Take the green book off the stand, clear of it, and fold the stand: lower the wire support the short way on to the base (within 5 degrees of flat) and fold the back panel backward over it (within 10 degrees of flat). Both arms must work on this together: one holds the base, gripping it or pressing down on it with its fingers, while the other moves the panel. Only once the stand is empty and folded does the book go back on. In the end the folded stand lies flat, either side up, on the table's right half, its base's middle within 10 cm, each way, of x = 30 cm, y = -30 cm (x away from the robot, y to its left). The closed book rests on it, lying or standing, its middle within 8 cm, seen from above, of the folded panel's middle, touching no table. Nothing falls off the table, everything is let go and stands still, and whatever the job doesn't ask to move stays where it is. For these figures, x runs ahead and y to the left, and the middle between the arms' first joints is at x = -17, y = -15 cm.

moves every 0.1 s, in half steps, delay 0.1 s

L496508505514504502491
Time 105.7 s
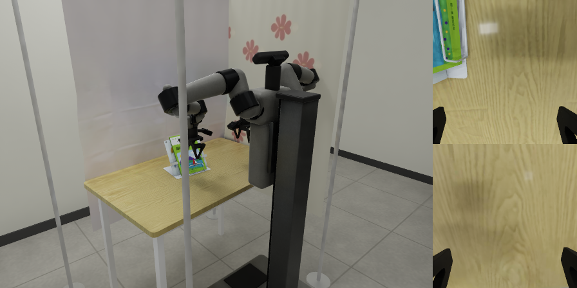C520 R535643660497600502437497578089e613557652 L468642605499600504561504421090e458557525

L496516513530508505491
L495522511534508504487
L495524509532510503492e516482474
L495520511534510504487e515480479
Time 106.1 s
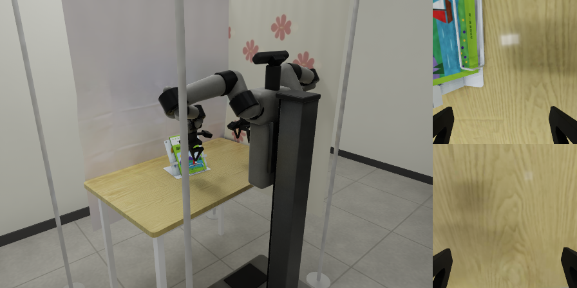C520 R535643660497600502437497578089e613557652 L467646607497597523555521419074e460557520

L488518511534508504491
L483516516536506506487
L491526508534508504492
L496528505532508503487
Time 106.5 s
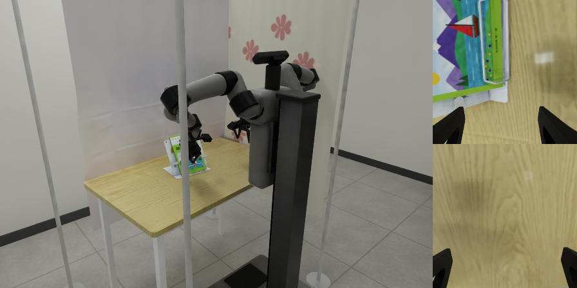C520 R535643660497600502437497578089e613557652 L466649611496588547549543424057e462556516

L492526506532508503491
L497516503518506501500e498506508
L497514503516504501492e497506510
L494502519525506506492
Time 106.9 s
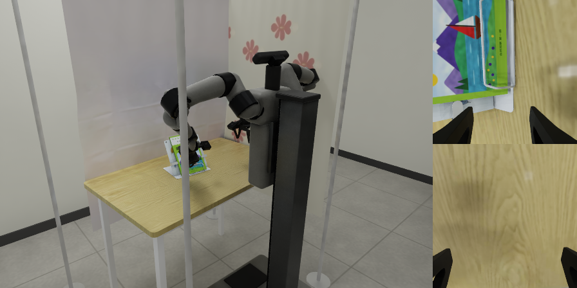C520 R535643660497600502437497578089e613557652 L464654610497579561544556430043e462558516

L498504522526506504495
L504510507513504500500
L502506509513504500491
L500502515516506501491
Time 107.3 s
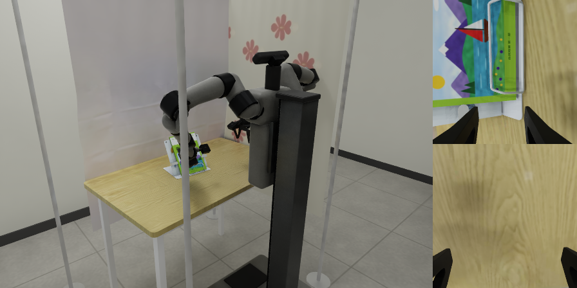C520 R535643660497600502437497578089e613557652 L463656611497570571541566436035e462561517

L497510512518504503500
L501510511518504501500
L503506511513504500500
L502500509506502500500
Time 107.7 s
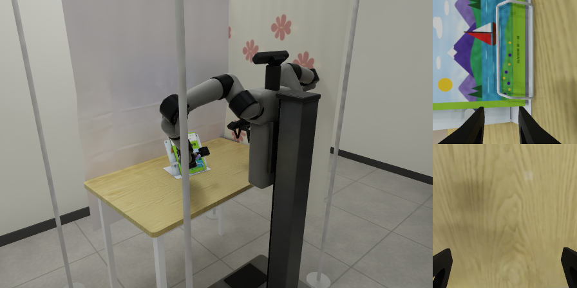C520 R535643660497600502437497578089e613557652 L462657612498563578538573442027e461564517

L503496509
L504496507
L504496507
L502496507
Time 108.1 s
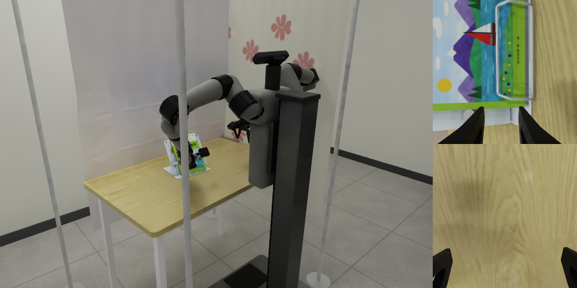C520 R535643660497600502437497578089e613557652 L462657613498562579537573443027e461564518

L502498507
L501498504
hold
hold
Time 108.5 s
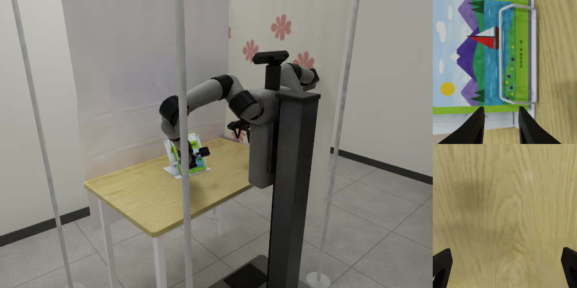C520 R535643660497600502437497578089e613557652 L463657614499561579537574444027e460566518

hold
L498516522
L498528541
L505526539
L506524529
L499526525
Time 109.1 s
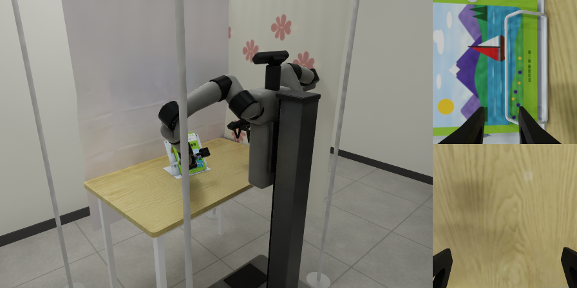C520 R535643660497600502437497578089e613557652 L463660621500559581537575445027e459571522

L497522524
L504518522e499532502
L500514513e502526494
L505514506
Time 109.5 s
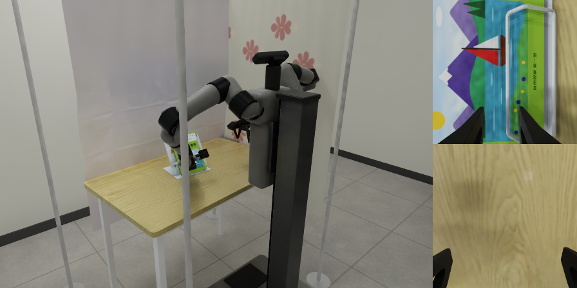C520 R535643660497600502437497578089e613557652 L461664625499559580537575445027e458576524

L512514503
L502510509
L497508512
L496512507
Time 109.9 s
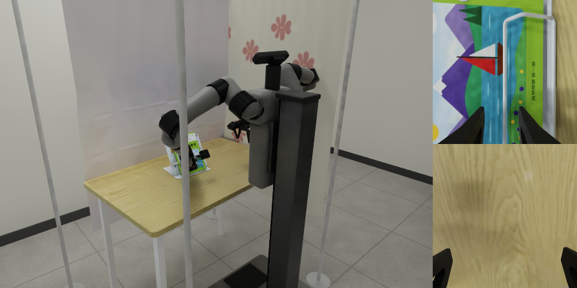C520 R535643660497600502437497578089e613557652 L463665627500560580538574445027e458579525

L500512508
L498508506
L499504502498500501472e502512492
L498504499498500501472e503510490
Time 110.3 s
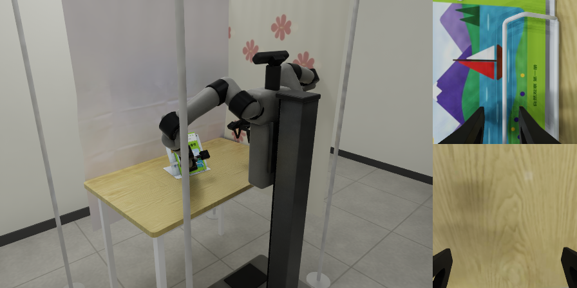C520 R535643660497600502437497578089e613557652 L462667629499559580537575445020e458581526

L504508495496500499487
L503502497
hold
L503500497
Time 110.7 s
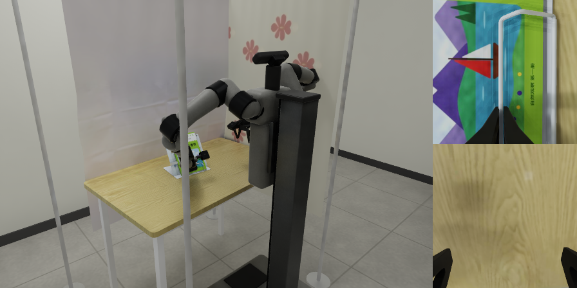C520 R535643660497600502437497578089e613557652 L462667629500560580537574444003e458583525

hold
hold
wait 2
L519498512
L541496525500498500497
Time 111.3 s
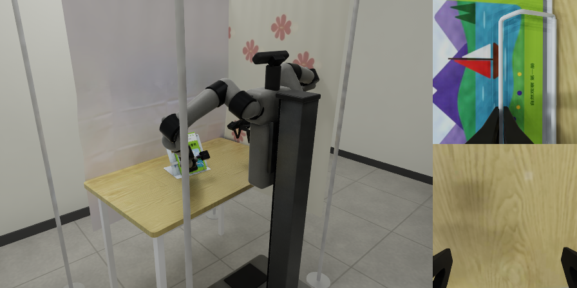C520 R535643660497600502437497578089e613557652 L463667629499561579538574444003e458583525

L558498536500492500497
L574498547502490499497
L565496540503492497497
L561496539503492497497
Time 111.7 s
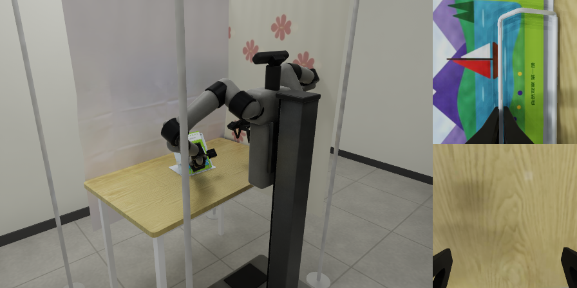C520 R535643660497600502437497578089e613557652 L472668634493562578541573446003e459589528

L561498539502488501497e522568523
L562496537504490499497e523568521
L570498540504490495497
L563498542502486499497
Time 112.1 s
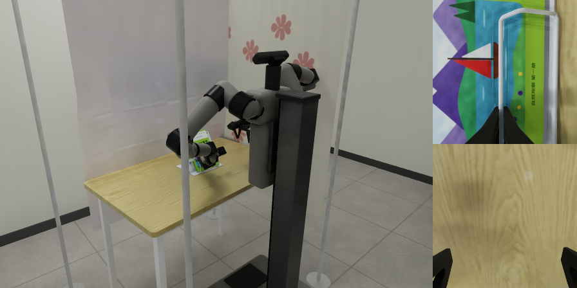C520 R535643660497600502437497578089e613557652 L482668640486561578545574450003e463600533

L561496539503490497497
L564498538503490497497
L556498537502488501497e545564538
L557496540504490499497e549562538
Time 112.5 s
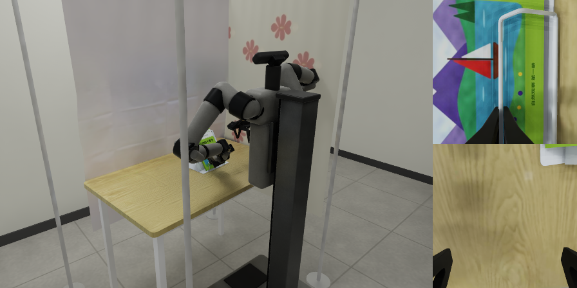C520 R535643660497600502437497578089e613557652 L492668647479561576549574454003e468610540

L539498524503494497497
L525496520502496499497
L524498518500494500497
L529496521
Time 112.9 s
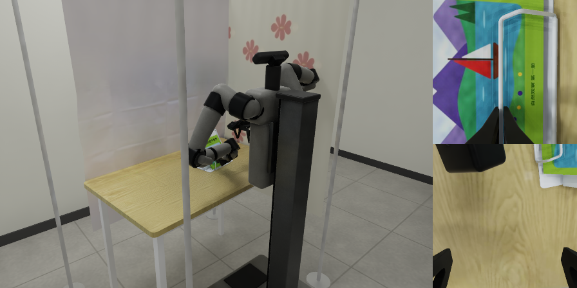C520 R535643660497600502437497578089e613557652 L499668650475561575552574457003e474617545

L527496521502496501497
L520498516e528524512
L516496515502496501497e525522507
L514498510
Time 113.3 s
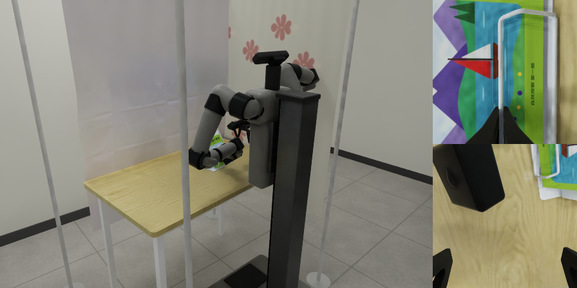C520 R535643660497600502437497578089e613557652 L503668653473561574553574459003e479621549

L513498512
L513496512502498501497
L515496513
L512496510
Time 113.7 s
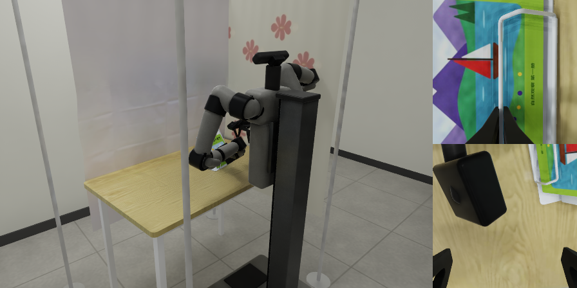C520 R535643660497600502437497578089e613557652 L505668654472562574554574459003e481623550

L506496508
L503498505
L503498505
L503498505
L505498506
L503498505
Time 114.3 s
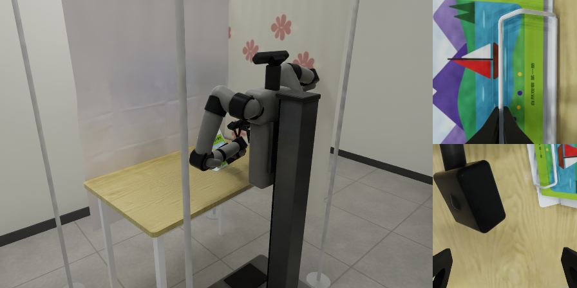C520 R535643660497600502437497578089e613557652 L506668655472561574554574460003e482623551

hold
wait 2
L500498500502498501523
L500498500502498501523
L500500500500500500518
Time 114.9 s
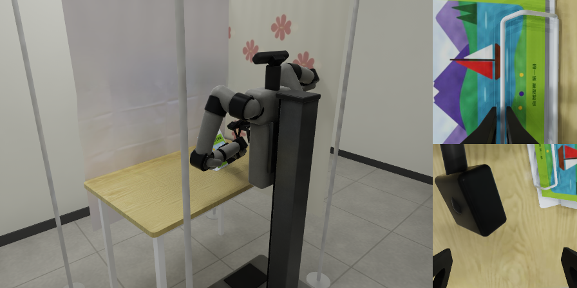C520 R535643660497600502437497578089e613557652 L506667655471560574554574460015e482624551

L499504498
L499504498
L499504498
L499504498
L504488478
L511470462
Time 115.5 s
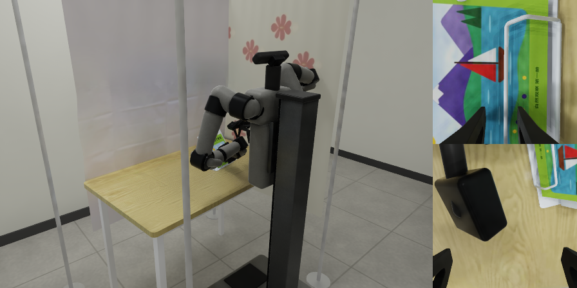C520 R535643660497600502437497578089e613557652 L507666655471560574554574461025e482623550

L498468443499500489500
L472472440499500483500
L461482436497500482500
L470486433496502480500
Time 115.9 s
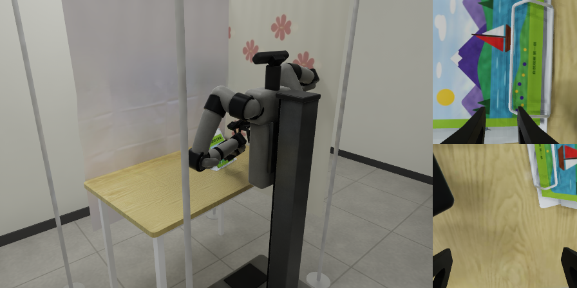C520 R535643660497600502437497578089e613557652 L505659645476562575560570461025e477620541

L470484433496502478500
L467484436496500480500
L469482451493502473500
L471474464494504465500
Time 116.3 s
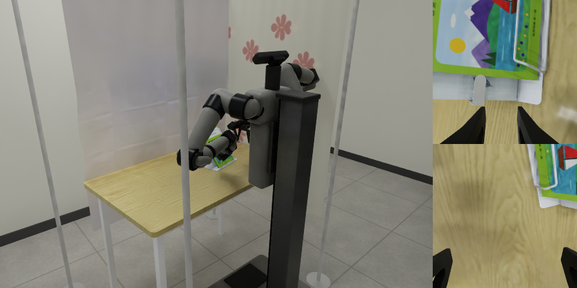C520 R535643660497600502437497578089e613557652 L500656633488567573570558458025e470609527

L450452487498500470500
L447448497498500470500
L457454496498502466500
L463460491496504465500
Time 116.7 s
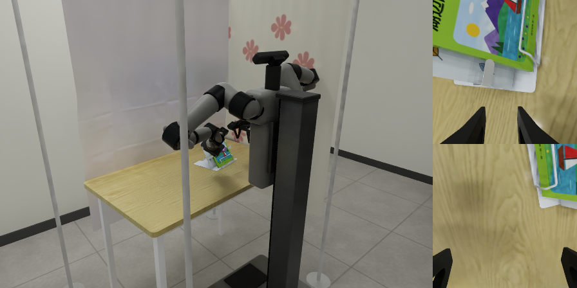C520 R535643660497600502437497578089e613557652 L493649630508570571582536456025e460587523

L463462491495502467500
L463462491496502465500e497408489
L462464489496502465500e500412492
L452458492495502467500
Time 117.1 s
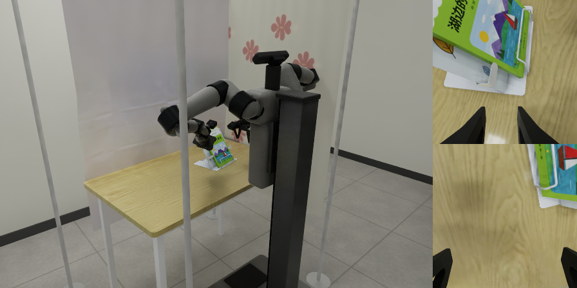C520 R535643660497600502437497578089e613557652 L489641628529567568587511453025e458572519

L455456503498502466500
L457464506496500465500
L454472520496500465500
L454472536498502466500
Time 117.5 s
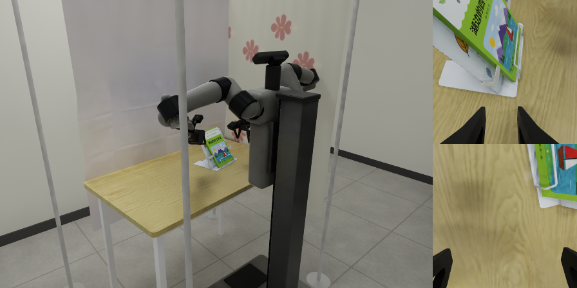C520 R535643660497600502437497578089e613557652 L480634628546560565587486452025e458564518

L455474551498502464505
L460476557499504462505
L458480558499504462506e485540558
L460480557497504462500e487538563
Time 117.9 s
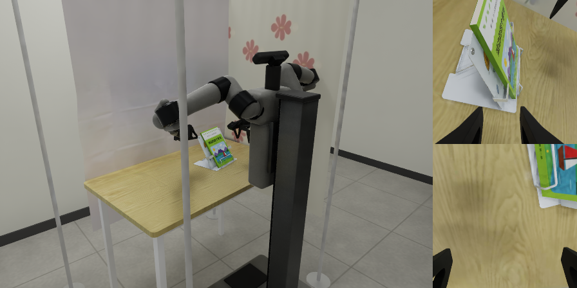C520 R535643660497600502437497578089e613557652 L470630637560548564580464452030e456570525

L481482536498502479500
L487480536500502479500
L485482535499504475500
L476486539499502477500
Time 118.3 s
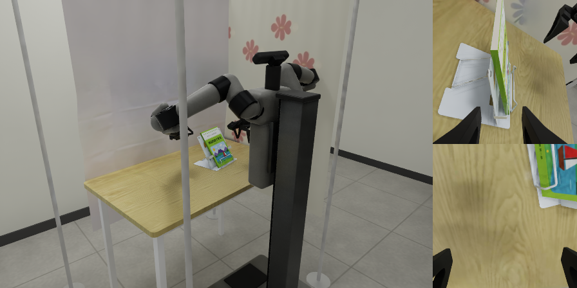C520 R535643660497600502437497578089e613557652 L464628644569537562571448452033e454576534

L501492532500502487500
L515496525
L515500519
L512502516
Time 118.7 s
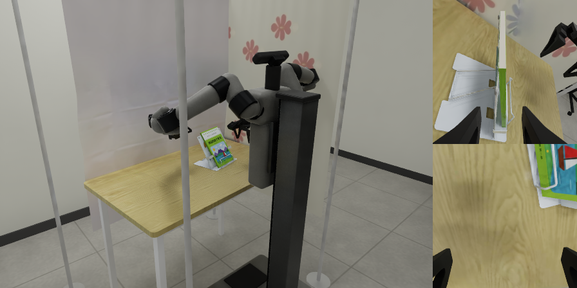C520 R535643660497600502437497578089e613557652 L464627649573532561566443451033e454580540

L511502514
L507504511
L506504508
L508506509
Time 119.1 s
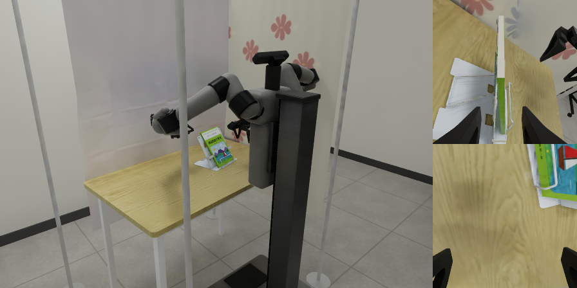C520 R535643660497600502437497578089e613557652 L466627652573531561566443451033e454581542

L508504509
L505504506
L501504502
hold
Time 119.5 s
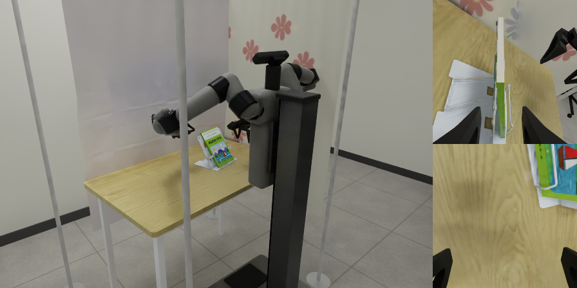C520 R535643660497600502437497578089e613557652 L467627653573531561565443451033e454582543

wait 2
L520512516
L540520535
L552520543500500500500
L545516538
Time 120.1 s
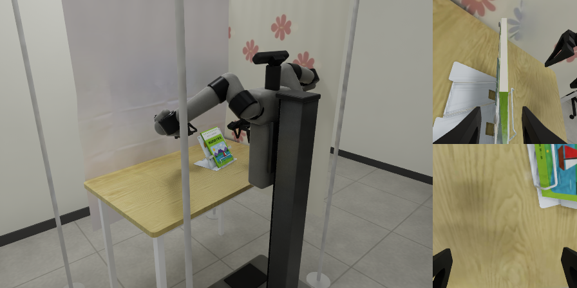C520 R535643660497600502437497578089e613557652 L471629658572532562566443451033e455584545

L529514523
L521512519
L520512518
L520510516
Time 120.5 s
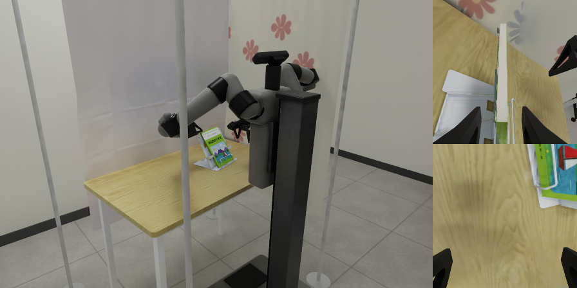C520 R535643660497600502437497578089e613557652 L477631663572532562567443451033e456587550

L519508514
L512508510
L508508507
L507508504
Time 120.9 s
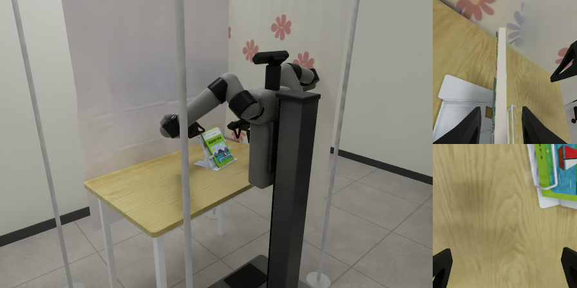C520 R535643660497600502437497578089e613557652 L480632666572531562566443451033e456589552

L508508507
L508508507
L510508507
L507506504
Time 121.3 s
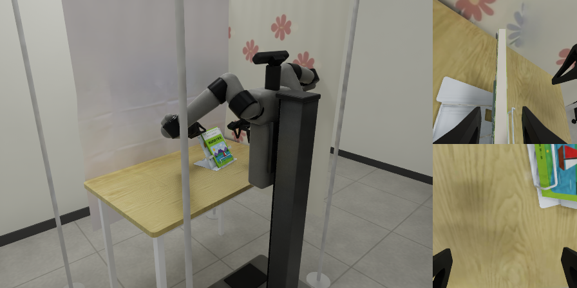C520 R535643660497600502437497578089e613557652 L482633667572531562566443451033e457590553

L504506501500500500467
L501504498500500500467
L500504500500500500482
L500502500500500500491
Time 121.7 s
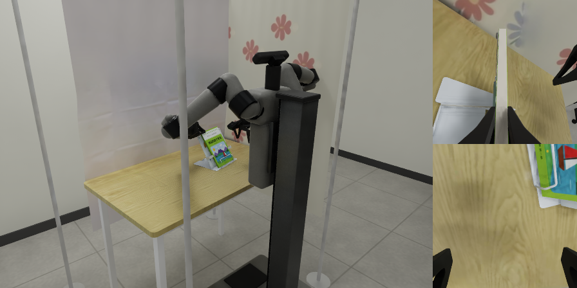C520 R535643660497600502437497578089e613557652 L482633668572531562566443451010e457590554

L500502500500500500491
L501502498500500500491
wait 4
L492484506
L484464512
L471444521
L460422530
Re490480497 L466416531506498500491
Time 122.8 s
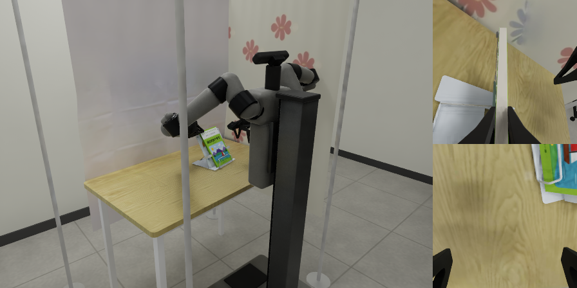C520 R535643660497600502437497578089e613557652 L479632668571535561567442454010e457588556

Re488476497 L476404531509502497491
R494494505 L483394530511504493491
R491494503 L484408526510502495491
R499502496 L483428493507496492491
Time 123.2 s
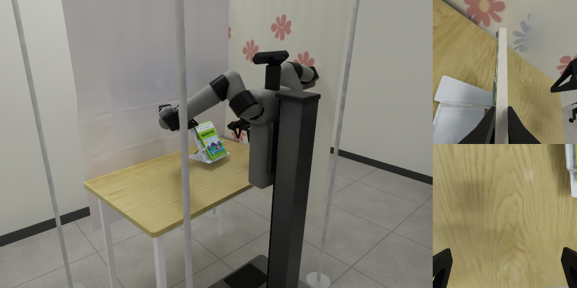C520 R536643660498600502438497578089e612555652 L472622671570536561568442456010e456583557

L486448456499490481491
Re490480497 L483460439496488478491
Re488478497 L464470437495486482491
R499496504 L466462438499486483491
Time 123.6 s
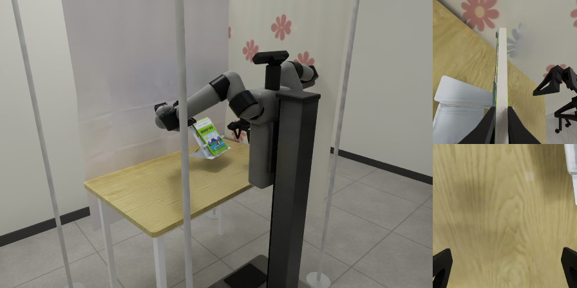C520 R536644659498600502437497578089e611553651 L469618662570531565564433463010e454580549

R496496505 L475454438499486483491
L487458465503492488491
L486464464502490486491
L485464454499486481491
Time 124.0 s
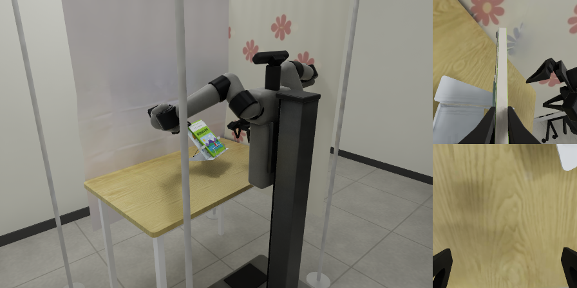C520 R535643660497600503437496578089e611552651 L464618650566529570561425474010e454576537

R503504497e490484497 L488464448499488481491
R503502497e490482497 L484488456496482480491
R497496503 L492500458493478473491
R496496505 L506504458493480469491
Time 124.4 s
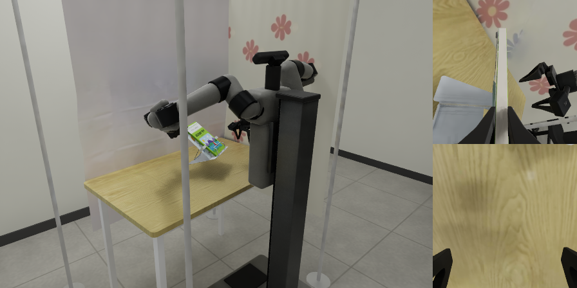C520 R536643660498600502437497578089e610550651 L461619639560526576553416486010e455571527

L504504457492480471491
R502502499 L497502462494476471491
L497504462494476471491
L497506460492476471491
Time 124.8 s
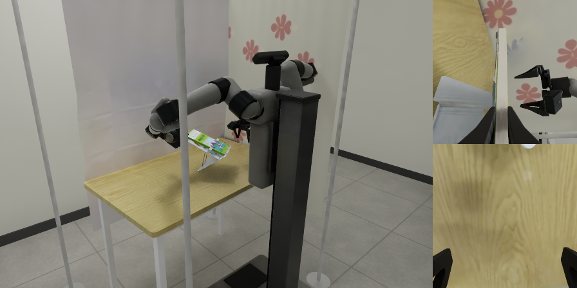C520 R535643660497600503437496578089e610550651 L462626629553522582536407502010e457567520

Re492486498 L497508460492476471491
Re490484497 L498504464492478471491
R497496503 L496506463492478471491
R497498503 L503506461494476471491
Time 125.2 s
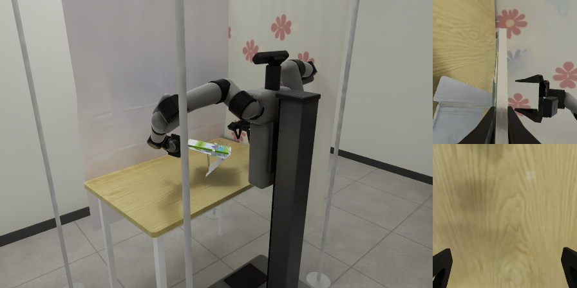C520 R536643660498600502437497578089e609548650 L461633618542523588516403518010e460562515

L509508457495474474491
R494508492508498507484 L519502456503474484491
R488516486517494511484 L527504452506474495491
R487522473517492511491 L531508446505476497491
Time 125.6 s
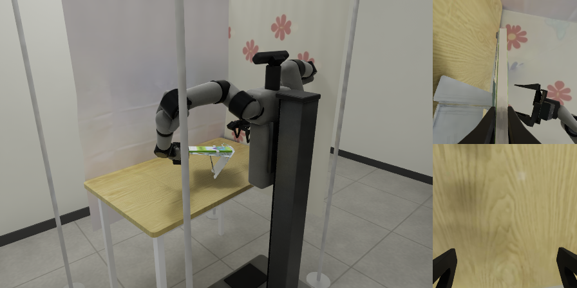C520 R533643661493599508436490576077e608548651 L464638608529521593499403522010e463557511

R497520482509496505500 L515502469502486499491
R496518484511498505483e486504504 L517508465500486500491
R491518487518496510483e484506506 L524514455499480502491
R490522476517494511491 L531526436498476499491
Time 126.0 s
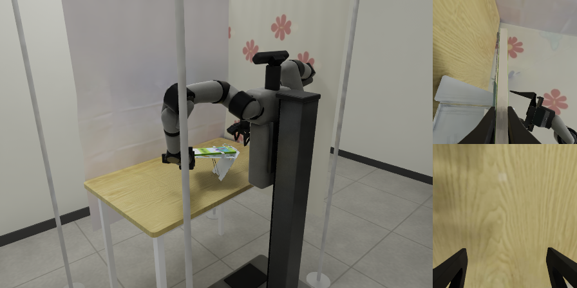C520 R531647657486597517435478572059e607551652 L469639600516518597496402519010e466552509

R493512488512496508500 L517518457498486499491
R497518482510496507484 L519520456496484499491
R495522482516496509484 L524524447498478501490
R491526474518494510491e473532513 L531534432496474499490
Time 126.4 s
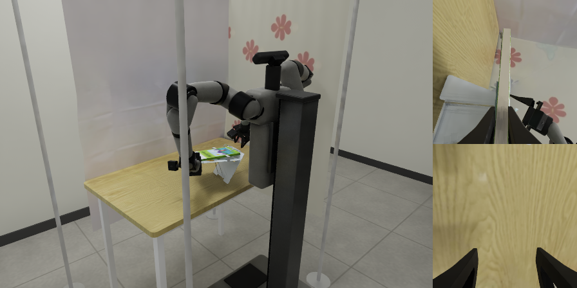C520 R528648656477593528435463567042e605555653 L474642591504516599493402517010e468551507

R497520476511494505500e477516508 L517528451494486500490
R496516484511496505483 L517532449492486500490
R495518490518496510483 L523536436491480502490
R492528479517494511491 L534544422490474497490
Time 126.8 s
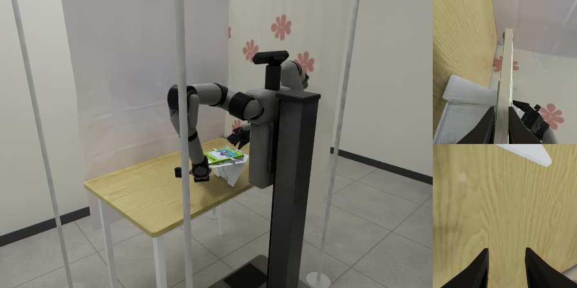C520 R525651652468587538436451559024e601560655 L480645583492514599492401513011e469553507

R500524479509496505500 L520538446488484497490
R498520485511496505487 L520540446488486497490
R493520489518494510487 L528544435488484498490
R494528479518494510495 L537548423488482498490
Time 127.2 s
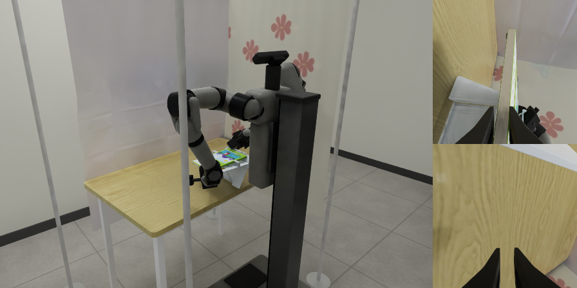C520 R522653649460580545438440551006e598568656 L485648575481513597490401511012e469557506

R500500500500500500506 L500500500500500500490
R500500500500500500506 L500500500500500500490
R518502510496502493506 L495502496
R515500506497502495505 L506510487496494499490
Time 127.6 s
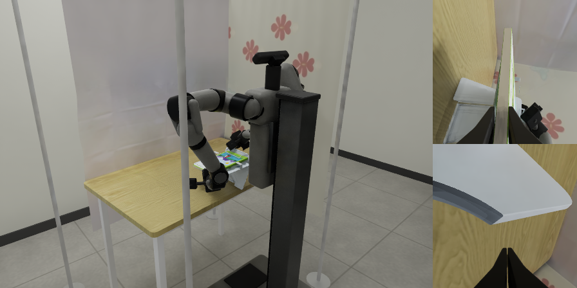C520 R519651648454574549441434546001e597572657 L487649571478512597491401510011e468559506

R512498508501502498505e507488498 L498508493496498499490
R510504501499500498505 L497508495496498499490
R508504500499500498505 L497508495
R508504502499500498505 L497508495
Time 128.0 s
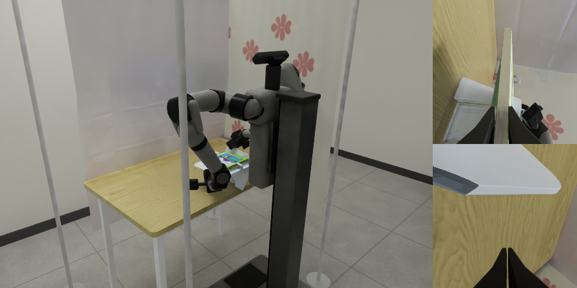C520 R519651649454575548441434546001e598570656 L488649571477511597490401509011e468560506

R510504501499502498505 L497508495
R508504500501502498505 L497508495
R506504502501500498505 L497506495
R502502501501500498505 L499506496
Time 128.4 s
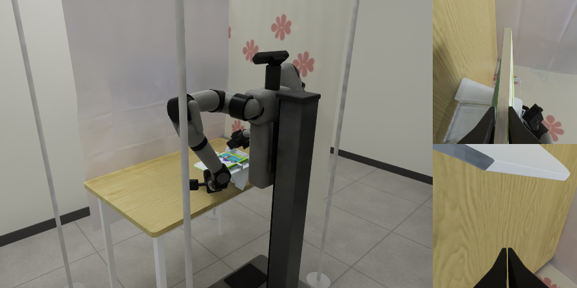C520 R520651649455575548441434547001e598570656 L488649571476512596490401510011e468560506

R500500500501500498505 L499506496
R498498501500500500505 L499504496
R501500502500500500505 L499504496
R503472503500500500496 L499504498
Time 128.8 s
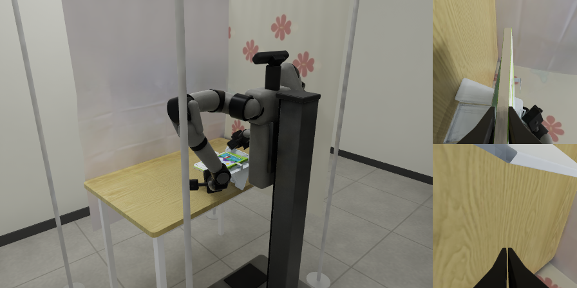C520 R520651649455575548441435547001e599569656 L488649570476512596490401510011e468560506

R503442505 L501504498
R517426507
R528432510
R533442510e554436466
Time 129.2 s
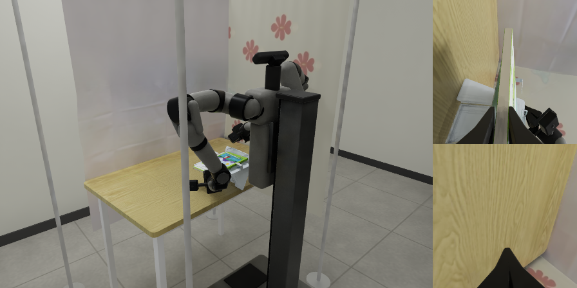C520 R523641650455575548440435547000e603560654 L487650570476513596490401511011e468560506

R530438511e559432457 L499492502
R535436508 L499482504
R536434513 L500474506
R517450511 L498476506
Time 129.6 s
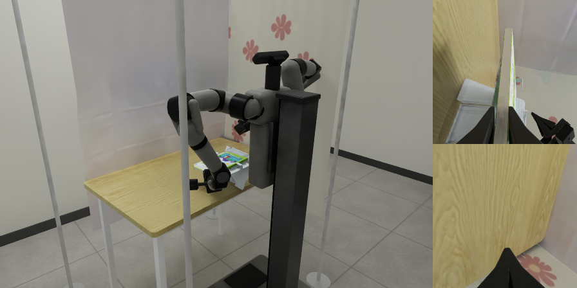C520 R530630652456576547440436547000e613546646 L487649570476514596490401512011e469559506

R505476506 L495468511
R499498496 L490458518
R498504491 L487452523508500502490
R498504491 L485452529510502503490
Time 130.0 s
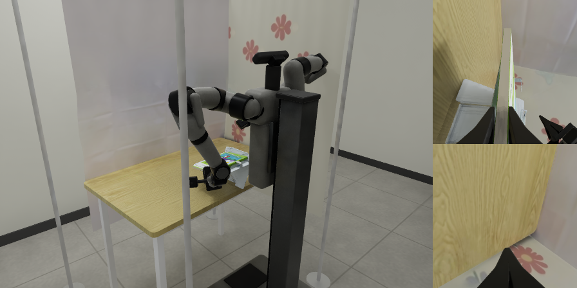C520 R532625654456574550441434546000e617539639 L487647569476518595489402516011e470554506

R498504491 L486452533512502503490
R498504491e490490499 L490458528512500503490
R498502493e490488499 L491462529514500502490
R494494505 L492462527512500502490
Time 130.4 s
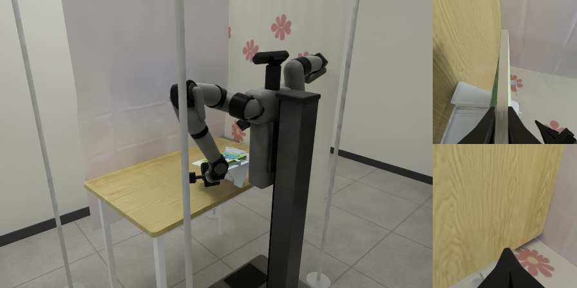C520 R532626652457577547440436548000e617538639 L485643571476519595489402517010e471549506

R494494505 L491462529514500502490
L490462528513502504491
L491462529513502504491e515484492
L489460530513500504491e517482491
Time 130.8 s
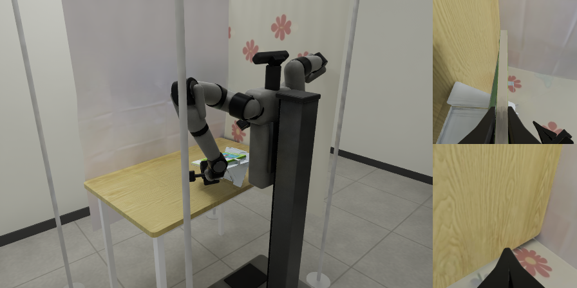C520 R532626653456576548440435547000e616538639 L484642572476520595488402517010e472547506

L490462528513502504491
L493466529516502503491
L496470526514502502491
L499470525514502502491
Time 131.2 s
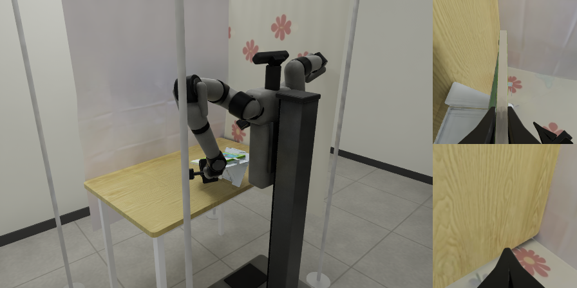C520 R532625653456575548440435547000e616538639 L483641572476521595489402518010e474545505

L499470525514502502491
L498470527516502503491
L499474523514500502491
L499480516510500501491
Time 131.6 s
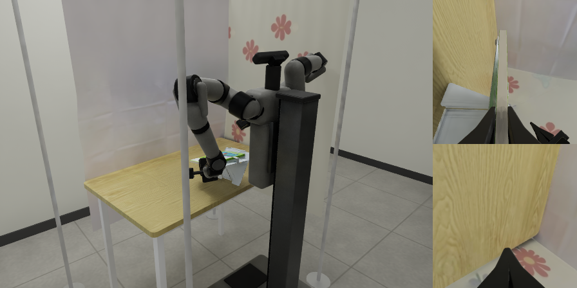C520 R532625653456575548441435547000e616538639 L483639573476518595489402516010e474544505

L500488508
L500490508
L500492506
L499494504
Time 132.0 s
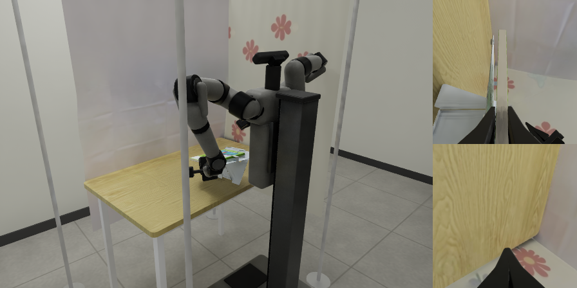C520 R532625653456575548441435547000e616538639 L483638574476516596489402513010e474544505

L499496504
hold
hold
hold
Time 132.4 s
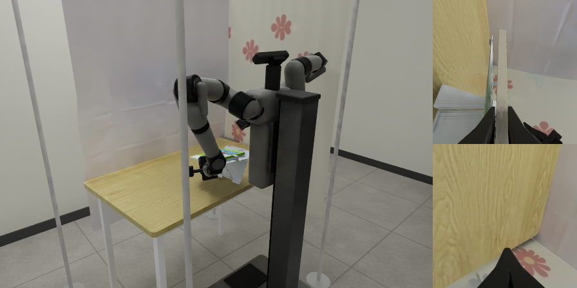C520 R532625653456575548441435547000e616538639 L483637575476515596489401512010e474545505

hold
L490496512509506511491
L478492525521512521491
L469496541517516520490
L469498554509516513490
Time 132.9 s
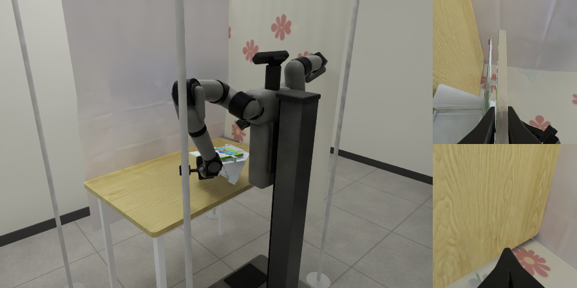C520 R532625653456575548441435547000e616538639 L479636578480505598498400504010e472548506

L471500562505518506490
L471502562501518502490
L479504542498512501490
L477504541498510501490
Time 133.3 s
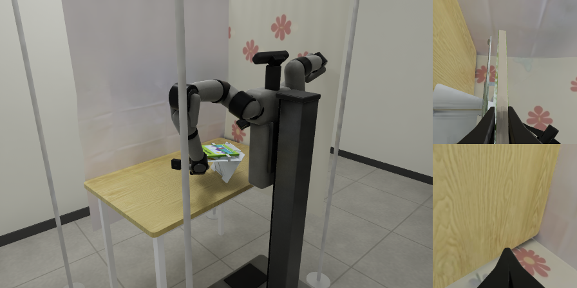C520 R532625653456575548441435547000e616538639 L474635590492500600503400500010e470551506

L472508552496514501490
L474504544499510502490
L474500544501510502490
L473508550496514499490
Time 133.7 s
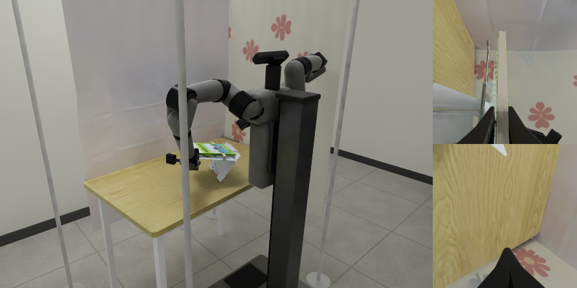C520 R532625653456575548441435547000e616538639 L469634599501500600504400500011e467554508

L472504546498508501490
L471496548501508502490
L471506554498514499490
L470504545498508501490
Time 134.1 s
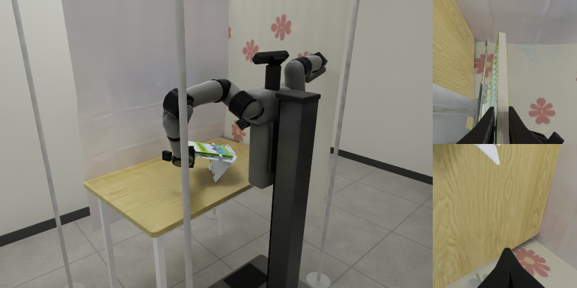C520 R532625653456575548441435547000e616538639 L465635608510501599504400501011e465558510

L471498550499508502490
L473506557498512499490
L473504550499508502490
L474500553499508504490
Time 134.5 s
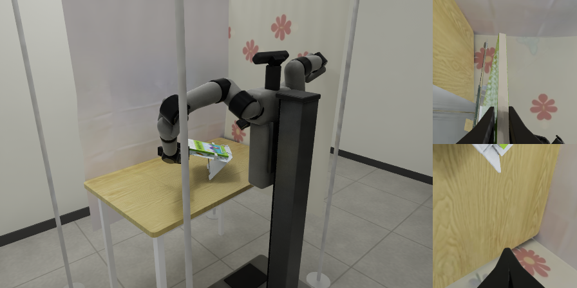C520 R532625653456575548441435547000e616538639 L460635618519502598505400501011e461564514

L478504560498512501490
L476502551501508504490
L482500553501508504490
L484504560499512504490
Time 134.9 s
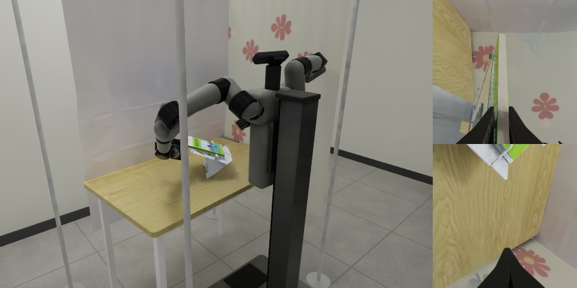C520 R532625653456575548441435547000e616538639 L457634628527502596507400500011e458570520

L482502553499508504490
L481498557501508504490e492546533
L479504563498512506490e493556546
L480504553499506502490
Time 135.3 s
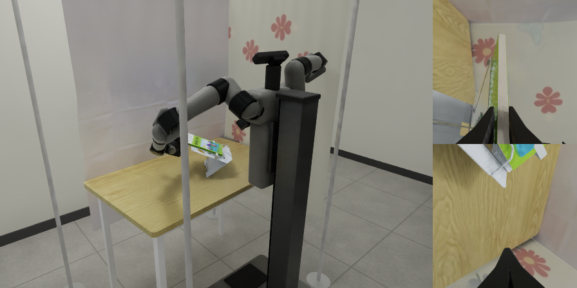C520 R532625653456575548441435547000e616538639 L455633639536503593511401499012e456577527

L487508552498508501490
L482508561497512503490
L477504556498506506490
L481508551499506504490
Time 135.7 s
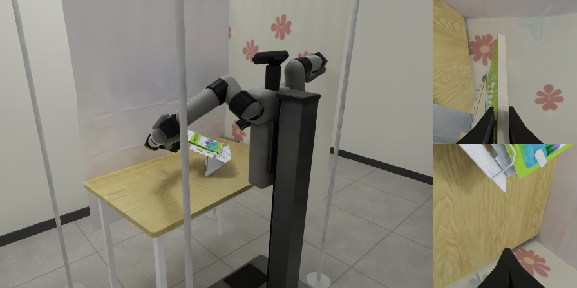C520 R532625653456575548441435547000e616538639 L453633650545503589512401497012e455585538

L481512549497508503490
L480508554498506506490
L490506535
L488512526498500501490
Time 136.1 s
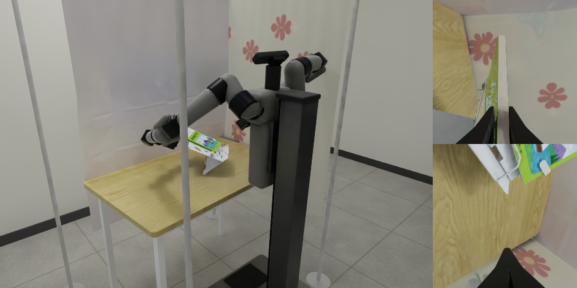C520 R532625653456575548441435547000e616538639 L451632658551504586514401496012e456588549

L483522522496500501490
L484518526497500503490
L491516524497502503490
L489516516
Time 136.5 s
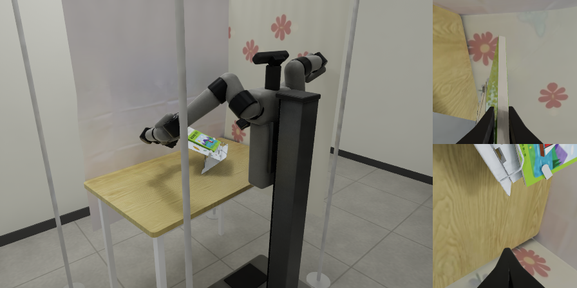C520 R532625653456575548441435547000e616538639 L450633663554504584515401495011e457589556

L489520509
L489524507
L489526509497498503490
L491528510
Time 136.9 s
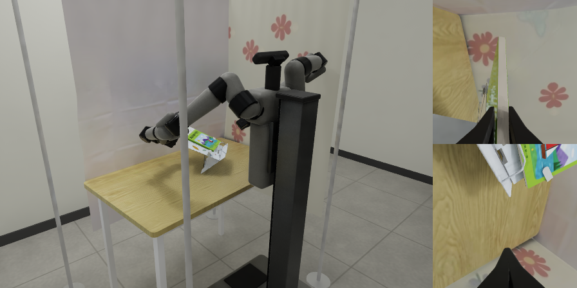C520 R532625653456575548441435547000e616538639 L449633665555503583515401494011e458589561

L493528508
L494526507496498501490
L493526502495498503490
L494524498493496502490
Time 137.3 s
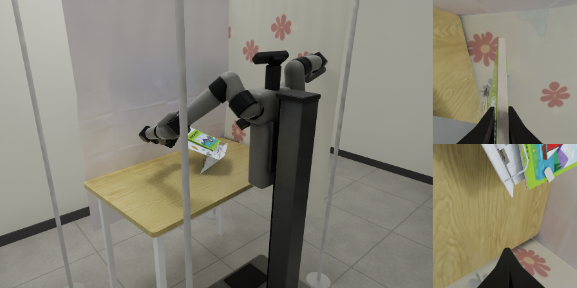C520 R532625653456575548441435547000e616538639 L449634667556503583516401493011e459589565

L495522496493496502490
L493524496493496502490
L495522496496496501490
L495520496
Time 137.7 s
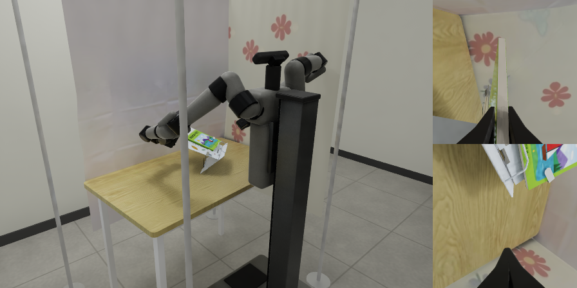C520 R532625653456575548441435547000e616538639 L449634667556503583516401493011e459589566

L495518496
L497516495
L499508498
L502504501
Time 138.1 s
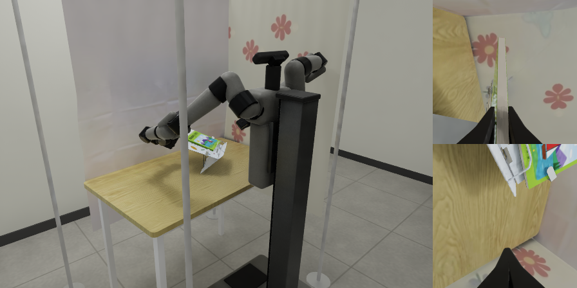C520 R532625653456575548441435547000e616538639 L448636666555505583516401495011e459590565

L499498502
hold
L498496501
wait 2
L508492500500500506490
L517484499500500513490
L533474495502502521490
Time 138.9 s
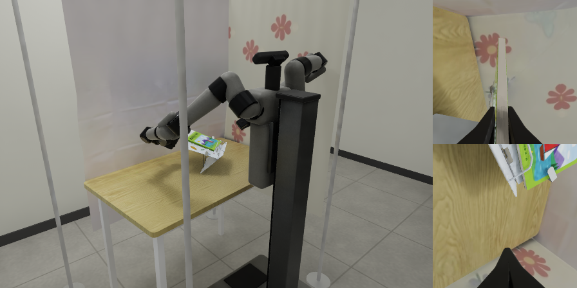C520 R532625653456575548441435547000e616538639 L450636667555507583519402496010e459589563

L536472490505500526490
L543470490504500530490
L547472489503500532490
L550474488505500533490
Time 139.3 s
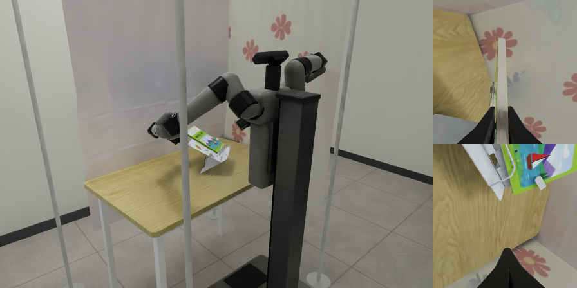C520 R532625653456575548441435547000e616538639 L459631667554515583538408493010e456586552

L552478486505500533490
L552482488502500534490
L553484489502500534490
L549488490503500532490
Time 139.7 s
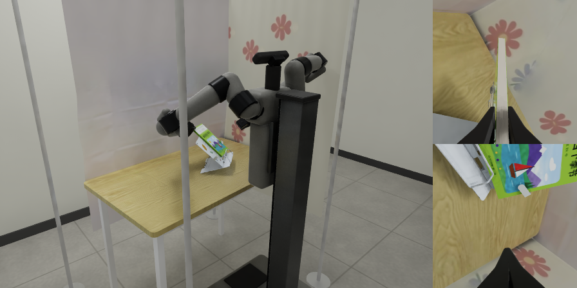C520 R532625653456575548441435547000e616538639 L471626665549524584557419490010e455582544

L538492491502498528490
L523494494503498520490
L514496496501498517490
L514498494502498515490
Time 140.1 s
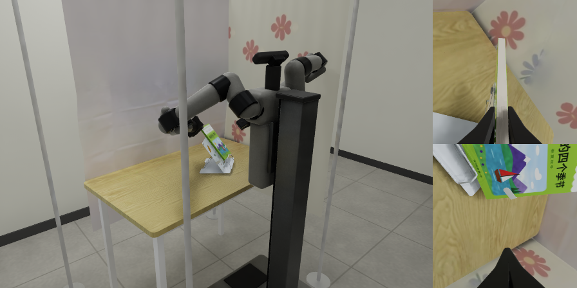C520 R532625653456575548441435547000e616538639 L479625664545530584569429488010e455580542

L514498494502498515490
L512500493501500511490
L507500496500500508490
L506500495500500506490
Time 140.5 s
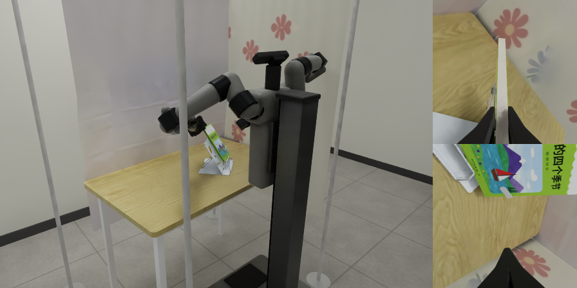C520 R532625653456575548441435547000e616538639 L482625663542533584575435488010e455580541

L507496498502500507490
L511494499502500509490
L513494498502500509490
L513492500502500507490
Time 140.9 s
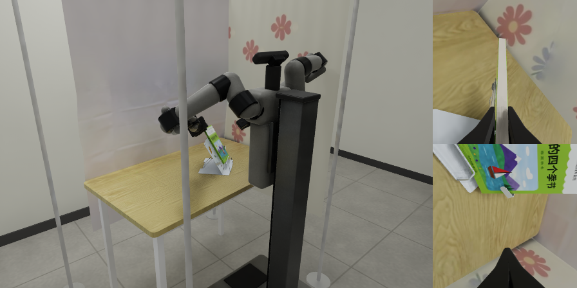C520 R532625653456575548441435547000e616538639 L484626663540536584578439489010e455580541

L508488500
L504488501
L504488501
L502488501
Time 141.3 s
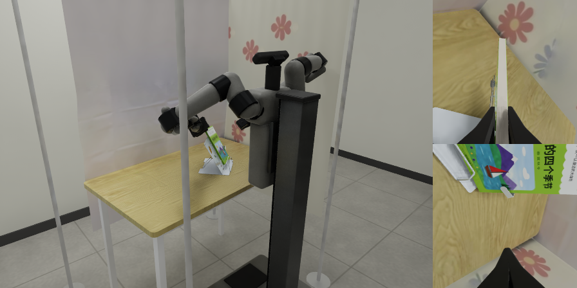C520 R532625653456575548441435547000e616538639 L485627662539536584579440489010e455580541

L502488501
L501492502
L501496502
hold
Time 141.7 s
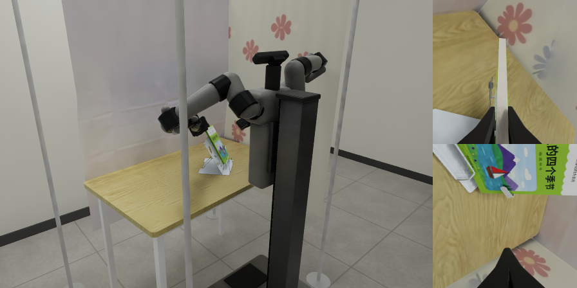C520 R532625653456575548441435547000e616538639 L485626663539536585579440488010e455579541

hold
L491480502
L482464503
L471444508
L467438511
L467434511
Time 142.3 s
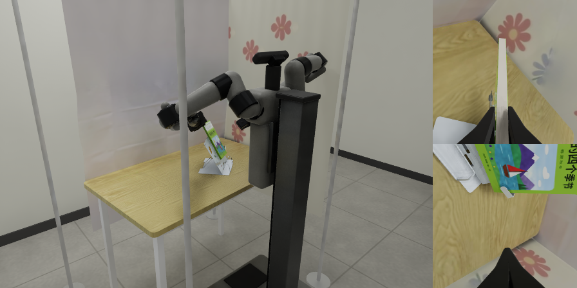C520 R532625653456575548441435547000e616538639 L481618664538535585580441488010e454575541

L464436510
L474464505
L489492501
L499508498
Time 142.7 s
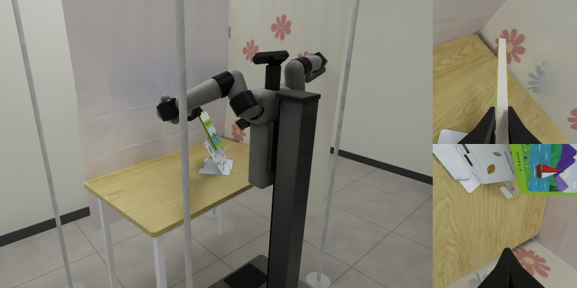C520 R532625653456575548441435547000e616538639 L476606666538535586581442487010e454570541

L499510496
L499510496
L501510498
L499508498
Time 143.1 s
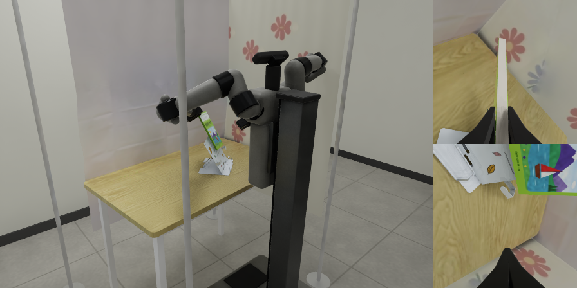C520 R532625653456575548441435547000e616538639 L476607666539535585580442488010e454570541

L499504498
hold
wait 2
L500496471500494494490
L499492441502490488490
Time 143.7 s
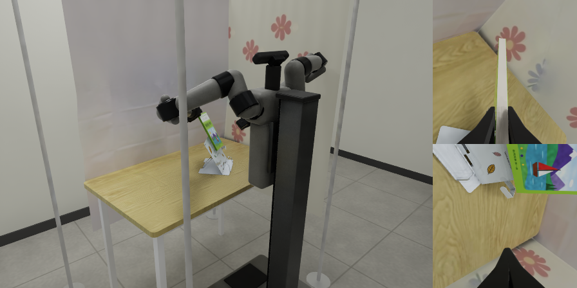C520 R532625653456575548441435547000e616538639 L476608665539535585579440488010e454569539

L495492425502486488490
L490496449500488494490
L494494450502488492490
L497486441505486489490
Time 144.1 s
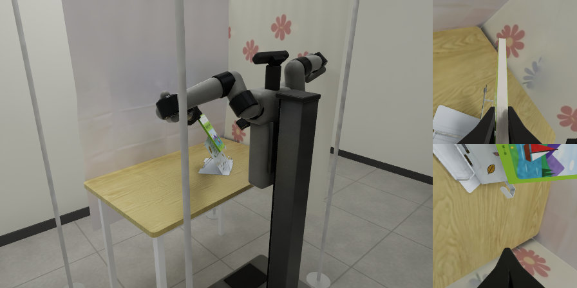C520 R532625653456575548441435547000e616538639 L475607653535533588576435495010e456563528

L501488425502486488490
L490496449500490494490
L491494452502490492490
L497486441503488488490
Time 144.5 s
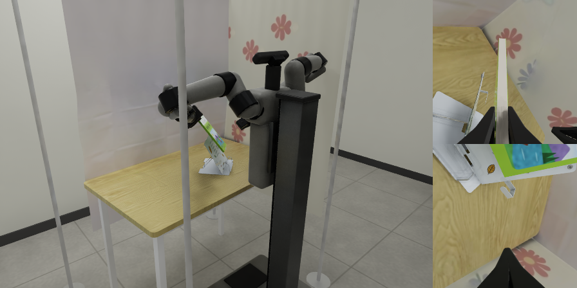C520 R532625653456575548441435547000e616538639 L475605641530529591571429499010e461555517

L501490425502486488490
L491494452502488494490
L491500452502488494490
L494504442503488490490
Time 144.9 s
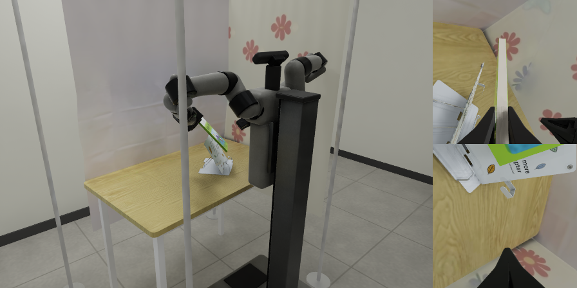C520 R532625653456575548441435547000e616537639 L475604630525526593566425503010e468545509

Re492492500 L495512425500486487490
Re492492500 L486506454502488494490
L492508458502490494490e538488478
L495512448505490491490e543490473
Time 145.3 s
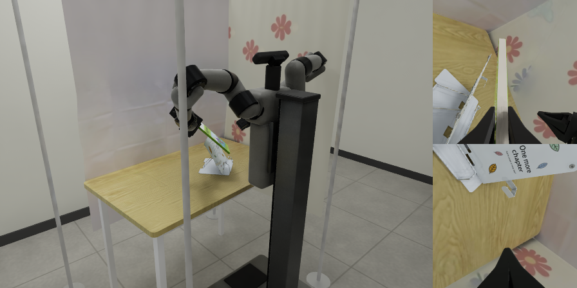C520 R532625653456576548440435547000e615537639 L474607617519524595558419509010e477537504

L487516438504490493490
L487498465504494499490
L488510455501490496490
L489518440502488492490
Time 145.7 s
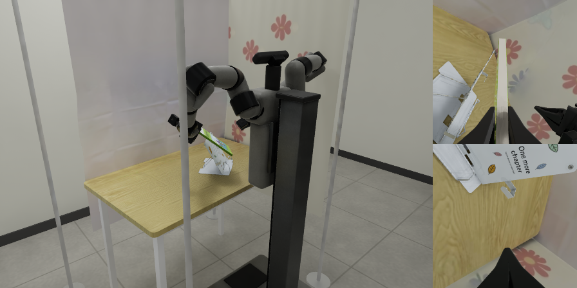C520 R532625653456576548440435547000e615537639 L473609608515521597552415510010e484535500

L488524428501486490490
L488518450499490496490e530498484
L489516453501490496490e528500483
L490512449504490493490
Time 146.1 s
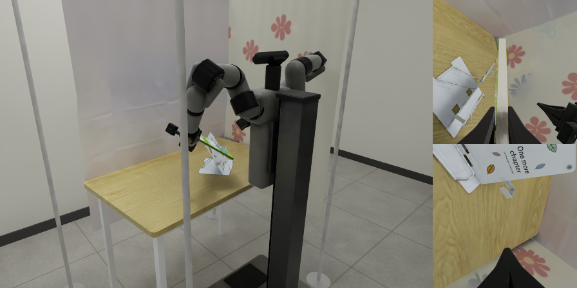C520 R531625653455575548441435547000e615536639 L471614595507520598545412515010e490533497

L491516439503488488490
L491518452500490492490
L501528454500488487490
L514536454502486480490
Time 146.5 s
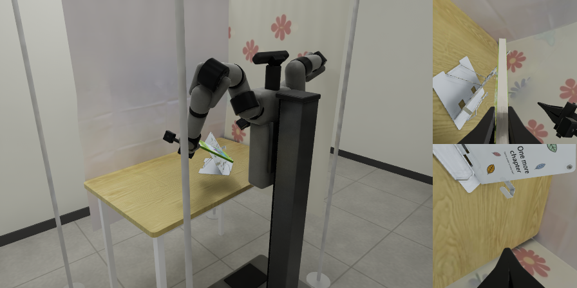C520 R531625653456575548441435547000e615536639 L470617585502517598538409515010e493532496

L514536458499488481490
L515542465499486483490
L527546473502484478490
L532542478501488477490
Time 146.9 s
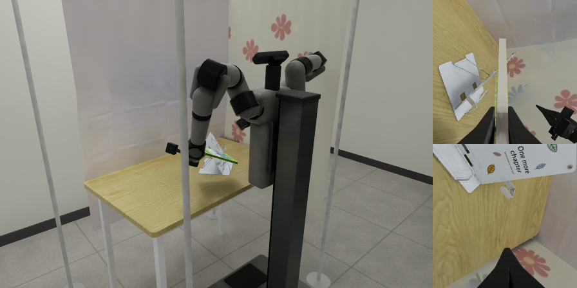C520 R532625653456575548440435547000e615537639 L473625577494517598523404518010e492533497

R497528489506488500514 L527542479500488479490
R492554477510476501510 L526544476502486478490
R493556473506478500508 L533544479501490477490
R490554472506476500508 L532544478501488477490
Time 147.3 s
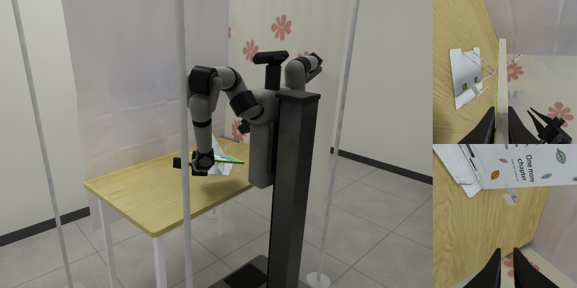C520 R531631651451573548437433538010e611539643 L478634572487518597505402519010e485537500

R490558472510472501508e475556536 L531548474503486476490e447542524
R495556474506476500506e489556530 L536544477501490477490e451540523
R501554475502482499511 L538546470497488489490
R497554480507480498511 L546542472501484496490
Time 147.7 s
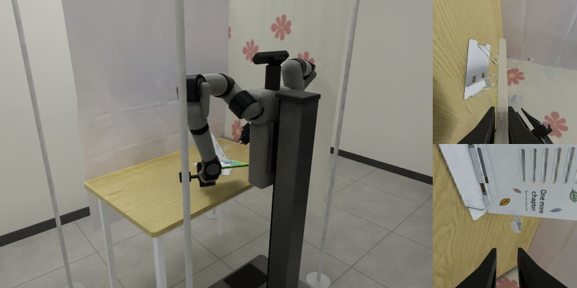C520 R529641646442569543433430523019e606548649 L483643566481520596491402519010e477545503

R490552476508478500506 L548548473501484496490
R494534479504486499500e498544512 L537534482501492496490
R491522495502494501500e515540506 L529524486501494498490
R493522508 L525522485502494501490
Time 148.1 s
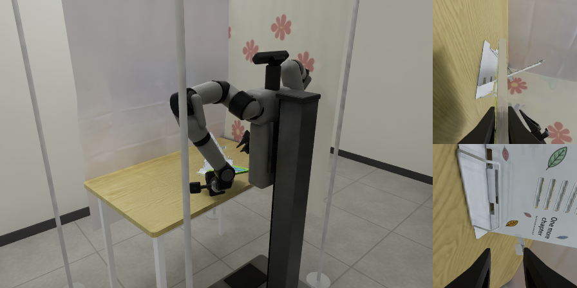C520 R527649642436567537431429510026e602555653 L489650562471520594488402517010e471557505

R493522510 L530526484501494498490
R491518508 L523522486501494498490
R489514501e514528502 L520514489501494498490
R491512502e521530498 L519508491
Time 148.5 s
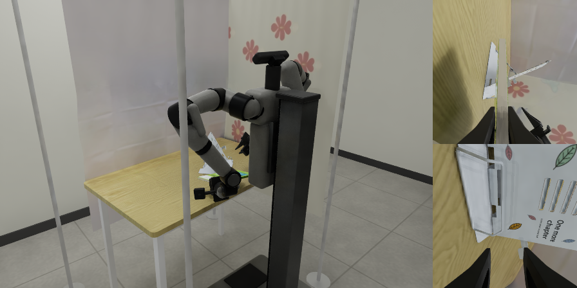C520 R525652644436567538431429510026e602560653 L493655559467519592487402516010e469565505

R503512503 L513508491501496498490
R506510502 L510506495
R498506506502500499500 L511504497
R494506507 L512504495500498500490
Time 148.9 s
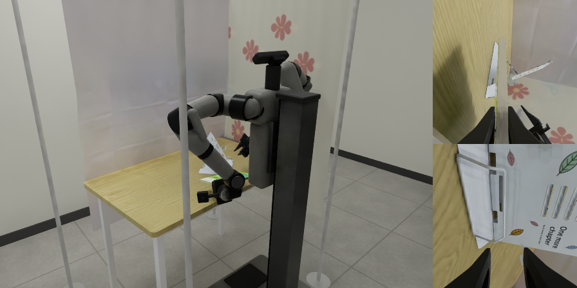C520 R524654644437568537430429511026e604563653 L495657557465520592486402516010e469569505

R496508505e516520496 L507504498
R495504503e520520496 L506500500
R508506502 L504498499
R508506500 L499496504
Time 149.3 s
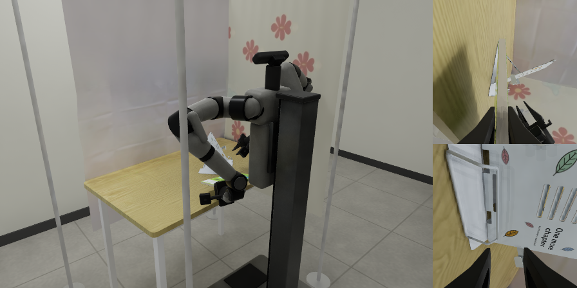C520 R522654645436567538431428509026e605566653 L496658556464520591485402516010e469571504

L499496504
L499496504
L499496504
L501496504
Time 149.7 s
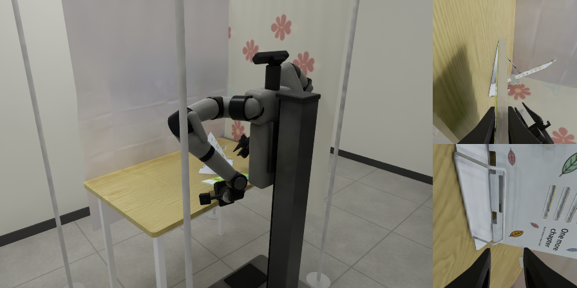C520 R523655645437568538430429510026e606566653 L496658556464520591485402516010e469571504

L501496502
hold
hold
hold
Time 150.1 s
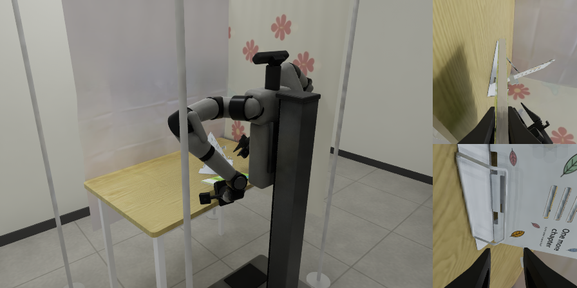C520 R523655645437568538430429510026e606567653 L496658556464519591486402515010e469572504

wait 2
R485518508500502500500 L506518502500496500490
R471534514500504500500 L510532501
R474536511 L518530495497496497490
R481530501 L523526492495496494490
R483528508 L515526500
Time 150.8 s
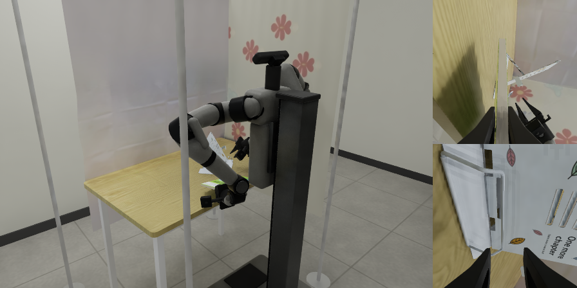C520 R519660647437567540431429511026e603572655 L497662556462519591487402515010e470577503

R480524511 L511524499499496498490
R483522501 L511522497
R489516495e500520500 L512516495
R492514498e502518499 L509516492
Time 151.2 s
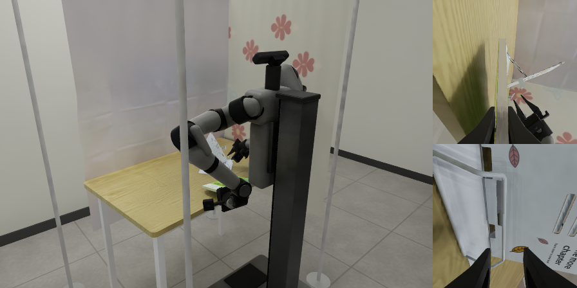C520 R516663650438567541431429511026e600575655 L499665557460518590486402514010e471582501

R492514500 L503514497
R495512503 L501514496
R493512504 L504514495
R490512499 L504516495
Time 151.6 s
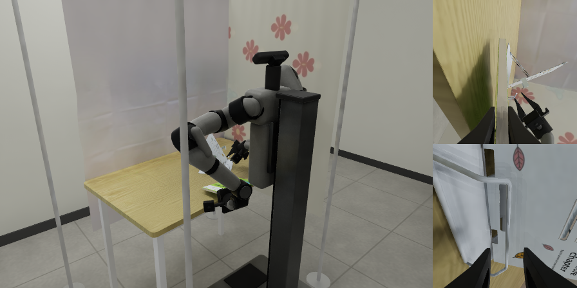C520 R515665651438567541430429511026e600578655 L499667557460518590486402514010e472583500

R488512497 L504516495
R493508496498500499474 L504512495
R495504496498500499474 L504510493
R497502497498500499487 L504508495
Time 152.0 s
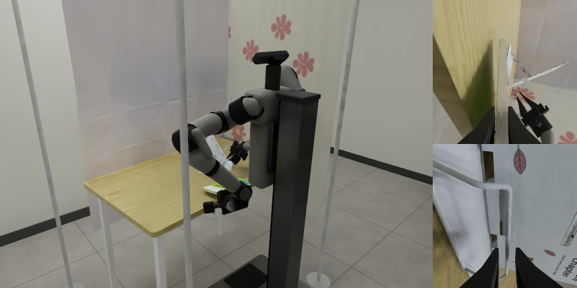C520 R513666651438567540430429511008e600579655 L499668557460518590487402514010e472585500

R497502497 L503508497
R497502497 L503506497
R499502498 L503504497
L501504498
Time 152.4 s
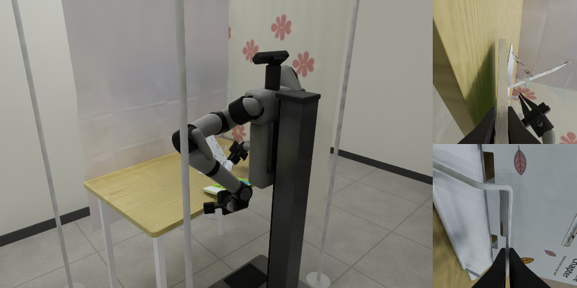C520 R513666651438567540430429512003e600579655 L499668557460519590486402514010e472585500

hold
hold
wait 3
R495500515500506500498 L500506500500500500521
R491498529500514500498 L500510500500500500521
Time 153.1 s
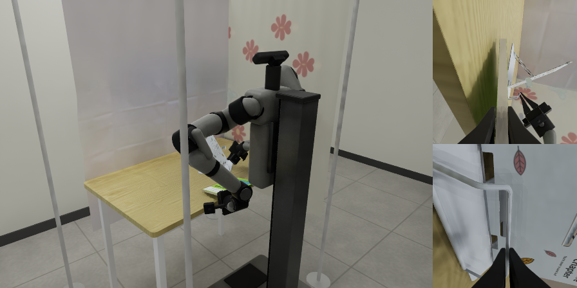C520 R513666651438568540430429512003e599580655 L499669557461519590486402515011e472585500

R491498537502528501498 L500510500502500501540
R498498535502536501498 L500510500502500501532
R496500526500536500498 L502508501500500500540
R496500522500536500498 L500504500500500500533
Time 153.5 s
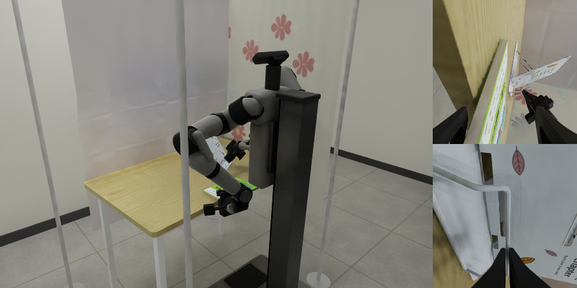C520 R511666658447568551434429525003e597585655 L499671557461519590486402515061e473586499

R498500522500536500498 L482502484500506500520
R498500522500536500498 L465502471502510501506
R500500515502522501498 L450478466501514502500
R500500506502506501498 L448452470501514502500
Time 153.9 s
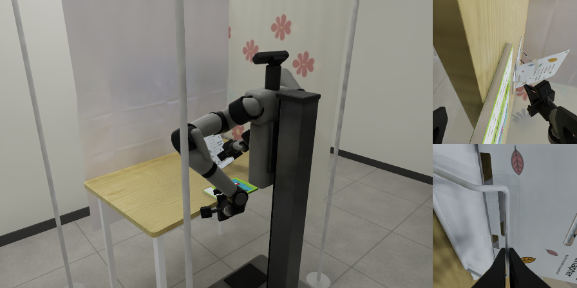C520 R510666661460568561442429540003e592593654 L496671553466520592485402516087e471583501

R505500504 L464462487501508504500
R507498506502502501526 L470456495501508504500
R507498506502502501526 L478438498504510499500
R507498506502502499520 L469426486502514501500
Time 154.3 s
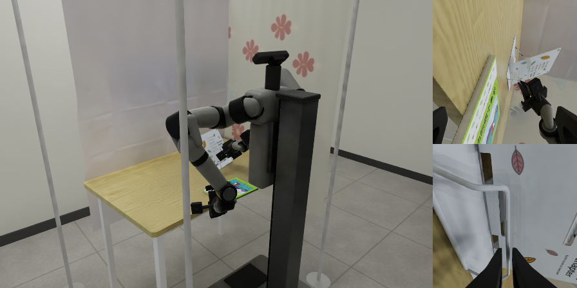C520 R510667661461568562442429541016e592594654 L490663550472520594486402517087e467572505

R503498505 L472454490501508504500
R503498505 L476452503502510507500
R503498503 L475442513502514509500e513426512
L472448508502512509500e517430507
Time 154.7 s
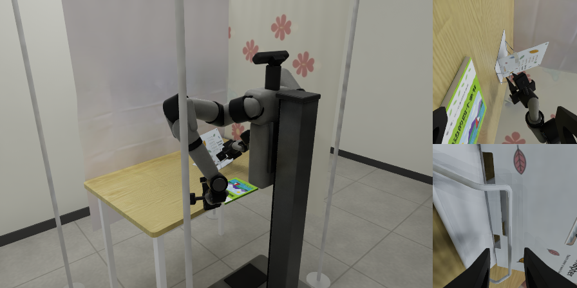C520 R510667661461568562442430541027e592595654 L486653548479520596489402518087e465559510

R511482484 L465468525501516519485
R522464469 L468474545502522528485
R534466450491492502481 L470472552504522530481
R539472453486486504481 L470474545502520530490
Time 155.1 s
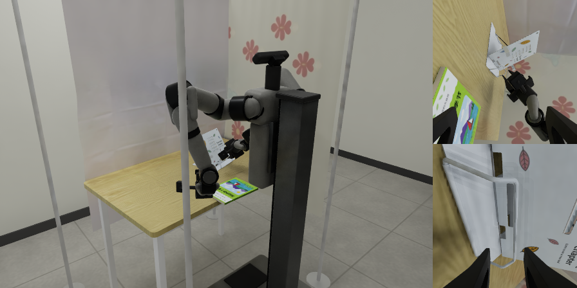C520 R513663656461570560442431543023e594593654 L481646554488517598504402518069e467549511

R540482464487486502491 L477482535500516521494e515476492
R524500484492492500495 L475478543501518525489e515476490
R502512499493494502495 L471474550502522530489
R498512499496494501500 L466472557503524532483
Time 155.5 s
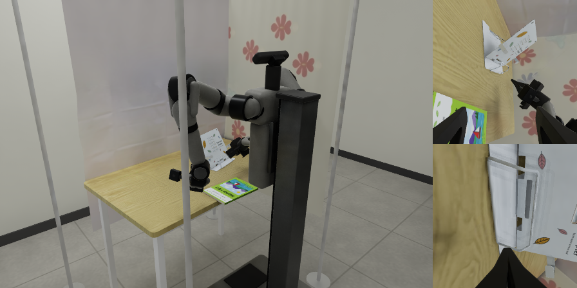C520 R519662650456574551439434544000e601587654 L476643561499518598523404517052e469544511

R501506504 L466470559505524533489
L468470553502524534483
L469470554503522532489
L469470555503522532483
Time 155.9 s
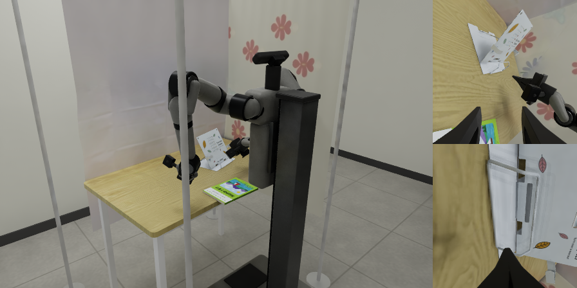C520 R519662650455574550439434544000e602586654 L470638572512517598545411510029e470541511

L469472555501524532489e510490488
L471470556501524532486e510494486
L471474556503524532493
L478484560503524532492
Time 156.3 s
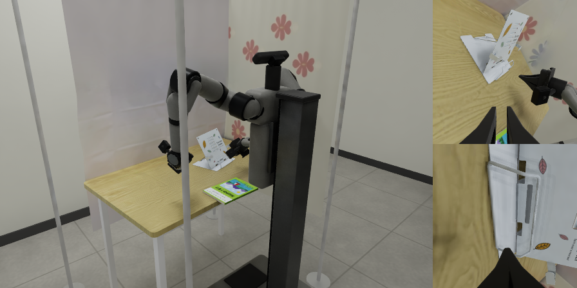C520 R519662650455574550439434544000e602586654 L464633583523521595565424501006e471539510

L484492562502524530500
L491500566500524529500
L494506569500524529500
L498510570502524530500
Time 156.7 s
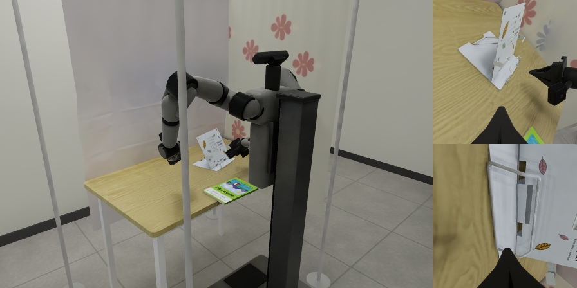C520 R519662650455574550439434544000e602586654 L461632596534528590579440489000e468544510

L498510570502524530500
L498510570502524530500
L496510570502524530500
L495510572502522528500
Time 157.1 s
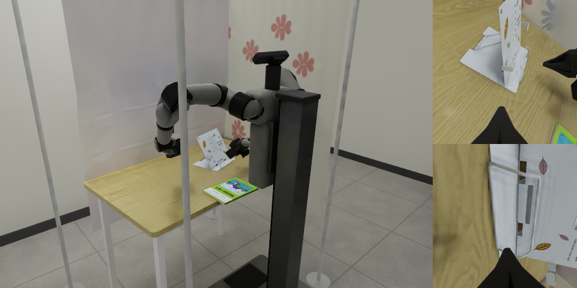C520 R519663650455574550439434544000e602586654 L460634610542536583587459474000e463554511

L497508574502522528500
L497508574502524530500
L497506574502524530500
L496500547501514517500
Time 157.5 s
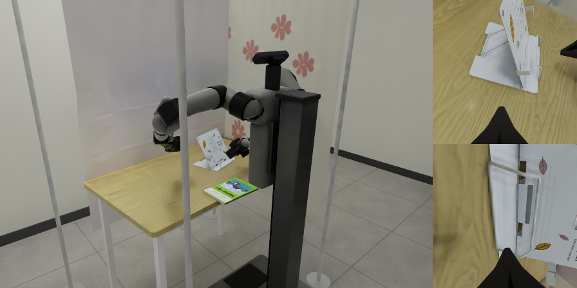C520 R519662650455574550439434543000e602586654 L459638623546546576589477459000e459566514

L500498542502512513500e492524527
L496504541501514517500e490524533
L498498549503516520500
L502492534503510511500
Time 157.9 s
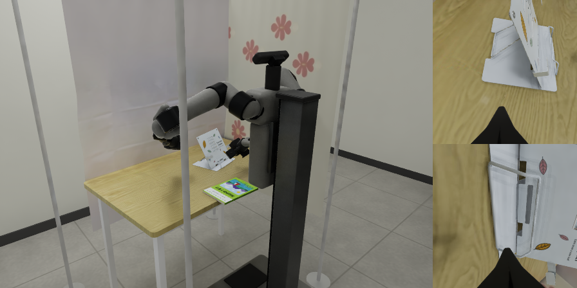C520 R519663650455574550439434543000e602586654 L458639632547552572587488452000e457573519

L497494524502508509500
L494504521499508510500
L493500525499508510500
L501494523500508506500
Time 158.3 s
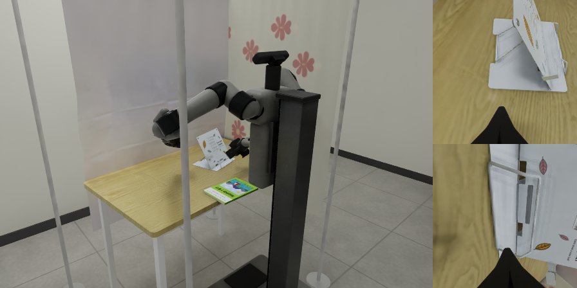C520 R519663650455574550439434543000e602586654 L458640637547555569584494446000e456577523

L499496516500506506500
L496498513500504506500
L496498513501504504500
L496498513500504506500
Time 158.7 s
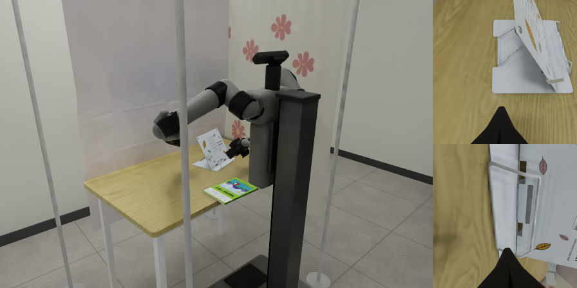C520 R519663650455574550439434543000e602586654 L459640640548556567582498443000e456579525

L496498513500504506500
L497498510
L497498503
L496498501
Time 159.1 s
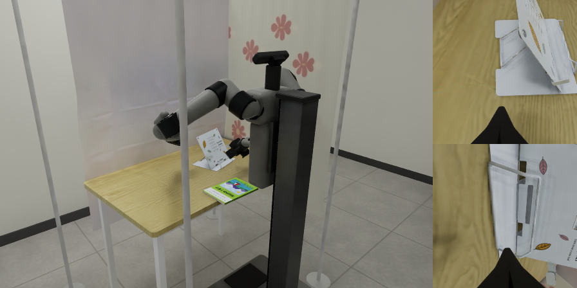C520 R519663650455574550439434543000e602586654 L459640642547557567582500442000e456581527

L496498501
hold
hold
hold
hold
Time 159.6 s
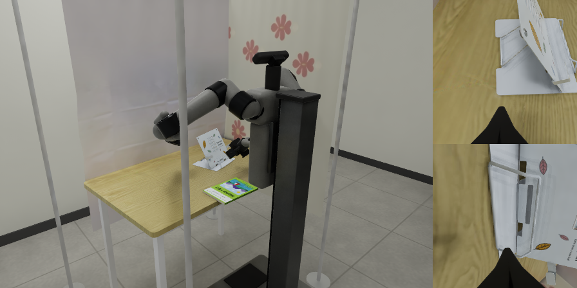C520 R519663650455574550439434544000e602587654 L458640642547558567581500442000e455581527

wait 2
R487516509500498500500
R475532520500494500500
R467538526
R467532521499496502500
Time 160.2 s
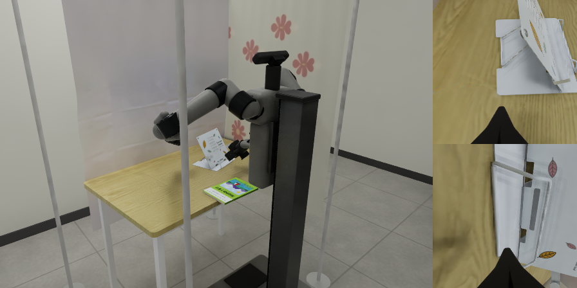C520 R517667653455574549437434542000e600587654 L458640642547558567581500442000e455581527

R477522506
R486520504
R485522508
R484522512
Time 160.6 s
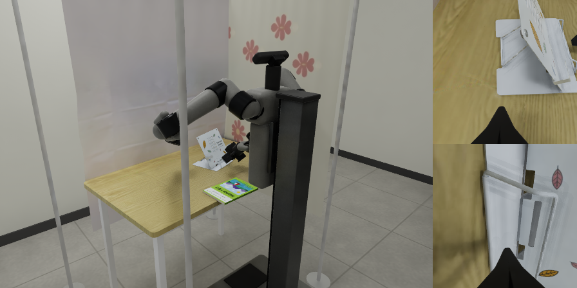C520 R513671656453574549437434540000e598590654 L458640642547558567581500442000e455581527

R489516503
R489512501
R489512503
R490512505
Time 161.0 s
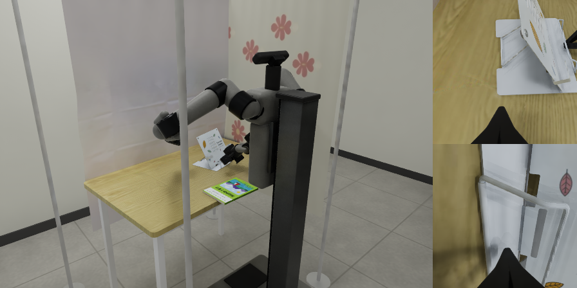C520 R511674658453574549437434540000e597592654 L458640642547558567581500442000e455581527

R491510502
R494512498
R495514496
R497512497
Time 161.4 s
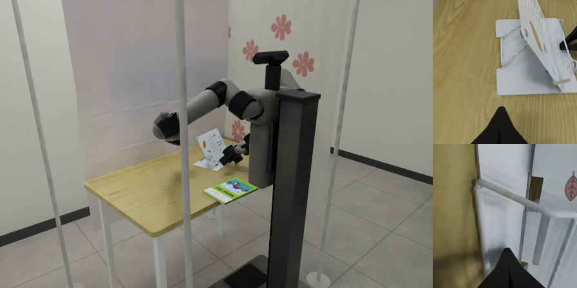C520 R510676659454574549437434540000e596593654 L458640642547558567581500442000e455581527

R497508497
R499508496
R501508496
R499508496
R500508494
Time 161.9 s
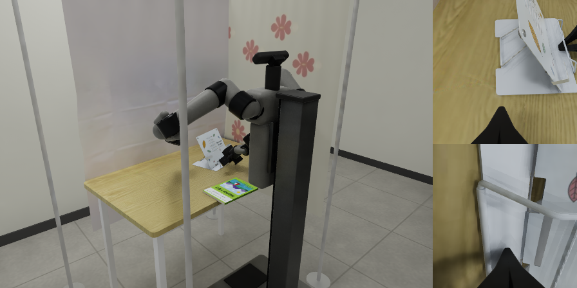C520 R509676659453574549437434540000e595593653 L458640642547558567581500442000e455581527

R502508494
R504508495
R503506497
R503506497
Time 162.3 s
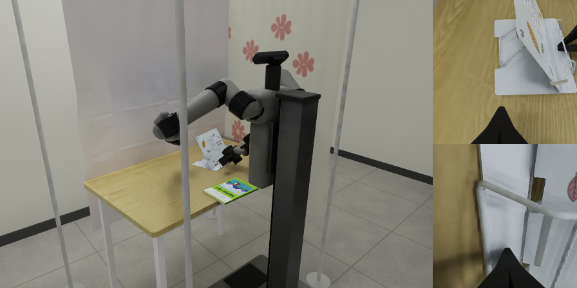C520 R509676660453573549438433540000e595594653 L458640642547558567581500442000e455581528

R503506497
R503506497
R503506497
R503506497
R503506497 L516508524
R503506497 L531516549500498500500
R503506497 L545516566
R503506497 L535510544
R503506497 L530510540501496498500
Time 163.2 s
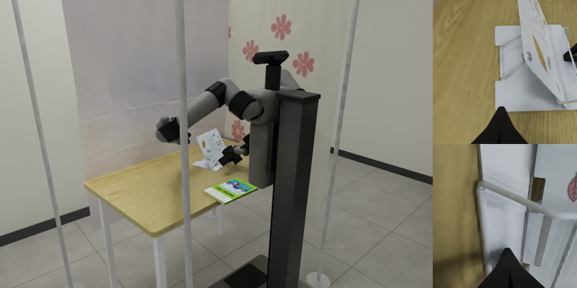C520 R509676660453573549438433540000e595594653 L464642650548557567581500442000e456587533

R503506497 L534514548
R503506497 L544518555500496500500
R503506497 L561506520
R503506497 L561500483
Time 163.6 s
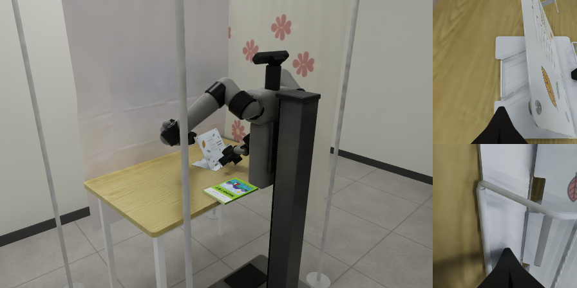C520 R509676660453573549438433540000e595594653 L470645659545558568583500445000e457592539

R503506497 L541500475
R503506497 L548510466
R503506497 L563514456
R503506497 L573516451495504494500
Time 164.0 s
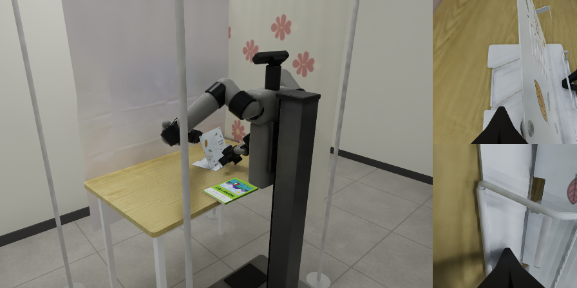C520 R509676660453573549438433540000e595594653 L477642656543557570584504445000e457591537

R503506497 L562518454495502494500
R503506497 L539506468
R503506497 L535500475
R503506497 L519502485
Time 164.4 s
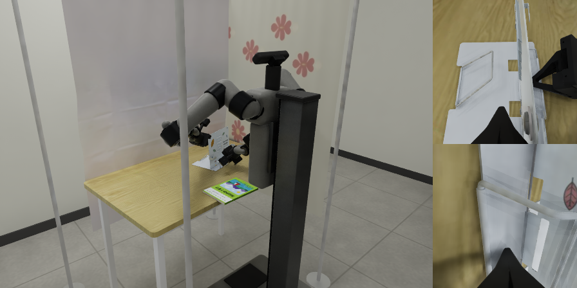C520 R509676660453573549438433540000e595594653 L488644649545558568583502444000e457590532

R503506497 L506504493
R503506497 L474514509
R503506497 L453524519
R503506497 L435526529
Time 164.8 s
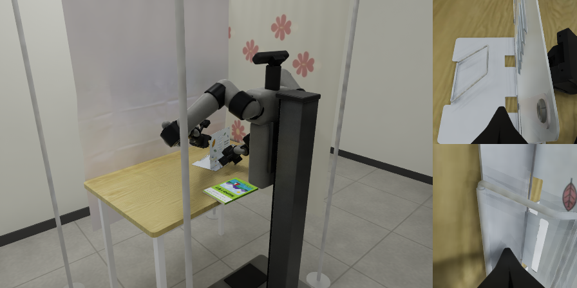C520 R509676660453573549438433540000e595594653 L485647648545559567583500445000e457591532

R503506497 L469510520
R503506497 L502516534
R503506497 L521526554
R503506497 L522524552
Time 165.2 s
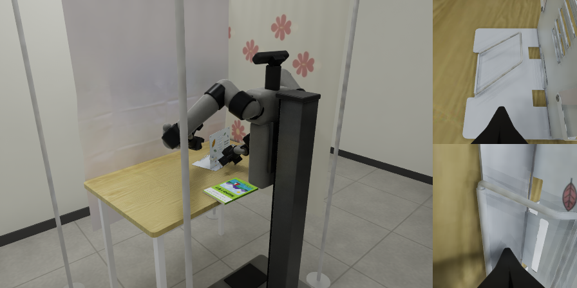C520 R509676660453573549438433540000e595594653 L478651654544559568584501445000e458595536

R503506497 L534526548
R503506497 L541532550
R503506497 L547534552
R503506497 L536540534
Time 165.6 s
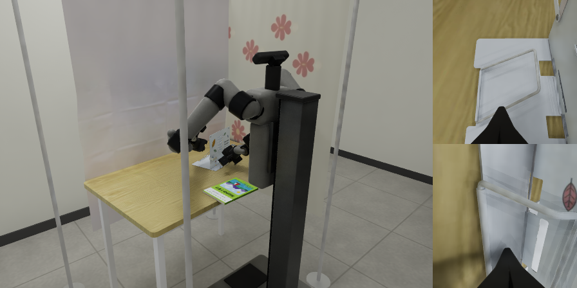C520 R509676660453573549438433540000e595594653 L484657665544558568583501445000e461602546

R503506497 L515552513
R503506497 L509550498
R503506497 L509542497
R503506497 L513530500
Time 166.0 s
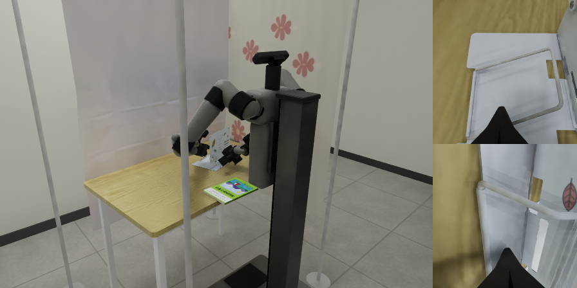C520 R509676660453573549438433540000e595594653 L485666667544559568584501446000e465608550

R503506497 L513526500
R503506497 L509524498
R503506497 L509520498
R503506497 L509514498
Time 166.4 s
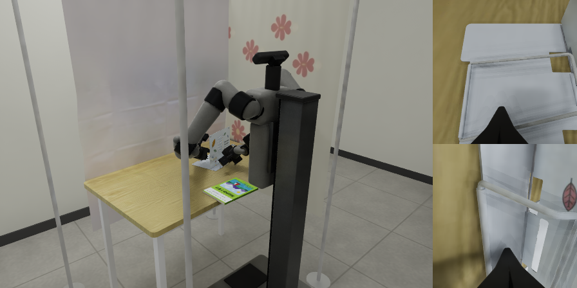C520 R509676660453573549438433540000e595594653 L486671668544559568584501445000e466610551

R503506497 L509512498
R503506497 L507514498
R503506497 L507516498
R504506495 L506514500
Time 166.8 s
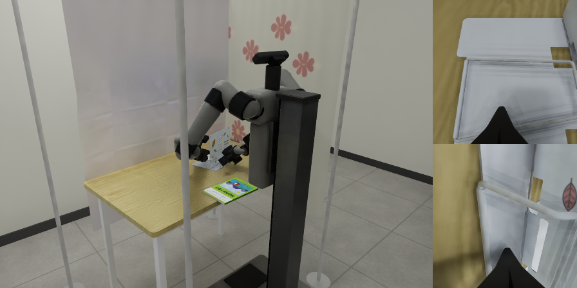C520 R509676660453573549438433540000e595594653 L486674667544559568584501445000e467611552

R503506497 L506508500
R503506497 L506502500
R503506497 L506498500
R503506497 L506498500
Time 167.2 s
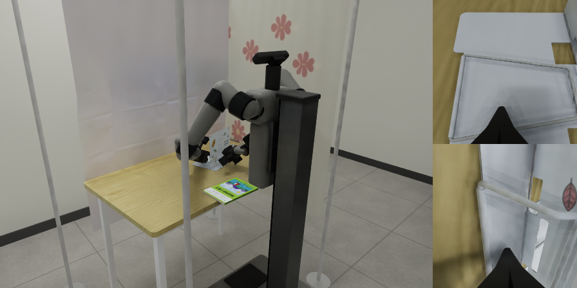C520 R509676660453573549438433540000e595594653 L486675667544559568584500445000e468612552

R503506497 L504498499
R503506497
R503506497
R503506497
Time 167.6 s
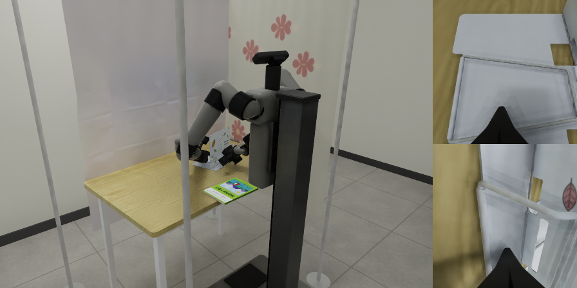C520 R509676660453573549438433540000e595594653 L486675667545558568583500445000e467611552

R503506497
R503506497
R503506497
R503506497
R503506497
R503506497 L495470494
R503506497 L489442488
R503506497 L462428459
R503506497 L439436432
R503506497 L425446415496496505500
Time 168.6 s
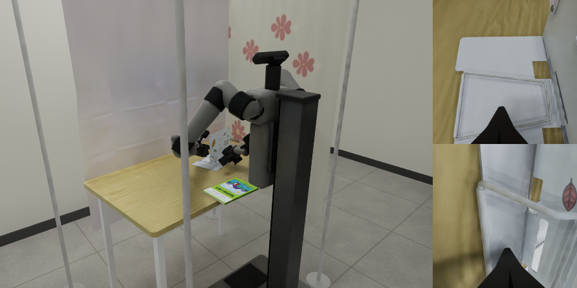C520 R509676660453573549438433540000e595594653 L486663663547556568582500443000e464605546

R503506497 L428444414497496503500
R503506497 L441440424499498502514
R503506497 L446442430502496501505
R503506497 L477460449514488496506
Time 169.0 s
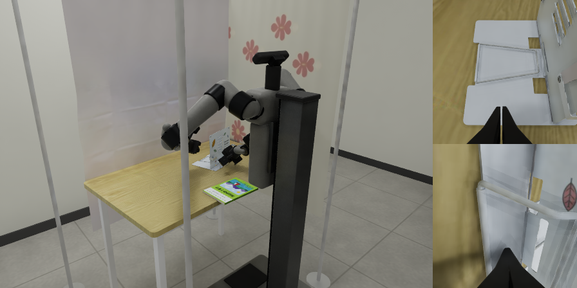C520 R509676660453573549438433540000e595594653 L474652647546556569583500445004e458592531

R503506497 L505476468523480492500
R503506497 L526494474524478484508
R503506497 L532494476524478484506
R503506497 L521492477525476487509
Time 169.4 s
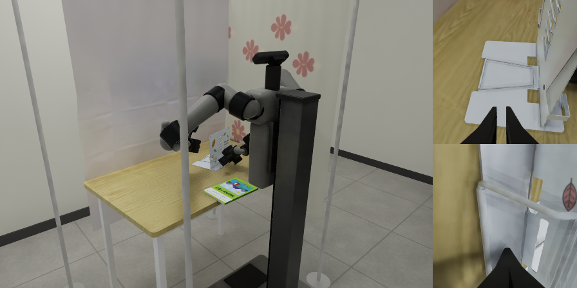C520 R509676660453573549438433540000e595594653 L475645642540541582589503455009e459588522

R503506497 L525490478525478487506
R503506497 L526492476525478487509
R503506497 L527488479527478487506
R503506497 L527490479527478485509
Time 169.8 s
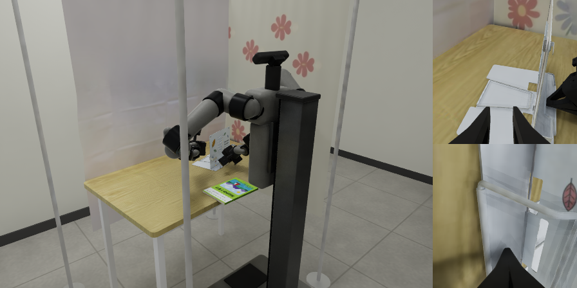C520 R509676660453573549438433540000e595594653 L480642638528519594596501471019e462592517

R503506497 L529490479525478485506
R503506497 L527490481523480486509
R503506497 L525486487522484488506
R503506497 L517490491517486491500
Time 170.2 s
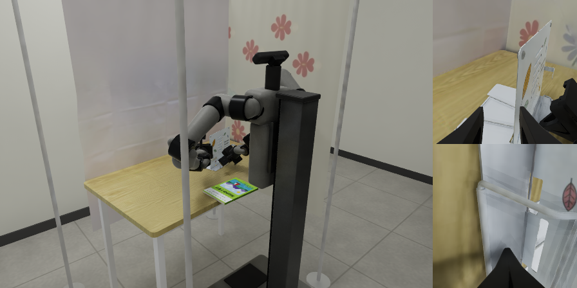C520 R509676660453573549438433540000e595594653 L485640634516500599599496484030e466598514

R503506497 L509496497510492495500
R503506497 L507498496507494496506
R503506497 L507494496509492497506
R503506497 L508498494509490497500
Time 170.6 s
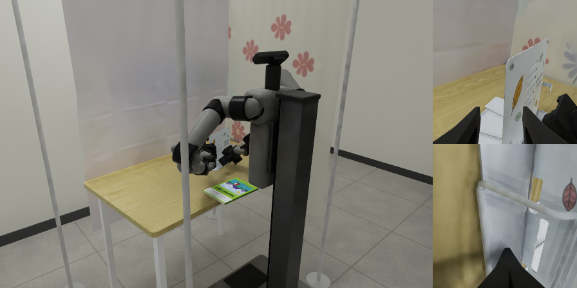C520 R509676660453573549438433540000e595594653 L488637632510491599599493489035e470603513

R503506497 L506498493507492496500
R503506497 L504498493507492496500
R503506497 L506498495507492496500e529530488
R503506497 L503502497505494497500e524526488
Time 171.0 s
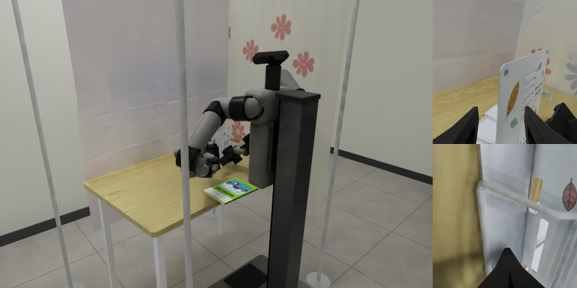C520 R509676660453573549438433540000e595594653 L489637631504485599599491494037e472607512

R503506497
R503506497
R503506497
R503506497
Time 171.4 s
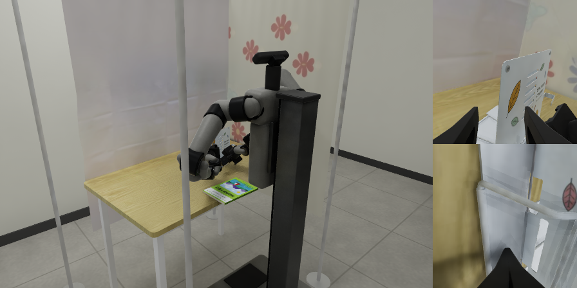C520 R509676660453573549438433540000e595594653 L490637630502483599599489496037e475610511

R503506497
R504506495
R503506497
R503506497
R503506497
R503506497
R503506497
R503506497
R503506497 L493500529499498498500
R503506497 L487500557
R503506497 L499498566499498498500
R503506497 L511504560
R503506497 L499506546491500487489e524536518
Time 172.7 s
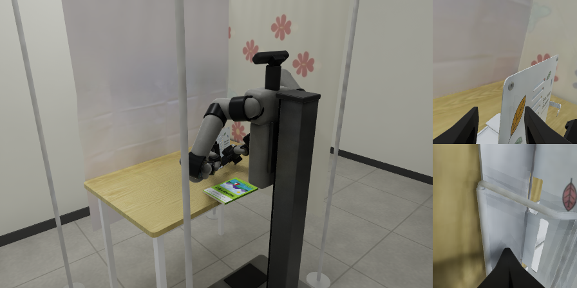C520 R509676660453573549438433540000e595594653 L490636641501484599599489497037e477615515

R503506497 L481510534484500476489e512518508
R503506497 L465508527482498470488
R503506497 L461514526481500467495
R503506497 L455514526480500469500
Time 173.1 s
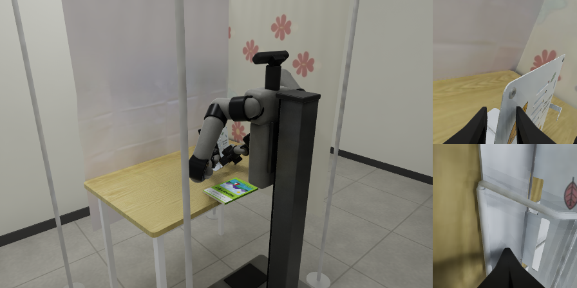C520 R509676660453573549438433540000e595594653 L486639648499495600596471500022e478618519

R503506497 L455514526479500471500
R503506497 L459520525479500471500
R503506497 L457522525480500469500
R503506497 L458528523480500469500
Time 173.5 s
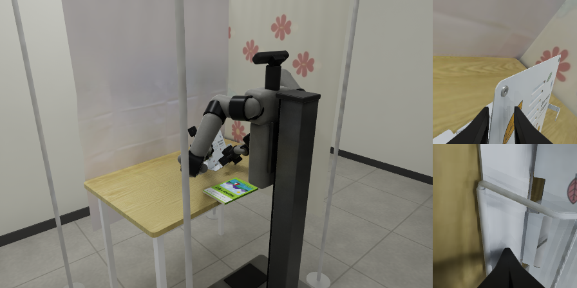C520 R509676660453573549438433540000e595594653 L478642653499510600587451506020e474616522

R503506497 L460530522479500471500
R503506497 L464534523480500469500
R503506497 L465536521480500469500
R504506495 L467538519480500469500
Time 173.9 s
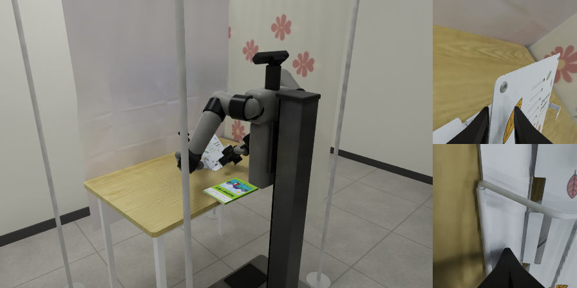C520 R509676660453573549438433540000e595594653 L470648658503524597574434514020e471615528

R503506497 L470538518480500469500
R503506497 L471540519479498467500
R503506497 L474542517479498467500
R503506497 L476542516480500469500
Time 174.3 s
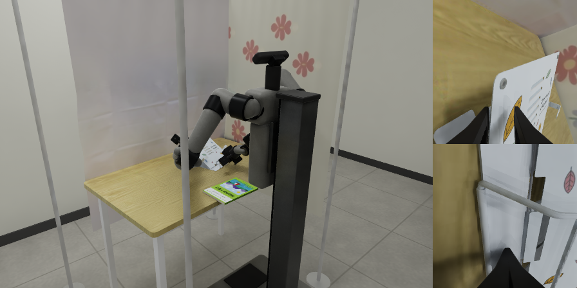C520 R509676660453573549438433540000e595594653 L465657661510537592557422525020e469615535

R503506497 L480540513482500470500
R503506497 L487524509489498480500
R503506497 L489520507490498485500e490486526
R503506497 L492522506489498482500e487482530
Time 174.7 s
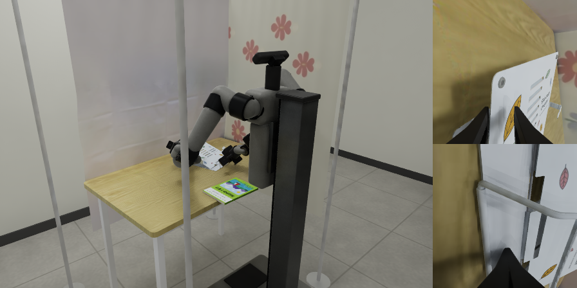C520 R509676660453573549438433540000e595594653 L462664663517545588543417535020e468614542

R503506497 L489520507490500485500
R503506497 L492516506493500488500
R504506495 L494510505497500491500
R504506495 L497508503497498491500
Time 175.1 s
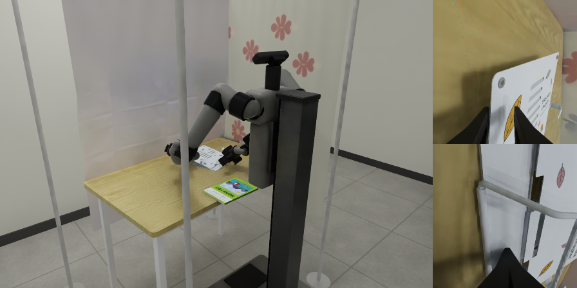C520 R509676660453573549438433540000e595594653 L461669663521550584536416541020e467612547

R504506495 L497508503497498491500e492484514
R504506495 L497508503497500491500e490482518
R504506495 L494506505496500493500
R505506497 L494508505496498493500
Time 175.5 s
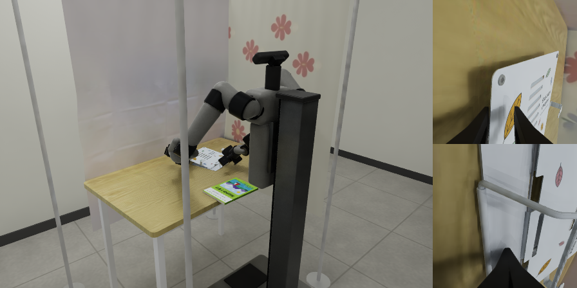C520 R509676660453573549438433540000e595594653 L461671663524551582531415543020e466610549

R504506495 L496504505498498493500
R504506495 L496498505
R506506495 L497496503e494488505
R504506495 L497494503e494488505
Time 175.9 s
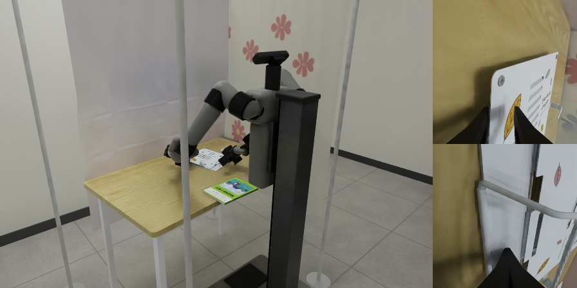C520 R509676660453573549438433540000e595594653 L460672663526552582528415545020e466610551

R506506495 L497494503
R506506495 L496498501
R504506495
R506506495 L498498501
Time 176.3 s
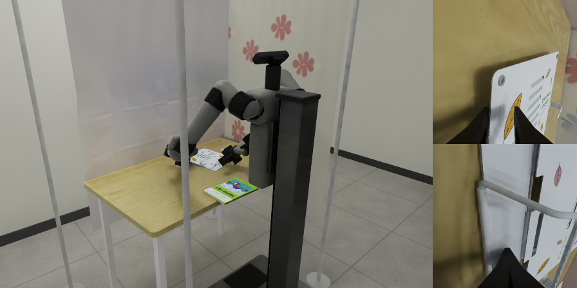C520 R509676660453573549438433540000e595594653 L460672663526552581528415545020e465609552

R506506495
R506506495
R506506495
R506506495
R506506495
R504506495
R504506495 L488498484
R504506495 L477496466
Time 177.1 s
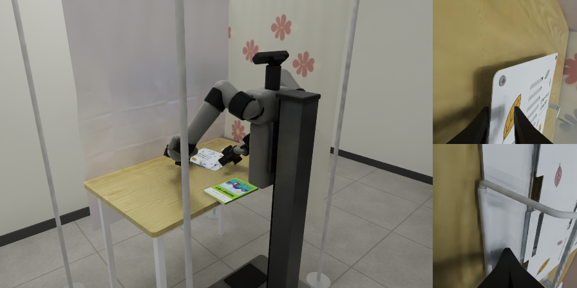C520 R509676660453573549438433540000e595594653 L460672664526551582527415545020e465609551

R506506495 L471492450
R506506495 L470490441
R504506495 L480480435499498498500
R506506495 L485474431499496496500
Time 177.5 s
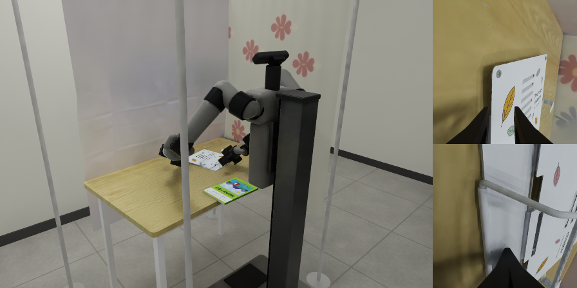C520 R509676660453573549438433540000e595594653 L455667656525549583527414543020e462605544

R506506495 L485470431499496498500e481450436
R506506495 L485486454e486462462
R503498497 L491488452496498499505
R503492497 L496478443499494496505
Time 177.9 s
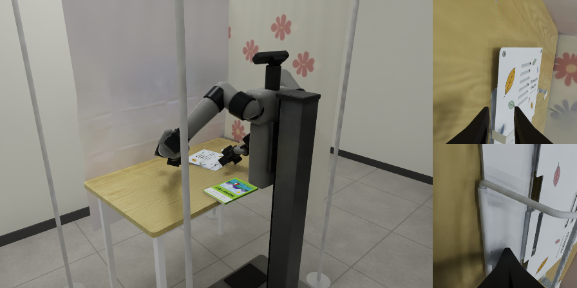C520 R509676660453573549438433540000e595594653 L452662645524549584524413544021e459597533

R502488499 L494476429499494496500
R503484497 L494494417497494497515
R504482499 L504496418499494496514
R506482502 L511498415500494494508
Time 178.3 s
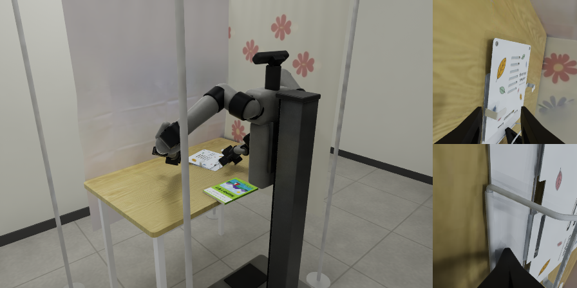C520 R509676657453575547437434542000e596594653 L451655634521545587519411541034e458587523

R507474504 L507502414497494495515
R510466503 L506500416497494495514
R508464500 L506494416497494495508
R504472507506502502500 L504500445497496497500
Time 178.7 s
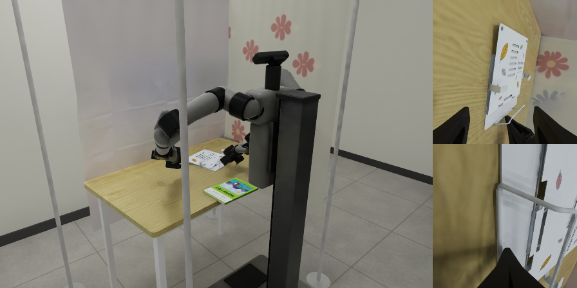C520 R511674654453576546436435542000e597592653 L452652619519542589514409540051e459574514

R506468508506502502500 L503502447497496497514
R510460501505500504500 L508494438502494494514
R513454498505500504500 L511496415498494493508
R507464511508502502500 L502502444497496497500
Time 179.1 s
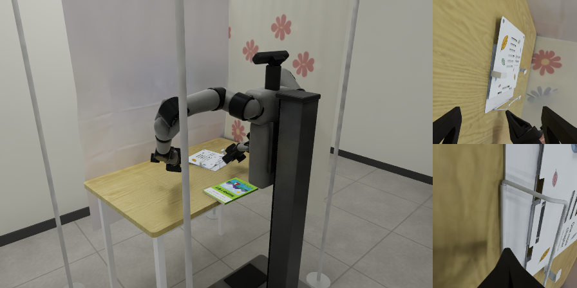C520 R514671652454576545436436543000e599590654 L453650608517540590509408539065e461563511

R506460508507502504500 L504496451499496498514
R511452499507500504500 L509492440502494494514
R515446492507500504500 L510494417498494493508
R506460508507502504500 L517496422497494495506
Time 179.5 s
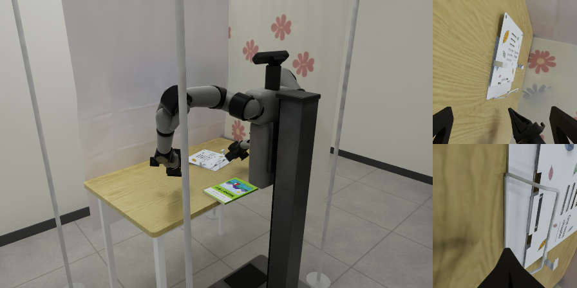C520 R517666648454577545436436543000e601587654 L453648597514538592505407537078e464554510

R495470517507500504500 L532500428500494494505
R492480519507500504500 L540502437500494494500e524474488
R493480517507500504500 L543506440499494496500e523482486
R494482515507502504500 L543502448503496497500
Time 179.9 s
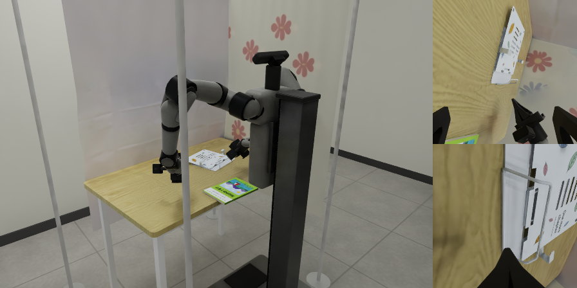C520 R518664648454576545436436543000e602585654 L460648582510537592497407538083e468546509

R494482515507500504500 L543502452505496497500
R495486511 L536508465
R496490507 L538510463497498495500
R498494501 L546504457502496494500
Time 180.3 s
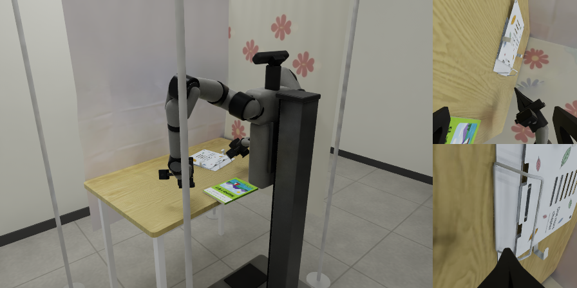C520 R518663650453574547437434541000e602584654 L466648575507534594494406534083e470544508

R498496501e493492504 L560510439500494492500
Re493492504 L539510461497496495500
L537506465499496496500
R501504496 L546504457502496494500
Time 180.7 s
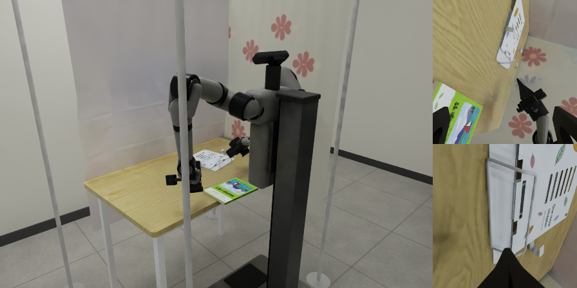C520 R518661651453573548438433540000e601583654 L474649567504532595490406532083e471543508

R501504496 L558510444498496491500
R501504498 L538510463499498496500
R501504498 L527508466499498498500
L529508467499498496500
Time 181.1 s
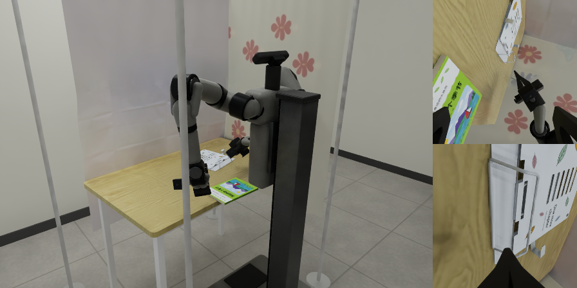C520 R518662650453574548437433541000e601583654 L481649560502530596487405530083e472544508

L533508466498498493500
L527508473
L523506480499500498500
L520506481
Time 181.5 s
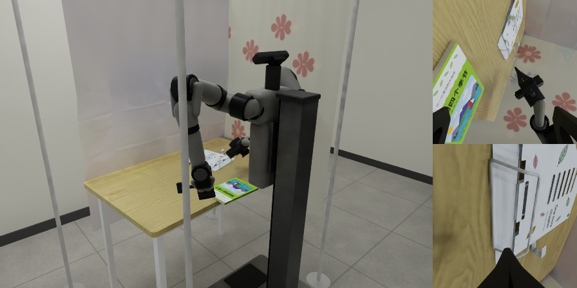C520 R518662650453574548437434541000e601583654 L485649555500529596484406529083e471544508

L519506485499500496500
L519506487
L517506486
L517506484
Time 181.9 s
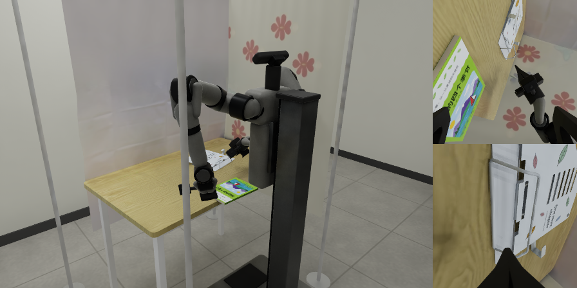C520 R518662650453574548437433541000e601583654 L487649553499529596483406528083e471545508

L517506484499500498500
L515506490
L512506493
L507504496
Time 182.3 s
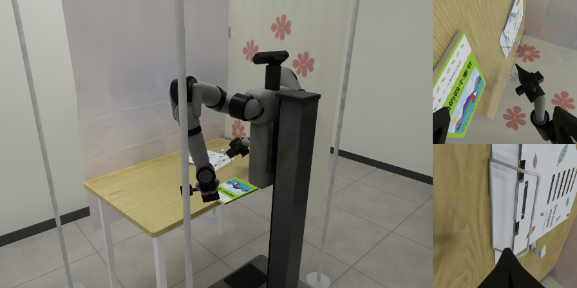C520 R518662650453574548437433541000e601583654 L488650551498529596483406528083e471546508

L508504494
L508504494
L508504494
L507504496
L504502499
hold
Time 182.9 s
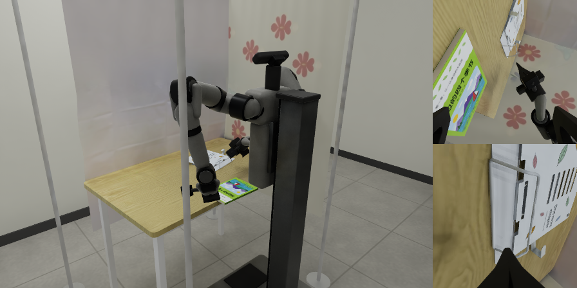C520 R518662650453574548437433541000e601583654 L489650551499529596483406528083e471547508

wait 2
R503482511497506497500 L511528499505496504500
R504464522495512496500 L521556500510492509500
R502452530497514497500 L530566503512488508500
R509454540497516495500 L531564507513488506500
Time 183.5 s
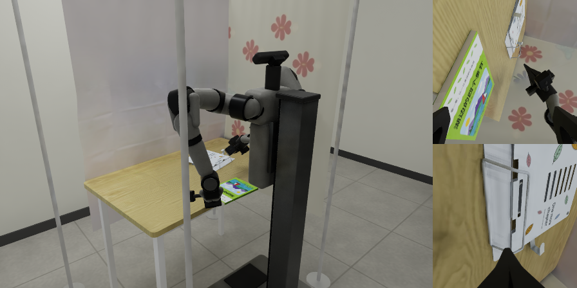C520 R517658651455576548438435545000e601581655 L491657550495525597487404525083e469557506

R514456538495516494500 L531566507514488508500
R510456536497516497500 L525558507512488510500
R511452539495518496500 L538536528507488504500
R513446541493520494500e503450503 L548520541504488501500
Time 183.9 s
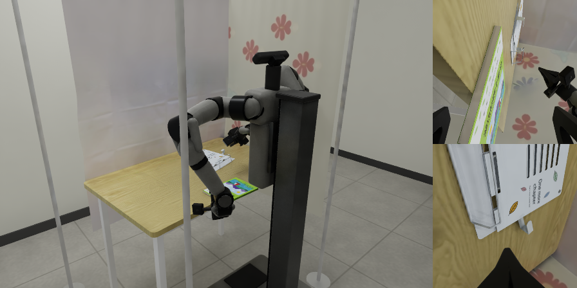C520 R518649658462578549442438553000e603575656 L497669551487517598491402516083e469577505

R509458532499512498500e497456503 L531510530502492501500
R504454535501512498500 L538504534501492496500
R508452536495516496500 L541502539498490499500
R505458531497514497500 L537500536501492498500e520532483
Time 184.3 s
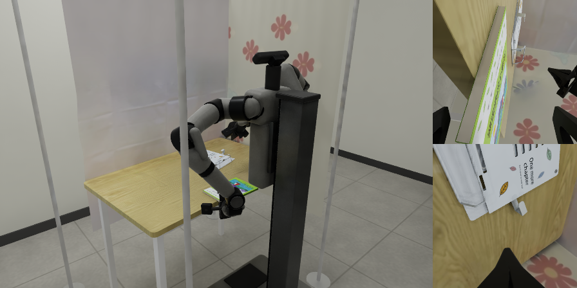C520 R520641664469581549446442561000e603568656 L505671557481516597492401514083e471585504

R505478518501506498500 L535498536501492496500e523530480
R510502501e496478499 L531502522498494499500
R509504498e494478498 L535502515496494499500
R500494506 L524500524
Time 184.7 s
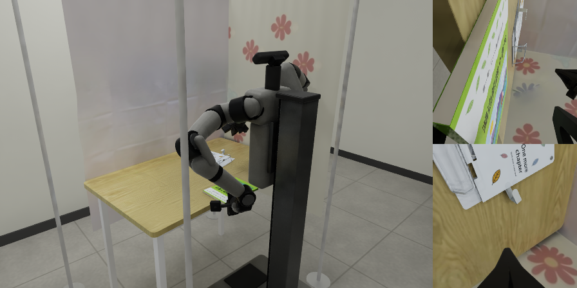C520 R521638667473583550447444564000e603564656 L512671563477516596490401514083e475591501

R493492502 L513498520501496498500
R494498498 L510498515
R496498501 L511498514
Re488478498 L512498514e516512488
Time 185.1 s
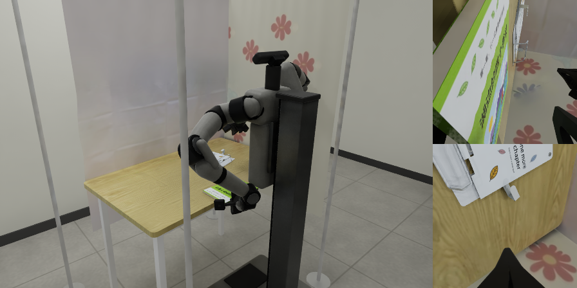C520 R521637667473582551448443564000e603562656 L515671566476516596490402514083e477595501

Re488474498 L511498514500496500500e517512486
R499494504 L510500507
L512500503
R502504499 L508500509
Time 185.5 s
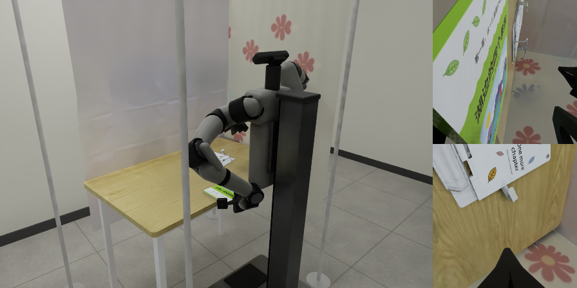C520 R521637668473582551448443563000e601559656 L517671568474516595490401514083e479597499

L503500509
Re490482497 L503500505500498500460
Re492480498 L499500502500500500460
R497494503 L499500502500500500460
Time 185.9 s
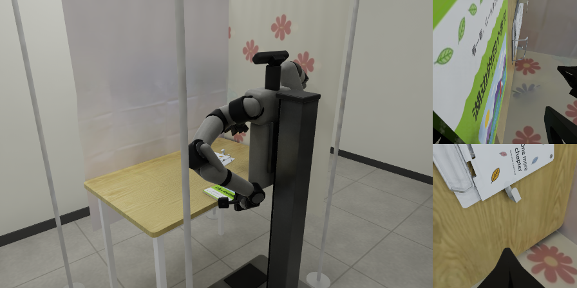C520 R521638667473582550447444564000e601558656 L518671569474516595490401514059e480598499

R498496501 L499498502500500500460
L499498502500500500467
L499500502500500500484
L498500499500500500491
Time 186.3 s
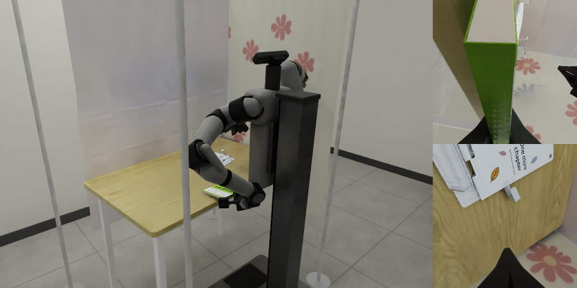C520 R521637667473582551447443564000e600558656 L518671569474516595490402514010e480598499

L500500500500500500491
L500500500500500500491
hold
hold
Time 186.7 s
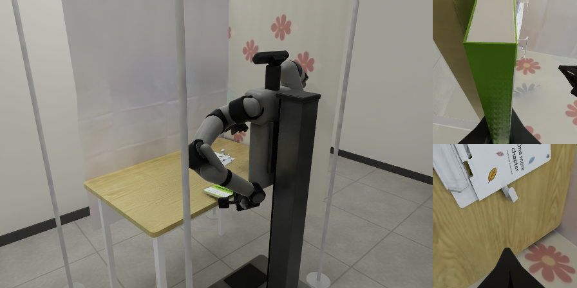C520 R521637667473582551448443564000e600557656 L518671569474516595490402514010e480598499

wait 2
L498472501
L497444503
L481432513
L463442520501504502491
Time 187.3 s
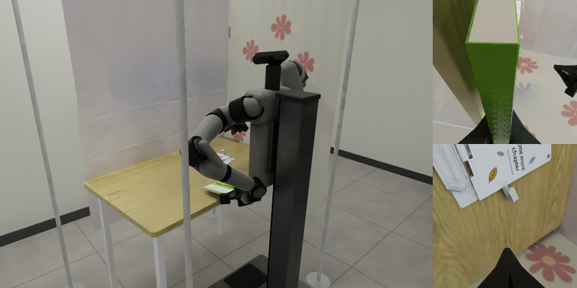C520 R521637667473582551448443564000e600557656 L519665570474518595487402515010e478593499

L443460531503510505491
L435478535501516502491
L430486538501516502491
L428482539503516503491
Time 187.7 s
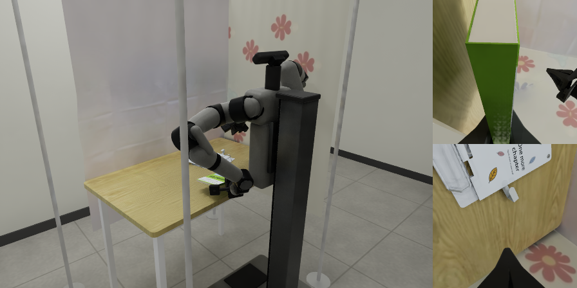C520 R521637667473582551448443564000e600557656 L509659575481518597489402516010e471582502

L430482540501514502491
L430484540501514502491
L455486526503508503491
L455486524503508503491
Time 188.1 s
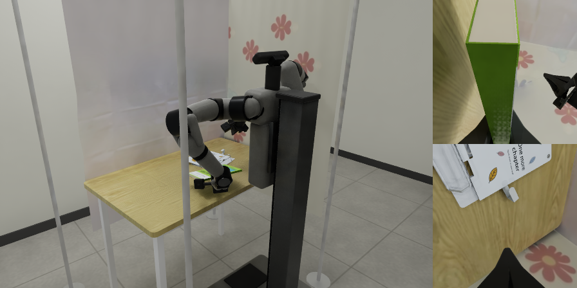C520 R521637667473582551448443564000e600557656 L496656582491518598492402517010e467570505

L450488529501510498491
L427484541501514502491
L451488525501510504491
L454492520501508502491
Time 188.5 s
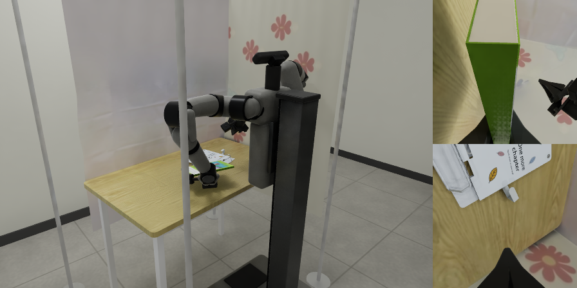C520 R521637667473582551448443564000e600557656 L487654589499517599493402517010e465565507

L448492526501512498491
L426486538501514504491
L452484527503508503491
L466490531502510501491
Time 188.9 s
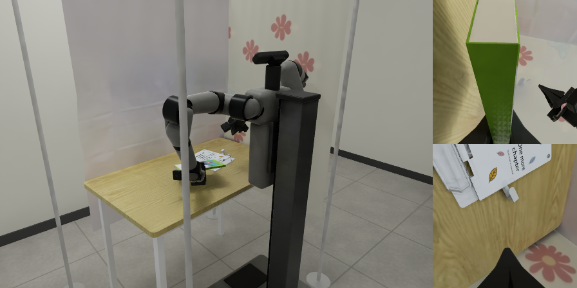C520 R521637667473582551448443564000e600557656 L477653593506518598495402519010e464562508

L462494543501514498491
L448488555501514502491
L466486565504514501491
L487494571502516499491
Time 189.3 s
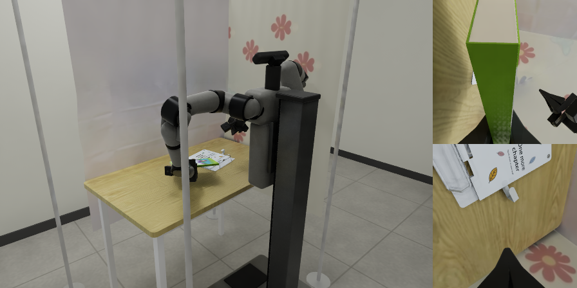C520 R521637667473582551448443564000e600557656 L469653600515520597497402521010e463565510

L493496579503518497491
L492492583505518497491e487550536
L490492583504518499491e485548544
L492486589506520502491
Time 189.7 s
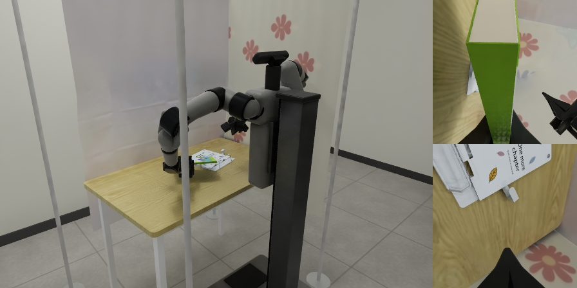C520 R521637667473582551448443564000e600557656 L467655613527522594497403523010e461574513

L491476566508512502491
L497488558504510499491
L497500560501516498491
L490494583504518499491
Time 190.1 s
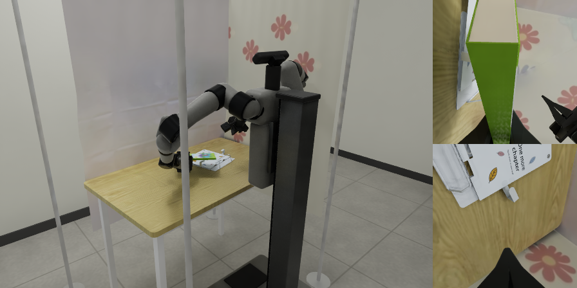C520 R521637667473582551448443564000e600557656 L466655625536521591500403523010e459582520

L496478563506510500491
L499484560504512499491
L498496564502516499491
L491494581504516499491
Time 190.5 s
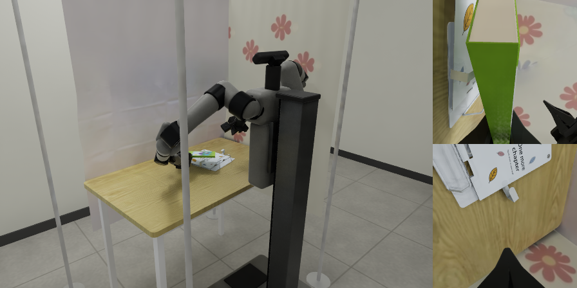C520 R521637667473582551448443564000e600557656 L465656636545522586502403523010e458591530

L506494579507514498491
L509504567504512499491
L512512550503508497491
L510508536505504497491
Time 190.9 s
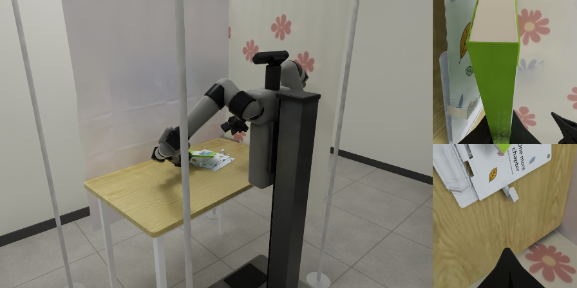C520 R521637667473582551448443564000e600557656 L465660648553522582505403523010e460599544

L505502531505502497491
L503500524
L501500519505502497491
L501494517505502497491
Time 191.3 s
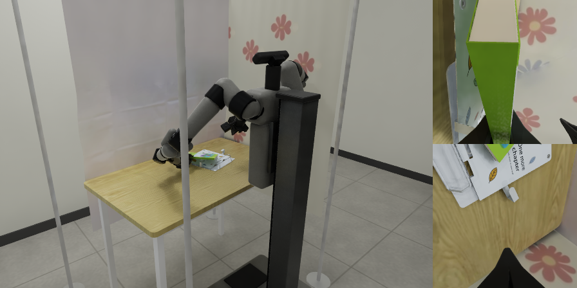C520 R521637667473582551448443564000e600557656 L467664652555522581505403523010e461602550

L498494514
L499494510
L497496510
L498500508
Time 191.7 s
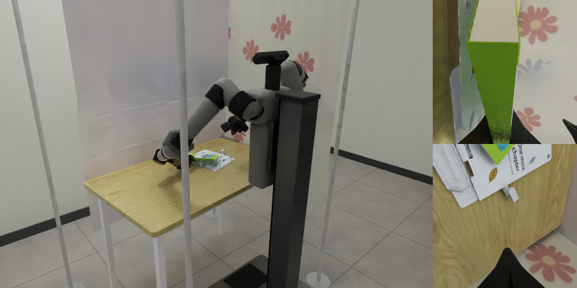C520 R521637667473582551448443564000e600557656 L467665653556522580505403523010e462603552

L498498508
L500496506
L499494504
L499494504
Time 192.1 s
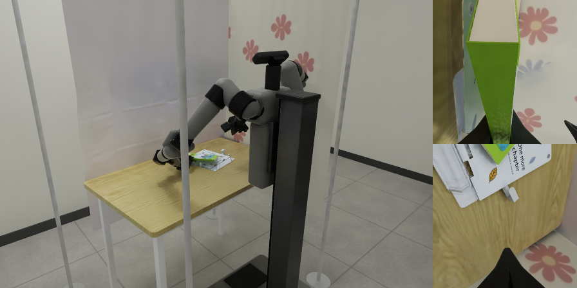C520 R521637667473582551448443564000e600557656 L467666653555521581505403522010e463604553

L499494504
L499494504
L499494504
L499494504
L499494502
L499496502
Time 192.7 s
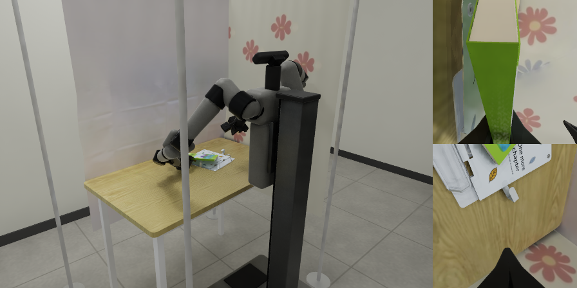C520 R521637667473582551448443564000e600557656 L467666654555520581504402522010e463604553

hold
L500498500502500501540
L499498502502500501540
L498502499499500502540
L501504498498500501521
L501504498498500501508
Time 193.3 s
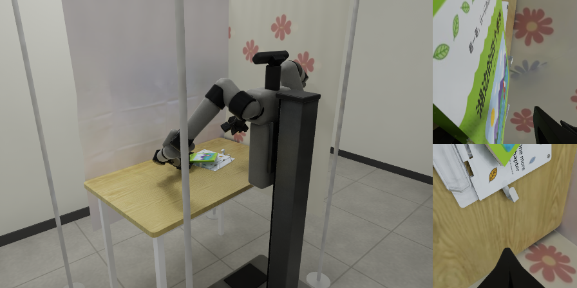C520 R521637667473582551448443564000e600557656 L466665654555519581504402520054e463604553

hold
hold
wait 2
L497502474
L492500450
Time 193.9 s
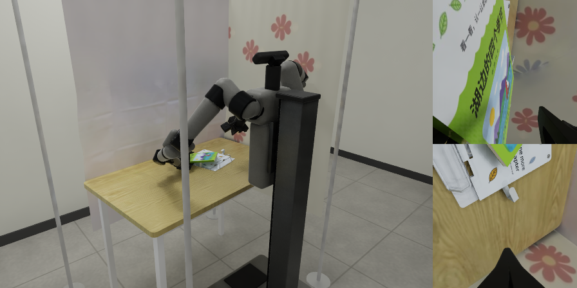C520 R521637667473582551448443564000e600557656 L467665654556520580504402521059e462604552

L482504434
L477512429
L488480434
L495448438
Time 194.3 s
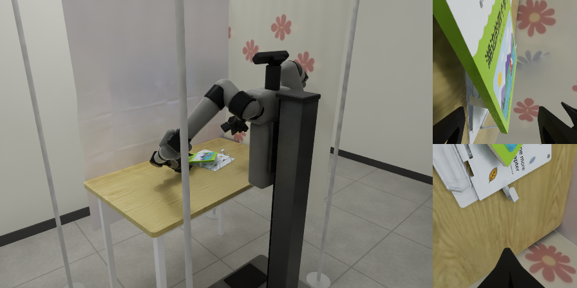C520 R521637667473582551448443564000e600557656 L466664642557520580504402521059e460600543

L495424440
L489418438
L489452461
L488490484
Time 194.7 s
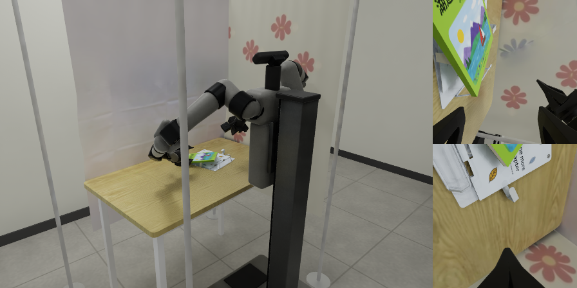C520 R521637667473582551448443564000e600557656 L467649632557519580504402520059e457588530

L494506498
L498506499
L496506499
L496506499
L498504499
L498504499
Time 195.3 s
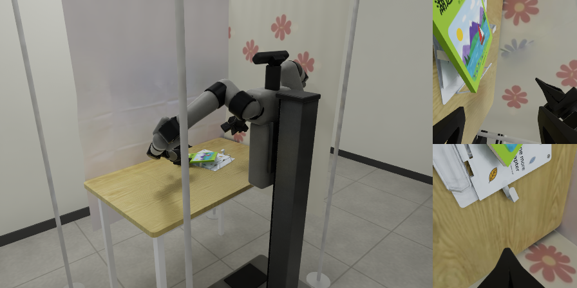C520 R521637667473582551448443564000e600557656 L466648630556520580505402521059e457586529

hold
hold
hold
hold
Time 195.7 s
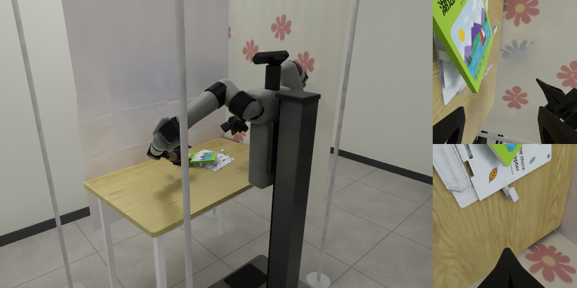C520 R521637667473582551448443564000e600557656 L466649630556520581505402521059e457586528

hold
hold
hold
hold
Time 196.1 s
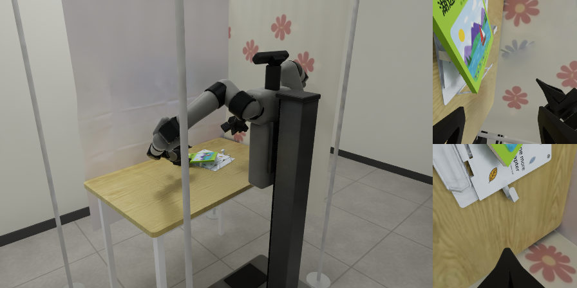C520 R521637667473582551448443564000e600557656 L466649630556520581505402521059e457586528

hold
hold
hold
hold
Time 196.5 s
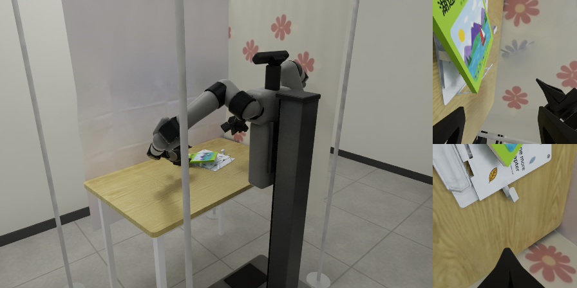C520 R521637667473582551448443564000e600557656 L466649630556520581505402521059e457586529

hold
hold
hold
hold
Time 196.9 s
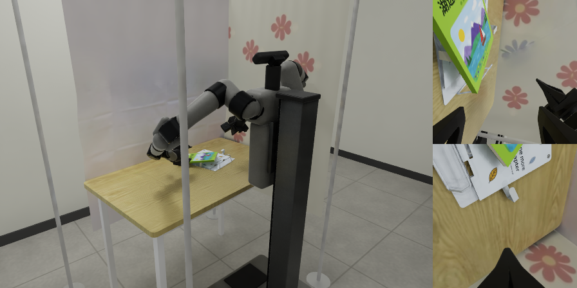C520 R521637667473582551448443564000e600557656 L466649630556520581505402521059e457586529

done
